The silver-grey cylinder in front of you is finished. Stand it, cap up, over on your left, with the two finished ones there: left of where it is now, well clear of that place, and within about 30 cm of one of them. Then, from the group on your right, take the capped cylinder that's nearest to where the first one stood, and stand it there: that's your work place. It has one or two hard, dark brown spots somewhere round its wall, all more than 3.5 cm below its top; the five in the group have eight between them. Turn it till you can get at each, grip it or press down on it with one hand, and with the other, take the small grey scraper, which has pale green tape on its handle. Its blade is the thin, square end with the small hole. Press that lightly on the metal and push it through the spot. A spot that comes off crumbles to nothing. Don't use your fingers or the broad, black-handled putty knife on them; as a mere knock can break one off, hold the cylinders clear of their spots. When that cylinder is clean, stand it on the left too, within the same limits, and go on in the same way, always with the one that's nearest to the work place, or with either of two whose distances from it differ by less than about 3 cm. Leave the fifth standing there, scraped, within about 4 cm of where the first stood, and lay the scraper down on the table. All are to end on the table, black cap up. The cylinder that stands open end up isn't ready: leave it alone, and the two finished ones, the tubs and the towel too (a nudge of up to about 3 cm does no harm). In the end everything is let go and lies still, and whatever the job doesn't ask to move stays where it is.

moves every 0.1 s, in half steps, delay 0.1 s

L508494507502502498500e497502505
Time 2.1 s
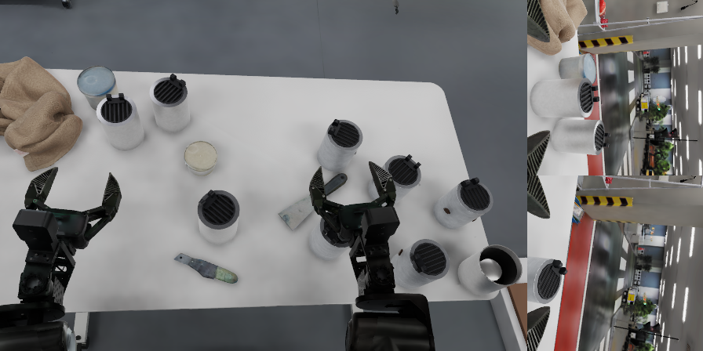C563 R560670346490510599599490511096e563655195 L436680341505516599600504495097e445656192

L534476525503508495500e492504520
L571452552506516490500e483506543
L610424572507524486500e473508565
L644404579507532484500e465506583
L675388573507540484500e460500599
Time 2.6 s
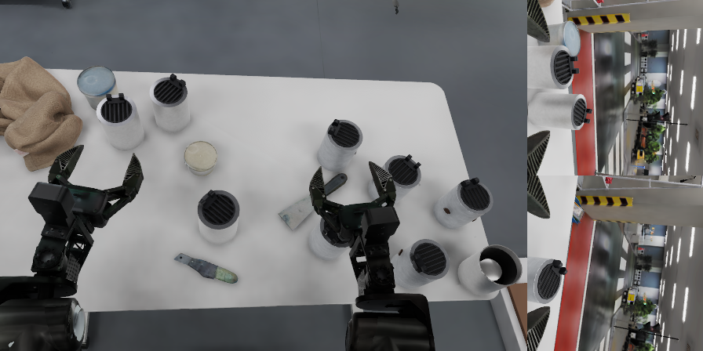C563 R560670346490510599599490511096e563655195 L452671351518513597598495482097e441657202

L698384555504548491500e455490612
L710396526500554498500e450478619
L710414496495558507500e445466622
L694444462489558517500e443452623
L664478436487556527500e441438617
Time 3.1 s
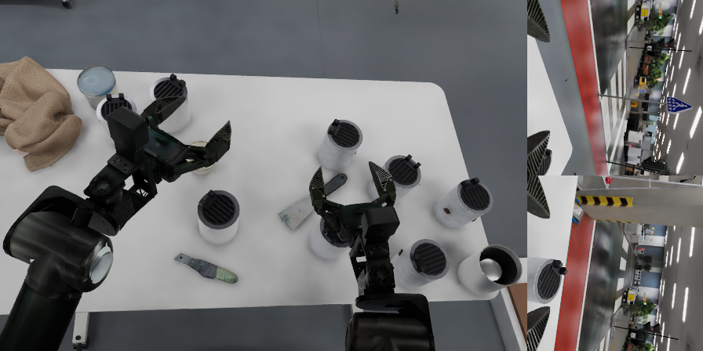C563 R560670346490510599599490511096e563655195 L502649357559516579581489442097e429652229

L623516416483552536500e442426609
L574550406481546545500e443418596
L525570407480540551500e444412584
L477582413479532554500e448410571
L438582423478524552500e452412553
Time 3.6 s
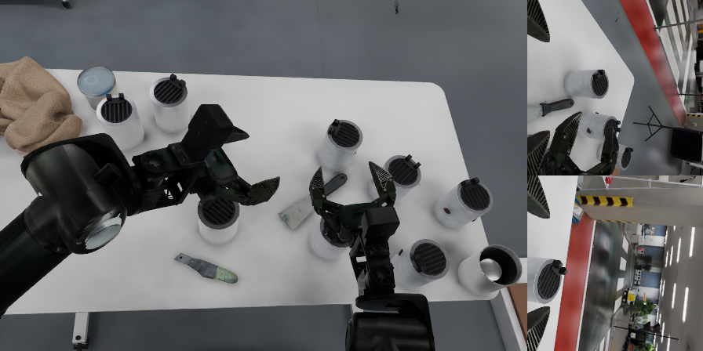C563 R560670346490510599599490511096e563655195 L523660334573553543552498415097e415634252

L414574435480518549500e456418540
L405562447483512543500e461428529
L411544458487506536500e469440519
L426532469489504527500e478456511
L457514483495504515500e487474507
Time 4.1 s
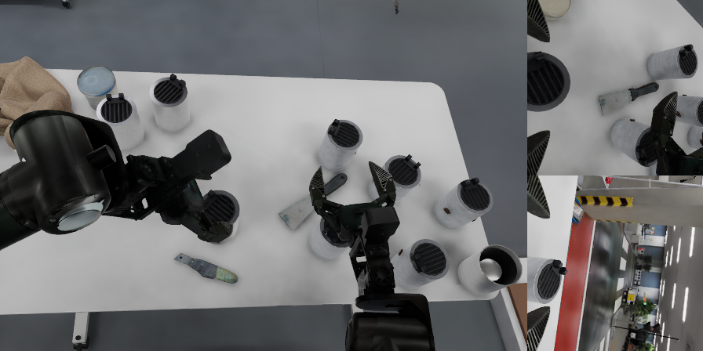C563 R560670346490510599599490511096e563655195 L503677319552582524542500409097e406616261

L482504494497502507500e495488503
L497500497
hold
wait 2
L503524503
L506550511
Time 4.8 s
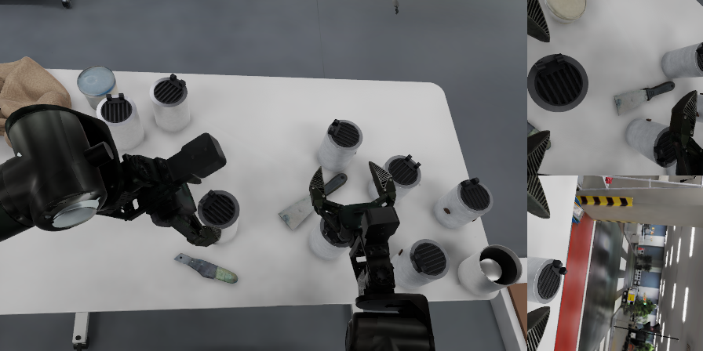C563 R560670346490510599599490511096e563655195 L499678318548585522541500409097e405614262

L510562508
L513552503
L511540502
L506524501
L506520499
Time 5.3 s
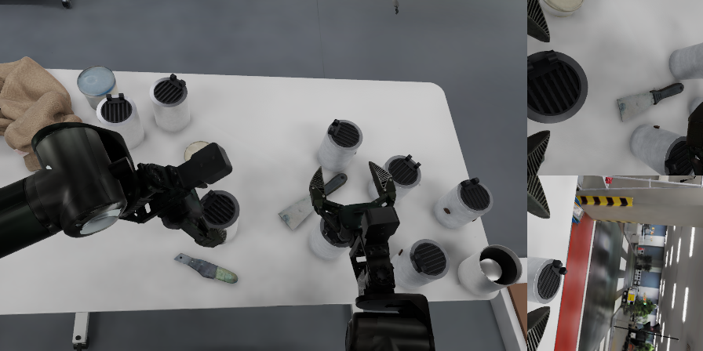C563 R560670346490510599599490511096e563655195 L501689320548585522541500409097e408617262

L509518502
L506522501
L504520501
L506516501
L506516501
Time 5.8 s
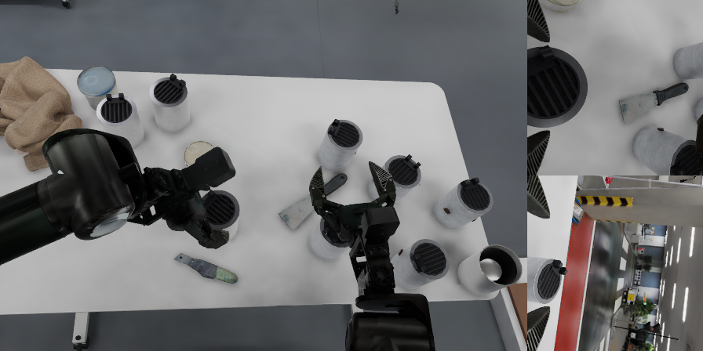C563 R560670346490510599599490511096e563655195 L503694321548585522541500409097e410619262

L506516501
L504514499
L502506500
hold
hold
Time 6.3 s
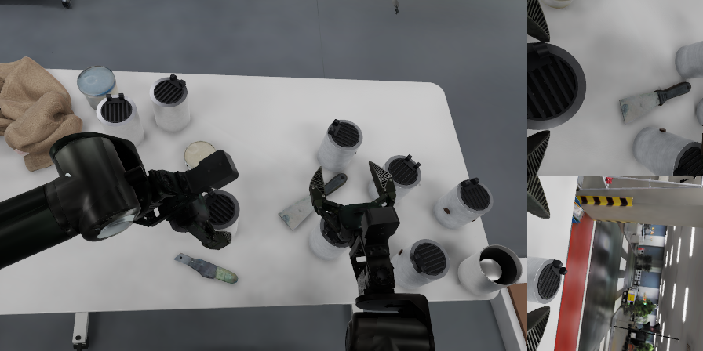C563 R560670346490510599599490511096e563655195 L504696321548585522541500409097e411620262

hold
L500502500502498500460
L500502500500498500460
L500500498500500500460
L500498500500500500460
L500498502500500500460
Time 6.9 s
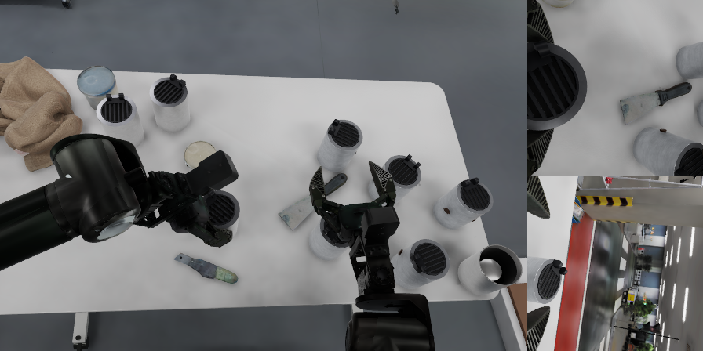C563 R560670346490510599599490511096e563655195 L504696321548585522541500409082e411620262

L500498502500500500460
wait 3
R500488498484494499500 L500488500
R499476496469490497500 L498480500
R505448495470488494500e573500533 L484468503
R502450491470488494500e589498554 L470464504
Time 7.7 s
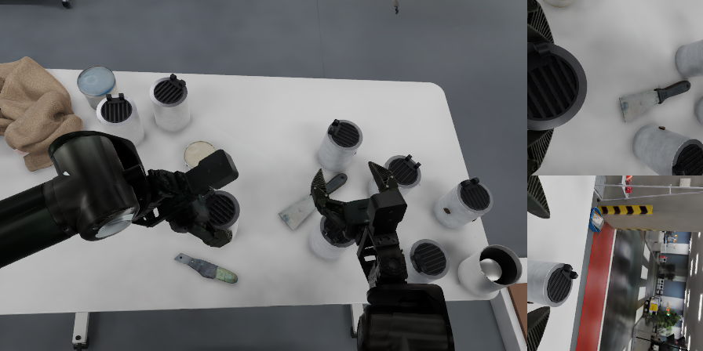C563 R559670345486527595598492517096e566655198 L503694320548585521541499409082e410619262

R499458484468486493500 L449474503
R498458482468486495500 L434486500
R504464481468486495500 L424498498
R504468479468488495500 L425500496
R506474478472486496500 L427500495
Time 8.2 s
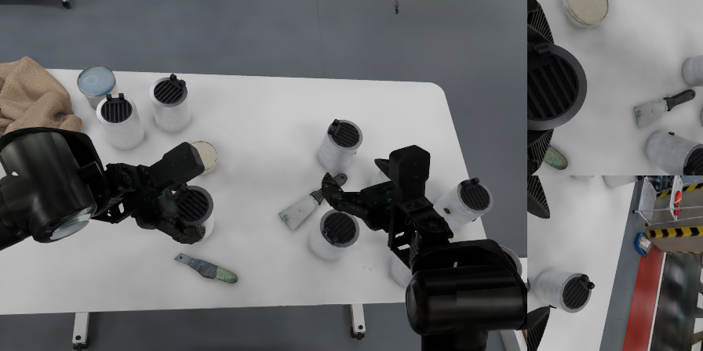C563 R559665339477557579595496531096e583653216 L489690320548585522541500409082e400614257

R500478492483492498500 L453500500
R514490487476498495500e630412570 L453500498
R513492473469512499500e598424573 L443498494
R518486461465526501500e588426565 L422502498
R522480450460538506500e592420546 L425502496
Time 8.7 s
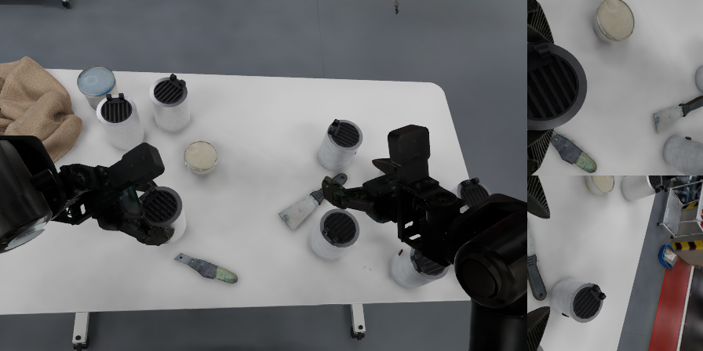C563 R557664336474568568593499536096e598645230 L475690319548585522541500409082e390609249

R526478439457548509500e599414532 L425500496
R534486429451556509500e596412520 L423502494
R542502421444562508500e585418514 L423502494
R543520417442562506500e566432510 L423504494
R535530423447554503500e548446506 L423504494
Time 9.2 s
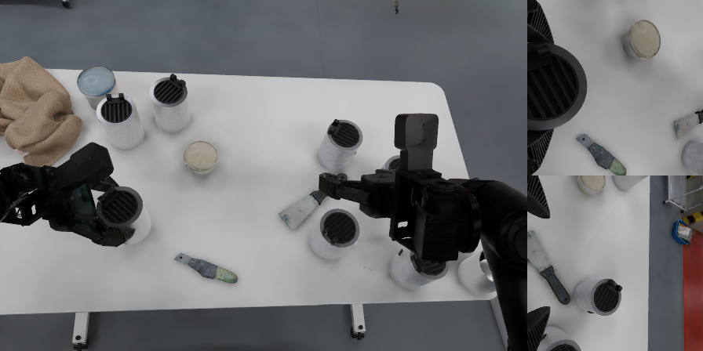C563 R558660329486579559599512508096e611633235 L457689318548585522541500409082e382604239

R511526448465534501500 L423504494
R497516468477528505500 L423504494
R502520471478530503500 L421504493
R502524471478530503500e533436519 L421506493
R501528475478528503500 L421506493
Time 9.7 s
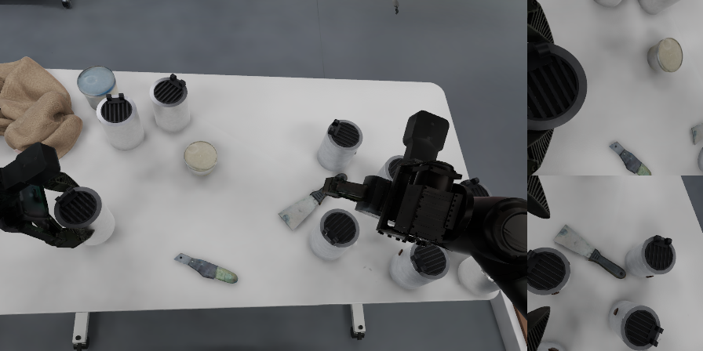C563 R561665317499593536594513469096e621620237 L438689317548585522541500409082e378599231

R502530479478530503500 L423504492
R501530484478528505500e506464529 L427504493
R504526489480524502500 L436506496
R505520495486520501500 L450508494
R501520496486518503500 L462514494
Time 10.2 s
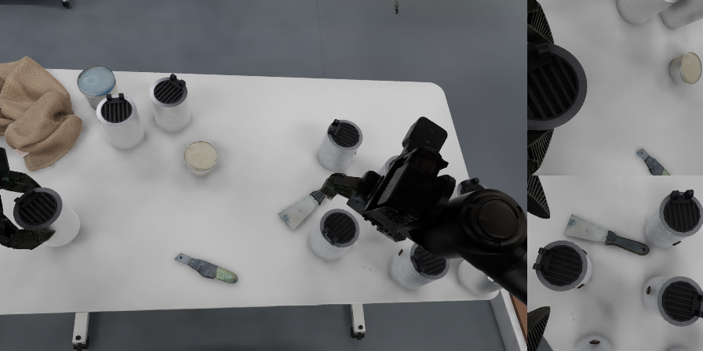C563 R561672313502598519583509445096e623611243 L422690316548585522541500409082e376596226

R499520496486518503500 L470518494
R500518498488516503500 L476518495
R500514498490512502500 L481516496
R500508498494508501500e501482514 L489510496
R500508500494508499500e499482515 L493510495
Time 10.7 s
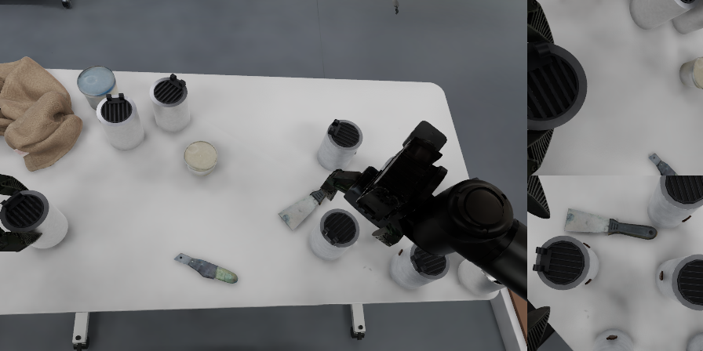C563 R561676313501600509575505434096e622610247 L416693315548585522541500409082e376597225

R504512499492512500500 L497512497
R502516500490516502500 L497518497
R500516498488516503500 L496518499
R498514498490510502500e497486515 L496514499
R498506500e501482512 L496506499
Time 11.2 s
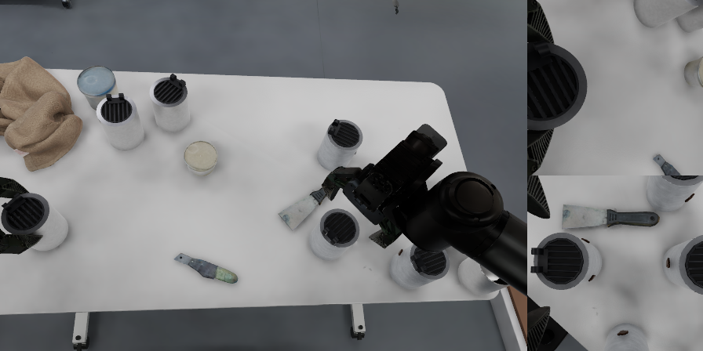C563 R561679312500600501567501425096e621609249 L415695315548585522541500409082e376598226

R504500501
hold
hold
hold
hold
R495506497500484500500 L500500498500500500516
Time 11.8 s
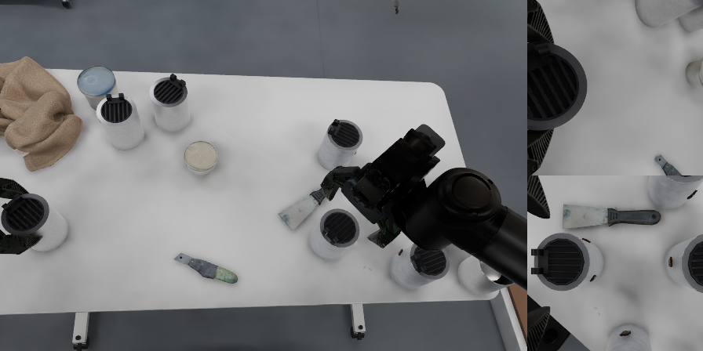C563 R561679312500600500566500425096e621607251 L415696315548585522541500409082e376598226

R490512494500468500500 L500500498500500500516
R493510495500442500500 L498488498500500500514
R498504500502422500500 L493478497500500500508
R501500506502416500500e487478534 L489458496
R501500506500414500500e479476543 L487448495
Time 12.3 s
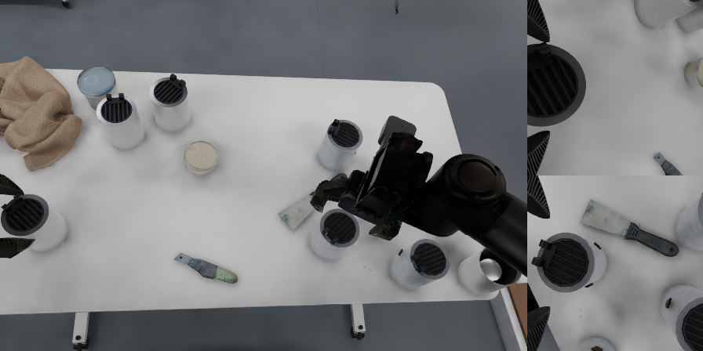C563 R559681311500600500593500464096e619606254 L414693314548585522541500409097e375596225

R503500505500414498500 L487442497
R501500506502414498500 L489442496
R499500504500414500500 L489442496
R497498505500414500500 L487442497
R497498507500414500500e463466547 L519472492501506506500
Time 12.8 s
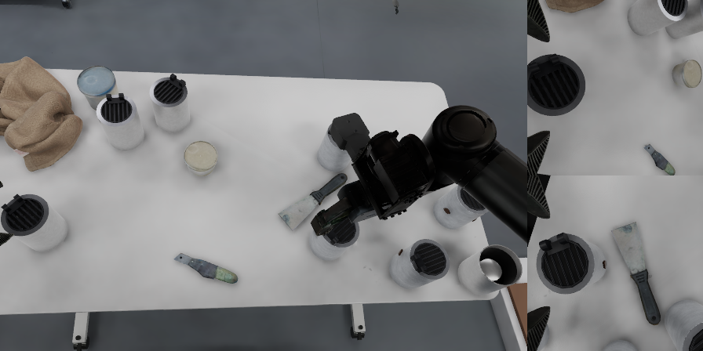C563 R560682311500600500590500543096e612602265 L411679313548585522541500409097e374591220

R493494508500414502500e486416538 L551500489500512510500
R506492507502402498500e505400522 L572514484498516511500
R510492500501384496500e516382507 L571516487501516512500
R514488499501366494500e525372493 L570516485501516512500
R515482495499346494500e533370481 L570516485499516513500
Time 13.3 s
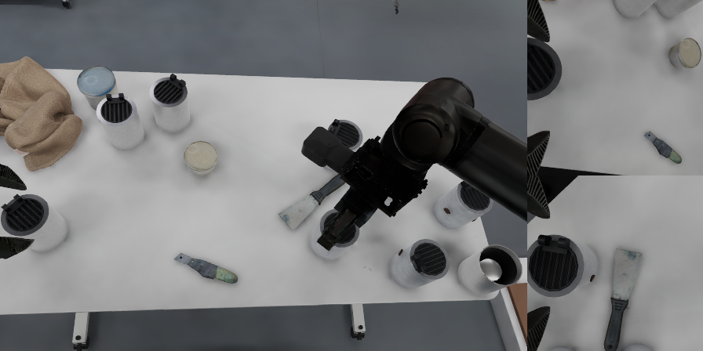C563 R558684313498600503561499579096e609593270 L423680310541589517532504405097e374592222

R515476483494328491500e538378469 L568516485499516513500
R518476461491314486500e542392458 L571516487501516512500
R526498439488328480500e535424464 L570516485501516512500
R539526424484348475500e527452472 L572516484499518513500
R547550422486376472500e517478482 L570516485499518513500
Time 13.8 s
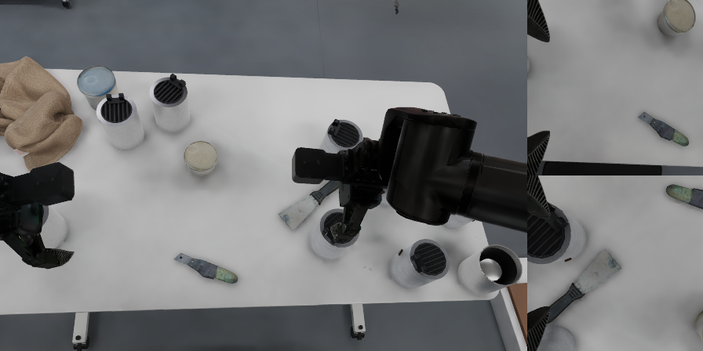C563 R554682320491599508492492599096e613579268 L439684307532594512518506402097e378597232

R545564443489412478500e505500495 L570516483498516511500
R524560476494452491500 L570518481498516511500
R504550501500464500500 L570518483499516513500
R502532498500478500500 L570516483499516513500
R503514497500494498500 L570516483499516513500
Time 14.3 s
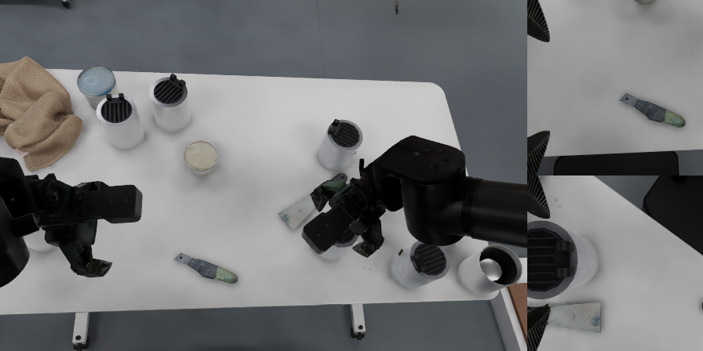C563 R559695312499600500435499576096e613578267 L456688303523597508504507400097e386603245

L568516483499516513500
L568516481499518513500
L566516484499518515500
L564518484499516515500
L566518486499516513500
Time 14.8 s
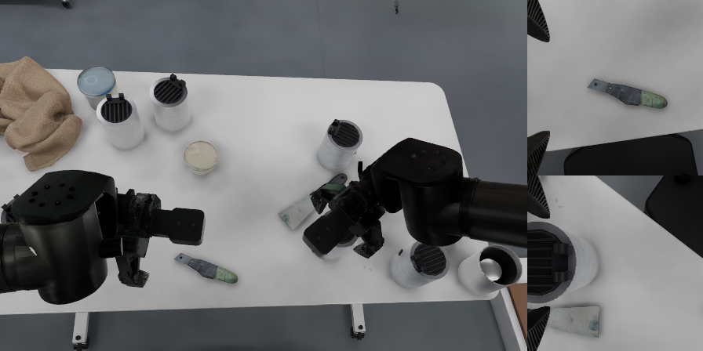C563 R560695312500600500434500575096e613579267 L473692300512599505490506401097e400607261

L564518484499516513500
L563516486499516515500
L562518485499516515500
L537510492500508508500
L531510493500506508500
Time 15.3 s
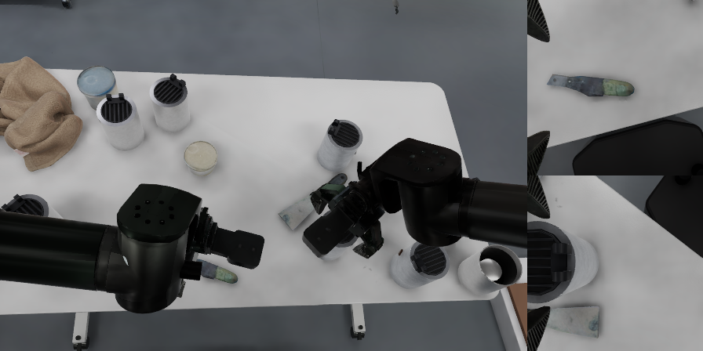C563 R560696312500600500434500575096e613579268 L489696296502600503476504403097e420608273

L533510493500508510500
L541510489500512508500
L518506496499506506500
L514506497499504504500
L517506494499504504500
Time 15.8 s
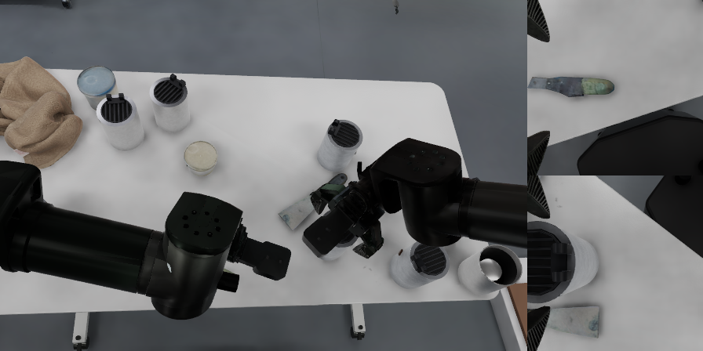C563 R560696312500600500434500575096e613579268 L496698295497600503470502405097e431608277

L519506492499504504500
L513504495501504506500
L510504498
L511504496499502504500
L511506496499502504500
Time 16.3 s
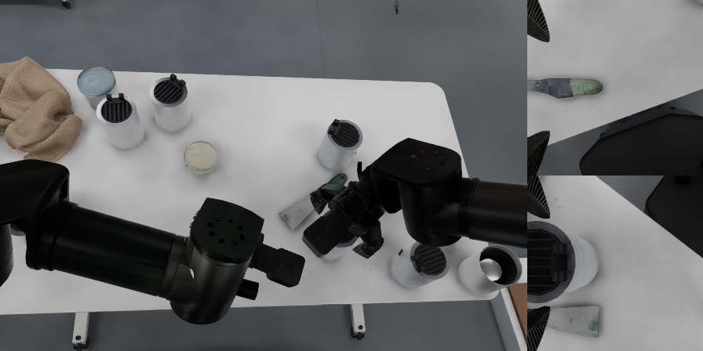C563 R560696312500600500434500575096e613579268 L500699294494600504467501406097e437608278

L509504496
L503502497
Le505490505
Le505490503
L499498504
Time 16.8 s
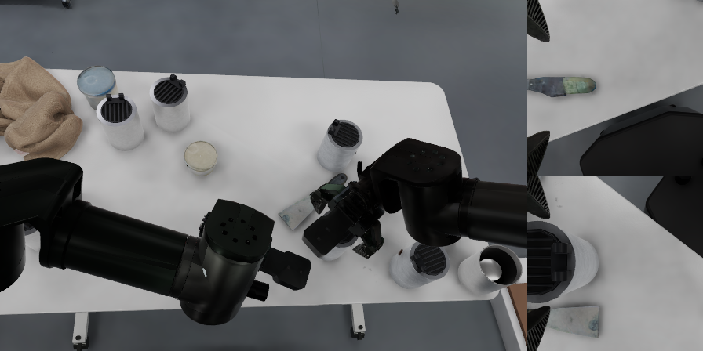C563 R560696312500600500434500575096e613579268 L502700293492600503466500406097e440607279

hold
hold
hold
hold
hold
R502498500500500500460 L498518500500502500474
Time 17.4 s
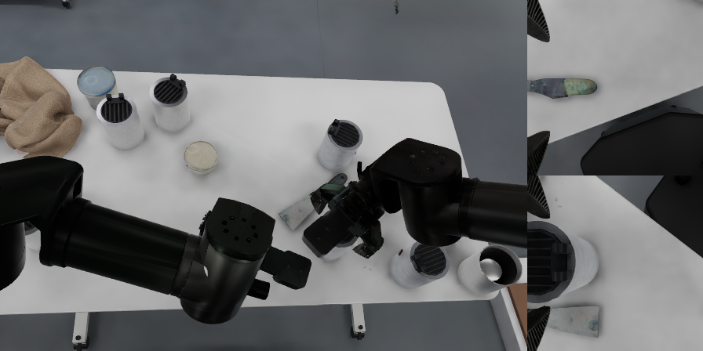C563 R560696312500600500434500575096e613579268 L502700293492600503466500406097e440607279

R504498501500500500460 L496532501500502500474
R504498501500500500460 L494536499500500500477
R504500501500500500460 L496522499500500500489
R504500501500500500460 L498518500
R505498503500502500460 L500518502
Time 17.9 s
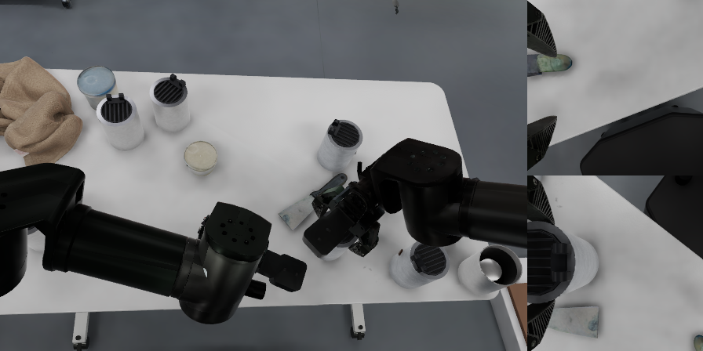C563 R560696312500600500434500575081e613579267 L501705294492600504465501406071e440609278

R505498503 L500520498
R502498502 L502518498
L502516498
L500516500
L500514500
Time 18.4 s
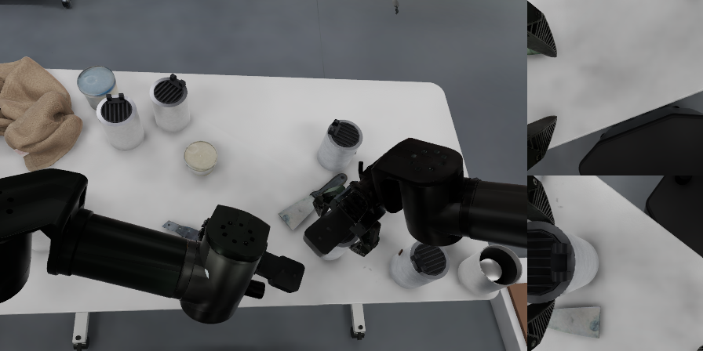C563 R560696312500600500434500575081e613579267 L501709294492600504465501406071e440611277

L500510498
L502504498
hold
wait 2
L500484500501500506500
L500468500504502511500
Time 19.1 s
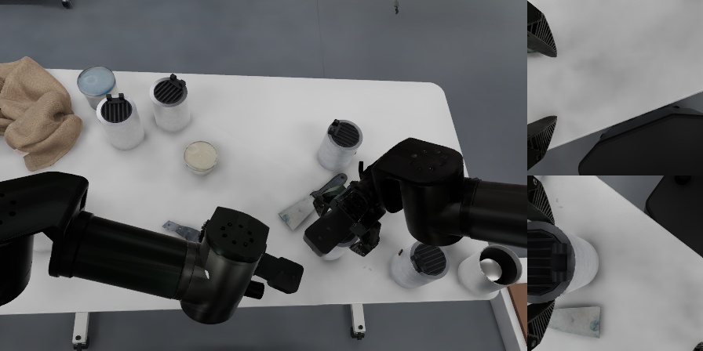C563 R560695312500600500434500575081e613579267 L501711294491600504466500406071e441611277

L496460519504504511500
L487464534504504511500
L478478552507500513500
L481492545504500511500
L482500539502500510500
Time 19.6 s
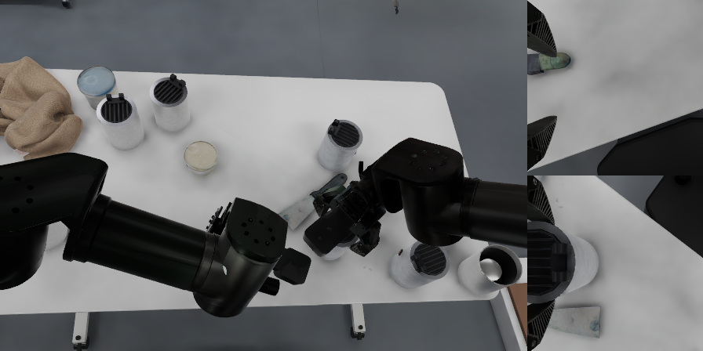C563 R560695312500600500434500575081e613579267 L499704300482598508464501407071e446605280

L489498523
L492498520503500503500
L492500518503502503500
L492500520
L492498518501500504500
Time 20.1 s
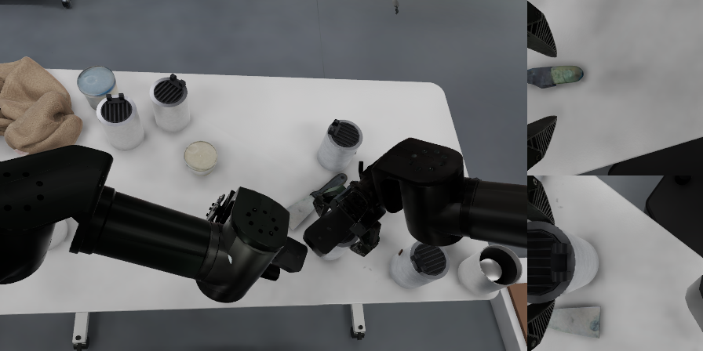C563 R560695312500600500434500575081e613579267 L496704306478597510463501407071e448602281

L491498516
L493498516501500504500e500508498
L493498516e500510498
L495502507
L497500503
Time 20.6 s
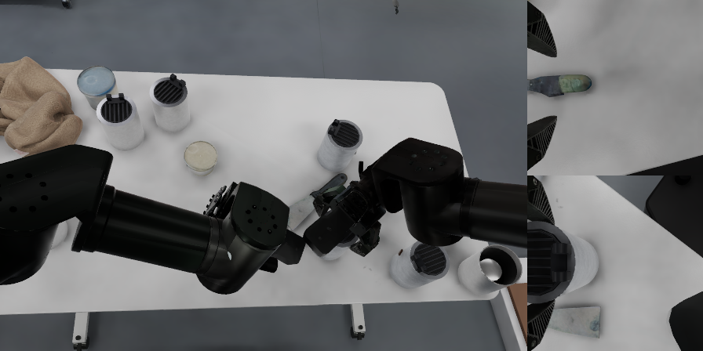C563 R560695312500600500434500575081e613579267 L495704310475596511463500407071e449603281

hold
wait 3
L497510505501500504500
L495520507501498506500
L495524503501498506500
L496514501
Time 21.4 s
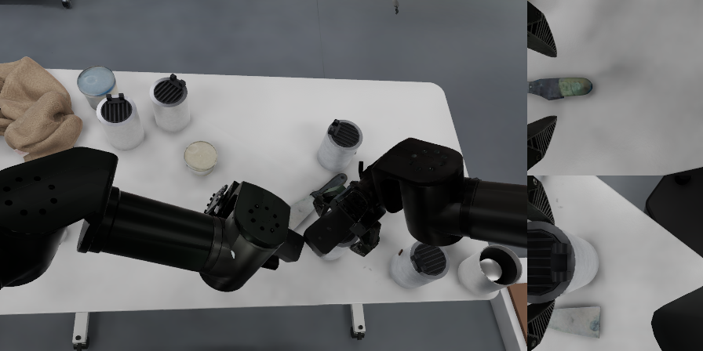C563 R560695312500600500434500575081e613579267 L494706311473596511464500407071e451604280

L498512500
L498514502502500502500e503522493
L498518500503498503500e506526490
L499520494
L500516498500498502500
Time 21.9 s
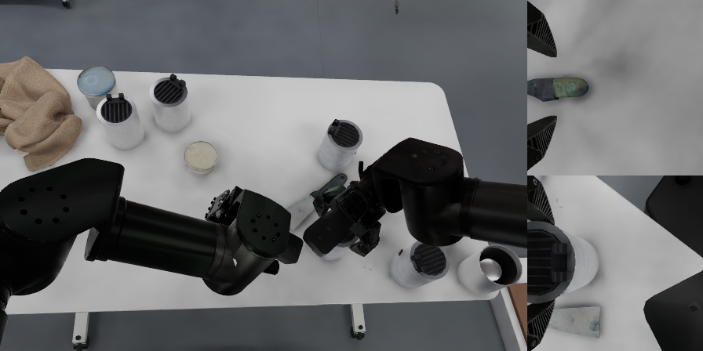C563 R560695312500600500434500575081e613579267 L493709311471595512464501407071e452608279

L500510498
L501506496
hold
hold
hold
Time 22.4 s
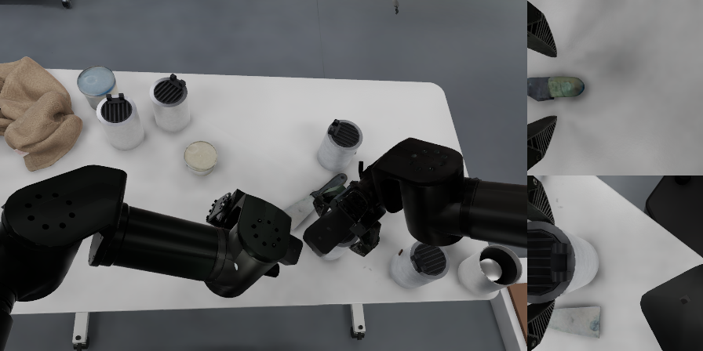C563 R560695312500600500434500575081e613579267 L493711311470595512465501406071e453610278

hold
L503498497500500500460
L505496497500500500460
L509496496498500500460
L509496496498500500460
L505498497500500500468
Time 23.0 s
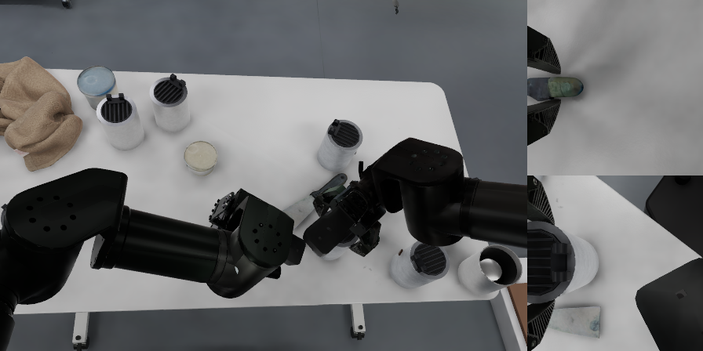C563 R560695312500600500434500575081e613579267 L494710311469595512465500406028e453611277

L502500498500500500478
L502500500500500500478
L502500500500500500478
hold
hold
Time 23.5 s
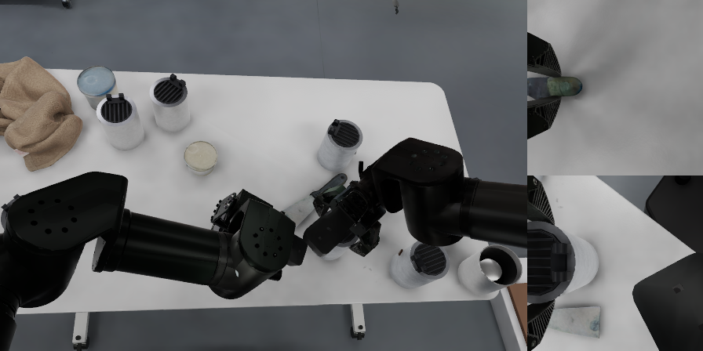C563 R560695312500600500434500575081e613579267 L495710311469594512465500406023e453612277

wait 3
R500494500500516500490 L500490500
R500486500500532500490 L500480500
R496490499500520500490 L480464492
R495498497 L459456482
R500502498 L476464474507508486490
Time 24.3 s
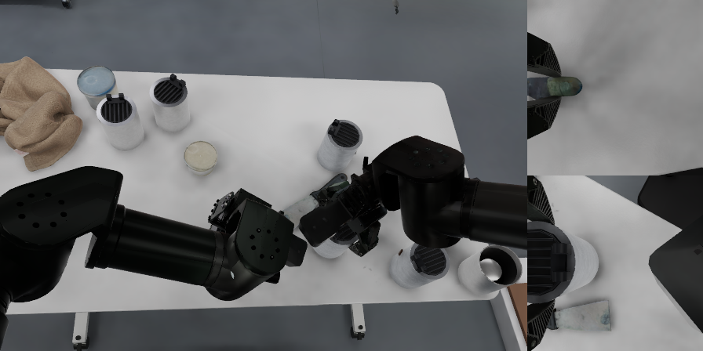C563 R560693312500600500446500584081e614579267 L493705309470595511465500406023e449611278

R500502498 L504474472513516473490e407514487
R500502498 L519480463511518467490e405528476
R500502498 L519486457509518467490
L520484461511518467490
L520484461511518465490
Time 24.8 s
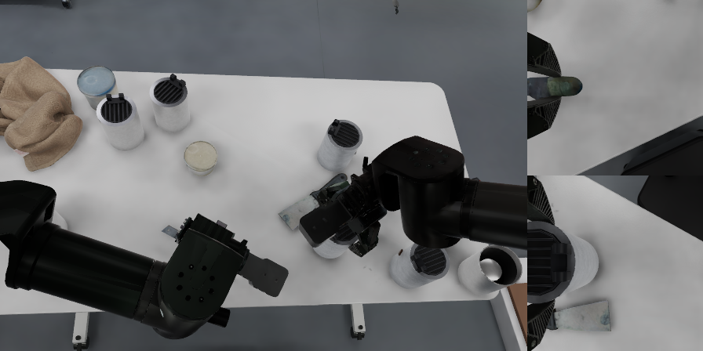C563 R560693312500600500446500584081e614579267 L495699302495597525455520413023e428613274

L520484461511518465490
L520484461511518467490
L521486463511516467490
L521486465511516467490
L521488465511516467490
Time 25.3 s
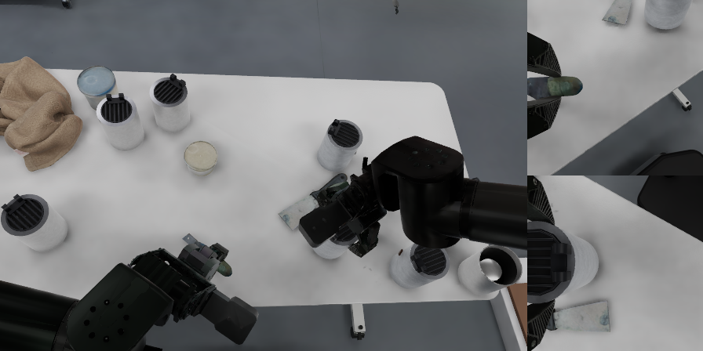C563 R560693312500600500445500584081e613579267 L501694294530589534451545425024e407618260

L521486465512518469490
L519488465512516469490
L522488469513516466490
L520492469512516469490
L518496471512516471490
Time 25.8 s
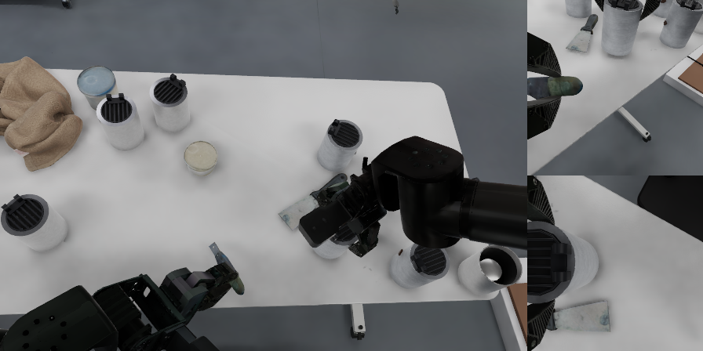C563 R560693312500600500445500584081e613579267 L509689286561571536457568440024e392618244

L520496471512516469490
L520498469512516469490
L523498473512518469490
L524500470512518471490
L511504485507508484490
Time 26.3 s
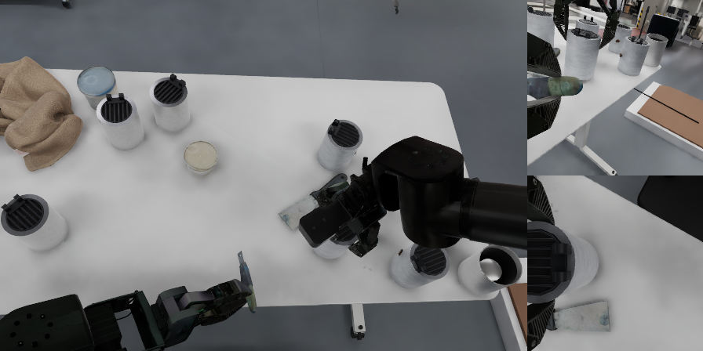C563 R560693312500600500445500584081e613579267 L516686279584544532472585455024e388617238

L500508492
R492488500500516500490
R484476501500532500490
R458474505500536502490
R446480507502536502490
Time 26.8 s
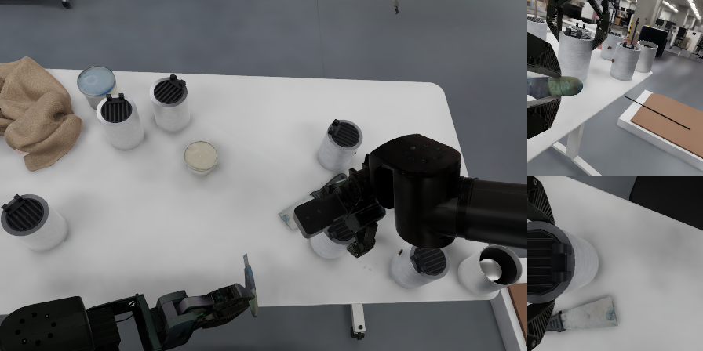C563 R559691312501600499460501591081e612579269 L517687278586540531475587457024e388617238

R438488507502536502490
R436494508500536502490
R437496510500536502490
R439496511502536502490
R439496511502538502490e450554525
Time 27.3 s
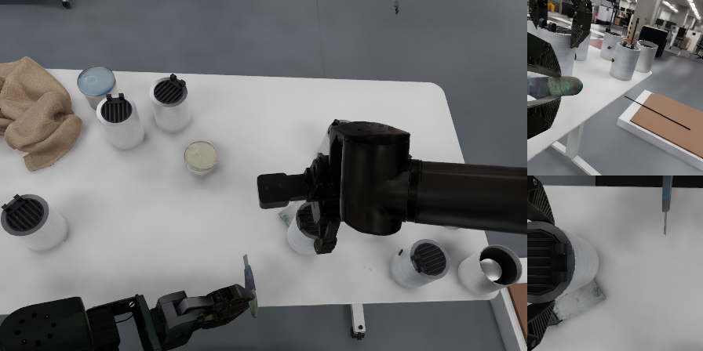C563 R545689313501600500493500600081e601585277 L517687277586540531475587457024e388617238

R439498509500538502490e448560524
R437498510500538502490
R437498510500538502490
R436498508501538504490
R439496509501540504490
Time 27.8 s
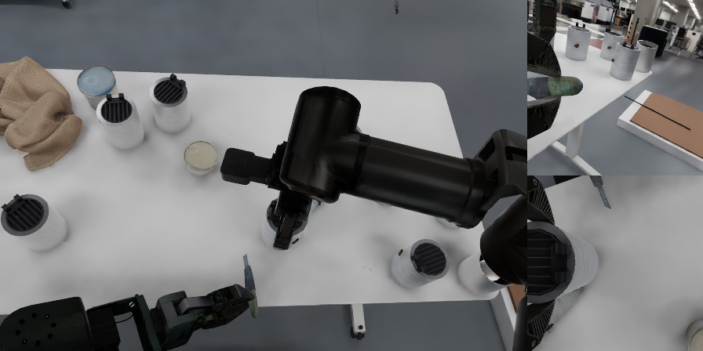C563 R530690315501600500526500596081e587598283 L517687277586540531475587457024e388617238

R446494514500542500490
R444494516500542500490e440500515
R445498512498540500490
R454500512500540498490
R473500510500524498490
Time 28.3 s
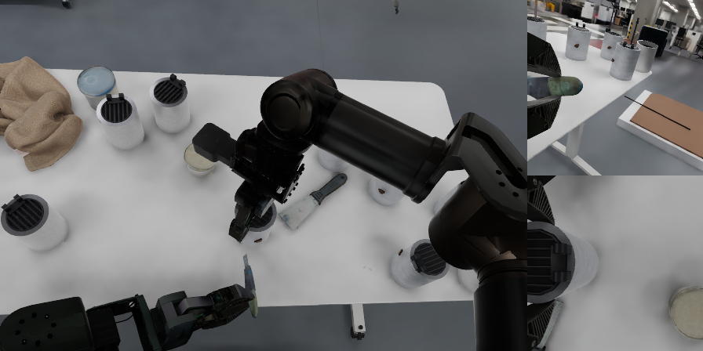C563 R515689317499600500559500581081e573599286 L517687277586540531475587457024e388618238

R479500507500518498490e483474508 L511500512500490500490
R473498508502522500490e483472508 L521502520500480500490
R475498509503522497490 L530496514500482498490
R491502506502514498490 L520494506500490498490
R491502504500510498490 L514494509500492498490
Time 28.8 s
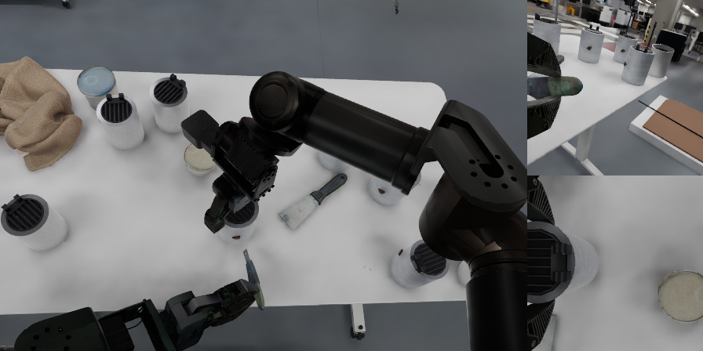C563 R508689318499600500573500568081e568596288 L520688281582541540479587454023e391622238

R487502505500512498490 L511496514500490500490
R484502503500512500490 L515496511500490500490
R488502503500510500490 L514496507500492500490
R490504502500510500490 L512496508500492498490
R488504501500510500490 L512496510502492498490
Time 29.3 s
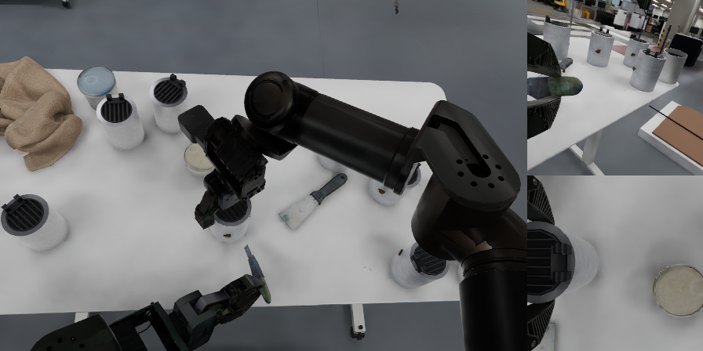C563 R504690319500600500580500560081e565596288 L522688284578541547483586453023e394626239

R490504500500508498490 L510496510502492500490
R494502499 L507496505
L506496501
L502498502
hold
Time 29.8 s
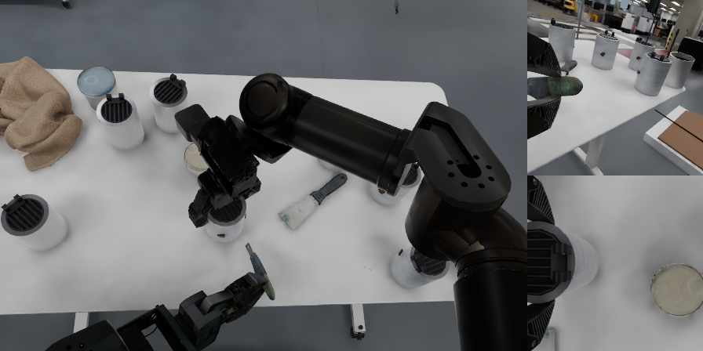C563 R503690319500600500582500557081e564597288 L523688285576540550485587452023e397629239

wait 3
R494508501500514500490 L509500512500488500490
R488516503500524500490 L515500523500480500490
R489520496500522500490 L522496516499482496490
R495514497500512500490 L512496510500490498490
R499508496498510500490 L508500509500490500490
R500508500500512500490 L507500513500488500490
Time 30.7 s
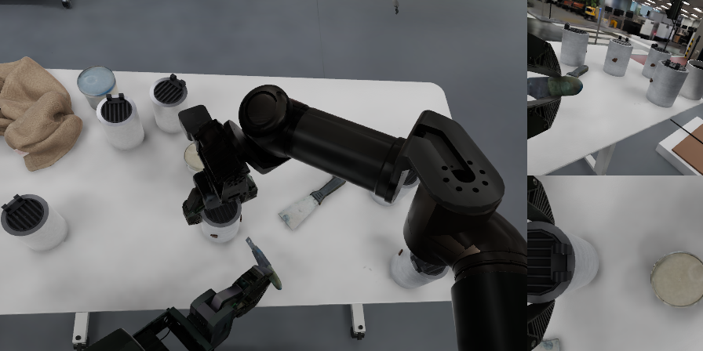C563 R500693319500600500590500544081e564600287 L526688289569540560492587451023e403635239

R502508500500514500490 L510500510500490498490
R499508496500512502490 L507500513500488498490
R498506498500512502490 L507500515500488500490
R498506498500512500490 L510500510500490500490
R498502498498506500490 L505500505
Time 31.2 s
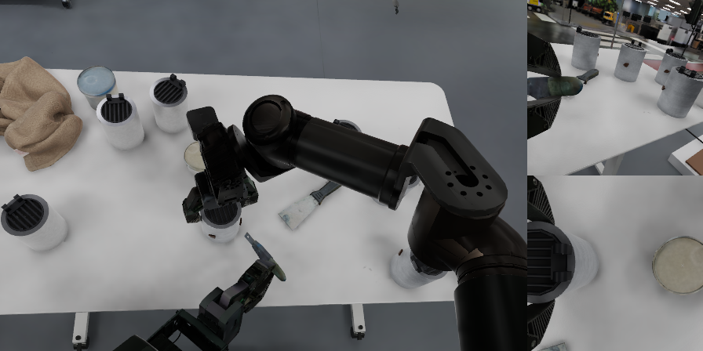C563 R500695320501600501594499533081e566602287 L527688293563540567497587450023e409639238

hold
hold
hold
hold
R500502500 L492502510
R500504500 L483506518
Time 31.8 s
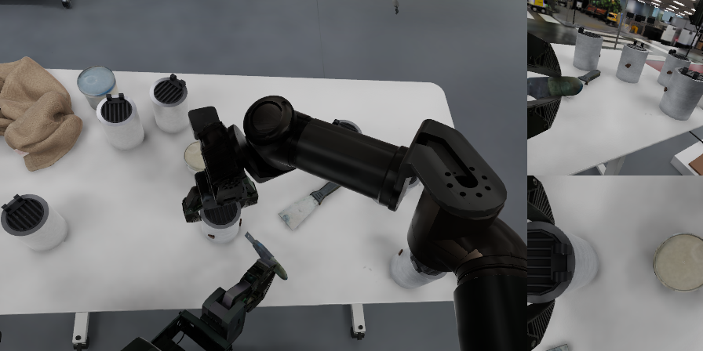C563 R500695319500600500595500531081e566602286 L528688293562540567497587450023e410640238

L478506521
L479502519
L490504521
L495510526
L500512527
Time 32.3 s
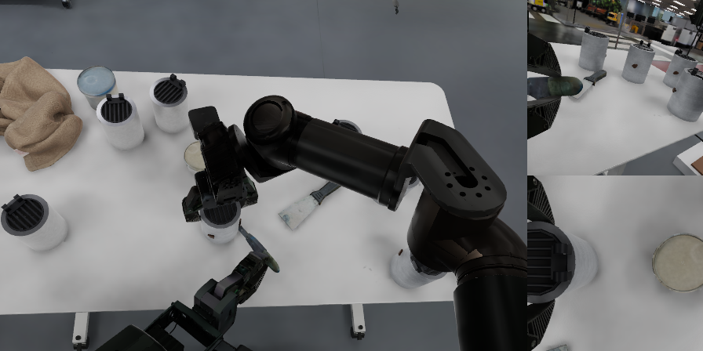C563 R500695320500600500595500531081e566602286 L524690297562541567497587450024e407638238

L499512525
L498512527
L498512527
R502500500 L505508525
R502498500 L516504519
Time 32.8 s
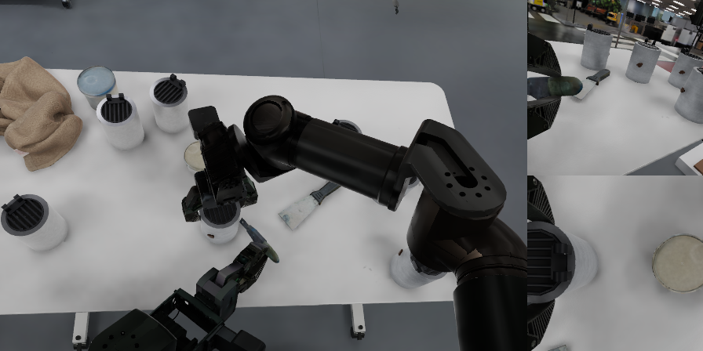C563 R500695320500600500595500531081e566602286 L525693303562540567497587450024e409638240

L519494504
L515492495
L514492491
L514492489
L514492487
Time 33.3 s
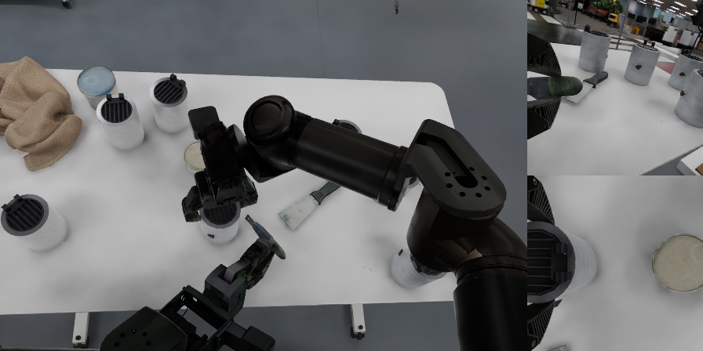C563 R500695320500600500595500531081e566602286 L528692304561540568498587451024e412640241

L512494487
L512496487
L507498492
L505500495
L501500496
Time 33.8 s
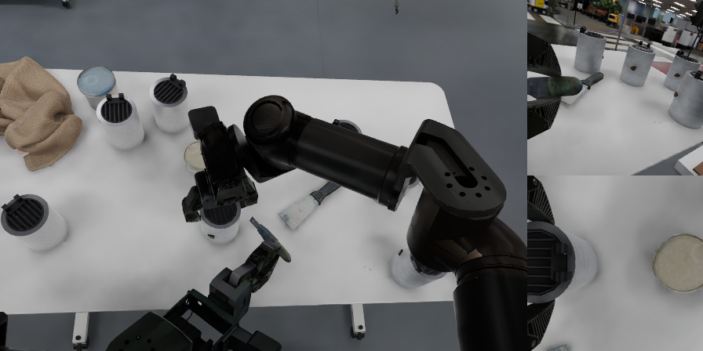C563 R500695319500600500595500531081e566602286 L530690302562540568498587451024e413640242

hold
hold
hold
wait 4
R500490500500484500490 L490498482500512502490
R500480500500468500490 L480494463500526502490
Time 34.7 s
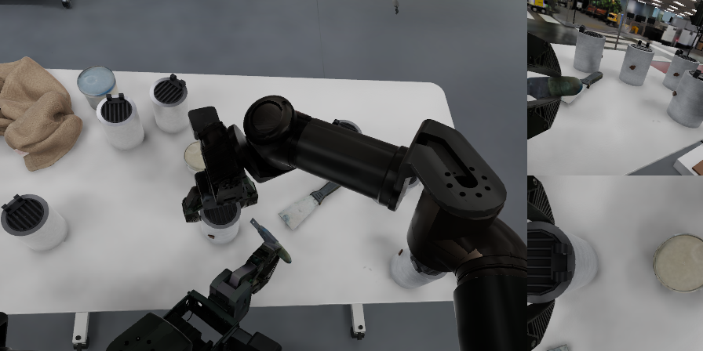C563 R501695319500600499594500534081e566602287 L530690300563540566497587450024e412639242

R495482507502452502490 L465492461500530502490
R493492508502442502490 L461490463500530502490
R495496505502440500490 L458490466500530502490
R493494504500438500490 L456490469502530500490
R489490504500438502490 L449492474502530502490
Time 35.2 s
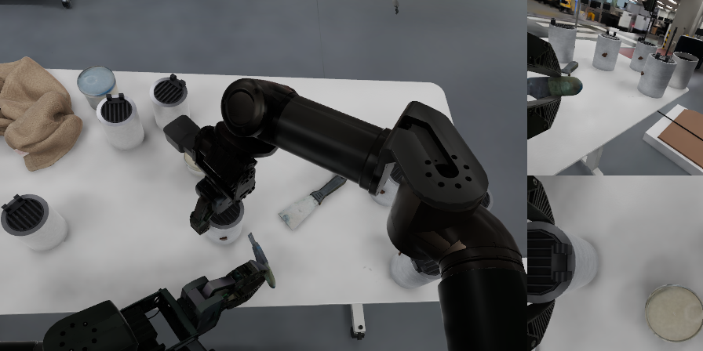C563 R502694319501600500568500574081e558597288 L523688289579541546483587453024e396626241

R486490503500438502490 L446494479500530502490
R487492499500462502490 L464496495500516502490
R493496497502466500490 L467498501502512502490
R496500499500462500490e501458504 L470494486500518500490
R498496500502462500490e501456504 L462498496500516502490
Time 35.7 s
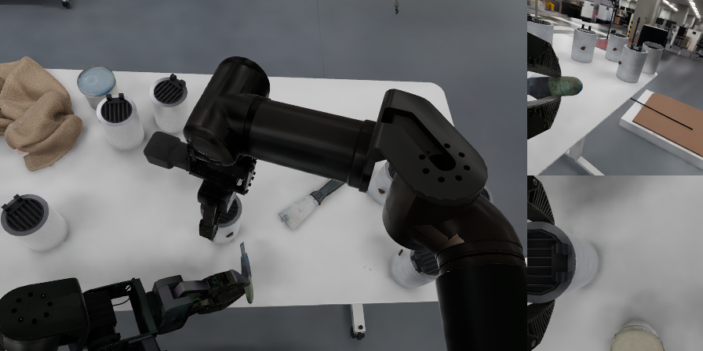C563 R500693319500600499532501595081e555591289 L514686283587541529473587458024e388616239

R503498503502476500490 L476498501502510502490
R500504500500474500490 L482498500500508500490
R500506502500468500490 L483496498500510500490
R500504500502476500490 L485498505
R500506500502492500490 L487498505502504500490
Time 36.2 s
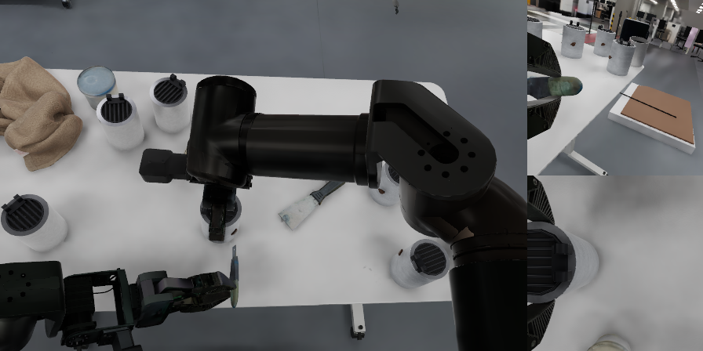C563 R501694319500600500506500600081e555585289 L508686282589541520469587461024e385611239

R496508501e504520499 L487498499500506500490
R496506501e506522499 L486498501500506500490
R491502498 L488498503
R493500497 L490500502500504500490
R493500497 L492498500
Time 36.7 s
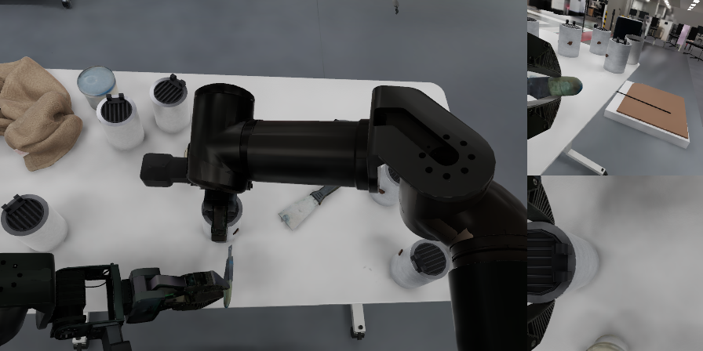C563 R501695320501600501504499600081e556587289 L506685281590541516467587462024e385610239

R493500497 L495498503
R493500497
R496500499
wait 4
R500502500 L497502515500502500490
R500504500 L496504529
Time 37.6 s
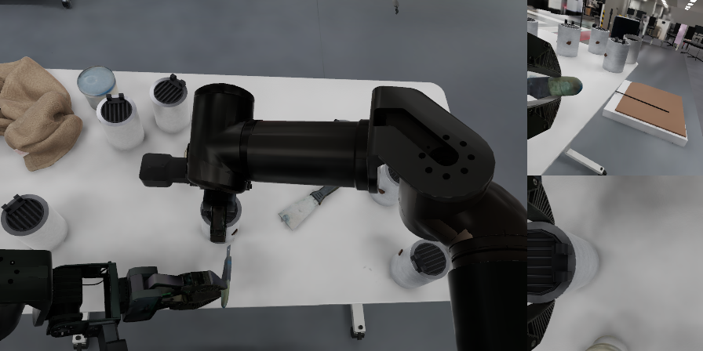C563 R500695319500600500504500600081e556587289 L505685281590541514466587463024e385609240

R500504500 L497502535
L500500529
L505504522
L512506520
R502504500 L514508519
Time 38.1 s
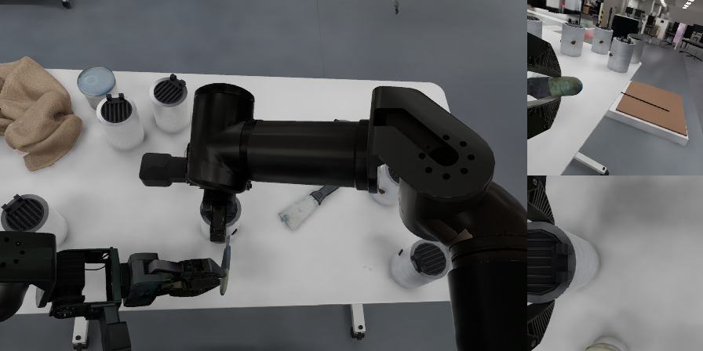C563 R500695319500600500504500600081e556587289 L504687287590541513466586463024e387610243

R502504500e506514499 L514510519
R502504500e506516499 L513512522
R503504497 L514512519
R505502495 L519508510
R505500495 L522504499
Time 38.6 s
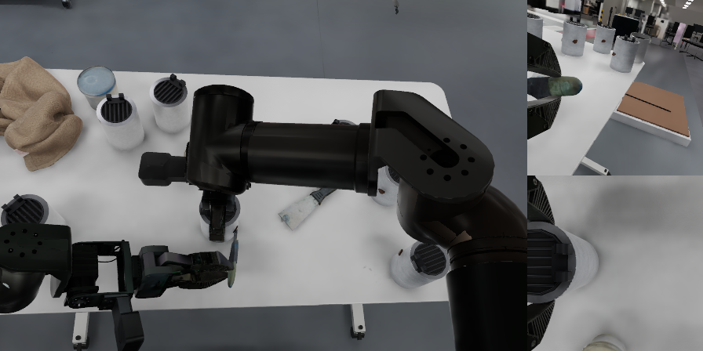C563 R500695320500600501504499600081e557589289 L508689291590541514466587463024e390612247

R505500497 L517502494
R505500497 L512496487
R505500497 L505494487
R505500497 L505492485
R505500497 L503494485
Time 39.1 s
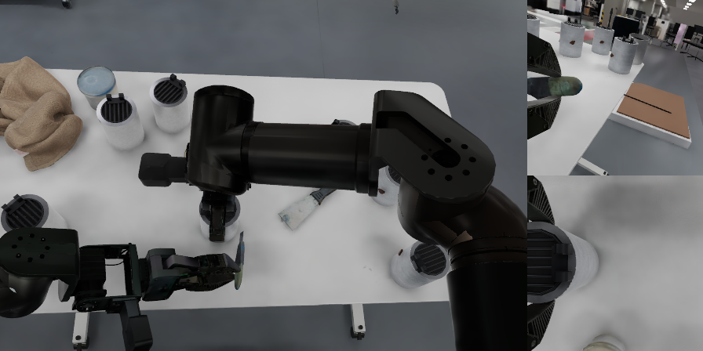C563 R500695320500600501504499600081e557589289 L511689290590541514466587463024e391613247

L505494485
L505494485
L503496487
L500500492
L501502496
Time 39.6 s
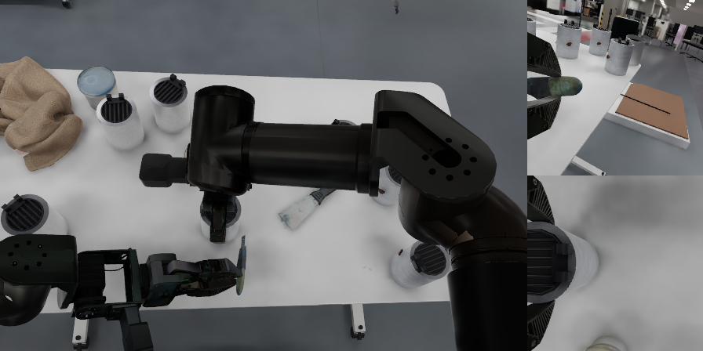C563 R500695319500600500504500600081e557589289 L512687287590541514466587464024e390612246

L501502496
L501502496
hold
hold
hold
R498500500499500506517 L511500485500490500490
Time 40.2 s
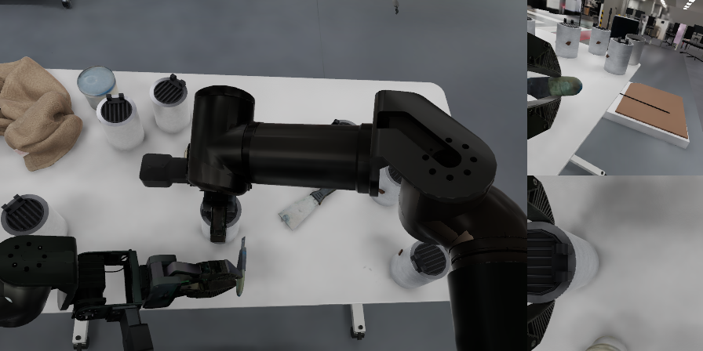C563 R500695319500600500504500600081e558589289 L512687287590541514466587463024e390613245

R496500501501502512517 L521500473500480500490
R496500501500502510515 L521496465498488498490
R487500499501504522509 L514498470498492498490
R482500500502508536500 L509500484502488500490
R490500500503512540500 L511498477500490500490
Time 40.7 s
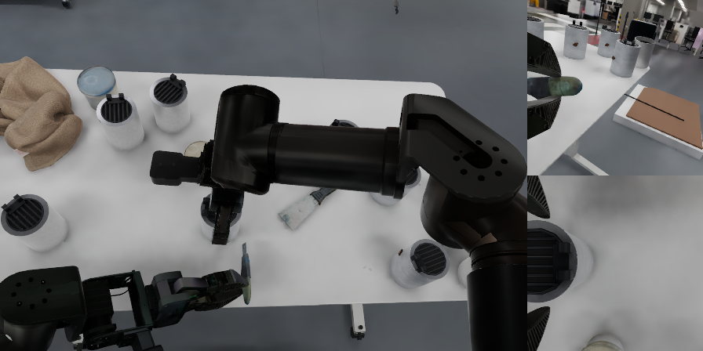C563 R500696320487599501506499600097e567591288 L515687283587542525470587460024e388615241

R485498497503510540500 L511496477498492500490
R485498497505510540500 L507498484500492500490
R488500501506510540500e587548457 L507500484500494498490
R487500499505510540500e580550452 L506500489500494498490
R488498501505510540500 L504498491
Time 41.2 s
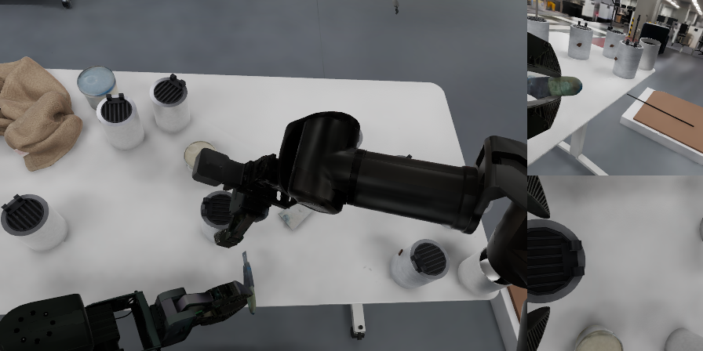C563 R497696320454588508516500599097e591600280 L516687279585542532473587458024e388617238

R491498504506510540500 L506496490500496500490
R493500504508510537500 L505498493
R495502503508510537500 L505498493
R493500504508510539500
R499504506510512537500
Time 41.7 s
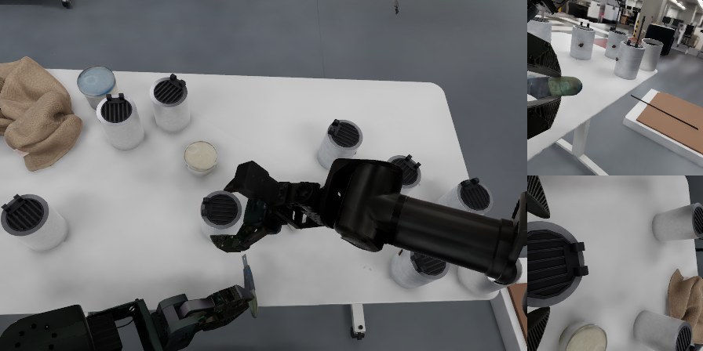C563 R494695320427566517523500597097e604609268 L517687277584542534474587457024e388618237

R499506506510512537500
R501504504505508522500
R505506503
R500494508
R499494506
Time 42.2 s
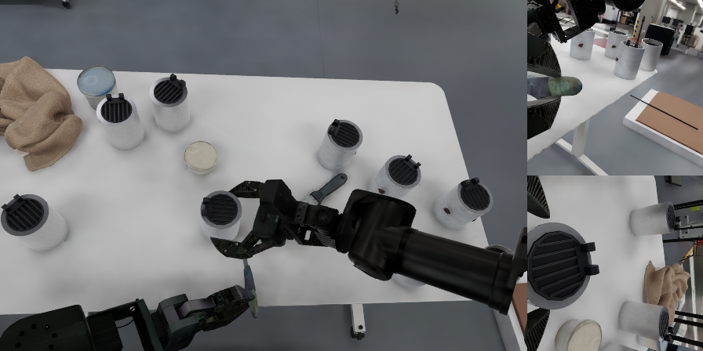C563 R494696320417550525529501596097e607617261 L517687277584542534474587457024e388618237

R499494506
R499498504
hold
hold
hold
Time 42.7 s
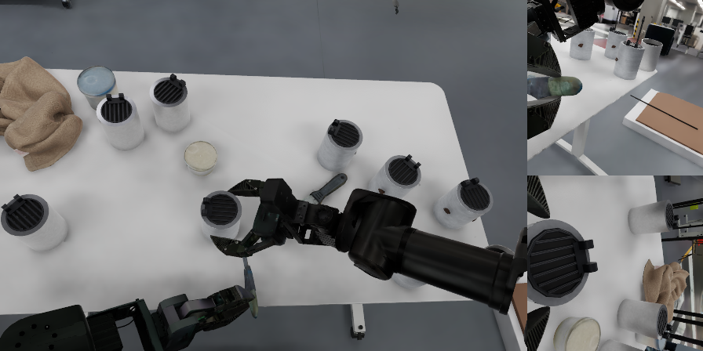C563 R494695321417550525529500596097e607617261 L517687277584542534474587457024e388618237

hold
R498498500500500500460
R498498500500500500460
R498498500500500500460
R500500498500500500460
R500500498500500500460
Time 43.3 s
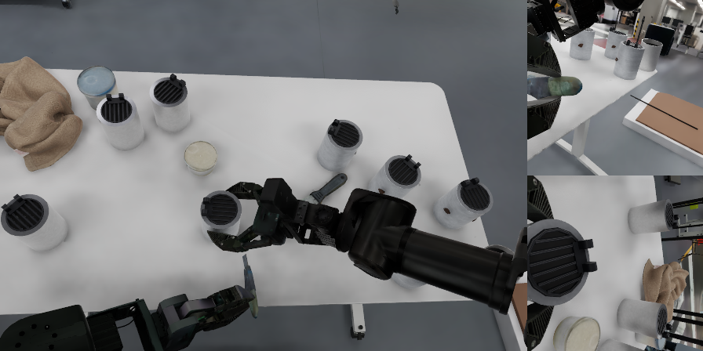C563 R494695321417550525529500596081e607617261 L517687277584542534474587457024e388618237

R500498498500500500460
R498490498
R496482501
R485472505
R473464510502502502490
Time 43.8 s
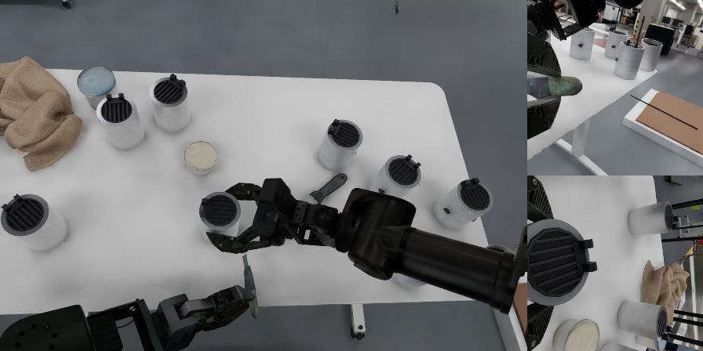C563 R493694320418551525529501596081e607616262 L517687277584542534474587457024e388618237

R449470511
R433478510502502502490
R428488509
R431490513
R432492515500502502490
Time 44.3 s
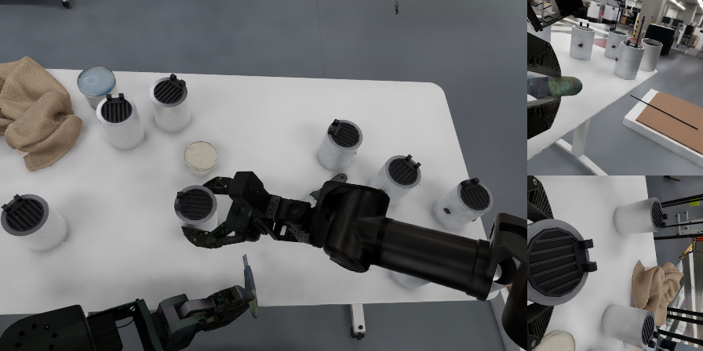C563 R480691322418551527531500595081e600618266 L517687277584542534474587457024e388618237

R432490515e452524516
R432490515e450524513
R431492513500504502490
R431494513
R431494511
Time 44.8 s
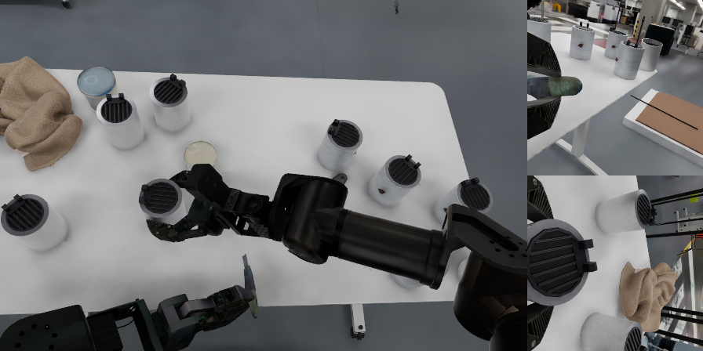C563 R463690324418551528533500594081e588623271 L517687277584542534474587457024e388618237

R433494512
R433494512502504502490
R432492515
R431494511
R433496512
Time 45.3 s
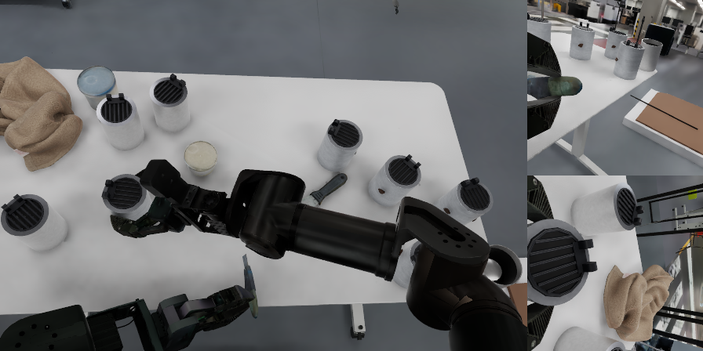C563 R447690326419550530534500594081e573625274 L517687277584542534474587457024e388618237

R434494514500504500490
R437494514e436512496
R443492510e443512492
R457496509
R469504507
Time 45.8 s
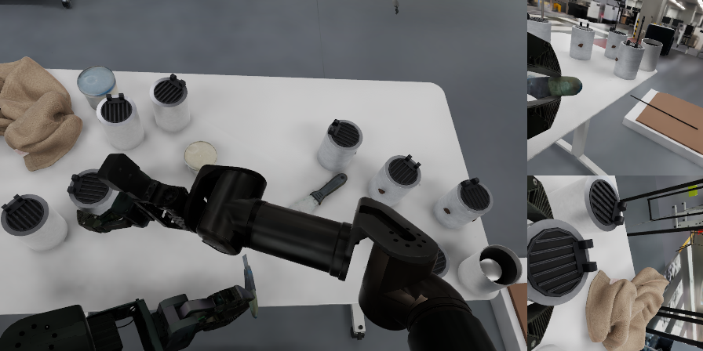C563 R432690328419551531535500594081e558628274 L517687277584542534474587457024e388618237

R475508507
R480510504
R484508503500502502490
R490504502
R492506500
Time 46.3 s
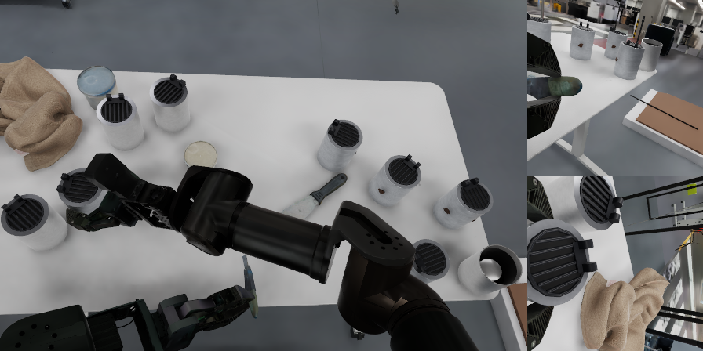C563 R427693329419550531536500593081e551628273 L517687277584542534474587457024e388618237

R494508501
R494512499
R496512499
R496506499
hold
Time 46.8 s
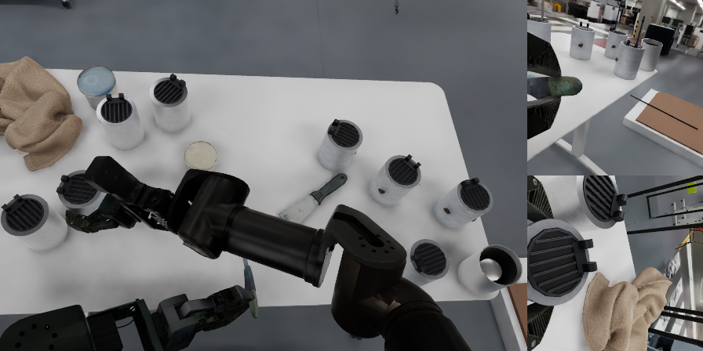C563 R426695330419550532537500593081e549629272 L517687277584542534474587457024e388618237

hold
hold
R500500498500502500514
R500498498500502500513
R507486494497500495512
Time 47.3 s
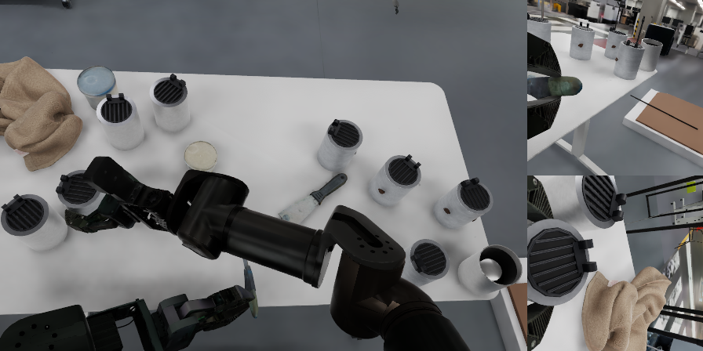C563 R425695330419550532537500593084e550629272 L517687277584542534474587457024e388618237

R518478496496500489507
R538436494497500488500
R554408486497500488500
R560392485498500490500
R557390481498500490500
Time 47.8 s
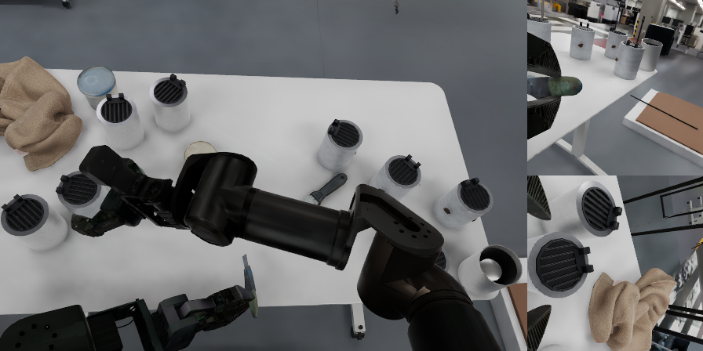C563 R434684325425559530537501593094e559622277 L517687277584542534474587457024e388618237

R559394481498500490500
R560392483498500490500
R562394485498500490500
R560392485498500490500e532460514
R562394485500500490500e523460511
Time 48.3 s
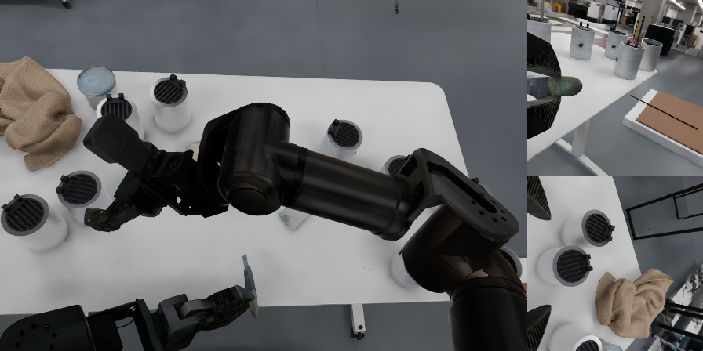C563 R449659319432568526537501593094e571611283 L517687277584542534474587457024e388618237

R560392483498500490500
R536432494
R512472508
R504502501
R504502501
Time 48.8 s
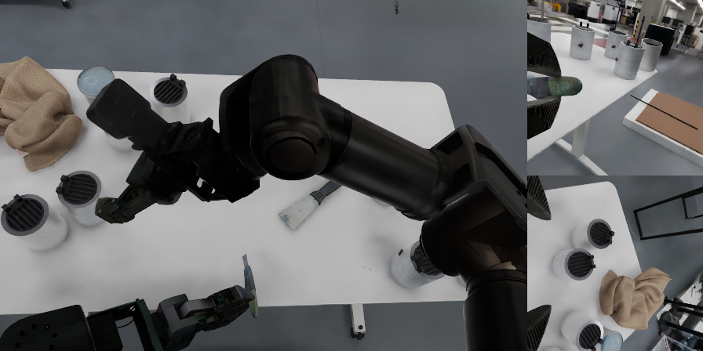C563 R458643316435572525537501593094e574603285 L517687277584542534474587457024e388618237

R504502501
R504502501
R504502501
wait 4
R503506503500502498500e500500500
R511520512495506495500e500498500
R524540526490510492500e500494502
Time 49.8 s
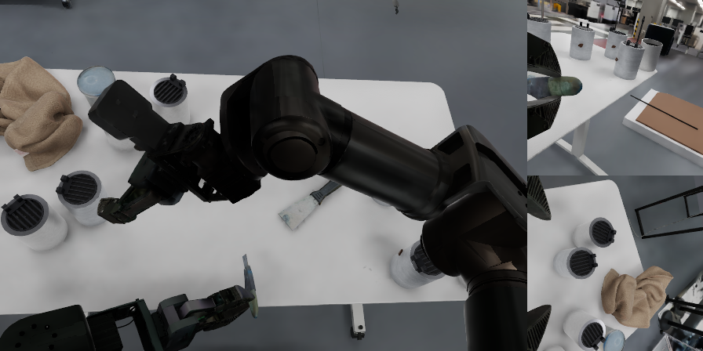C563 R459644317436573526538501592094e574603285 L517687277584542534474587457024e388618237

R539556541485514487500e501488504
R558570553480520484500e501484504
R575580564477528480500e501482504
R593586570475532479500e501480506
R609586579477536478500e503478505
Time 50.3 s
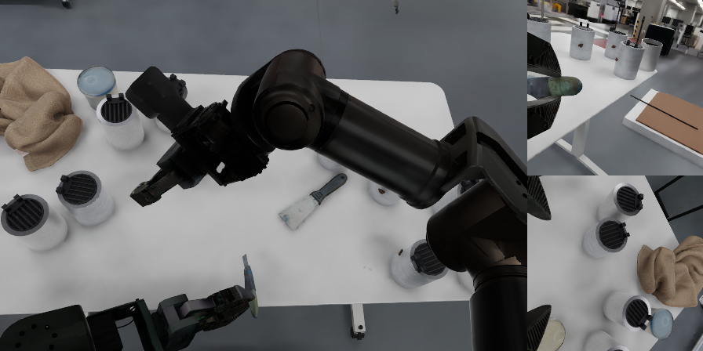C563 R472661328451584522553510584094e575600286 L517687277584542534474587457024e388618237

R627582585477542478500e503476505
R641574586479546480500e503476505
R654560589482550481500e505474503
R667546589486552481500e503474503
R672530588490552482500e503474503
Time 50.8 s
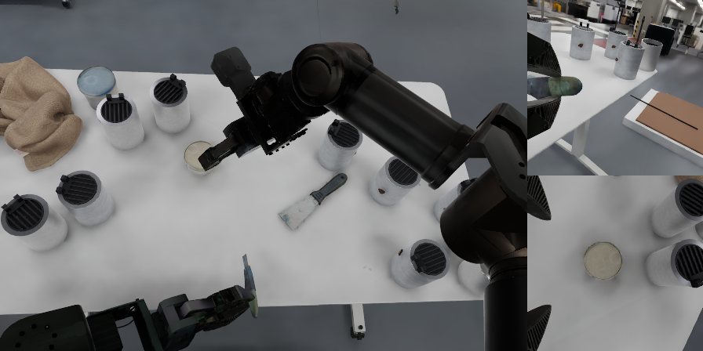C563 R506679347474595518582512555094e575594287 L517687277584542534474587457024e388618237

R673516581493552485500e503476503
R670502576497550488500e504476501
R662490567500546490500e504478501
R648480558502542491500e502480502
R627474548505538493500e502482502
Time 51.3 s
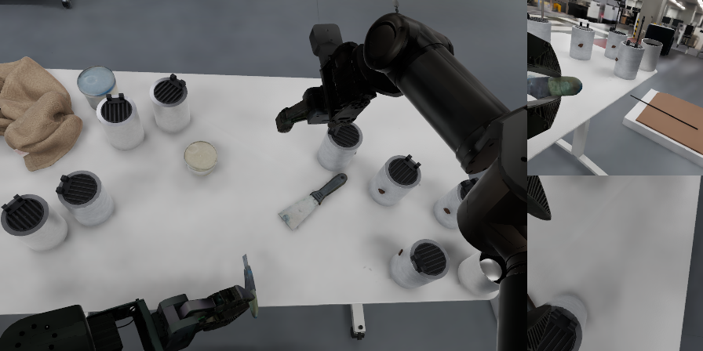C563 R547681365493598521599504515094e577589287 L517687277584542534474587457024e388618237

R604472537505530493500e502486502
R584476527505522495500e502490500
R547484517503512497500e502494500
R518494508e498496500
R503498503
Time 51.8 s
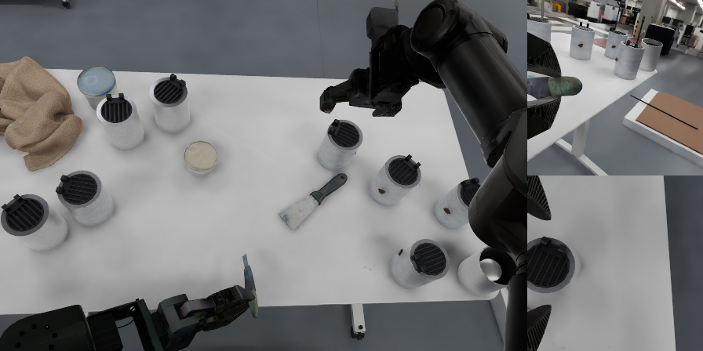C563 R567676372501597524600500496094e577586287 L517687277584542534474587457024e388618237

R497498503
R499498504
R499498504
R498496502
hold
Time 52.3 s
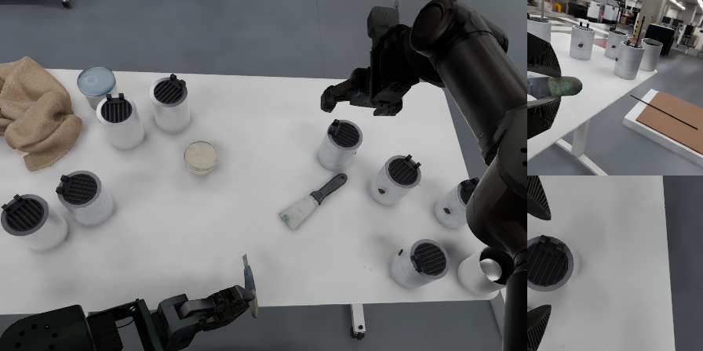C563 R567676372502597524600500495094e577586288 L517687277584542534474587457024e388618237

hold
hold
hold
R500522490500484500500
R500546480500468500500
R504538481500476498500
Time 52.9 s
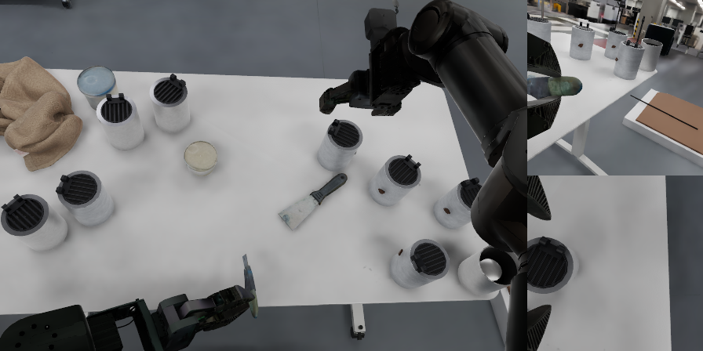C563 R567678372499597525600500503094e578586287 L517687277584542534474587457024e388618237

R502536483498480498500
R499540488500476500500
R501544485500476498500
R501530485498486498500
R502524491498488498500
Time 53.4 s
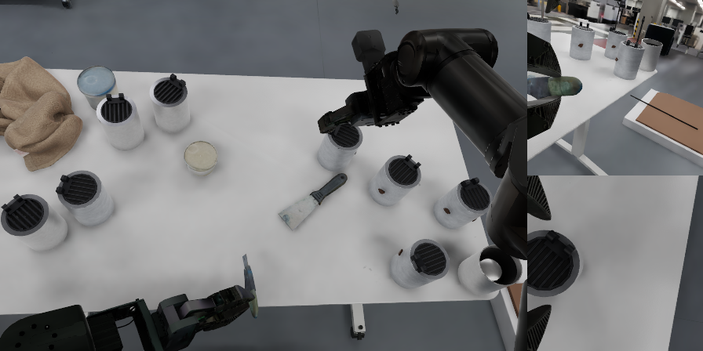C563 R567687369494597524597500523094e582588286 L517687277584542534474587457024e388618237

R501522496500486498500
R501524496500488498500
R499524494498490500500
R501522496498490498500
R501520496500490498500
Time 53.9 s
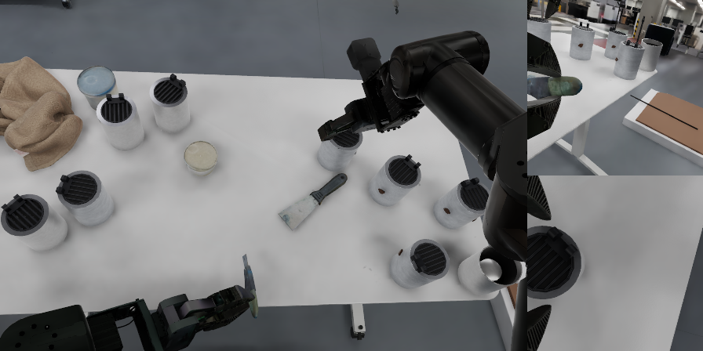C563 R567691368491597523595501532094e581589286 L517687277584542534474587457024e388618237

R499520496500490498500
R501518494498492498500
R501512496
R502506498
R502504498
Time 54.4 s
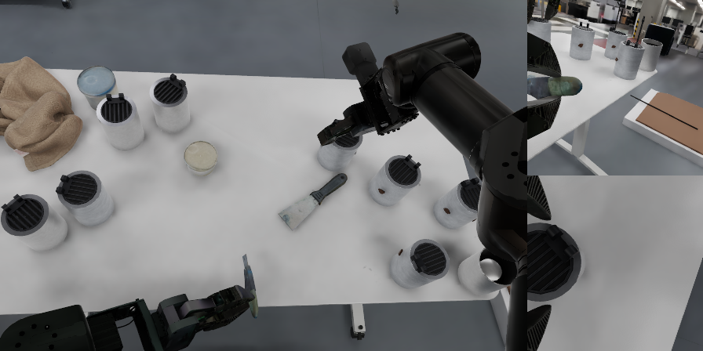C563 R567694368491597522593500538094e580590286 L517687277584542534474587457024e388618237

R502504498
R502504498
R500504498
hold
hold
hold
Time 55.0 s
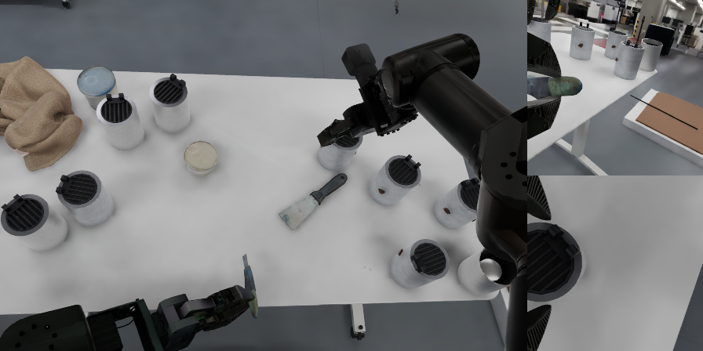C563 R567694368491597522593500538094e580590286 L517687277584542534474587457024e388618237

hold
R500500500500500500460
R500500500500500500460
R500500500500500500460
R500500500500500500460
R500500500500500500460
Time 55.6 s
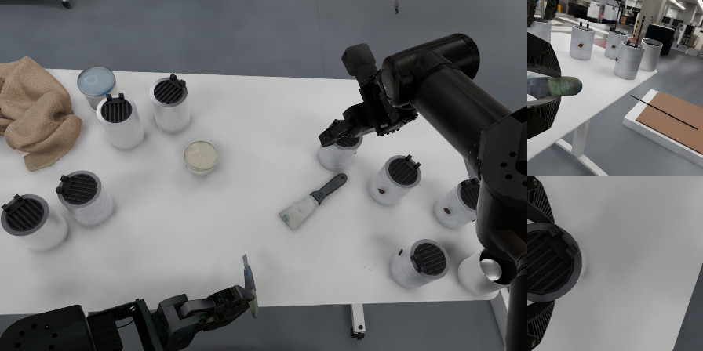C563 R567694368491597522593500538081e580590286 L517687277584542534474587457024e388618237

R500500500500500500460
R500490500500502500490
R498482498
R488470492500504502490
R479460490502506502490
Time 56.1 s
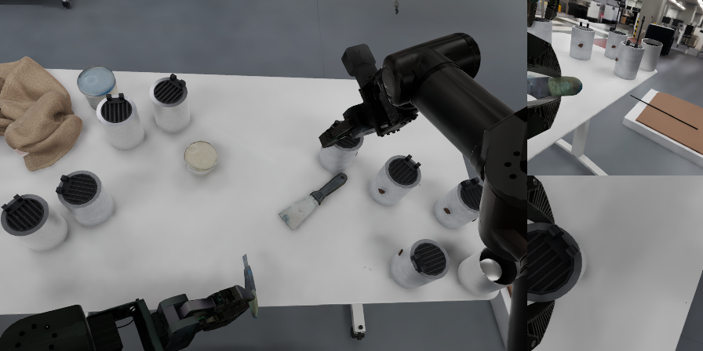C563 R567693367492597522593499537081e581589286 L517687277584542534474587457024e388618237

R460466478503506503490
R446476469
R439486462501502504490
R439490464500504502490
R439494462
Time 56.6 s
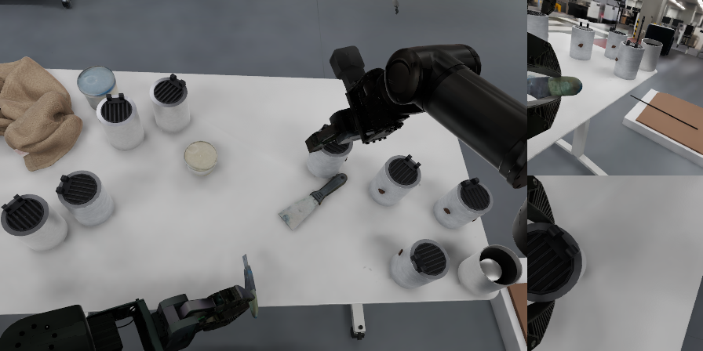C563 R557688359494597523595499532081e589587283 L517687277584542534474587457024e388618237

R439496462501504504490
R439494462
R440494460500504502490
R439494462
R439494462500504502490
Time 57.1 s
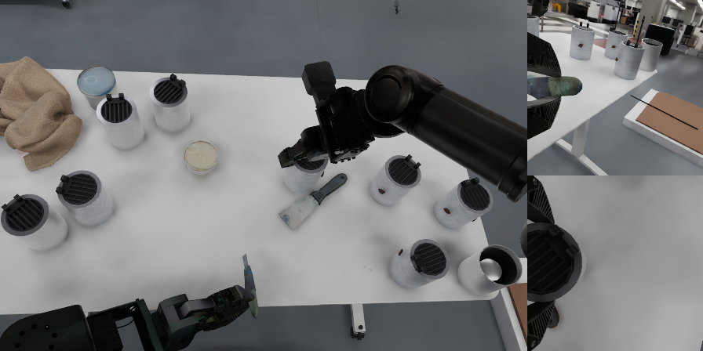C563 R543688349494597523596499528081e593589282 L517687277584542534474587457024e388618237

R441494462
R441494462500504502490
R441494464
R437494463499502504490
R434494461499504504490
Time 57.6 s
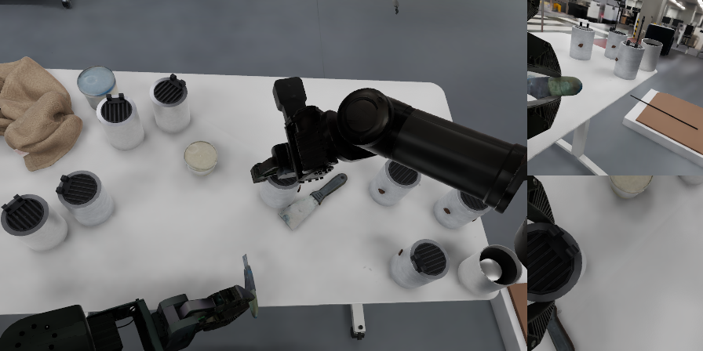C563 R530689340495597524597499524081e592592281 L517687277584542534474587457024e388618237

R436494461
R436494459500502502490
R436494461500504502490
R437494463
R437494463500502502490
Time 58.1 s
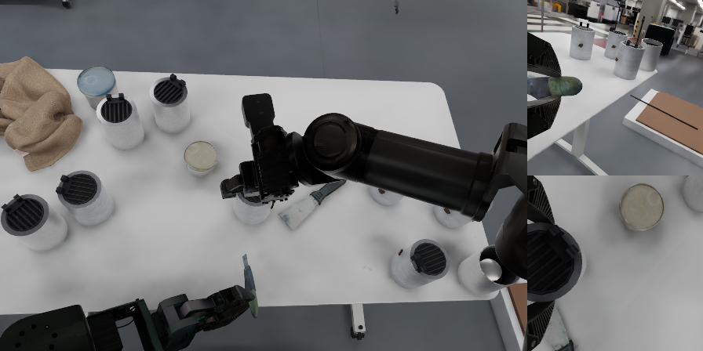C563 R516689330496597524598499520081e589595282 L517687277584542534474587457024e389619237

R439494464 L509500514500488500490
R442496468500502502490 L518500527500478500490
R458498478 L523498513497482497490
R468506484500502502490 L521498514497482497490
R477512489 L517500521500478500490
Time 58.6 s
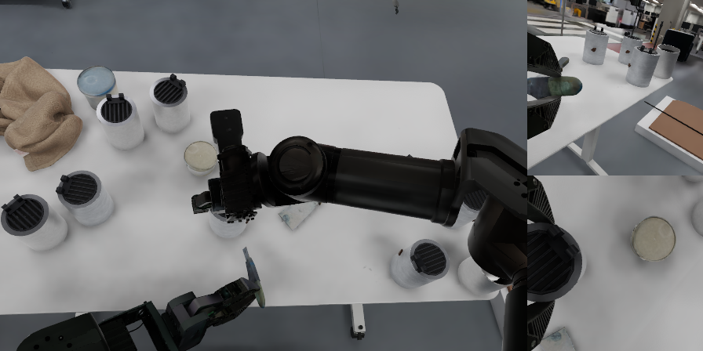C563 R504689323496597524598499518081e583598284 L520687282579542544480587455024e392623238

R479512488500502500490 L518496517500482498490
R489506494 L513498505500490498490
R492506500 L508500509500490500490
R497506503500502502490 L508498510500490500490
R496506501 L510498510500490498490
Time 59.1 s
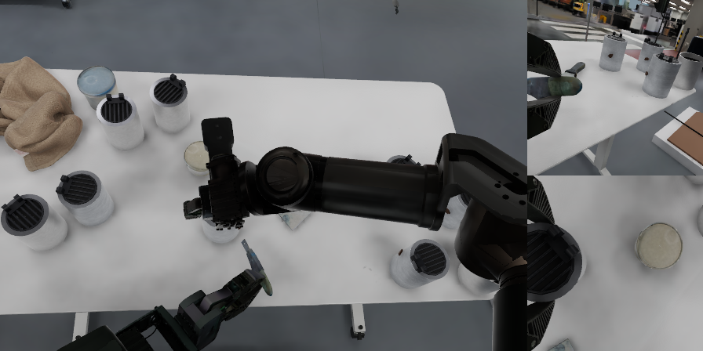C563 R501692321497597524599499516081e580601284 L522687287572542555486587453024e398630238

R498506500 L506500511500490498490
R498506502500502500490 L506500511500488498490
R498506502 L504500511498490500490
L505500503
hold
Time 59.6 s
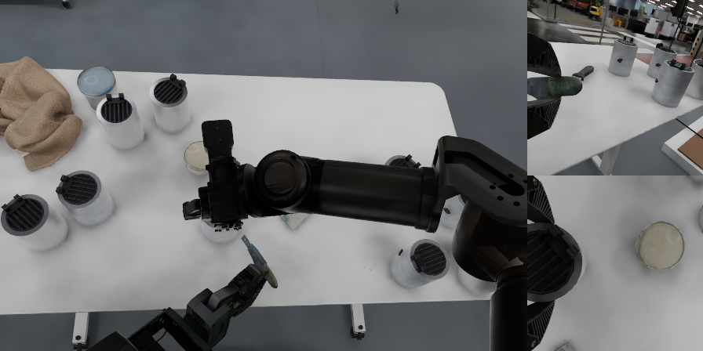C563 R500694321497597524599500515081e580602284 L524687290568542561490587451024e401634238

hold
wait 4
R500504500 L482502500500510500490
R500506500 L461506500500520500490
R500506498 L456506522502512502490
R502506498 L471504529
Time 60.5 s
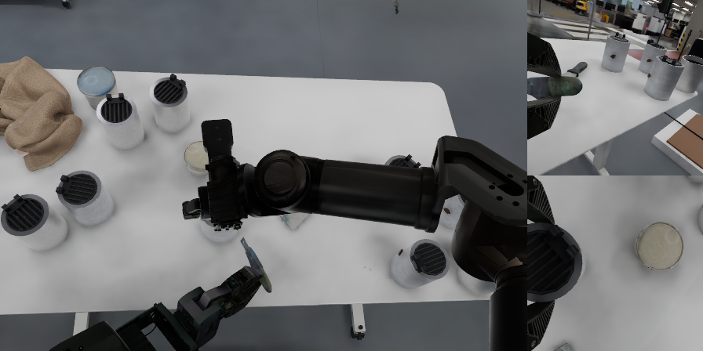C563 R500694321496597524599500515081e580602284 L520688288573542554487586451024e397629238

R502504498 L496504528
R503504497 L502512530
R503506497 L506512529
R502506498 L505510525
R502504498 L502512528
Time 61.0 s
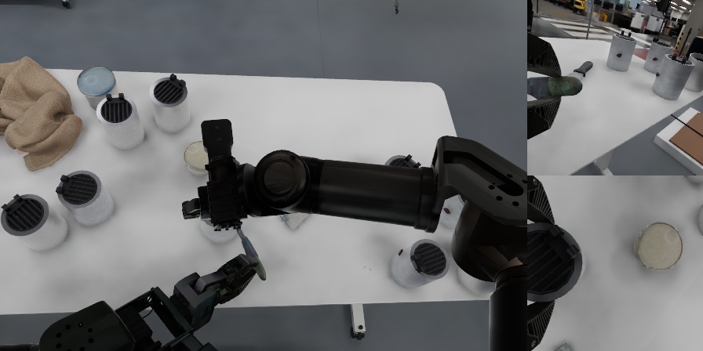C563 R500694322496597524599500515081e579602284 L520690294573542554486586451024e397628240

R503504495 L503514532
R503504495 L510510527
R503502495 L518504519
R503502495 L519494502
R503502495 L512490491
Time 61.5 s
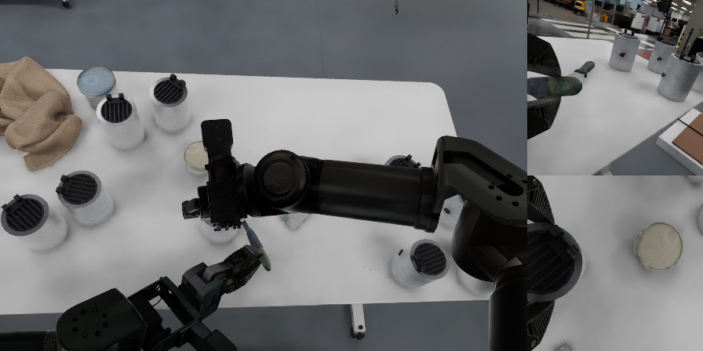C563 R500694322496597525599500515081e579602284 L522692299573542554486586452024e400629242

R503502497 L510490488
R502502498 L509494484
L507494486
L509494486
L509494486
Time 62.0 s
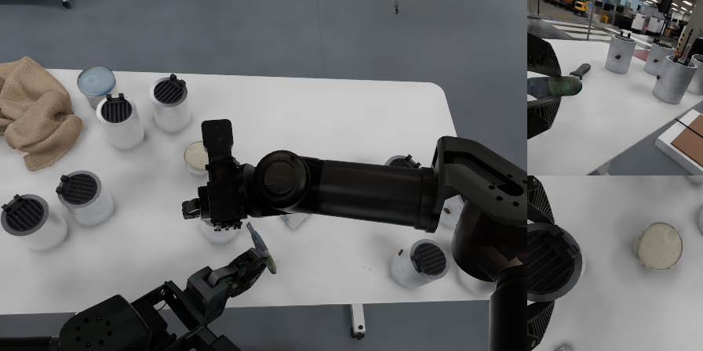C563 R500694321496597524599500515081e580602284 L525690297573542554487587452024e401630242

Re498490502 L506496489
Re498490502 L501500494
hold
hold
hold
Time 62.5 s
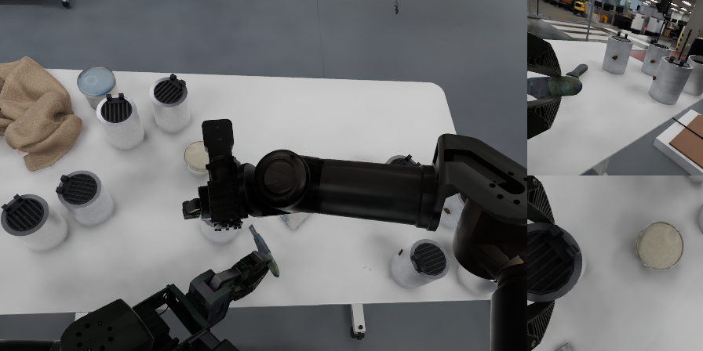C563 R500694321496597524599500515081e580601284 L526689295573542554487587452024e401630242

R500502500506496501517 L496500480500508500490
R500502502510492500517 L492496461500516500490
R499504504517482504515 L484492452500520502490
R492498512524478507509 L480492455502520502490
R497498507517486504500 L484496475502512502490
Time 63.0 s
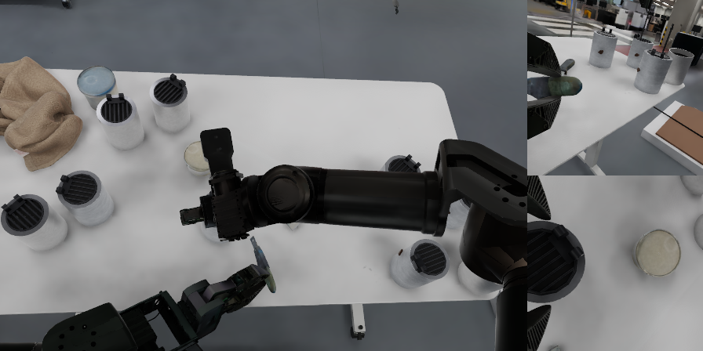C563 R500695322492594532597500524095e582601283 L524688287579542545481586454024e396627241

R491498504518482506500 L486498483500508500490
R490498512524476509500 L487494478500508500490
R493502508527474511500 L484496481500508500490
R493500506525476511500 L486496485502508500490
R494498501514484507500 L490496494
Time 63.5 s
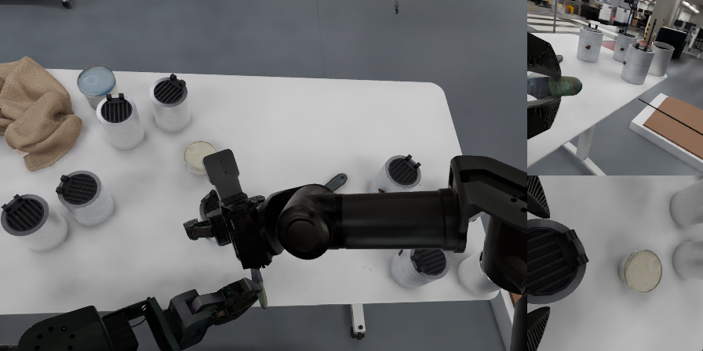C563 R499696323478585547591500542097e589602281 L521688281582542539477586455024e392622239

R495498503514484509500 L491498496
R490494510521478514500 L492496491500504500490
R497500505514486509500 L492498493
R498498502507496503500 L493498497
R493490506 L492500493500502500490
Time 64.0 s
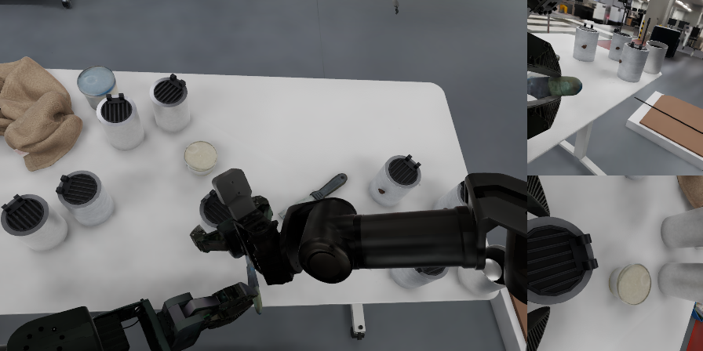C563 R498697323466577553584500554097e595604277 L519687279583542537476587456024e390620238

R495492505 L492498491
R493492508 L491498496502504500490
R493492508 L496496499
R495492505 L497500505
R497494505
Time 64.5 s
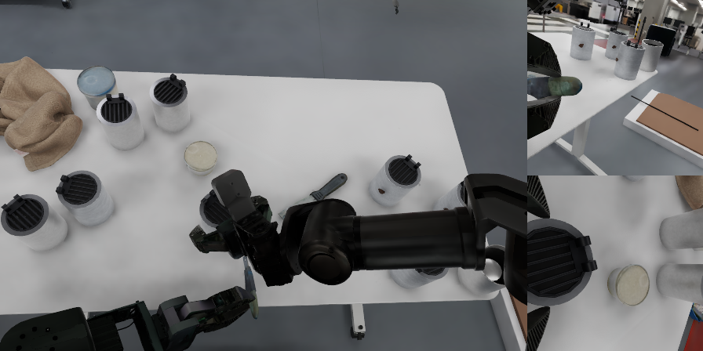C563 R498697323466577554584499554097e595604277 L517687277584542534475587457024e388619237

R497494505
R497496503
R498496502
R500498500
hold
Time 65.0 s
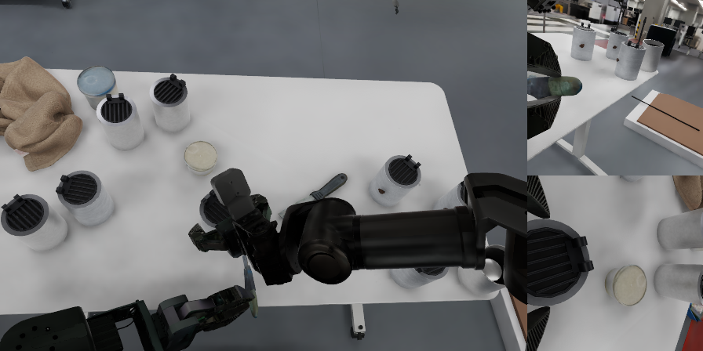C563 R498696323465577554584499555097e594604277 L517687277584542535475587457024e388619237

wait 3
R500500500500500500460
R500500500500500500460
R500500500500500500460
R500500500500500500460
R500500500500500500460
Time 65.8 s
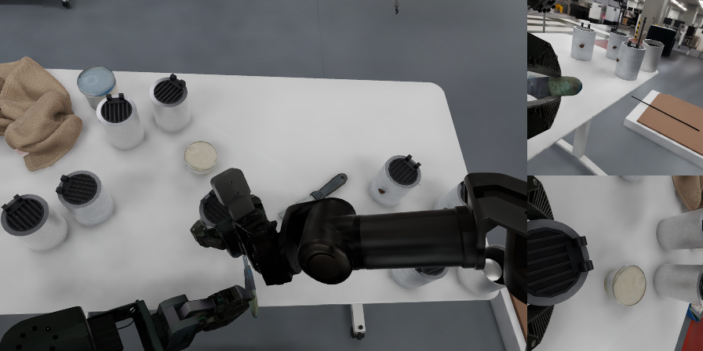C563 R497696323465576554584499555081e595604277 L517687278584541535475587457024e388619237

R500500500500500500460
R498492500500494500490
R496482499500488500490
R483472498500486500490
R468468495500486502490
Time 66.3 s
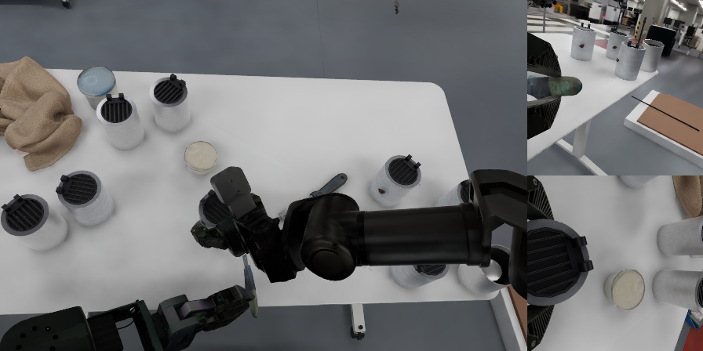C563 R497695323463577552581500559081e594602278 L517687278584541535475587457024e388619237

R446476487500486502490
R429484485502484502490
R424492482502484500490
R427494485502486500490
R425494485500486502490
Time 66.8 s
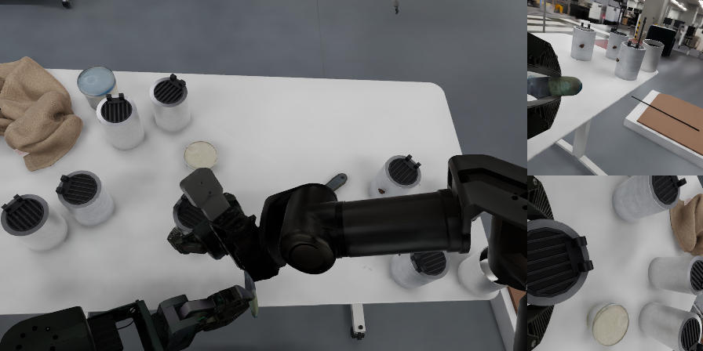C563 R483692318456577546573500569081e587600282 L517687278584541535475587457024e388619237

R427494483500486502490
R427496483500486502490
R426496481500486502490
R426496481500486500490
R426498479500486500490
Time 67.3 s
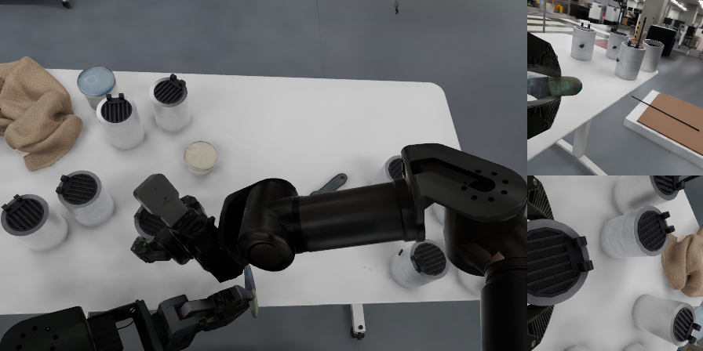C563 R466691314450577541563500577081e574601285 L517687278584541535475587457024e388619237

R424496482502486502490
R427496483502486502490
R426496481500486500490
R426496481500486500490e446518495
R431494484500486502490e451520492
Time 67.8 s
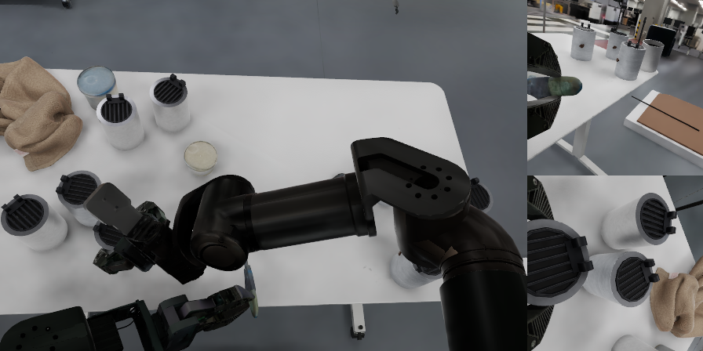C563 R448692308446577534553499585081e560602287 L517687278584541535475587457024e388619237

R440496486498490502490
R450498488500492502490
R461502490500492502490
R472508492500492500490
R479512496502494500490e484522491
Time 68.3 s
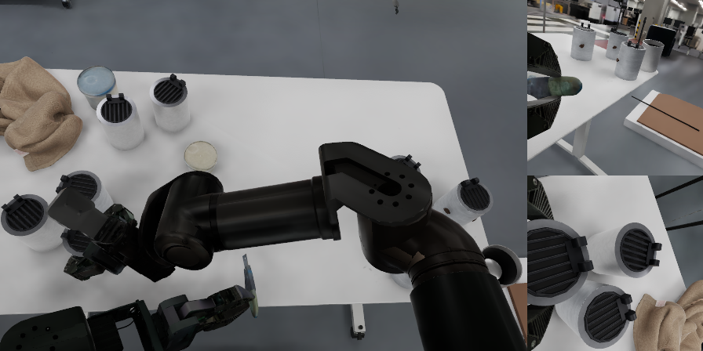C563 R436692305442577529545500589081e550604285 L517687278584541535475587457024e388619237

R483510496502494500490e490526490
R484504493
R487502497498496502490
R489508498498494502490
R494514499500492500490
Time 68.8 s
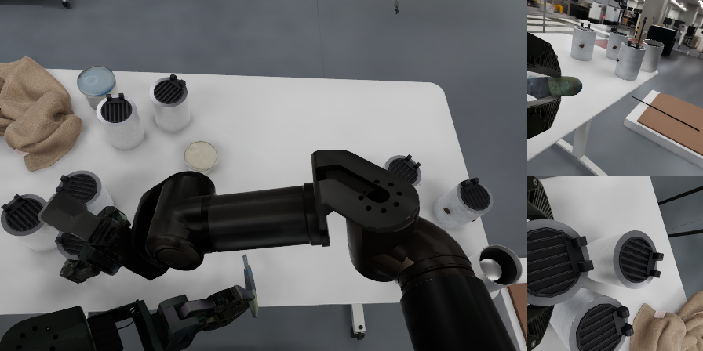C563 R433694304441577526541500591081e548608284 L517687278584541535475587457024e388619237

R493514497500492500490e496518493
R496508499e498518492
R496500499
hold
hold
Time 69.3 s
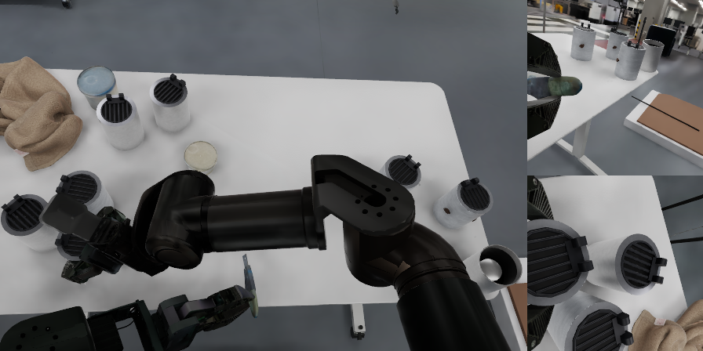C563 R433696304440577524537500593081e547609283 L517687278584541535475587457024e388619237

R498500500500500500514
R500498500500500500513
R505488497499500496512
R513478493498500492507
R527444490498500492500e523478511
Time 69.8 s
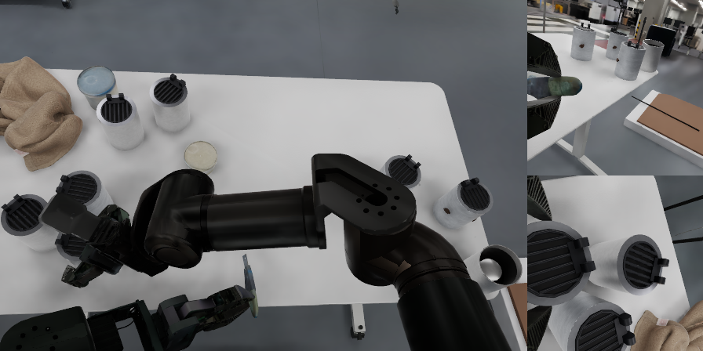C563 R434695303442578523537500593093e548608284 L517687278584541535475587457024e388619237

R542420487496500493500e538470516
R544404484496500493500
R544404484498500492500
R524442489
R506480499
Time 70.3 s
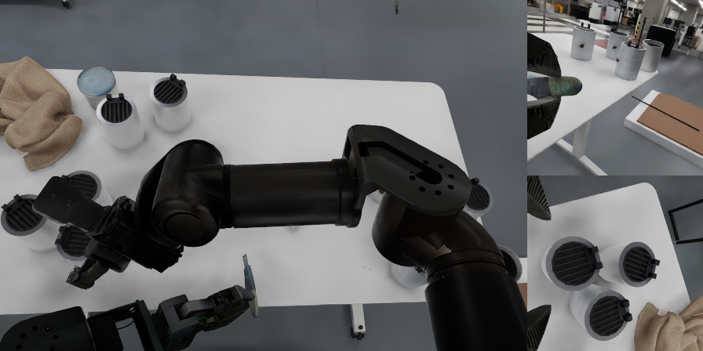C563 R444677299448583521537500593094e555600287 L517687278584541535475587457024e388619237

hold
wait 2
R513504512500504498500e506500501
R542510550495518495500e521500502
R587518602492540491500e541500501
R634522645487560488500e561500499
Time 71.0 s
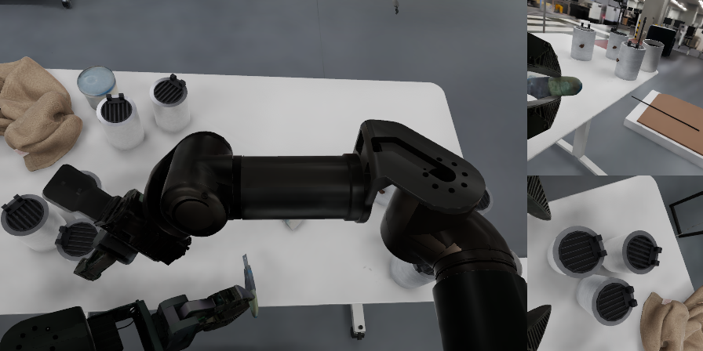C563 R450677305452585523545501589094e559599287 L517687278584541535475587457024e388619237

R680526662483572485500e576500494
R726526666478582484500e588498489
R766522651474590485500e599496483
R793516625472594486500e603494474
R806506589471596488500e601494466
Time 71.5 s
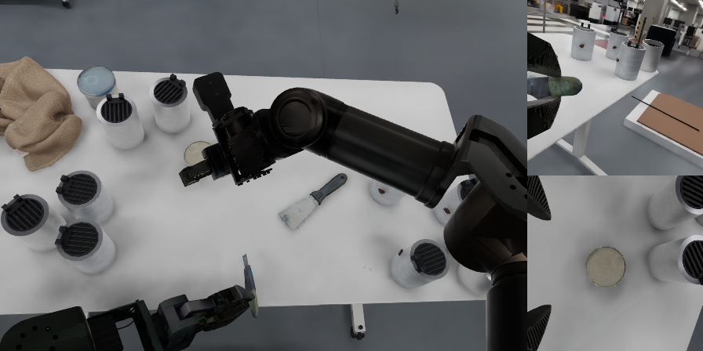C563 R504683343484594528592504539094e580598285 L517687278584541535475587457024e388619237

R802496553470592492500e598492460
R787486520473586498500e593490455
R761478495476580501500e586488453
R724474476480570504500e572488454
R682474469485558505500e557490459
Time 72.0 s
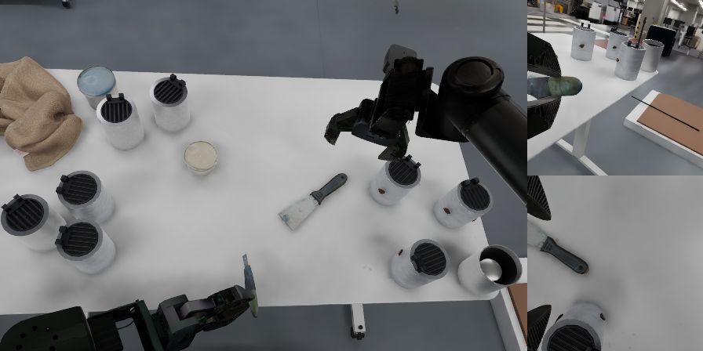C563 R574680350502600508593501464094e602596275 L517687278584541535475587457024e388619237

R633480471489542504500e540492469
R576488482493524504500e521496483
R529494492498510500500e509498492
R506498499
hold
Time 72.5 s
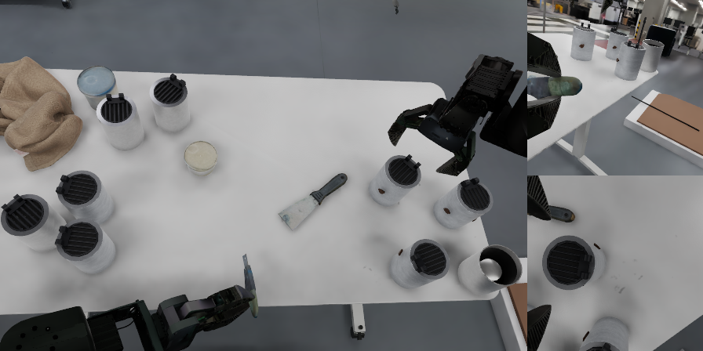C563 R598676345500600500581500441094e610594269 L517687278584541535475587457024e388619237

hold
hold
R500526500500516500500
R500550502500534500500
R499538496498522500500
R497532497498518502500
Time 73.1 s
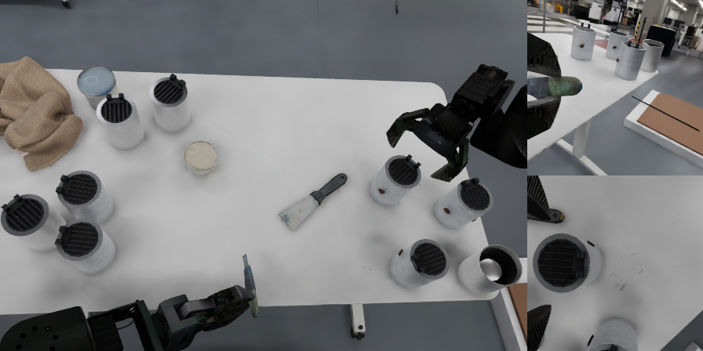C563 R598682345501600500572500431094e611597267 L517687278584541535475587457024e388619237

R498534500500524502500
R499538496500524500500
R498520498500512500500
R498516498500510500500
R498518500500512500500
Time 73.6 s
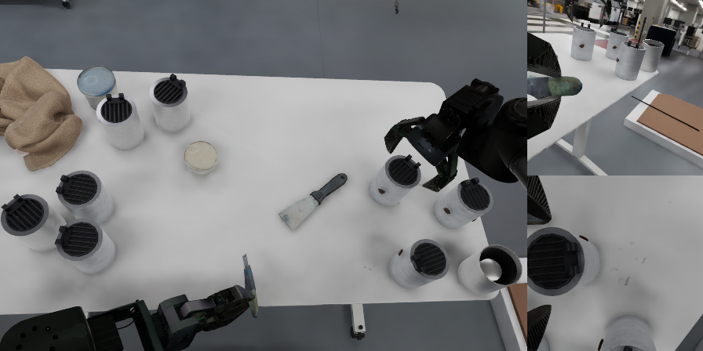C563 R598688345501600500560500420094e612600266 L517687278584541535475587457024e388619237

R496520499500510502500
R496516501500510502500
R496516501500510500500
R496516501500510500500e495520497
R494516499500508502500e495522497
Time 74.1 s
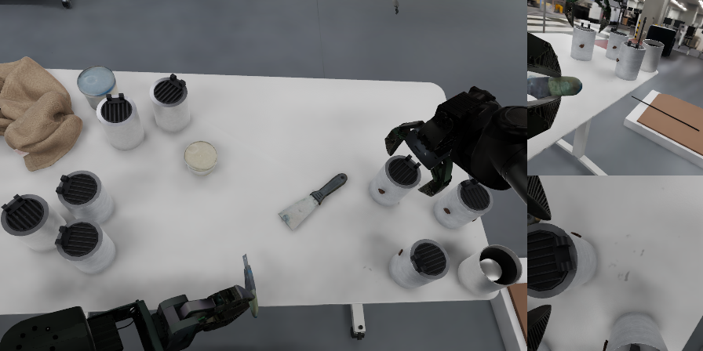C563 R599693345501600500551500414094e612601265 L517687278584541535475587457024e388619237

R492510500500506502500
R494502501
R495500503
hold
hold
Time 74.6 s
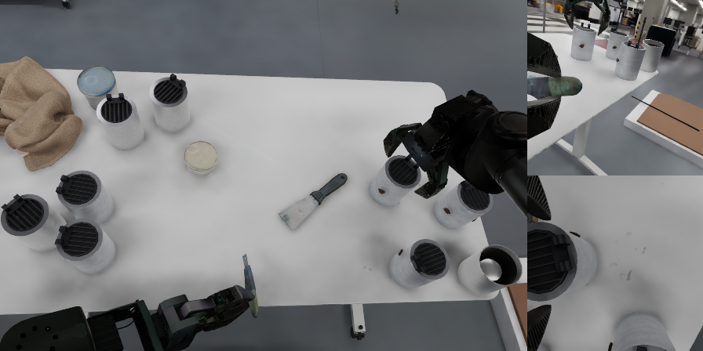C563 R598694345500600500548500412094e611604265 L517687278584541535475587457024e388619237

hold
hold
R500500500500500500460
R500498500500500500460
R500498500500500500460
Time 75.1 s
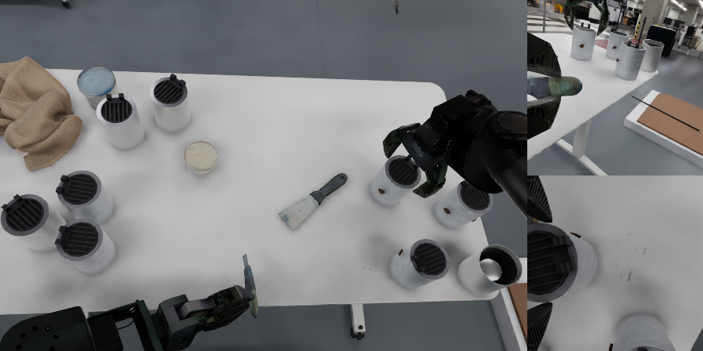C563 R598694345500600500548500412085e611604265 L517687278584541535475587457024e388619237

R500500500500500500460
R500500500500500500460
R500500500500500500460
R500490500500486500490
R498480498500472500490
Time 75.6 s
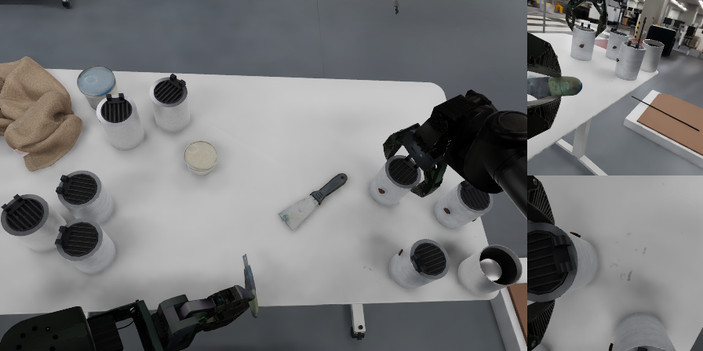C563 R598694345500600500550500413081e611604265 L517687278584541535475587457024e388619237

R488468501500468500490
R477464499500468500490
R454474494500468500490
R438486489502468500490
R427494483500466500490
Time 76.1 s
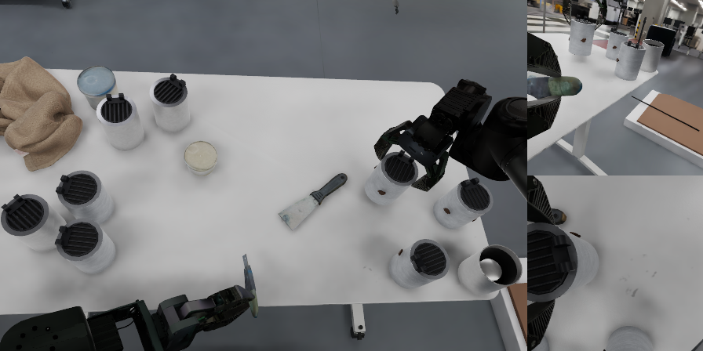C563 R591688343500600500572500431081e611601266 L517687278584541535475587457024e388619237

R429496483500466500490
R431498484500466500490
R429498485500464502490
R427498485500466502490
R429496485502466500490
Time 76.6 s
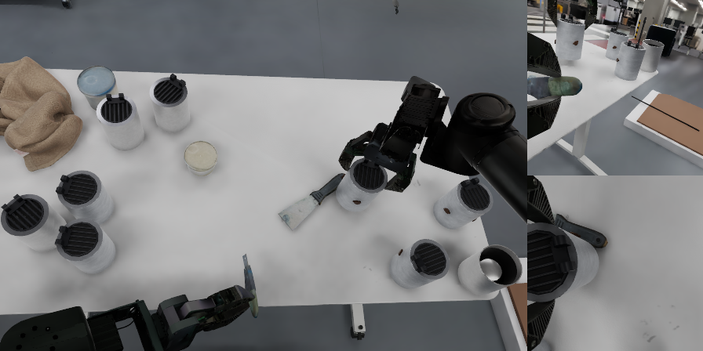C563 R574688338500600499590500455081e608602269 L517687278584541535475587457024e388619237

R429496483502466500490
R427496483500466500490e476488524
R427498485500466502490e473484526
R429498485500464500490
R433498484500466500490
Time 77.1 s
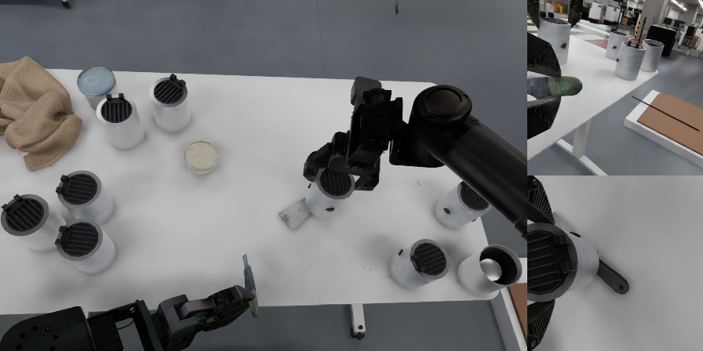C563 R556688334500600500599500484081e602601274 L517687278584541535475587457024e388619237

R429498483500466500490
R431498484502466500490
R429498483500466500490
R429496483500466500490
R432496486500468500490
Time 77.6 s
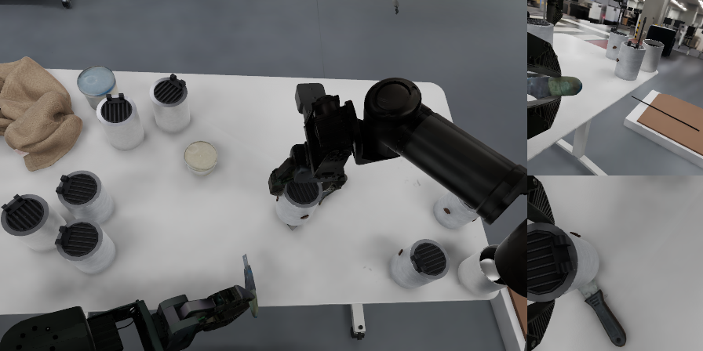C563 R539688329500600500599500515081e592601279 L517687278584541535475587457024e388619237

R432498486500468500490
R432498486500466500490
R429498485500466502490e445488522
R431496484502468502490e443488519
R435496485502468500490
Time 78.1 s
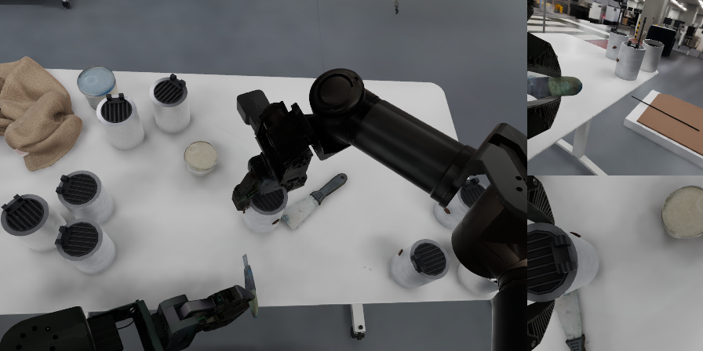C563 R521688325500600500590500544081e579600285 L517687278584541535475587457024e388619237

R431498484500466500490
R433500486500468500490
R440500486500472500490
R455498491500480500490
R467504497500482500490 L500494510500494500490
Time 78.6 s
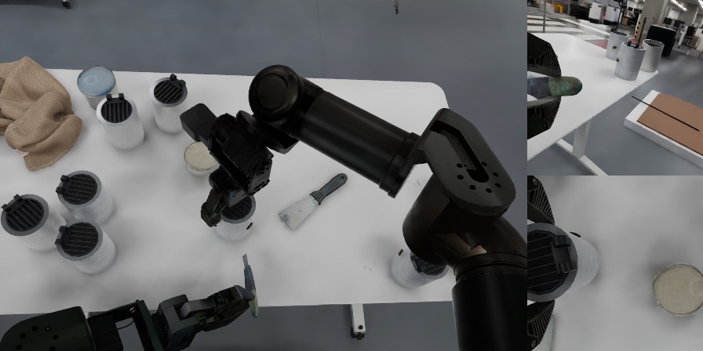C563 R506689320500600500575500567081e564599287 L517687278584541535475587457024e388619237

R477512499502480500490e468482505 L500490520500488500490
R479514496500482502490e474478504 L504488520498488500490
R490508500502486500490 L504494509498494500490
R496508501502490498490 L502494510500494500490
R496508499500488498490 L501496512500494500490
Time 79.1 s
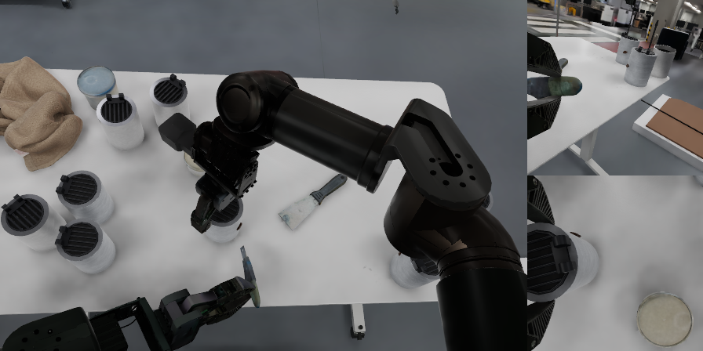C563 R501692319500600500564500576081e557596288 L517685282581542541478587456024e389620237

R496508499500488500490e490480502 L502492510500494498490
R498508500500488500490e495476503 L501494512498492500490
R505508503502486498490 L501494512498492500490
R500506502502490500490 L502492508
L500498502
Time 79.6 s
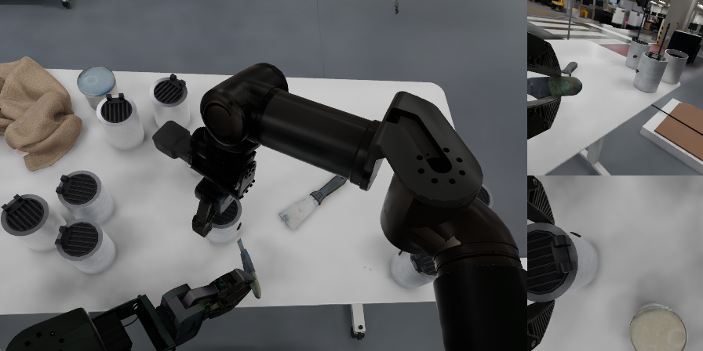C563 R501694319500600500556500583081e555594288 L517684285578542546480587454024e390621238

hold
hold
hold
R502502500 L494506511
R500504500 L489512523
R500504500 L484508530
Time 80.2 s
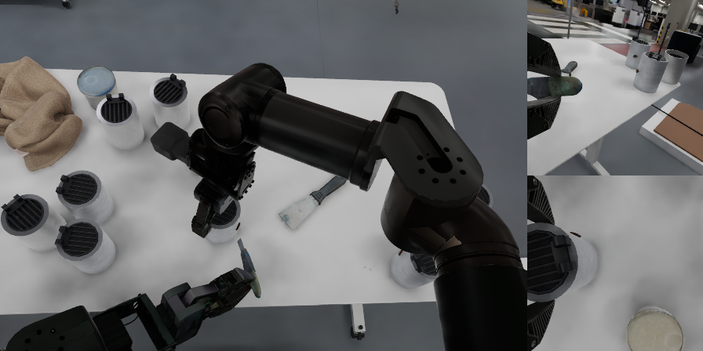C563 R500694319500600500555500584081e555593288 L517685286579542545480586453024e390621238

L486504528
Re492486502 L493504524
Re492484502 L501508524
R502504500 L507510523
R502504498 L505510525
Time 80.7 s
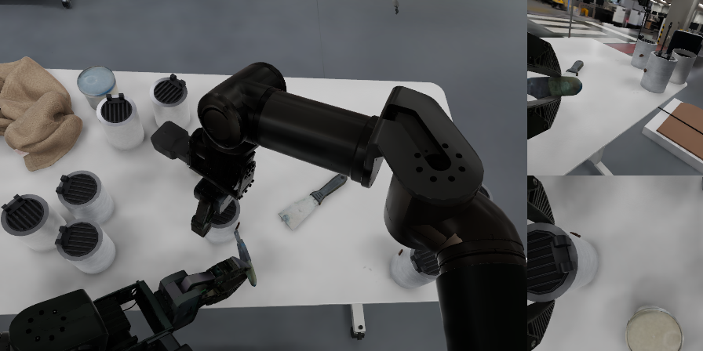C563 R500694320499600500555500583081e555591289 L516687291578543545480586453024e391620240

R502504498 L504510526
R502504498 L504510526
R502502498 L512508520
R502500498 L519504512
Re494488501 L515500505
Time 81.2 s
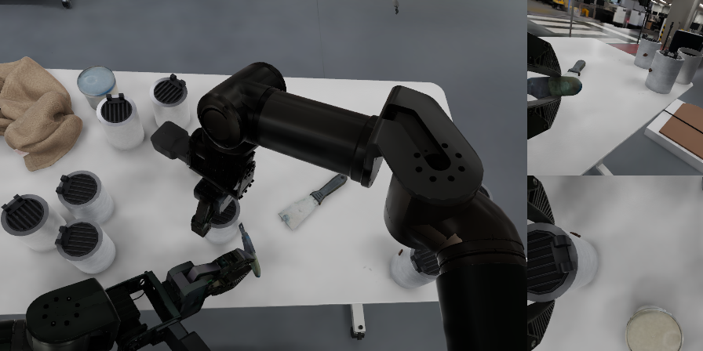C563 R500694320499600500555500583081e555591289 L518689296578542546480586454024e394622242

Re494488501 L509498494
L506496489
L511492483
L511492483
L509494486
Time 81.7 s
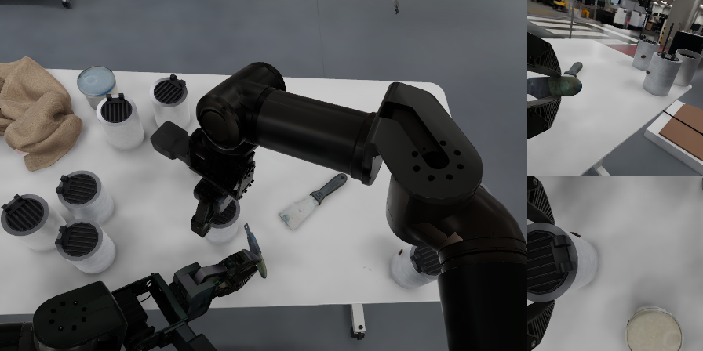C563 R500694320499600500555500583081e554590289 L521688294578542546481587454024e395623243

L509494486
L506496489
L504498491
L501500496
hold
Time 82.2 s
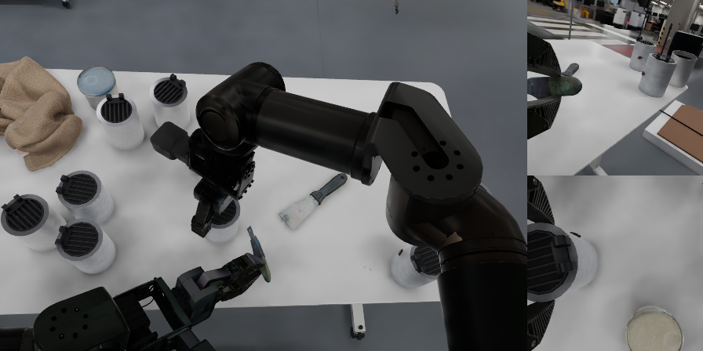C563 R500694319499600500555500583081e554589289 L522686293578542546481587454024e395623243

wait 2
R500492500500484500490 L484504481500510500490
R500482500500468500490 L465506462500522500490
R496484501500452500490 L446508469502522502490
R491488506502448502490 L449506480502518502490
R492492502502458502490 L463504488502514502490
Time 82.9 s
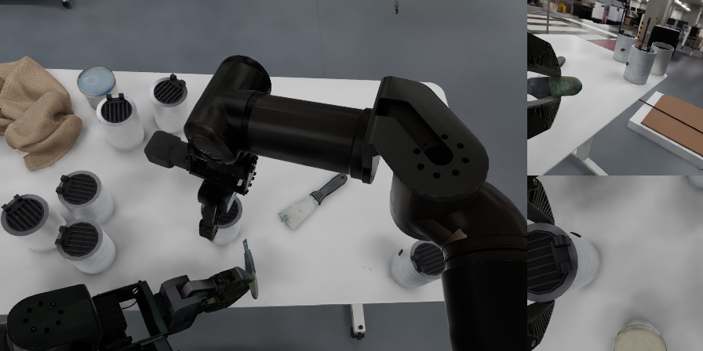C563 R501693319500600499532500595081e554586289 L516687285584542534475586457024e389618240

R496494501500452502490 L472502496502510502490
R497494507500438502490 L477500497500508500490
R503494505502432500490 L479500498500506500490
R505494503502434500490 L480500500502504502490
R503494503502434500490e522480499 L484500499502504500490
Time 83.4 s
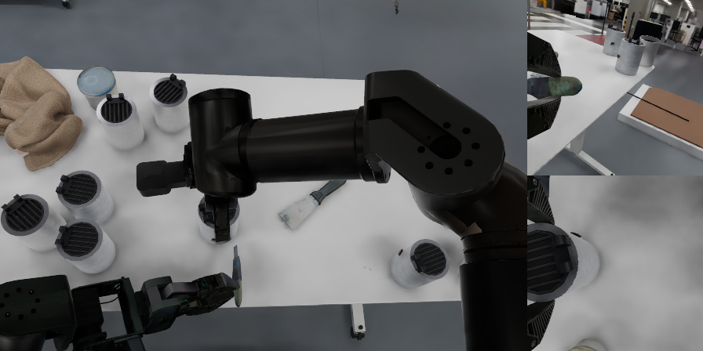C563 R500693318500600500480500598081e555577289 L510688282587542527470586460024e386613238

R503494505502432500490e527488500 L485500499
R498496502498432502490 L488502503500502500490
R500494502498434500490 L490500500500504500490
R504492507502436500490 L493498504
R500492510502434502490 L495498505
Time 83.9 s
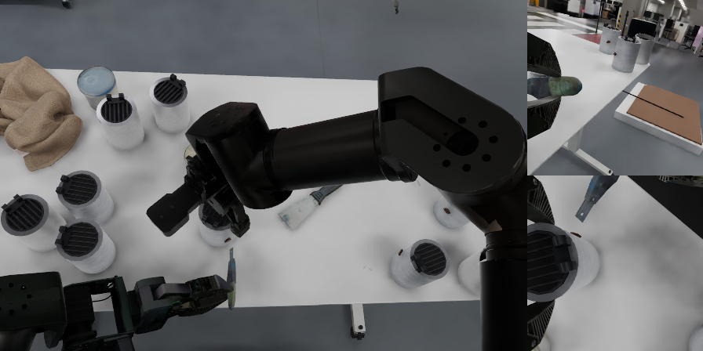C563 R500693318500600499426501567081e559574289 L507688281587542524469587461024e385612238

R500498510500446502490e521514502
R503502512502460500490e521526502
R495506505500482502490
R488504503499496504490
R492502502
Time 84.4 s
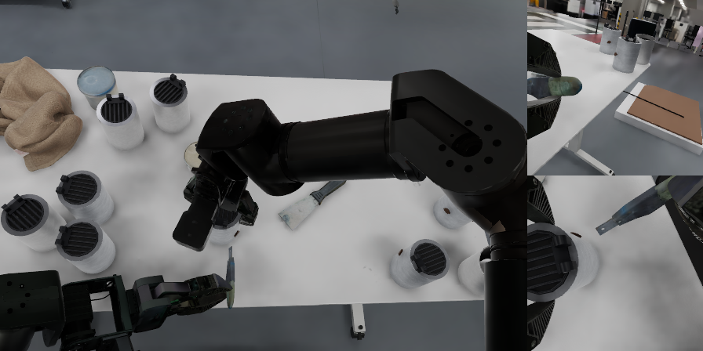C563 R501694319501600500407501537081e562576289 L507688281587542524469587461024e385611238

R494502499e508512500
R496500499e508512500
R495500497
R495500497
R496500499
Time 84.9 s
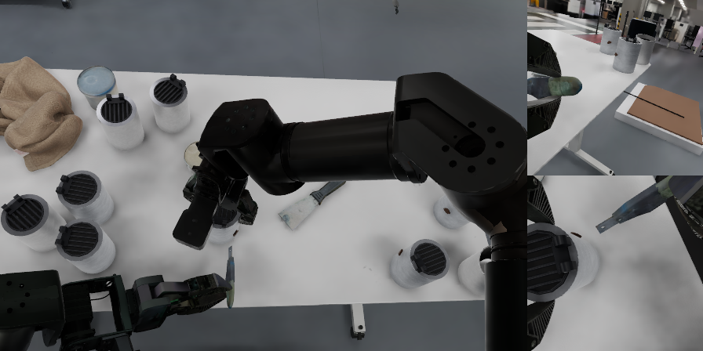C563 R500694319500600500407500537081e563577289 L507688282588542524469587461024e385611238

R496500499
R496500499
R496500499
R496500499
R496500499
R496500499
R496500499
R498502498 L501506514
R500504500 L502510526500498500490
R500504500 L500506531
R500504500e516522501 L498500527
R500504500e518526500 L503504524
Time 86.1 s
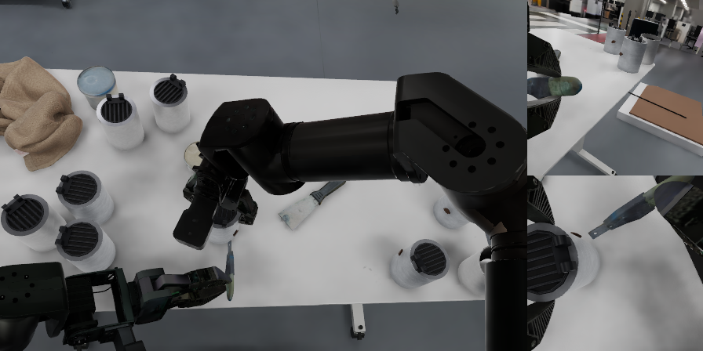C563 R501694319500600500407500536081e563577289 L507690286587542525469586460024e386612240

R498504498 L511508522
R500504498 L514510519
R500504498 L512510520
R500504498 L511512522
R500504498e514522499 L511514522
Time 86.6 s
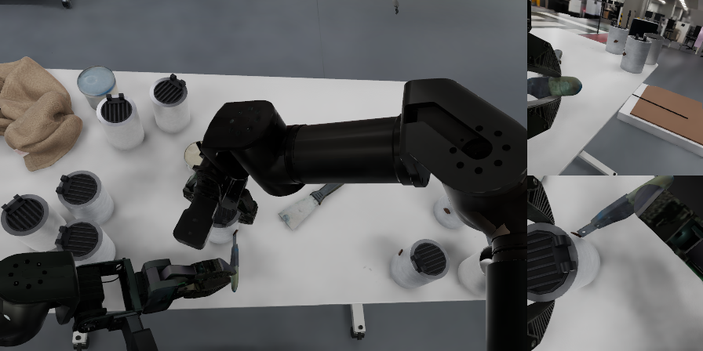C563 R500694320500600500407500537081e565580289 L509692290587542524469587460024e389614243

R500502498e516524499 L517510513
R499500496 L523504503
L518500496
L512496489
L507494486
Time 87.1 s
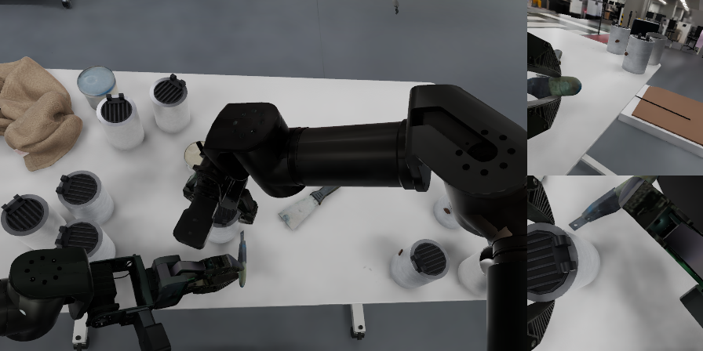C563 R500694320500600501407500537081e567583289 L513693292587542525470587461024e392616246

Re512516497 L506492482
Re512518497 L504494483
L505494485
L505494485
L505496487
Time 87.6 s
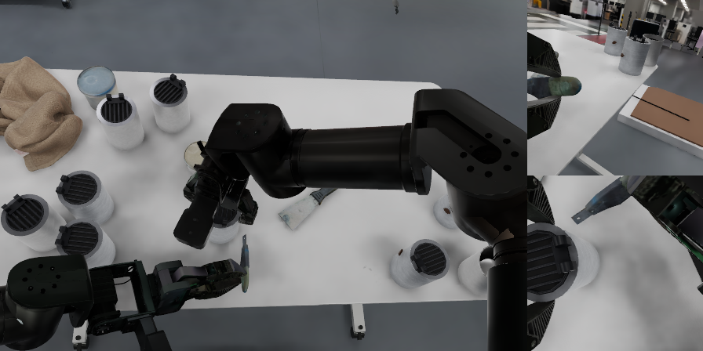C563 R501694319500600500407500537081e568584289 L514691289587542525470587461024e391616245

L502500491
L501502494
L501502496
L501502496
L501502496
L501502496
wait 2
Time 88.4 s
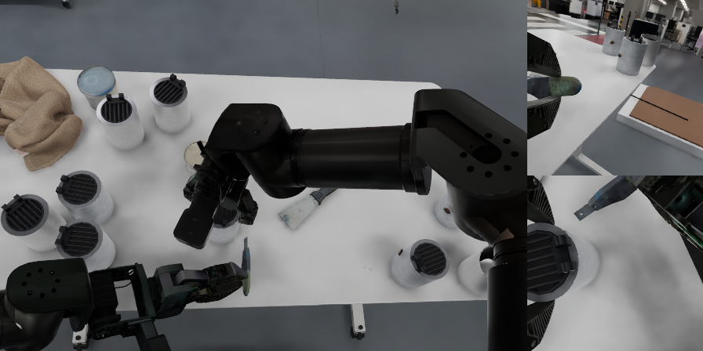C563 R500694319500600500407500537081e568585289 L514691287587542525470587461024e390616244

hold
R500500498500506500517 L507494484500492502490
R500502498500514500517 L514488468500486502490
R500500498500542500515 L519484457500488498490
R497496505502566500509 L511490467500492500490
R492494502502570502500 L505492476500494500490
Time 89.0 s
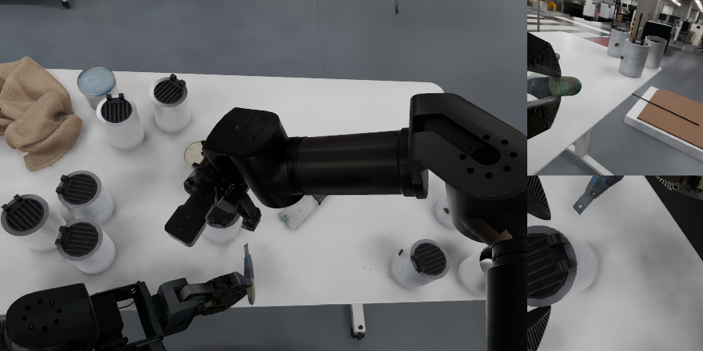C563 R502695319501600500418501557095e568586289 L516689283584543533472587459024e389617241

R490494500500570502500 L504494481500494500490
R487492499500572502500 L502496483498494500490
R486492501501572504500 L503496485
R486492501501572504500 L502496489500496500490
R489492504501574504500 L500496492
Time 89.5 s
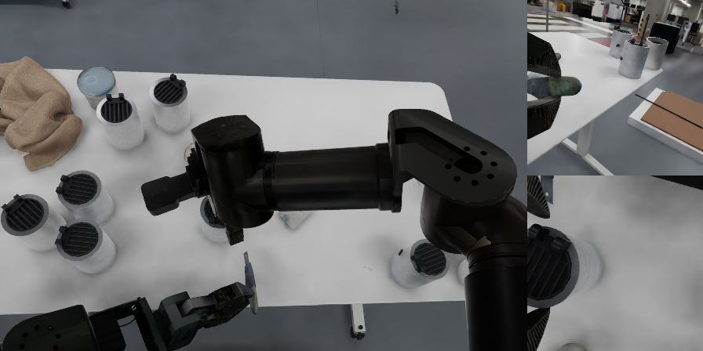C563 R502695319502600501470500595097e564594288 L517688279582543537473587458024e389619238

R484492503499574504500 L501498487
R488494503499576504500 L498498492500498500490
R486498501501556516500e500530492 L499500496
R487494507503540524500
R498498511504532526500
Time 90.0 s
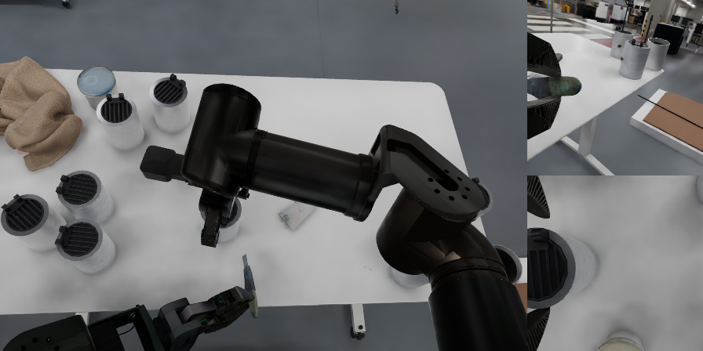C563 R500695318497600503525498597097e560606285 L517687277582543538474587457024e389619237

R495500507506530527500
R497500507507530525500
R497500507509530525500
R500500508509530525500e559544463
R502502508509530525500e566530465
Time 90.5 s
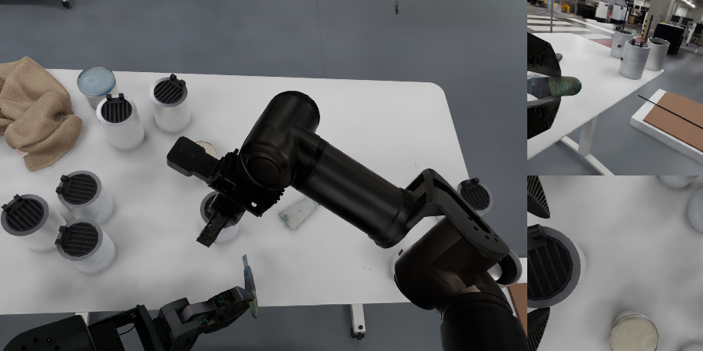C563 R497695319478597513548499588097e572620278 L517687277582543538474587457024e389619237

R512504516512530520500
R506504509514530519500
R506502511514530519500
R506502511514528519500e553526452
R509502514518528517500e549522453
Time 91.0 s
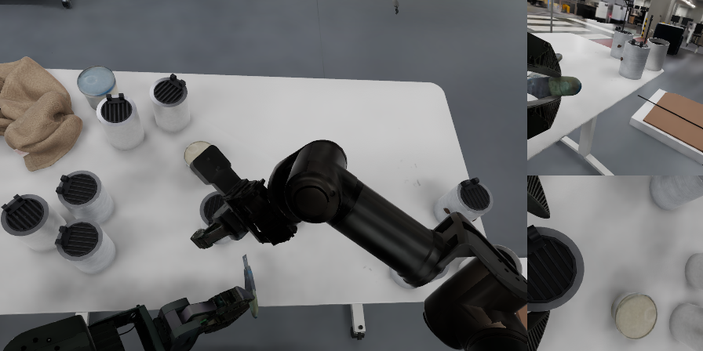C563 R496696321466588532568500573097e585630267 L517687277582543538474587457024e389619237

R512506510519528514500
R510508506517526515500
R513504512519528514500
R513500514512518508500
R511502504503506503500
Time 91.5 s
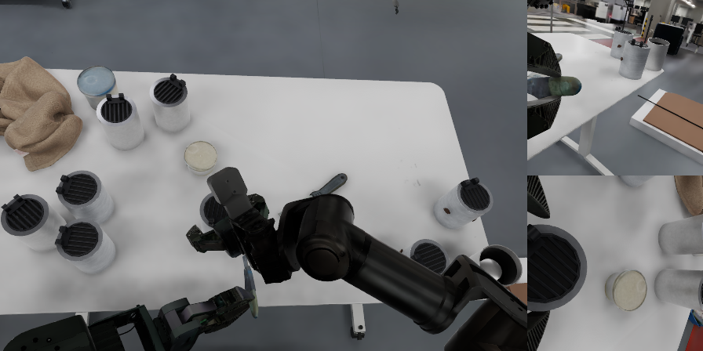C563 R496697322465577552583500556097e592636255 L517687277582543538474587457024e389619237

R511494514
R513496514
R511496514
R511496514
R508498510
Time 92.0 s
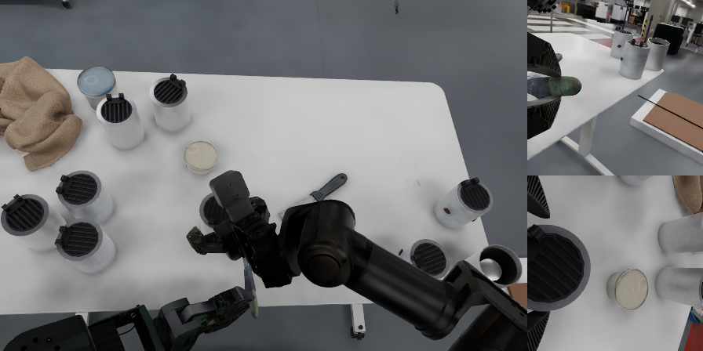C563 R497696322464577553584501555097e593637253 L517687277582543538474587457024e389619237

R506500507
R505502503
R504502501
hold
hold
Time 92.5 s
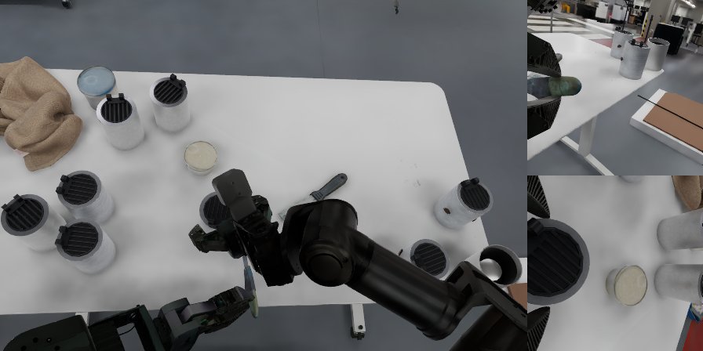C563 R498696323465576554584500554097e593637253 L517687277582543538474587457024e389619237

hold
hold
R500500500500500500460
R500498500500500500460
R500498500500500500460
R500500500500500500460
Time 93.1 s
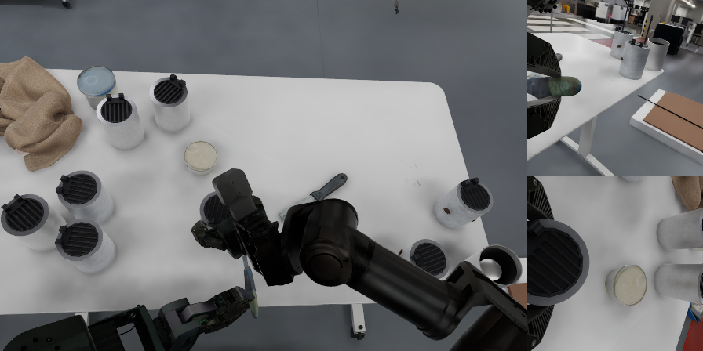C563 R498696323465576554584500554081e593637253 L517687277582543538474587457024e389619237

R498500500500500500460
R498500500500500500460
R496490501500492500490
R494480501500486500490
R484470510502484500490
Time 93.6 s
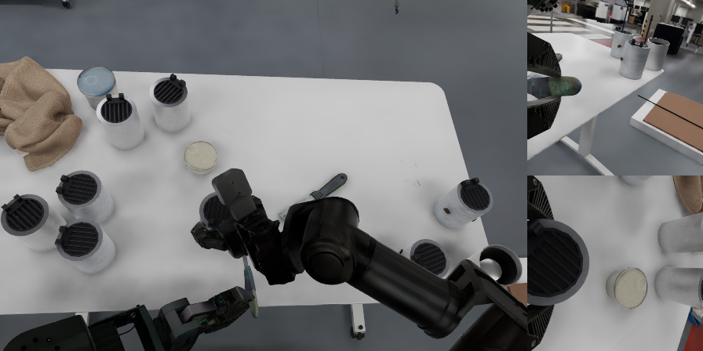C563 R498696323463577552582500557081e593636254 L517687277582543538474587457024e389619237

R468466515502482500490
R447476522502482502490
R435484528502482502490
R430492527500482500490
R431494529500484500490
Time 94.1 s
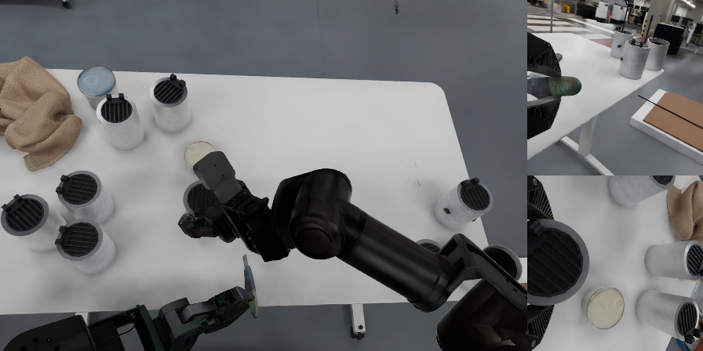C563 R487692327456577546572500569081e588632263 L517687277582543538474587457024e389619237

R431494531502484500490
R431496529502482500490
R431494529502482502490
R431494529500484502490
R431496529500484500490
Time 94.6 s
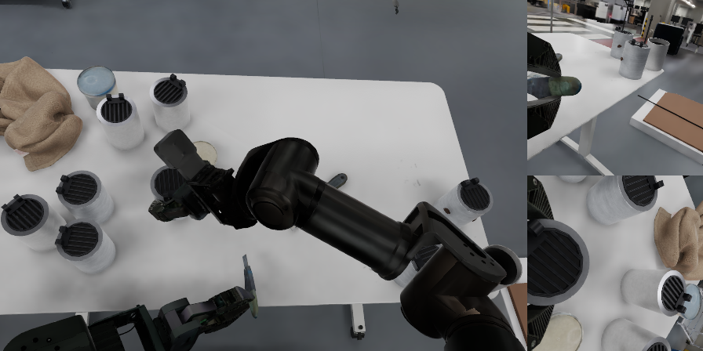C563 R471692334449577539561500579081e574627272 L517687277582543538474587457024e389619237

R431494529502482500490e439456538
R436494528502484500490e442456533
R448496526502486500490
R457498519502490500490
R467504515502490500490
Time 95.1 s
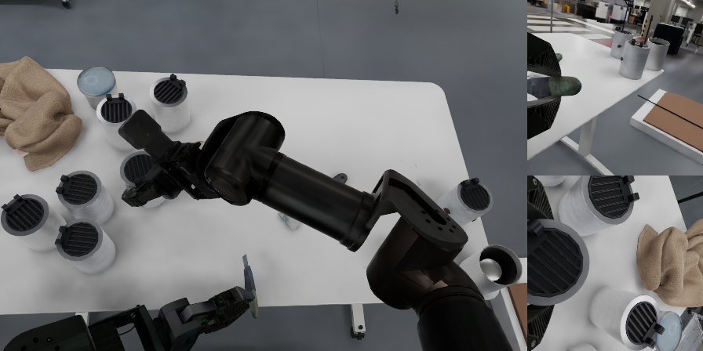C563 R456692340444577531550501587081e560620279 L517687277582543538474587457024e389619237

R472506512502490500490
R480508511502492500490
R481504508502494500490
R485500505
R488502503500494502490
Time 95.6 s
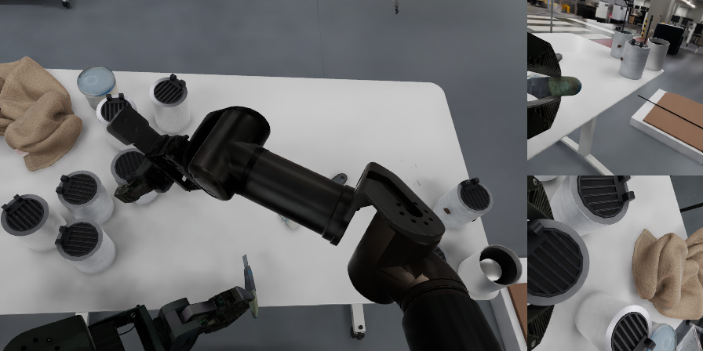C563 R451694342443577528544500590081e553617280 L517687277582543538474587457024e389619237

R490506502500490502490e491486506
R495510503502490500490e489484506
R495508503502490500490
R494504501
R497500503
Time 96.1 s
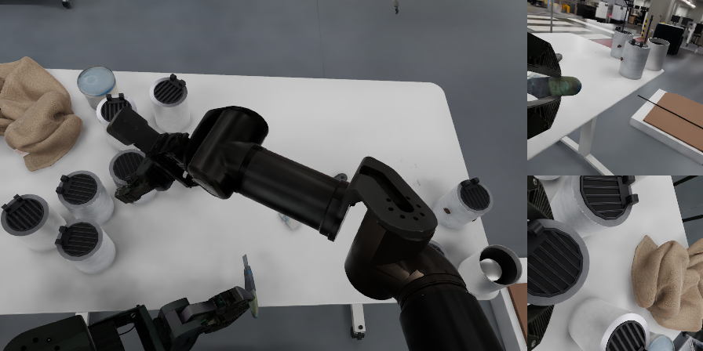C563 R450696342440576524538500593081e551615281 L517687277582543538474587457024e389619237

hold
hold
hold
R498498498502500500514
R498498498500500500513
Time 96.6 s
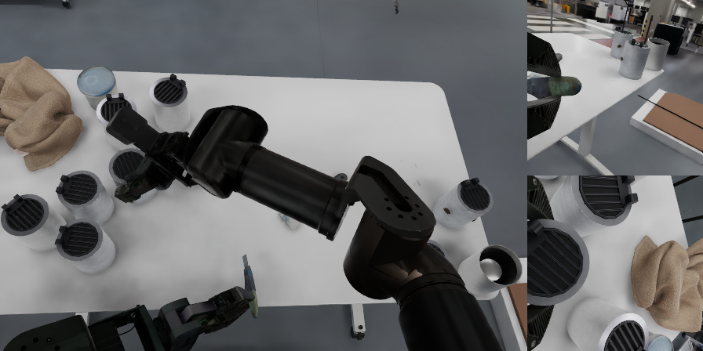C563 R449696343440576524537500593081e551615281 L517687277582543538474587457024e389619237

R505488495497500497512
R513478495496500493507
R527442492498500492500
R542418487498500492500
R548402487498500492500
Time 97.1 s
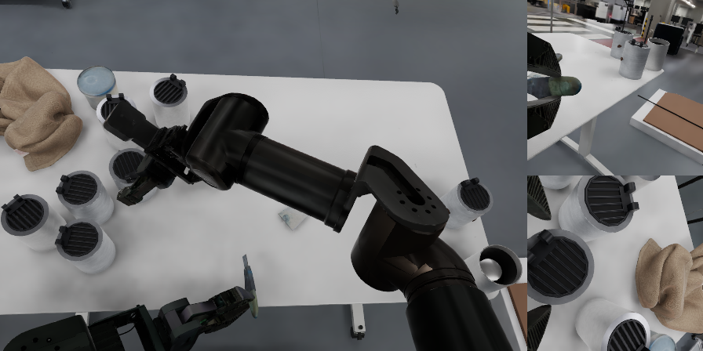C563 R454690340445580522537501593094e554611283 L517687277582543538474587457024e389619237

R546402484498500492500
R525438493
R506476501e513480505
Re505490503
R507502503
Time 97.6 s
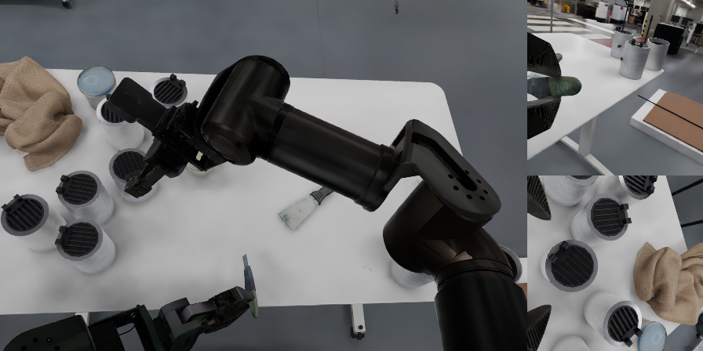C563 R460675337448583521537500593094e561603286 L517687277582543538474587457024e389619237

R505502503
R504502501
hold
hold
hold
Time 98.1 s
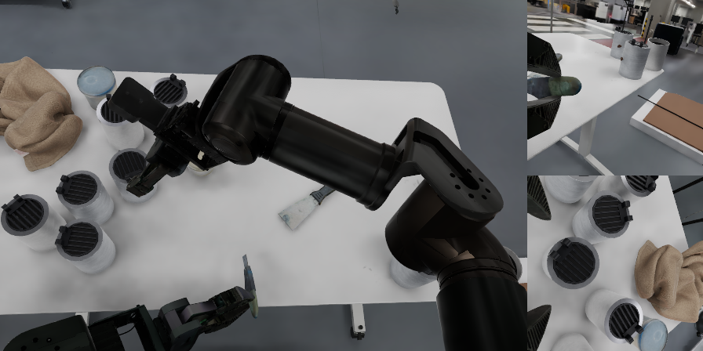C563 R461675338448583521537500593094e562603286 L517687277582543538474587457024e389619237

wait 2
R505500503e504498501
R517496513502504502500e516494501
R535490529505510503500e533486503
R559486545507516503500e549476502
R579482554509522502500e561470499
R599476562509528502500e574464494
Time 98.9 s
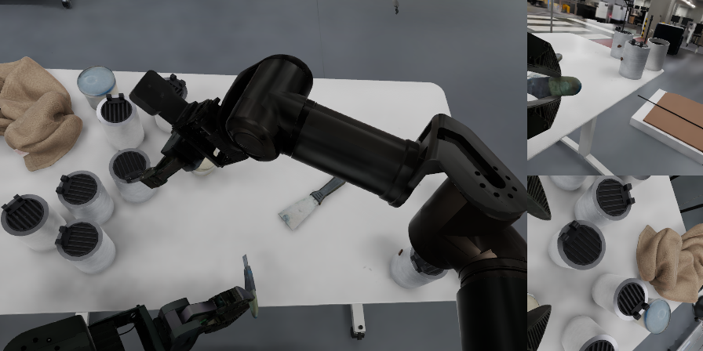C563 R470674344449581528546498589094e570600286 L517687277582543538474587457024e389619237

R621472566507534503500e585458488
R641468568505542505500e596454479
R665468565505550505500e603454467
R686468556501558506500e607454456
R705470542497566507500e606454442
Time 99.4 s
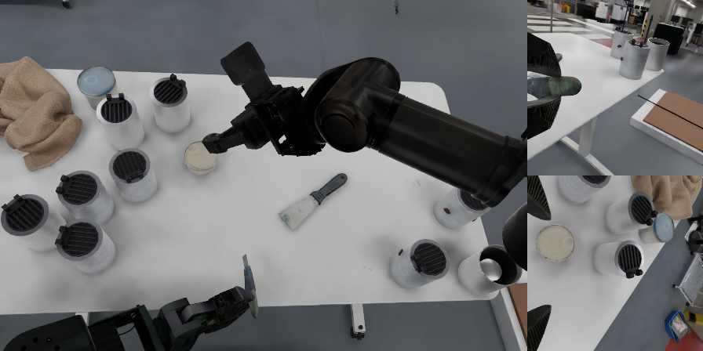C563 R504667360460577549576498565094e593590281 L517687277582543538474587457024e389619237

R720474524495572507500e606458430
R731484499490578510500e601464419
R733496470484584512500e595472408
R726508439480586511500e583482402
R705520407474584514500e574492396
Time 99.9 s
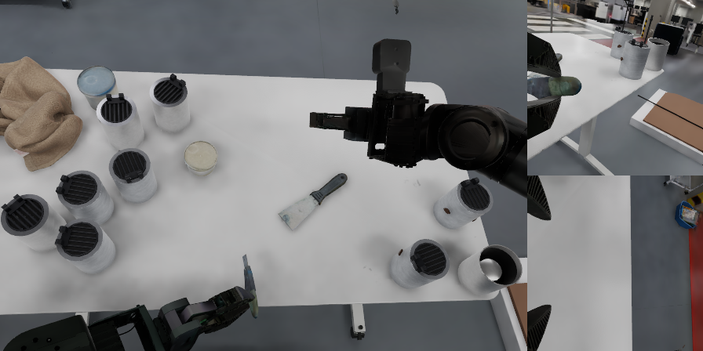C563 R562663360493581558600509499094e618581262 L517687277582543538474587457024e389619237

R681532381471582517500e563502394
R650540361467578517500e551510397
R608546348463572520500e540516403
R571544347464564522500e530520410
R541540356464554522500e520522420
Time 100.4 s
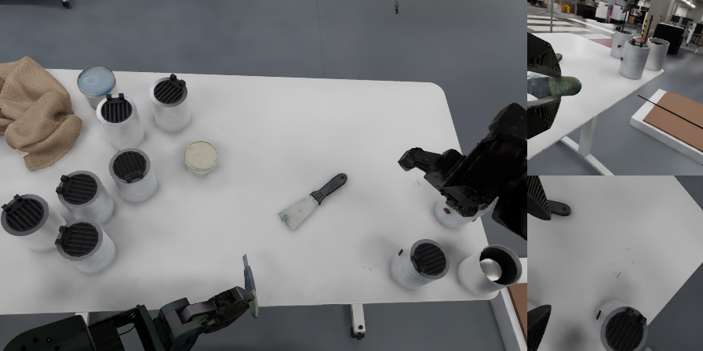C563 R601673326512595528572511432094e632583237 L517687277582543538474587457024e389619237

R518534373468544521500e512522434
R500522398473534518500e509520447
R494516424481524514500e504520460
R491508459490512508500e501514477
R497502486497504503500e500506492
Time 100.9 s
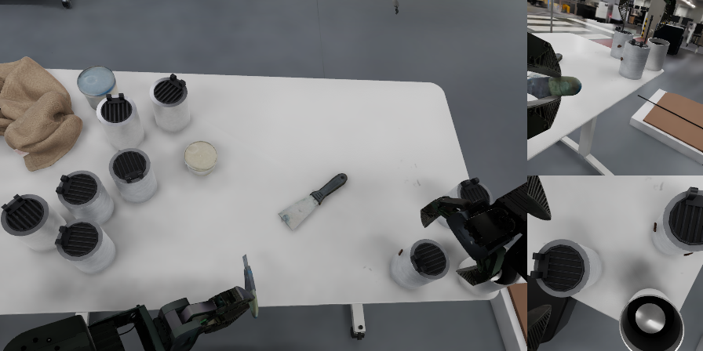C563 R604680298501600501546500411094e635588222 L517687277582543538474587457024e389619237

hold
hold
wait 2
R502522500500490500500
R504542499500480500500
R507548496498478498500
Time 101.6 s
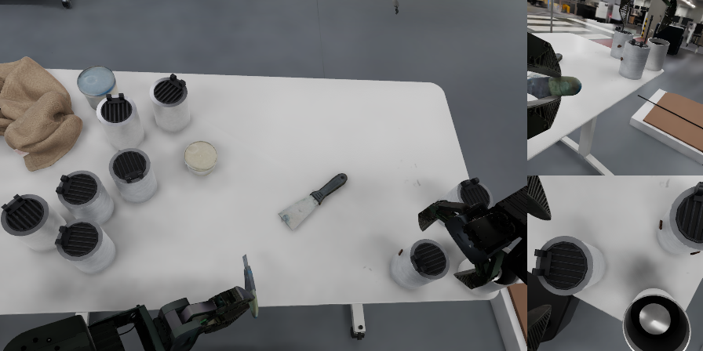C563 R603682298500600501549501413094e635588222 L517687277582543538474587457024e389619237

R505528497498488498500
R504522499500490500500
R502524500500488500500
R503524497500490498500
R502520500500492498500
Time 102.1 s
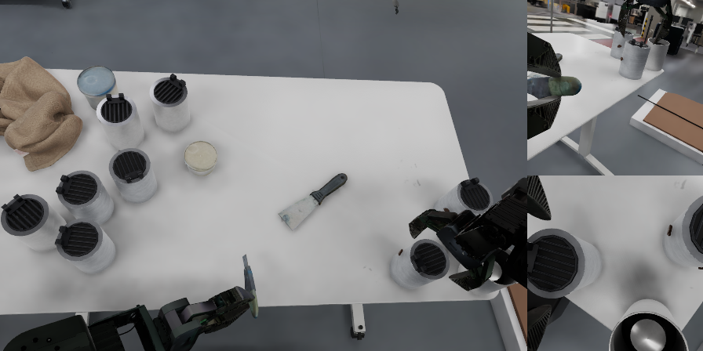C563 R604689297500600500560500420094e634587226 L517687277582543538474587457024e389619237

R502518500500492500500
R504516499500492500500
R504516499498492498500
R502516500498492498500
R500510500
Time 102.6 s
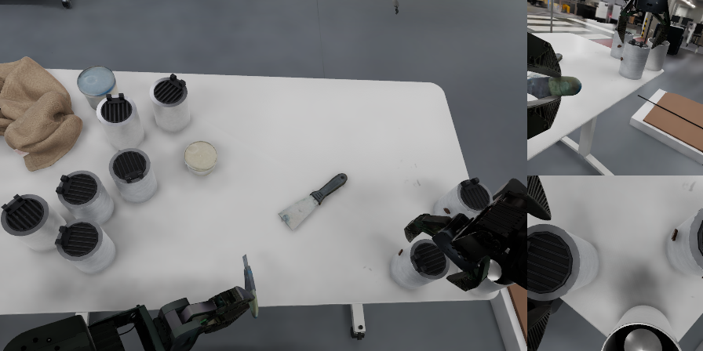C563 R604693297500600500565500424094e634587228 L517687277582543538474587457024e389619237

R502506500
hold
hold
hold
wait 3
R500500500500500500460
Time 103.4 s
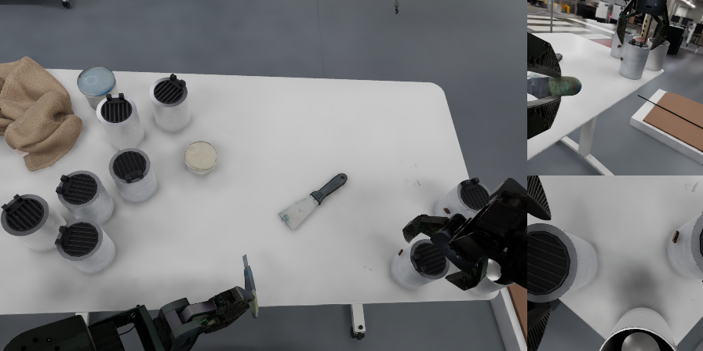C563 R604694297500600500566500425094e634586230 L517687277582543538474587457024e389619237

R500500500500500500460
R500500500500500500460
R500500500500500500460
R500500500500500500460
R500498500500500500460
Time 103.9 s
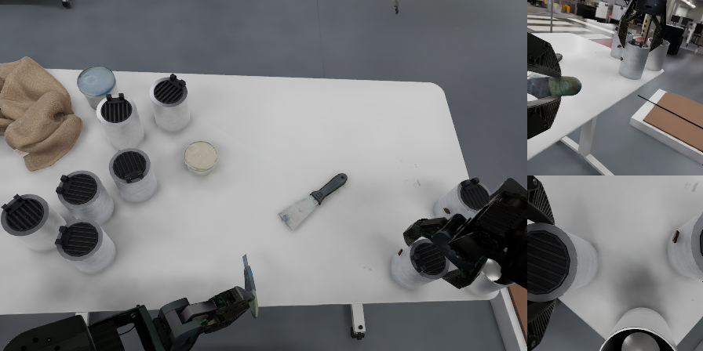C563 R604694297500600500566500425081e634586230 L517687277582543538474587457024e389619237

R500490500500484500490
R498480500500468500490
R488468511502464502490
R478460521504464501490
R458470525504464499490
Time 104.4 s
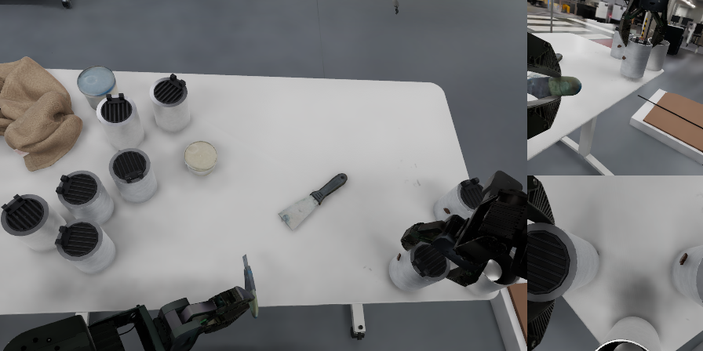C563 R602691296500600499581499441081e633585232 L517687277582543538474587457024e389619237

R443480529504462499490
R430490527502460502490
R432494525500462500490
R436496524500462500490
R434496525502462500490
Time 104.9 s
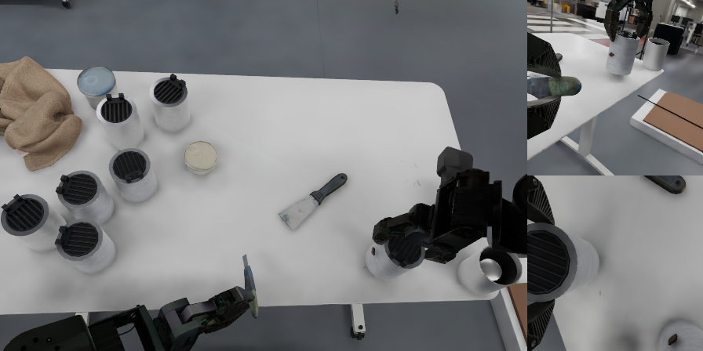C563 R587688301500600499596500471081e628580245 L517687277582543538474587457024e389619237

R434496525502462500490
R431496523502460500490
R432496525502462500490
R431496523500462500490
R431496523500462500490
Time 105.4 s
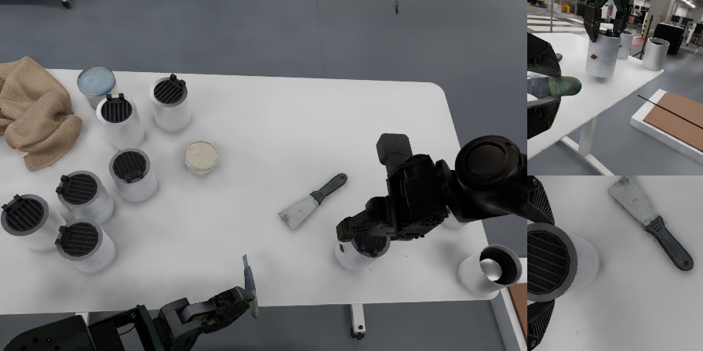C563 R571688306500600500600500506081e618576261 L517687277582543538474587457024e389619237

R432496525502462502490
R429496523502462502490
R429496523502462500490
R429496521502462500490
R429496521500462502490
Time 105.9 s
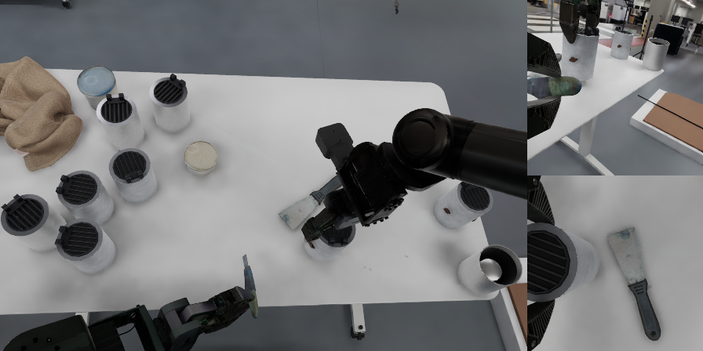C563 R554688311501600500592499539081e604574275 L517687277582543538474587457024e389619237

R429496520500462502490
R427494522502462500490
R426496518502462500490
R426496518500462502490
R428496518500462502490
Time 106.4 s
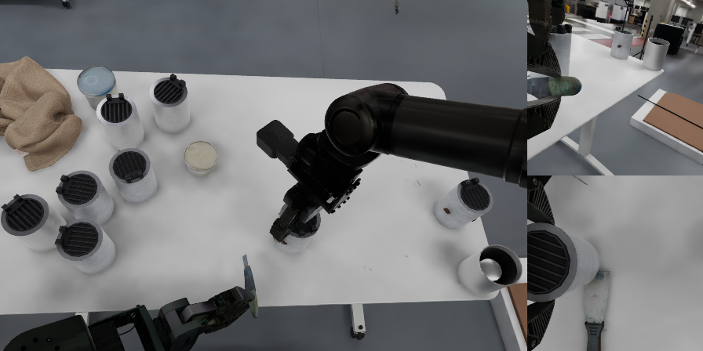C563 R537688314501600500573500568081e587574284 L517687277582543538474587457024e389619237

R426494518502464502490
R423494515502462502490
R425496512500462502490
R424496510500462502490
R426496510500462500490
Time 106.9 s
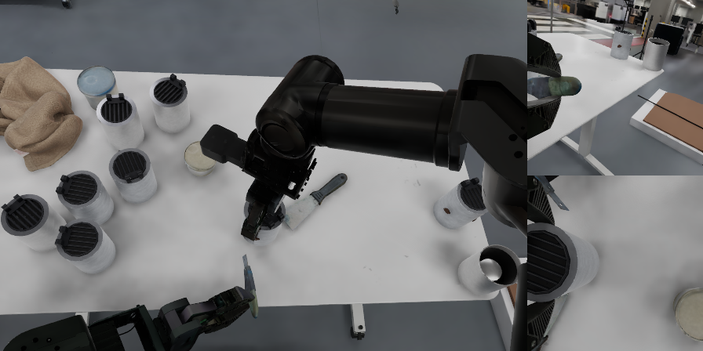C563 R520688318500600500545500589081e570574288 L517687277582543538474587457024e389619237

R426496508500462500490
R428498507502462502490e443508502
R442506508502464502490e459514501
R449514503500464502490
R465520501500462500490
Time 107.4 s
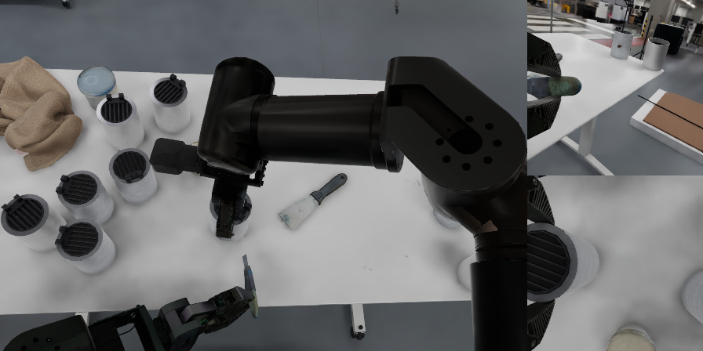C563 R504689319500600500513500599081e556575289 L517687277582543538474587457024e389619237

R486524501500462500490
R498514500500452500490e510500500 L482498504500508500490
R502502500502442500490e518492500 L465494508500514500490
R502498498500464500490 L465498520502508502490
R504498499500468498490 L471496518502508500490
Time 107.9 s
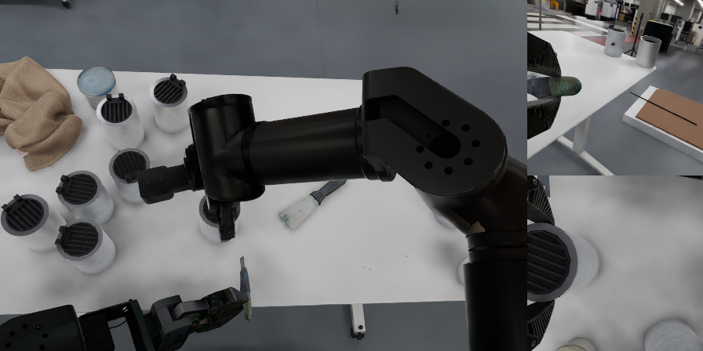C563 R500693319500600500472500596081e555575289 L514687277584543532472586458024e386616236

R501496506502462500490 L476494511500512500490
R502496502500462500490e523500501 L468496521502508502490
R502496502500478500490e525512503 L481496516
R498500498500488502490 L484498512502504500490
R493500495498488502490 L488496509500508500490
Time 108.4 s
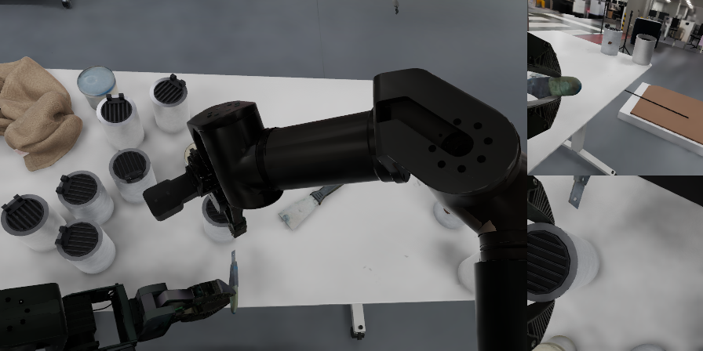C563 R501693320501600500448500586081e558575289 L509686279587543526469587461024e384611237

R498502498498488502490 L483498516500506502490
R501502506500490500490e516516501 L485496516502506502490
R501502506502490500490e519520502 L484496512502506500490
R496502499500492502490 L484496512
R497502497 L490498510
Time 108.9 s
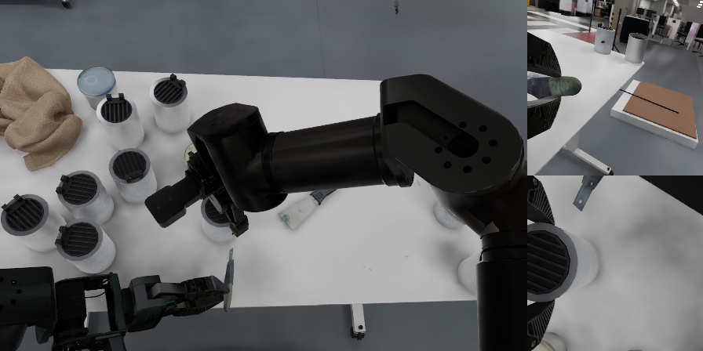C563 R501694320501600501440500580081e560577289 L505686280588543520466587463024e384609237

R497502497 L497498507
L499498504
L501496504
L501496504
L501496504
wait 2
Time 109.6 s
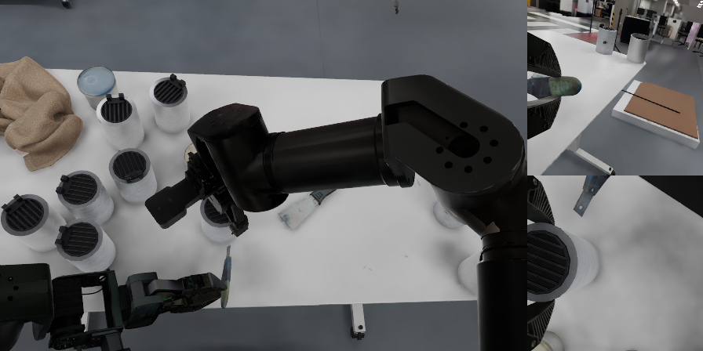C563 R500694320500600501439500579081e561578289 L505685281588543521467587463024e383609238

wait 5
R500502498 L495502513500502500490
R500504500 L490502529500504500490
R500504500 L490504539
R500504500e513520501 L493504532
R500504500e515522501 L503508522
R500504498 L511512520
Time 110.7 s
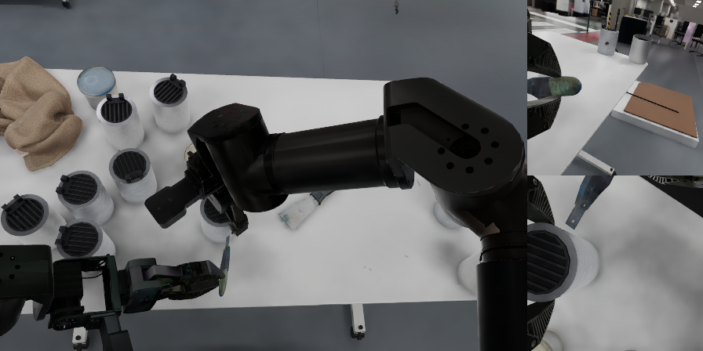C563 R500694320500600500438500579081e561579289 L504686287588543519466587464024e385609241

R500504498 L514514517
R502504498 L512516518
R502504498e512516499 L511518520
R502504498e514520499 L511518520
R502502498 L517512511
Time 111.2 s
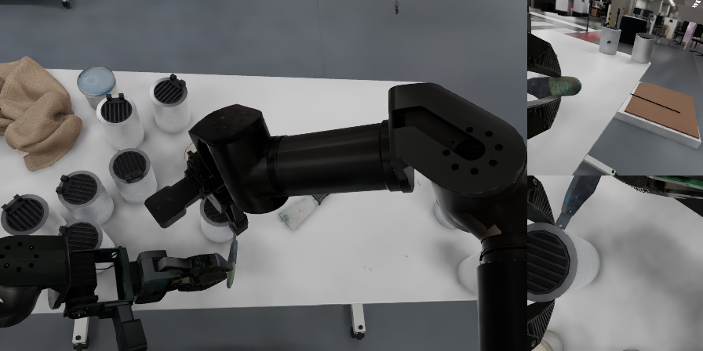C563 R500694320500600500438500579081e563581289 L507689291589542519466587464024e389611245

R502500498 L520508500
L515506495
L507500486
L501496485
Re512516499 L500496482
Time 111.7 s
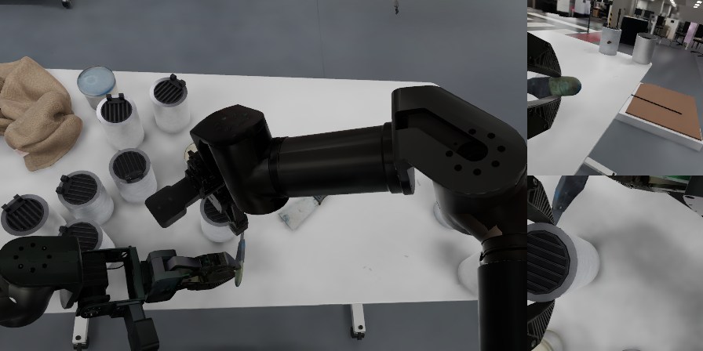C563 R500694320500600500439500579081e564583289 L511689291589542520466587464024e390613246

Re512518499 L499498484
L499498484
L499498484
L499500484
L498504490
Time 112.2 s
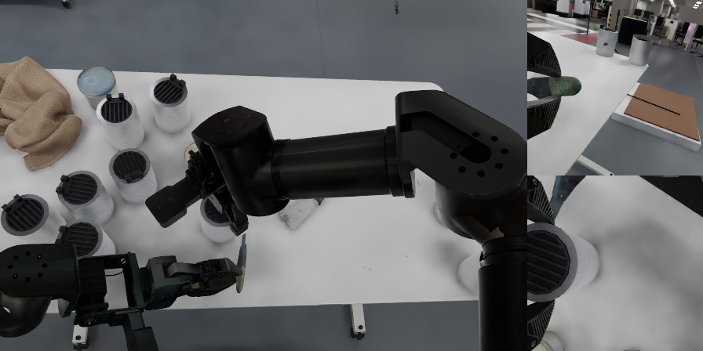C563 R500694320500600500439500579081e565584289 L511687288589542520467587464024e389612245

L497506495
L497506497
L497506497
L497506497
L497506497
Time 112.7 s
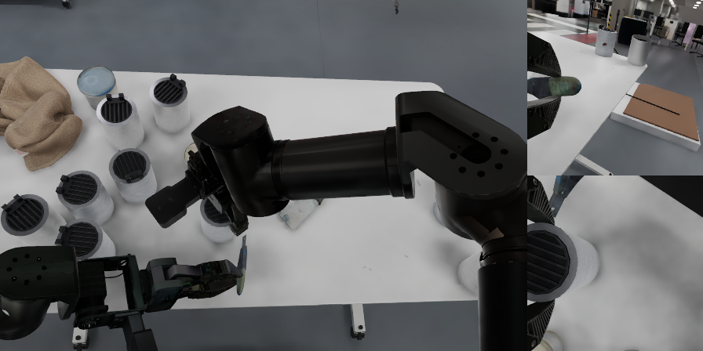C563 R500694320500600500439500579081e565585289 L512687287589542519467587464024e389612244

L497504497
hold
hold
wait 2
R500502498497504505517 L511500485500490502490
R498502498495506507517 L519500475500482502490
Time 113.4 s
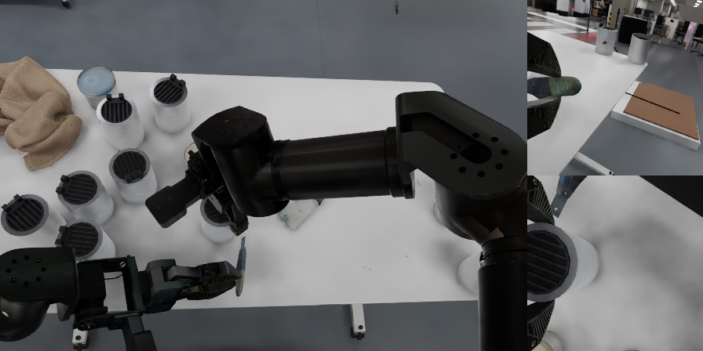C563 R500694320500600500439500579081e566585289 L511688287588543521466587464024e388612244

R498502500495506505515 L523496462498486498490
R491496506493514514508 L516498472498488498490
R491496508490524521500 L514498479498488498490
R496498511495518515500 L510498481498494498490
R492498510493518516500 L509498484500496498490
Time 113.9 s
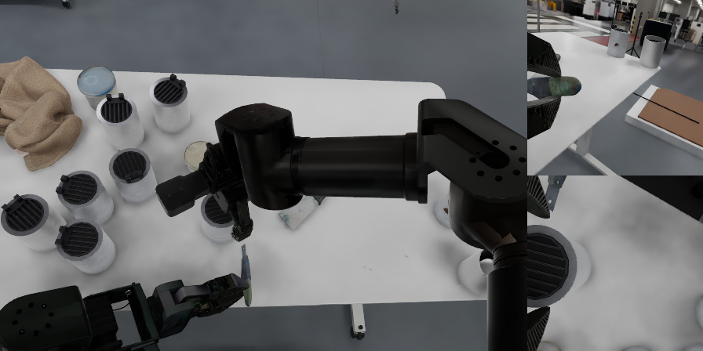C563 R500696318489599493448501586097e571589288 L515687282584543532471587459024e388616240

R489498506491522523500 L506498490502492500490
R497498513495516515500 L508498488
R494496510496518517500 L509496486498498498490
R485494507493524524500 L506498490500496500490
R494500510491528526500 L508498488500494500490
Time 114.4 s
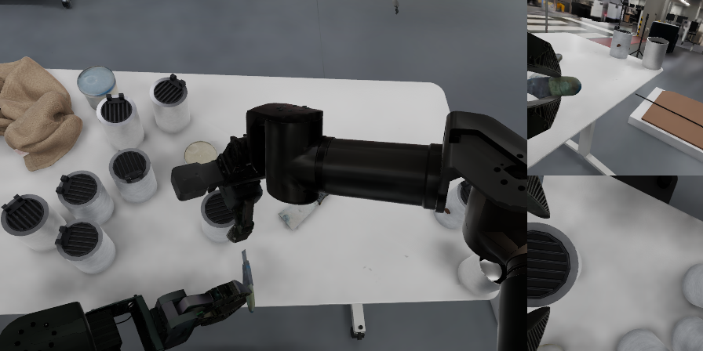C563 R498696318472595488463501593097e579594286 L516687280583543536473587458024e388618238

R492498510494526528500 L508500488
R492498510496528529500 L506498490500496498490
R492498510496528529500 L505498493
R495498507498516517500 L505498493
R498496509501506506500 L503498497
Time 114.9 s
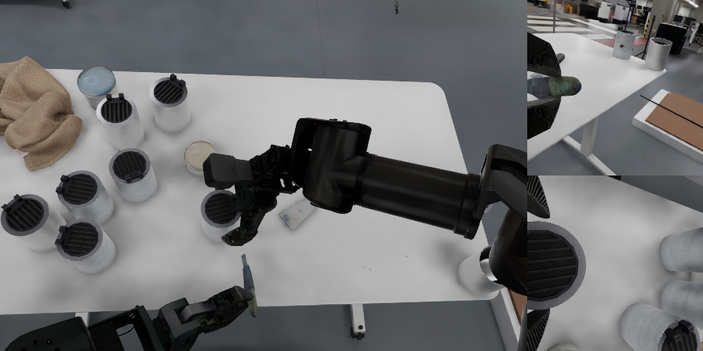C563 R497698318449586491485501599097e591601280 L517687278581543539474587457024e389619237

R494490510
R498492509
R498494511
R498494511
R498494509
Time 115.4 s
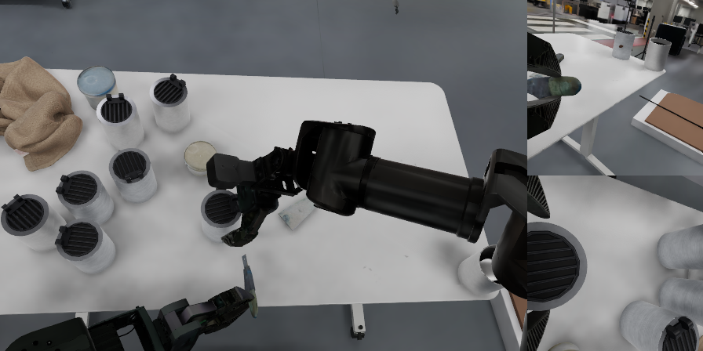C563 R497697318447585492486500599097e592602279 L517687277581543539475587457024e389620237

R499496506
R499496504
hold
hold
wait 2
R500500500500500498460
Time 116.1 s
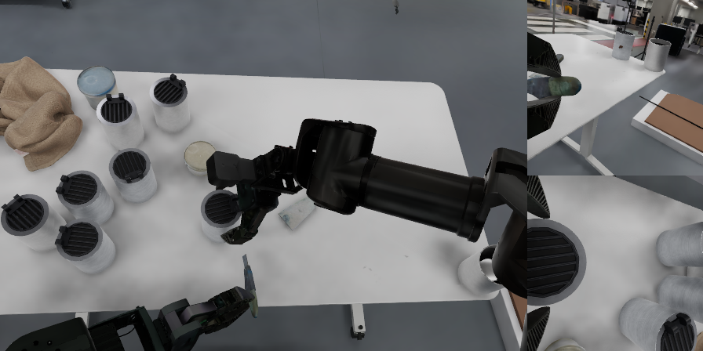C563 R496697319447585493486500599097e592602279 L517687277581543539475587457024e389620237

R500500500500500498460
R498500498500498500460
R502502500500500500460
R502502498500500500460
R500502498500500500460
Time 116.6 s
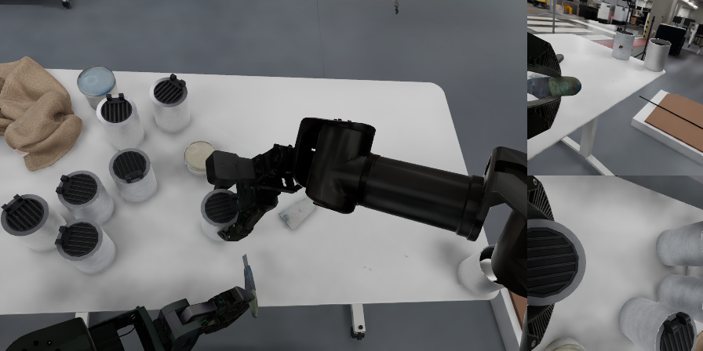C563 R496696320448585493486499599081e592602280 L517687277581543539475587457024e389620237

R500492498498506500490
R498482498498512500490
R482472500500516500490
R465466501502516502490
R443470500503514503490
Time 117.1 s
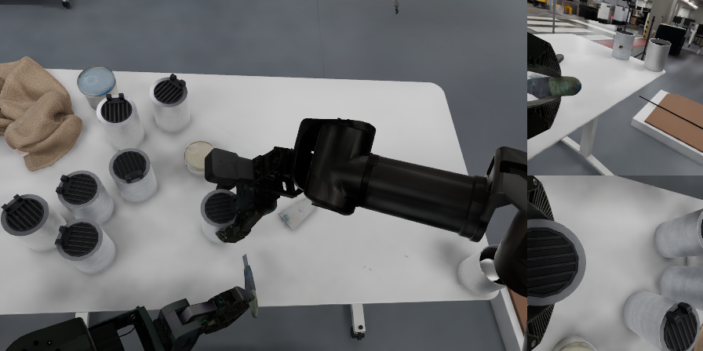C563 R495694319448585497496501600081e592601280 L517687277581543539475587457024e389620237

R430480499500514502490
R425490494500512502490
R426494498500514502490
R428496497500516502490
R426494498500516502490e442508515
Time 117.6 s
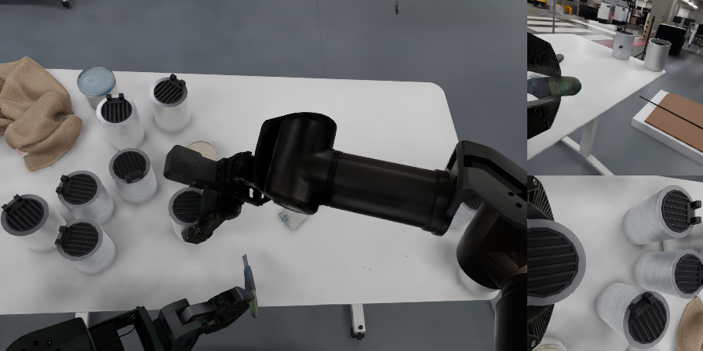C563 R480692319448585505510500600081e582604283 L517687277581543539475587457024e389620237

R426494498500514502490e441506513
R431494501502514500490
R434496500500514502490
R440496497498512502490
R455498500500510502490
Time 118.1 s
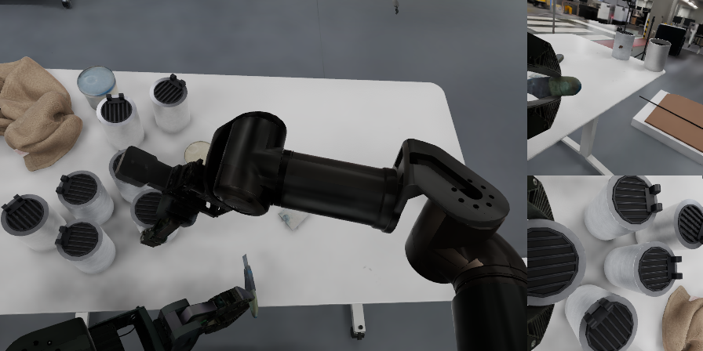C563 R463692318449585512523500597081e568608284 L517687277581543539475587457024e389620237

R463500500500510502490
R471506500500510500490
R475508499500508500490
R480506500500506502490
R488502501
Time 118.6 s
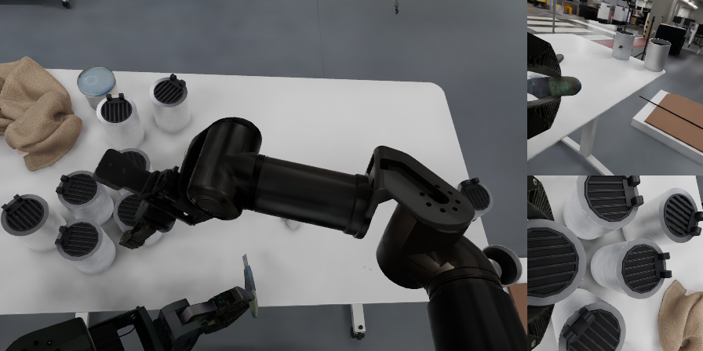C563 R456694317450585517531499595081e560611284 L517687277581543539475587457024e389620237

R490504502500506502490
R490506502500508502490
R489510498498508502490e491504498
R490508500498508502490e492502500
R497504503
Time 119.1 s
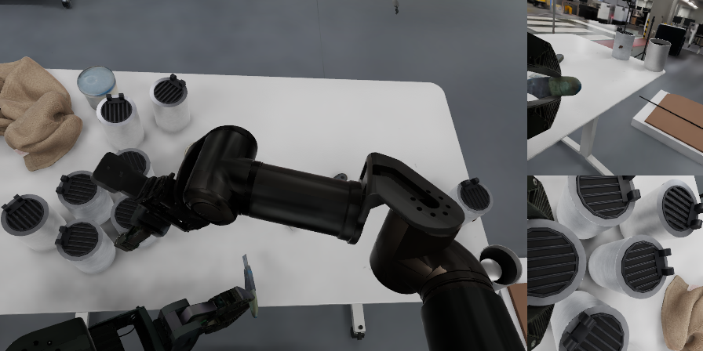C563 R454696317450585519536500593081e559613283 L517687277581543539475587457024e389620237

hold
hold
hold
R500500500500500500514
R500498500500500500513
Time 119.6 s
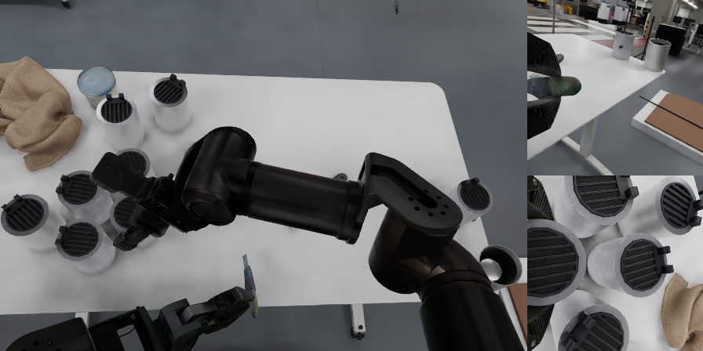C563 R454696318451585520537500593081e559613283 L517687277581543539475587457024e389620237

R506488499499500496512
R513478495498500492507
R525442491498500492500
R537416484496498493500
R546402488498498492500
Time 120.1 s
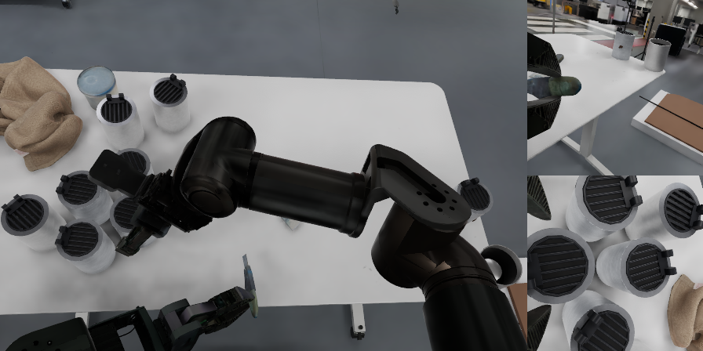C563 R459690315456588517537501593094e560610284 L517687277581543539475587457024e389620237

R549404489498500492500
R525440495e521458512
R507476505e510474506
R506502501
R504502499
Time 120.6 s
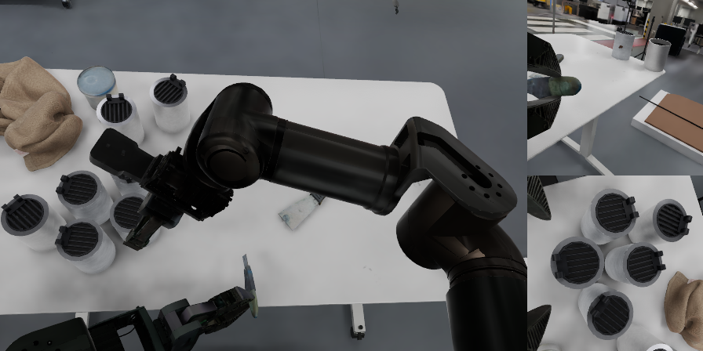C563 R466676313459590516537500593094e565601287 L517687277581543539475587457024e389620237

hold
hold
R510504506e506498501
R534514525501504496500e516496501
R571526556500510492500e529492500
R610536581497516488500e543486499
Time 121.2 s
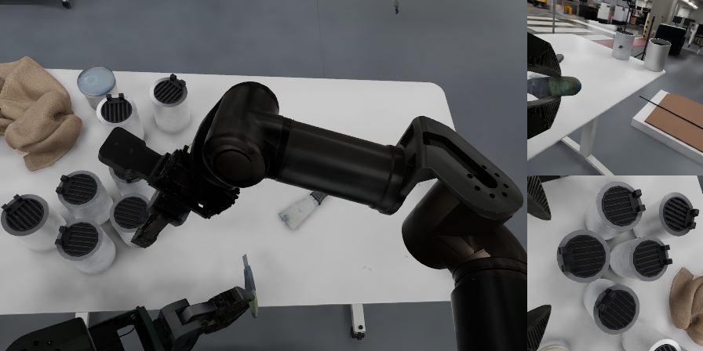C563 R470678316461590517539500592094e567600287 L517687277581543539475587457024e389620237

R649542601497520484500e554480496
R685542607494524481500e564476492
R720536608493530479500e573474486
R749528602494534481500e580472481
R772520583490536482500e584470474
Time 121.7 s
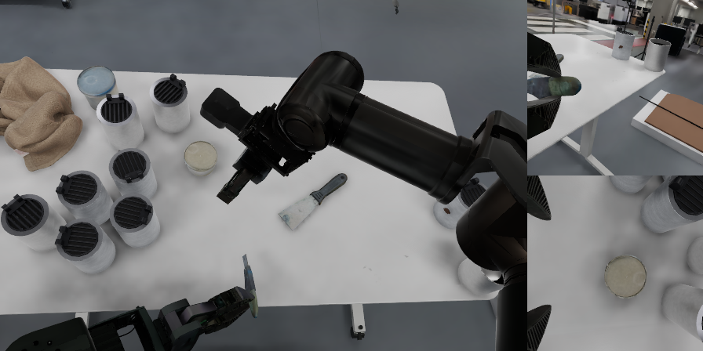C563 R513687340477596518556498583094e582595284 L517687277581543539475587457024e389620237

R789508558488538482500e583470468
R793496531486540483500e580470462
R789486503486542485500e577472459
R771478476487542488500e572476454
R748472455488542492500e568480453
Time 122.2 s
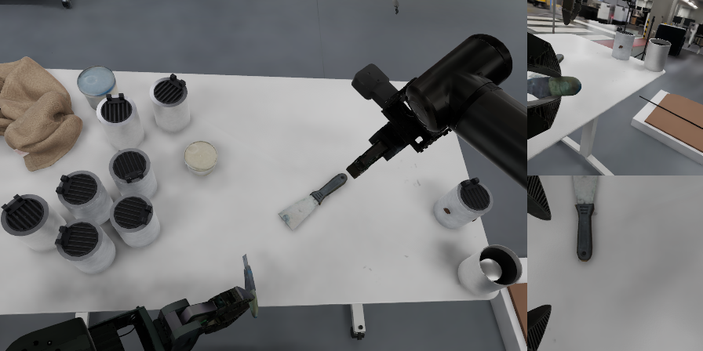C563 R584687349495599510579498561094e602588276 L517687277581543539475587457024e389620237

R718472441487540495500e556484455
R682472434489536496500e544486460
R642476437491528498500e537488463
R604482449494522499500e529492471
R559490469496514499500e515496484
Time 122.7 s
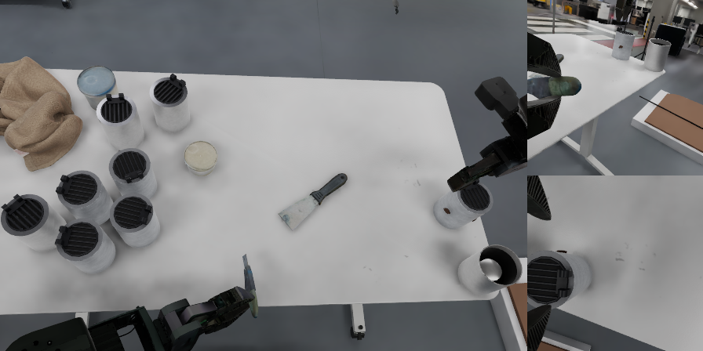C563 R630681334500600501594500535094e615585266 L517687277581543539475587457024e389620237

R524496487e507498492
R506498499
hold
hold
hold
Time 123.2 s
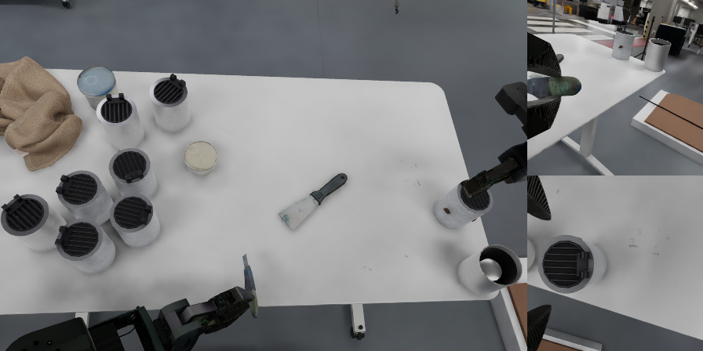C563 R635680331500600500595500531094e616585264 L517687277581543539475587457024e389620237

hold
R500522502
R501542504
R500548500
R498526500
R498520500
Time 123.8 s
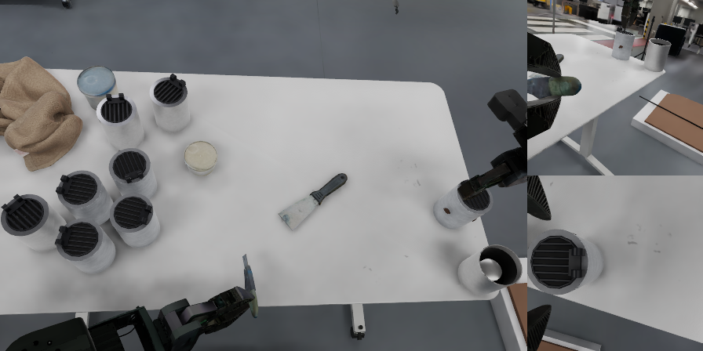C563 R636686332501600500595500531094e614588266 L517687277581543539475587457024e389620237

R498522502
R498526500
R498520500
R498518500
R498516500
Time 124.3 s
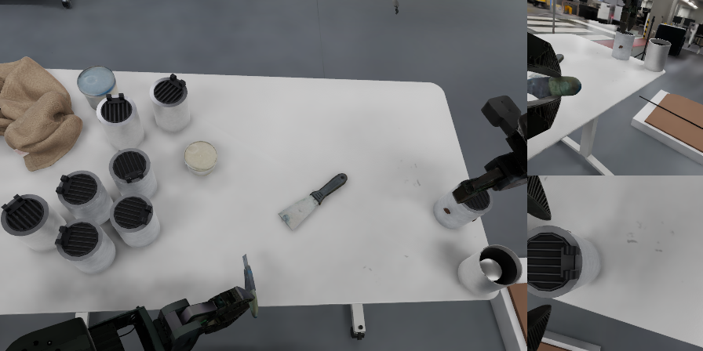C563 R636691332500600500595500531094e613590267 L517687277581543539475587457024e389620237

R498516500
R498516500
R498512500
R496506501
hold
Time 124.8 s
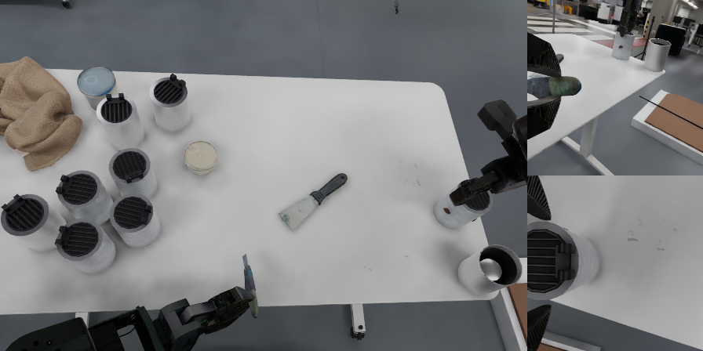C563 R636694332501600500595500531094e612592268 L517687277581543539475587457024e389620237

hold
hold
R498500500500500502460
R498500500500500500460
R500500500500500500460
R500500498500500500460
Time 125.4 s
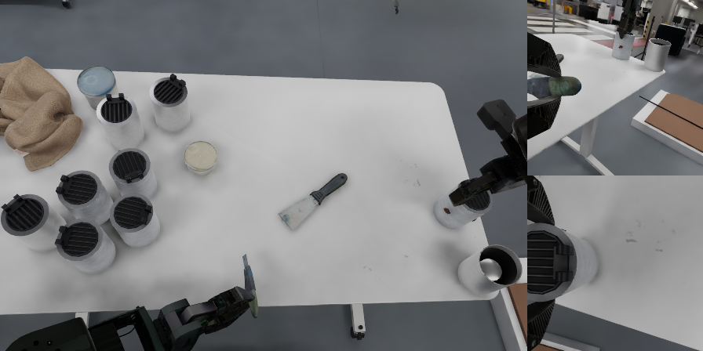C563 R636694332500600500595500531081e612592268 L517687277581543539475587457024e389620237

R500500498500500500460
R500500500500500500460
hold
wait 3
R500490500500498500490
R498480500
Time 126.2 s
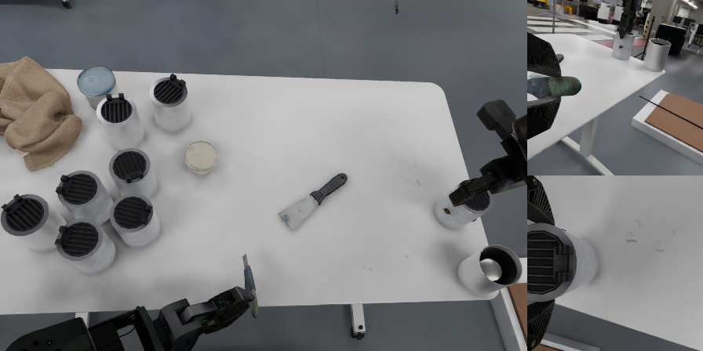C563 R636694332500600500595500531081e612592267 L517687277581543539475587457024e389620237

R488468501502496500490
R477464499
R451472500502496502490
R435482502502494502490
R426490500500494502490
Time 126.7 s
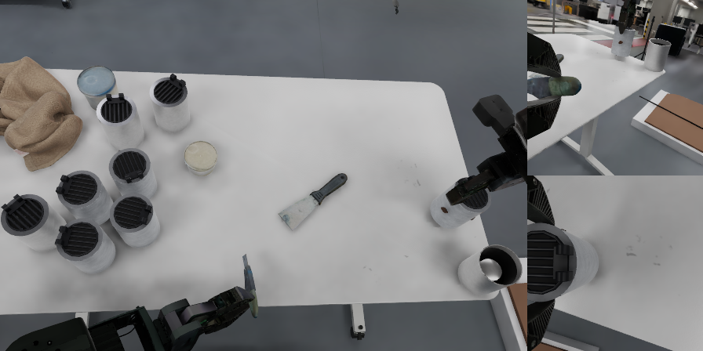C563 R629689331501600500594499534081e615589265 L517687277581543539475587457024e389620237

R428494499
R428498497500496502490
R424498498500494502490
R426496498502494500490
R424496498502494502490
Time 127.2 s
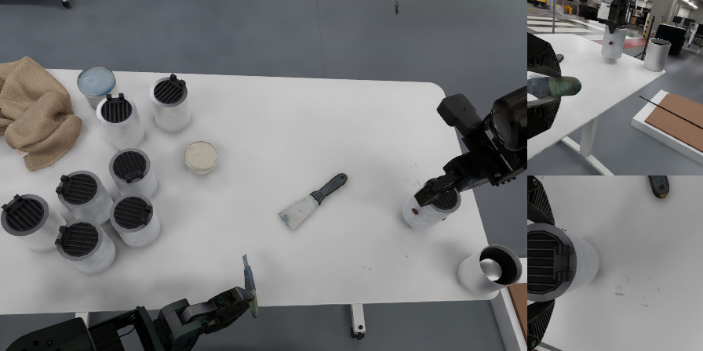C563 R612688329501600500593499537081e615589265 L517687277581543539475587457024e389620237

R424496498500494502490e490490512
R426498498e485486516
R432496498502496500490
R434496496502494500490
R427498495
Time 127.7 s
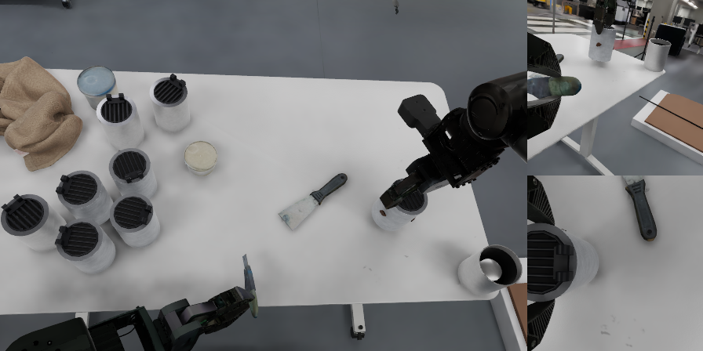C563 R594688328501600500592499540081e612589268 L517687277581543539475587457024e389620237

R425498496500494502490
R425498496e480488521
R426498498500496500490e476484522
R433496494500494498490
R433498494
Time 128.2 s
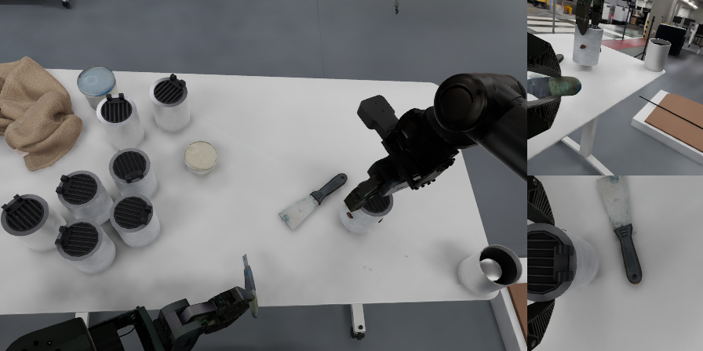C563 R575688326500600500590500543081e607588272 L517687277581543539475587457024e389620237

R429498495500496500490
R429500493500494500490
R429500493e470488521
R431500492500496500490e468488521
R433498494502494498490
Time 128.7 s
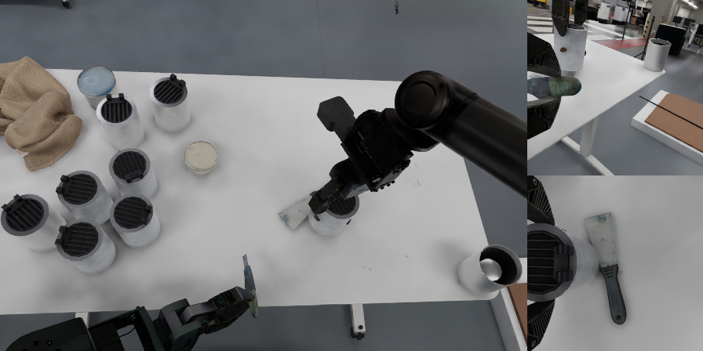C563 R557688324500600500589500546081e601588277 L517687277581543539475587457024e389620237

R429498495
R427498493500494500490
R429498495500494500490
R430498497
R431500494500496500490
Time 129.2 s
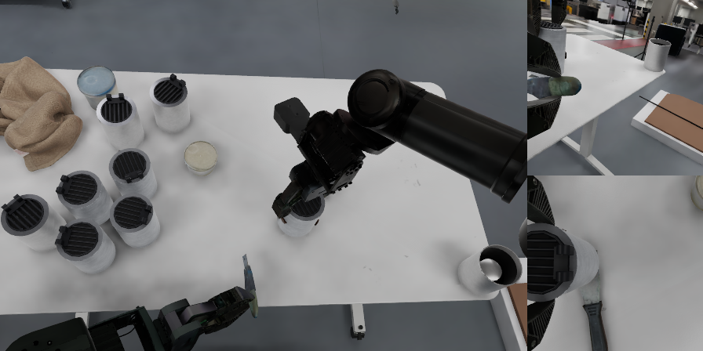C563 R539688323500600500587500549081e591588282 L517687277581543539475587457024e389620237

R431500492
R431500494500496500490
R431500494
R431500494500496500490
R431500492500494500490
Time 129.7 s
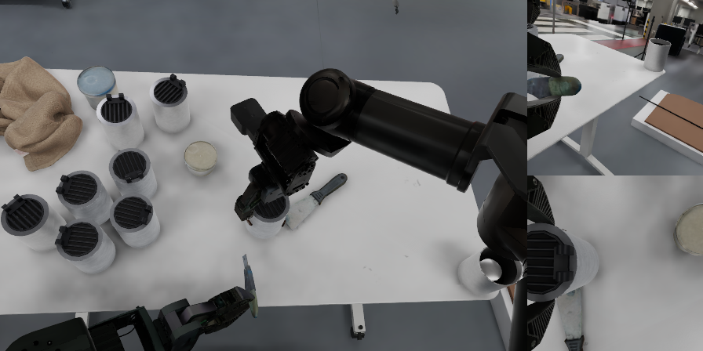C563 R522688321500600500585500552081e579589286 L517687277581543539475587457024e389620237

R429500495
R433502494500496500490
R444502496
R458502497
R469510500502498500490 L501500512500494500490
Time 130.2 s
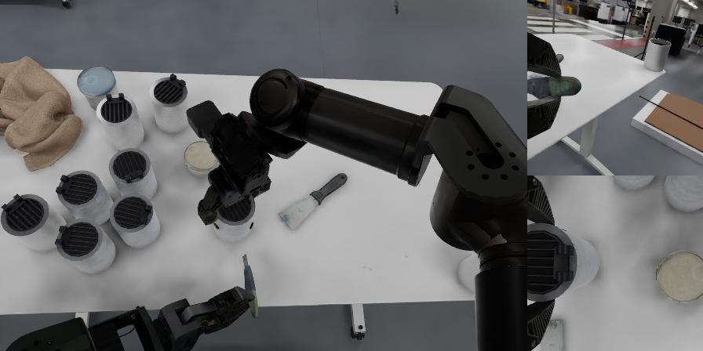C563 R506688319500600500584500555081e567590289 L517687277581543539475587457024e389620237

R478516501 L500502520500488500490
R481518498 L504500520500488500490
R485512499 L504498511500494500490
R492510500500498500490 L503498512500494500490
R497510503 L499502516500492500490
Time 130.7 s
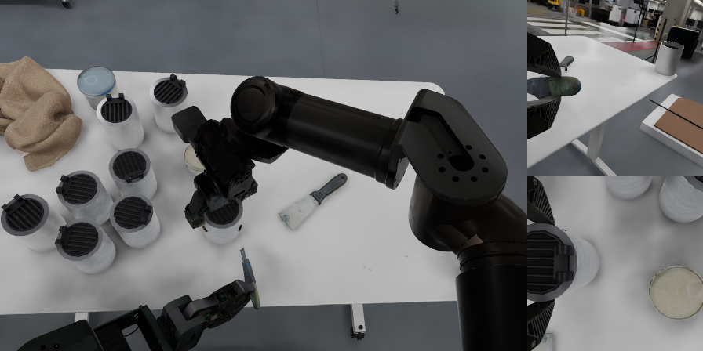C563 R501691319500600500583500556081e562592289 L517687281578543545477587456024e391622237

R500512500 L501500514498492498490
R498512500 L501500514500492498490
R498510500500498500490 L499500516500492500490
R498506500 L502500508
Re500510498 L501498504
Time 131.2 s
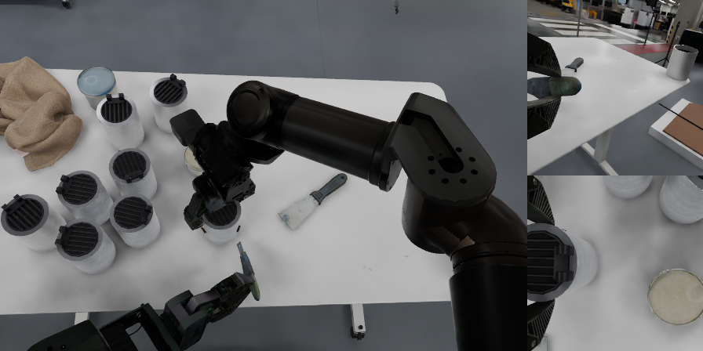C563 R500694319500600500582500557081e560593289 L517688285575543550481587454024e392624238

hold
hold
hold
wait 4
R500504500 L495504513
R500504498 L489508525500498500490
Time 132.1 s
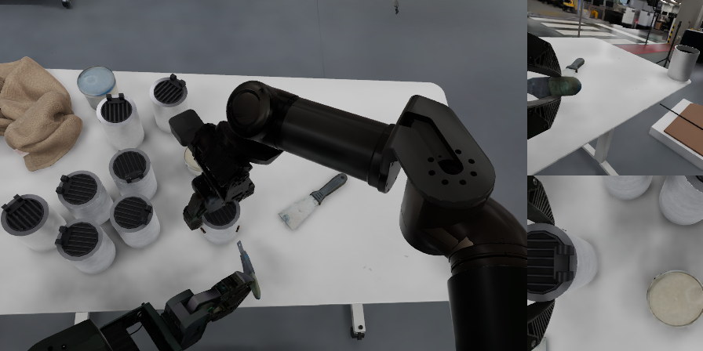C563 R500694319500600500582500557081e560594288 L517688285575544550481586453024e392624238

R500504498 L484506532
R500504498 L487502527
R500504498 L493504526
R500504498 L500508527
R500504498 L504510526
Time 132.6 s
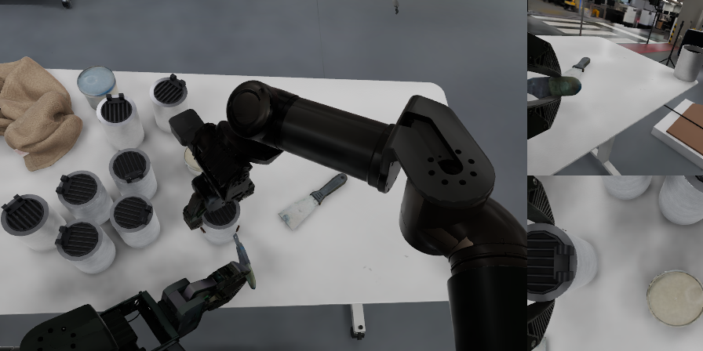C563 R500694319500600500582500557081e560595288 L515690290575544550481586453024e393623239

R500504498 L504510528
R500504498 L504510528
R500504498e500516498 L502512528
R502502498e500516498 L511508522
R502500498 L519504514
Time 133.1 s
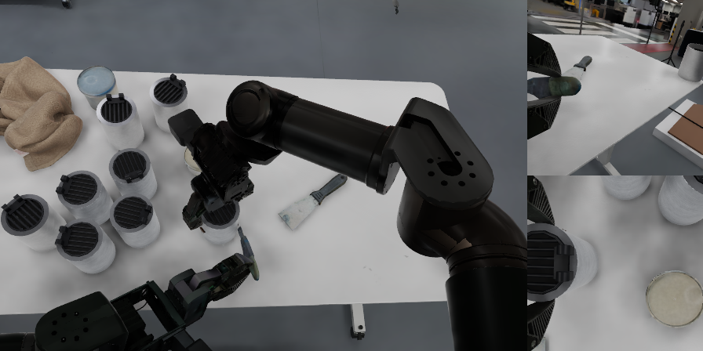C563 R499694319500600501582500557081e560595288 L517693295575544550481586453024e395625242

L517498504
L511496494
L506494490
L511492485
L509494486
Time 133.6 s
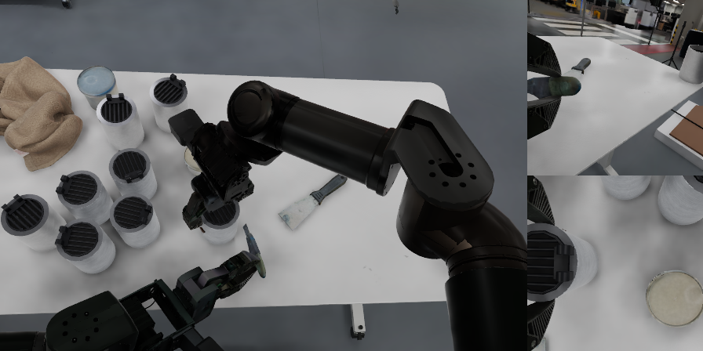C563 R500694319500600501582500557081e560596288 L520692295574543551481587454024e398626243

L509494486
L509492486
L508494488
L504498491
L501502496
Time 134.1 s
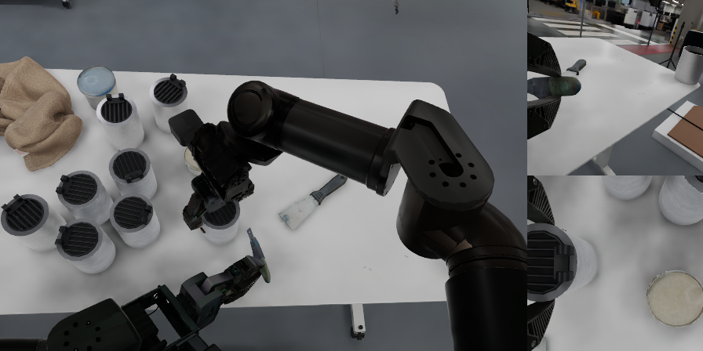C563 R500694319500600501582500557081e560596288 L522690293574543551481587454024e398627243

hold
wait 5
R500492500500484500490 L486492485500508500490
R500484500500468500490 L470482468502516500490
R495484505500450500490 L456480469502518502490
R490486508500444502490 L460482474500516502490
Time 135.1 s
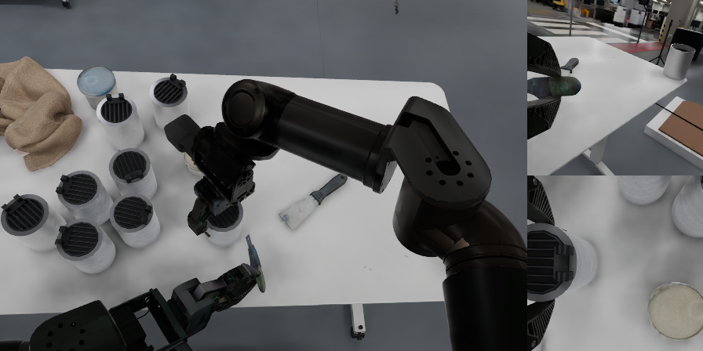C563 R502694318501600499571500570081e558595288 L519688288578543545478587455024e393623241

R485486507503458503490 L468486486500510502490
R484486503503452503490 L478488492502506502490
R486488503500436502490e493450506 L482490492502506500490
R489486504502428502490e497438505 L484492493500506500490
R495490503502424500490 L483494498500504502490
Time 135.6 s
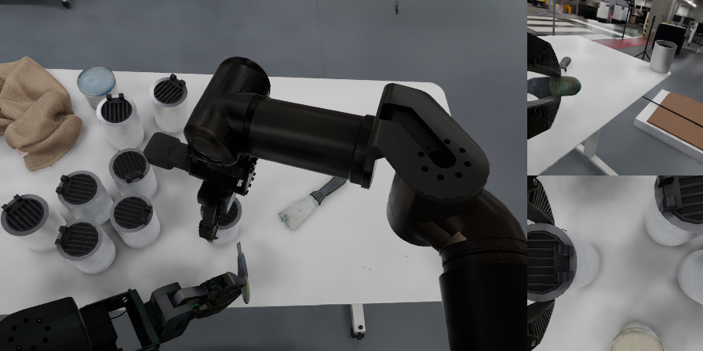C563 R500693319500600499529501596081e555588289 L513686283582543538474587458024e387616237

R502492502502426500490 L485496499500504502490
R505492503502426500490 L489494496
R505492503502428500490 L490496500500502500490
R505494505502428498490e522480499 L491496498500504500490
R503494503502428498490e527490500 L492498502
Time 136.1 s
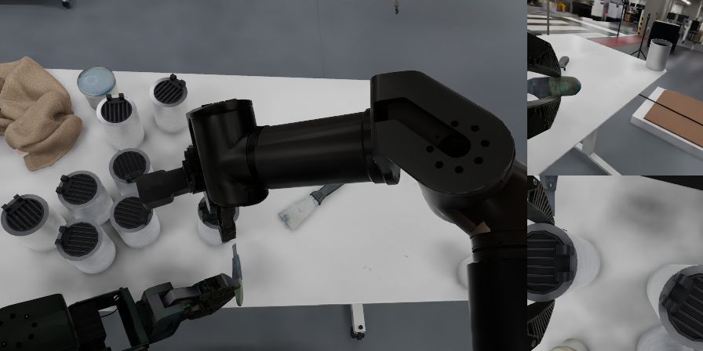C563 R500693319500600500462500593081e557577289 L510685282583544535472587459024e385613236

R500494500500430500490 L495498505
R502498500500444500490
R504500507502458500490
R500504508500478500490e515516501
R500504508502494500490e516526501
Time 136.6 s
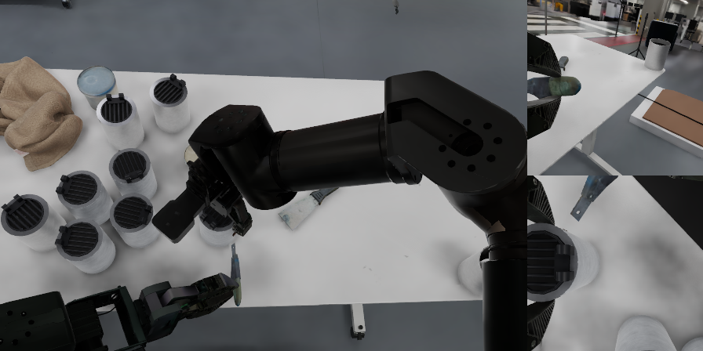C563 R500694318500600500422500563081e561575289 L510684282583544535471587459024e384612236

R497502503
R497502497
R497502497
R497502497
R497502497
R497502497
R497502497
R497502497
R497502497
R497502497
R497502497
R497502497
R497502497
R498504498 L497504513
R500504498 L491506526
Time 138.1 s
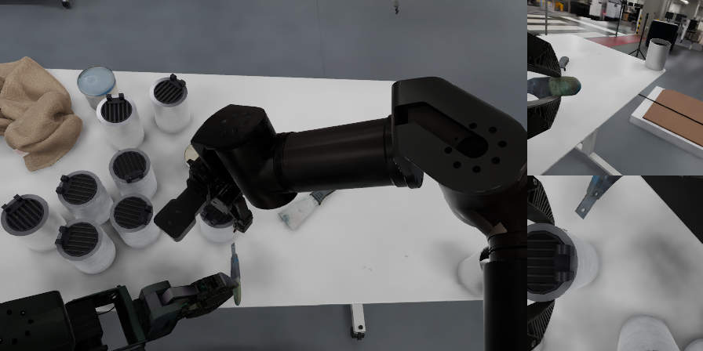C563 R500694319500600501422500562081e563579289 L509684282583544535471586459024e384612236

R500504498 L491506533
R500504498e512520499 L492502528
R500504498e514524499 L501504522
R499504496 L507508523
R499504496 L511512520
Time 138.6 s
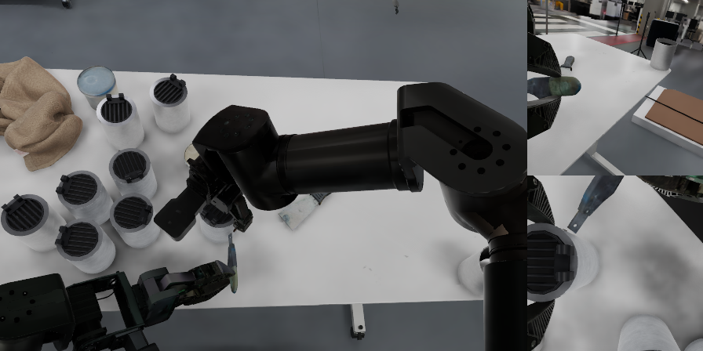C563 R500694320500600501421499562081e565581289 L508686288583544534471586458024e385612238

R499504496 L511512522
R499504496 L509514523
R499504496e510518500 L509514523
R499502496e512520499 L515510513
R499500494 L522506506
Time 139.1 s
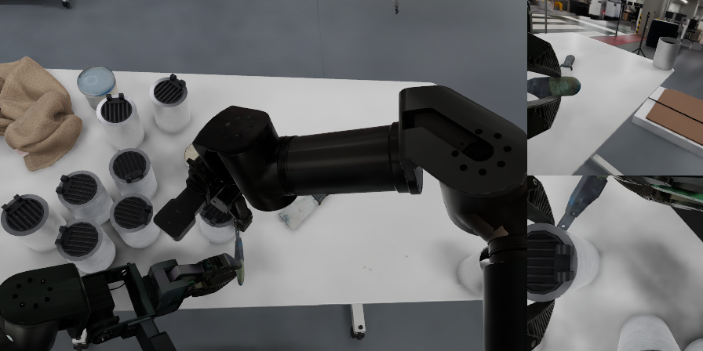C563 R500694320500600501421499562081e566582289 L511689292583544535471586459024e389615242

R501500494 L516502499
R501500494 L510498490
R499500494 L505496487
R499500496 L506494482
R499500496e508514498 L505496485
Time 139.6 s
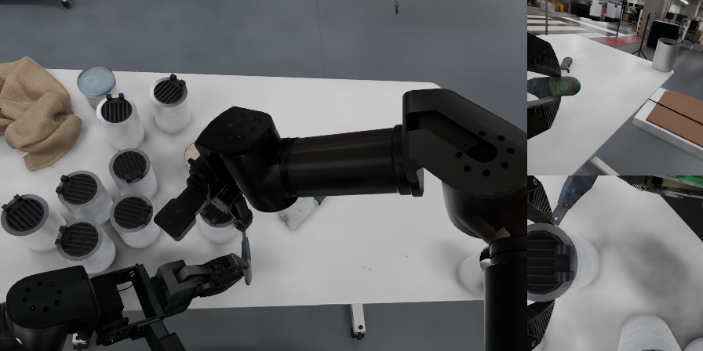C563 R500694320500600501422499562081e567584289 L515688292583544535472587459024e390616243

R499500496e510518498 L504496483
L504496483
L503498487
L502502491
L499504496
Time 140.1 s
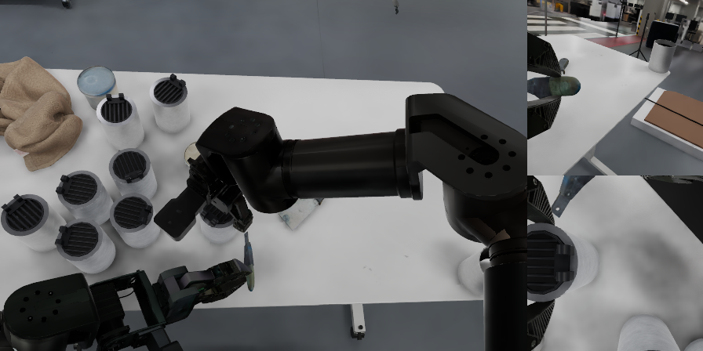C563 R500694319500600501422500562081e568585289 L516686289583544535472587459024e389616242

L499504496
L499504496
L499504496
hold
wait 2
R500500498500500500517 L508504507505504515490
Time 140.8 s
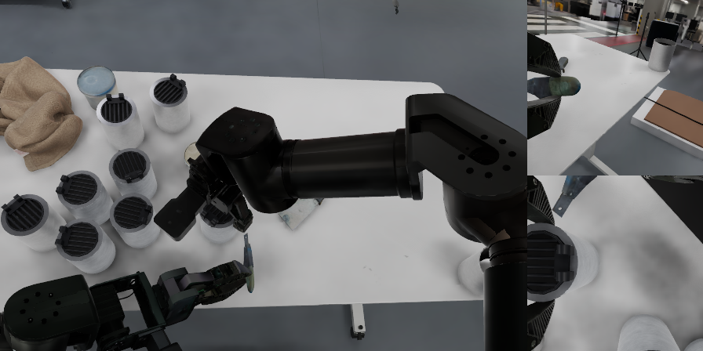C563 R500694319500600501422500562081e568585289 L516687288583544535471587459024e390616243

R500500498500500500517 L515510511509506531490
R500486498498512502515 L526502515510510535490
R499466506498526502509 L525504513510510537490
R495442507501532504500 L522506516512510536490
R493426508501530506500 L523508509510510535490
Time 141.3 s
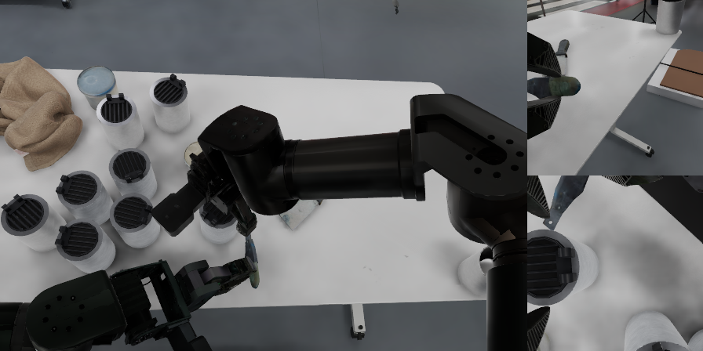C563 R501691318500600499430501571097e570585289 L518691291569564534445577467024e396616251

R506424509501530506500e532478495 L519512512510510537490
R523428509501532504500 L517512513510510537490
R541448508501532504500 L515516513512508536490
R554462511501530506500 L513518512512508536490
R566474510501532504500 L512522508510510539490
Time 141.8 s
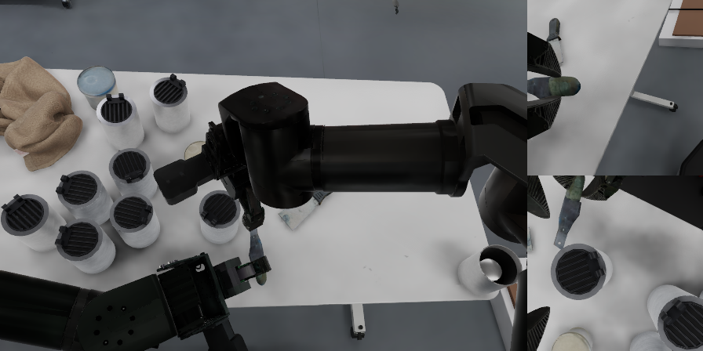C563 R507677319496600499453500588097e578581287 L521695294546581536420556477024e411616264

R566478512501532504500 L510520510510510539490
R537484508501518504500 L508510509507506521490
R528488508501518504500 L506512507507506521490
R534488505501526504500 L500520508509506533490
R526490509500520502500 L510510506507506521490
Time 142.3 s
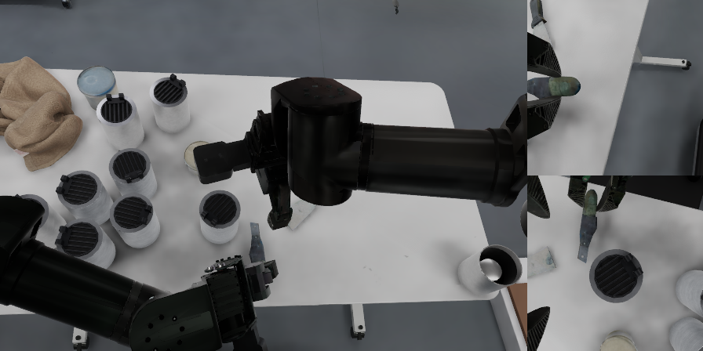C563 R520674320494600499474499597097e589581284 L522700295525589539407532486024e427614273

R518490506500520502500 L506512507507506523490
R522490506501526504500 L497520507509506531490
R518492506501518504500 L507512503507506521490e543510501
R513492505500518502500 L501514506507506523490e538516496
R513492505500522502500 L499518504505504525490
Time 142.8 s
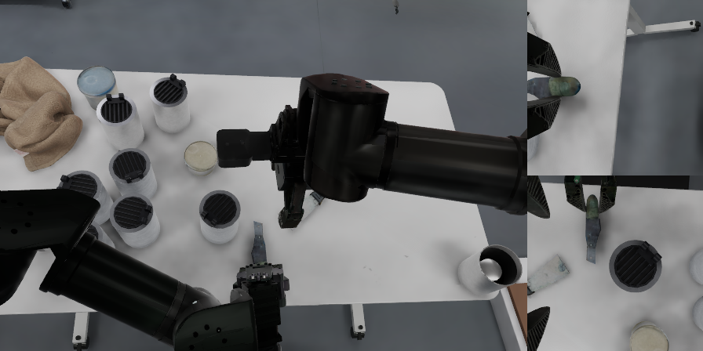C563 R526673320492600500492500600097e593583282 L523704296507590544401512492024e440614276

R510492508501520504500 L506514501505504522490
R508494507501516504500 L500514502503502512490
R508494507500516502500 L500514500e495530485
R508494507500516502500e502496500 L498516500e486538481
R506492509502516502500e502494500 L500518498
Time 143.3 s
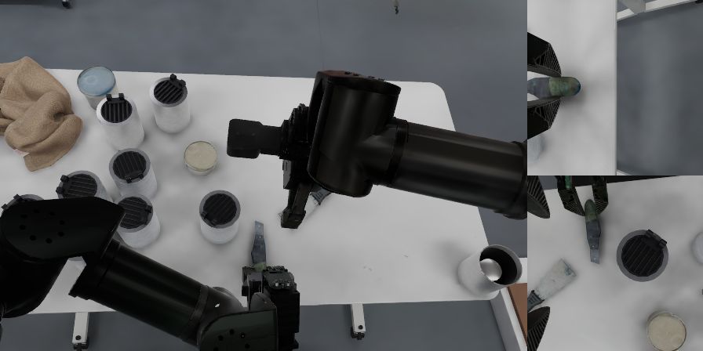C563 R529673320490600500508501600097e595586281 L523707296498588547400500495024e447617275

R506490511502512502500 L500510500
R502492508
R501496506 Le494512493
R501496506 Le494512493
R501496506
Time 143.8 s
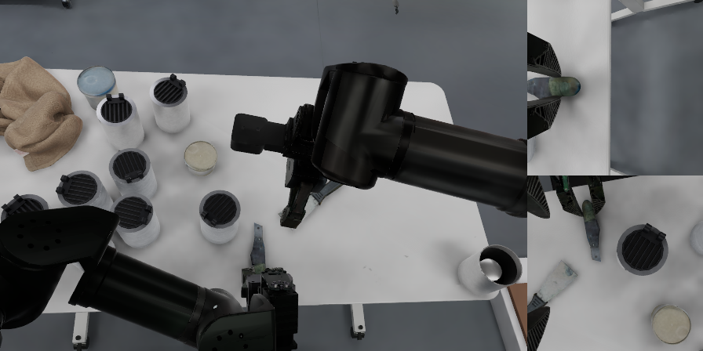C563 R529672321489599501514500599097e595586281 L523709296498589546400500495024e446621273

R501496506
R501498506
R501498504
hold
hold
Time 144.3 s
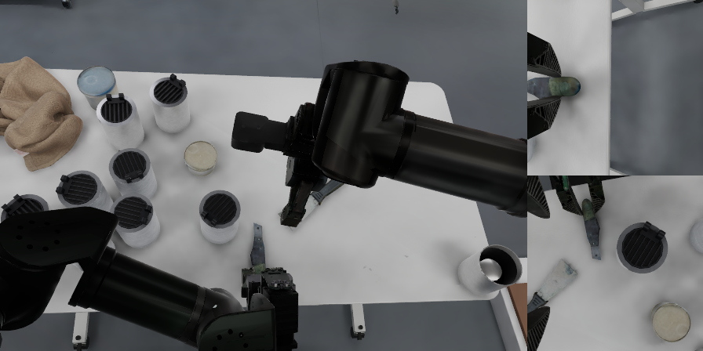C563 R530672321489599501514500599097e595586281 L523709296498589546400500495024e445621272

hold
hold
L500500500500500500533
L500498500500500500533
L500492500492500500529
L502486500485500499513e481502498
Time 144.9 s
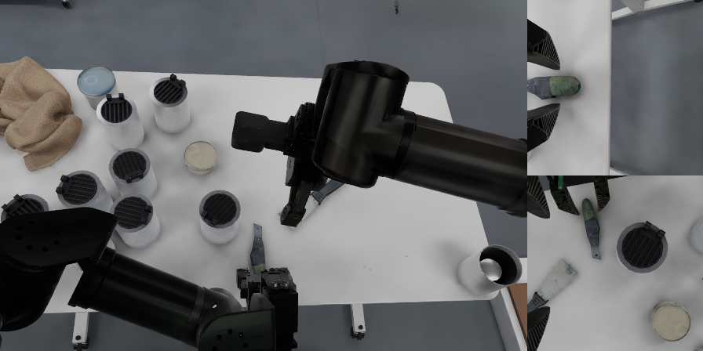C563 R530672321489599502514500599097e595586281 L522709295497589545400500494047e445621272

L505454505483500498500e475488505
L502432500481498496500
L508414507483500496500
L506414507483500498500
L506446509491500498500
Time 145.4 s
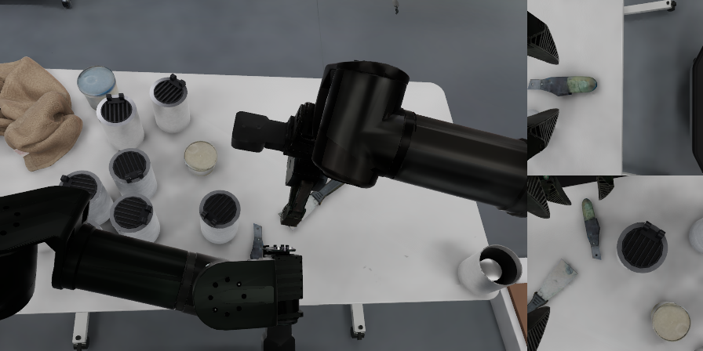C563 R530672321489599502514500599097e595586281 L522697294498596529400499495055e440617275

L506478509
L500498500
hold
hold
hold
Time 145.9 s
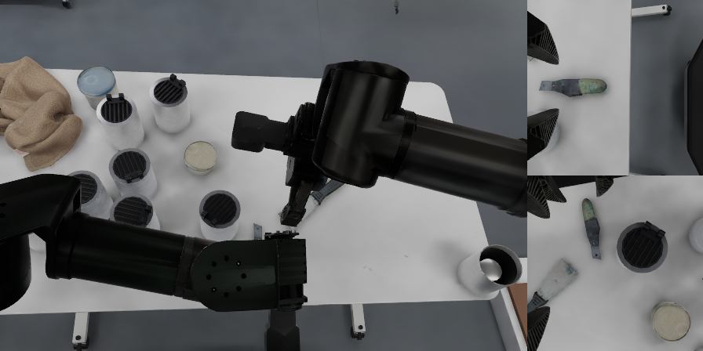C563 R530672321489599502514500599097e595586281 L523692296498596527400500494055e439614276

hold
hold
hold
hold
hold
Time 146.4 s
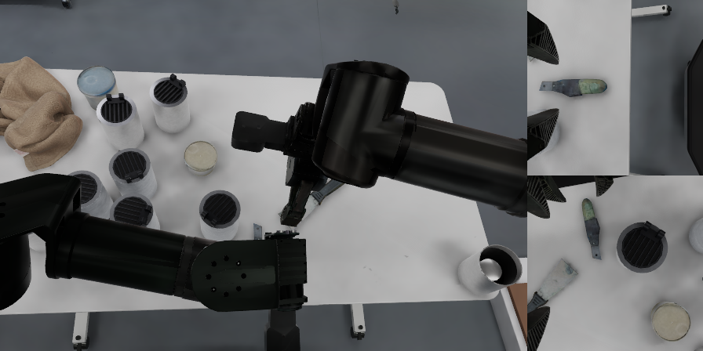C563 R530672321489599502514500599097e595586281 L523692296499596527400500495055e439614276

hold
hold
hold
hold
hold
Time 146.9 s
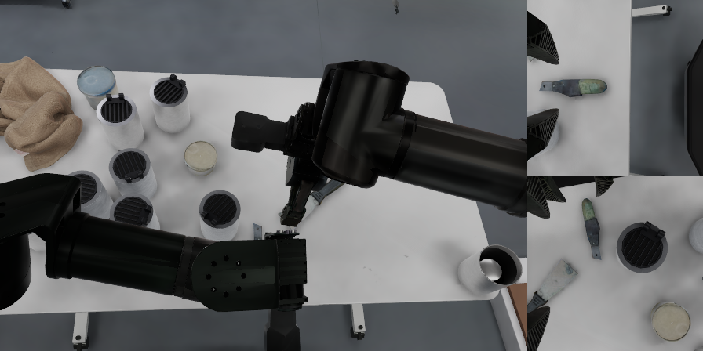C563 R530672321489599502514500599097e595586281 L523692296499596527400500495055e439614276

done
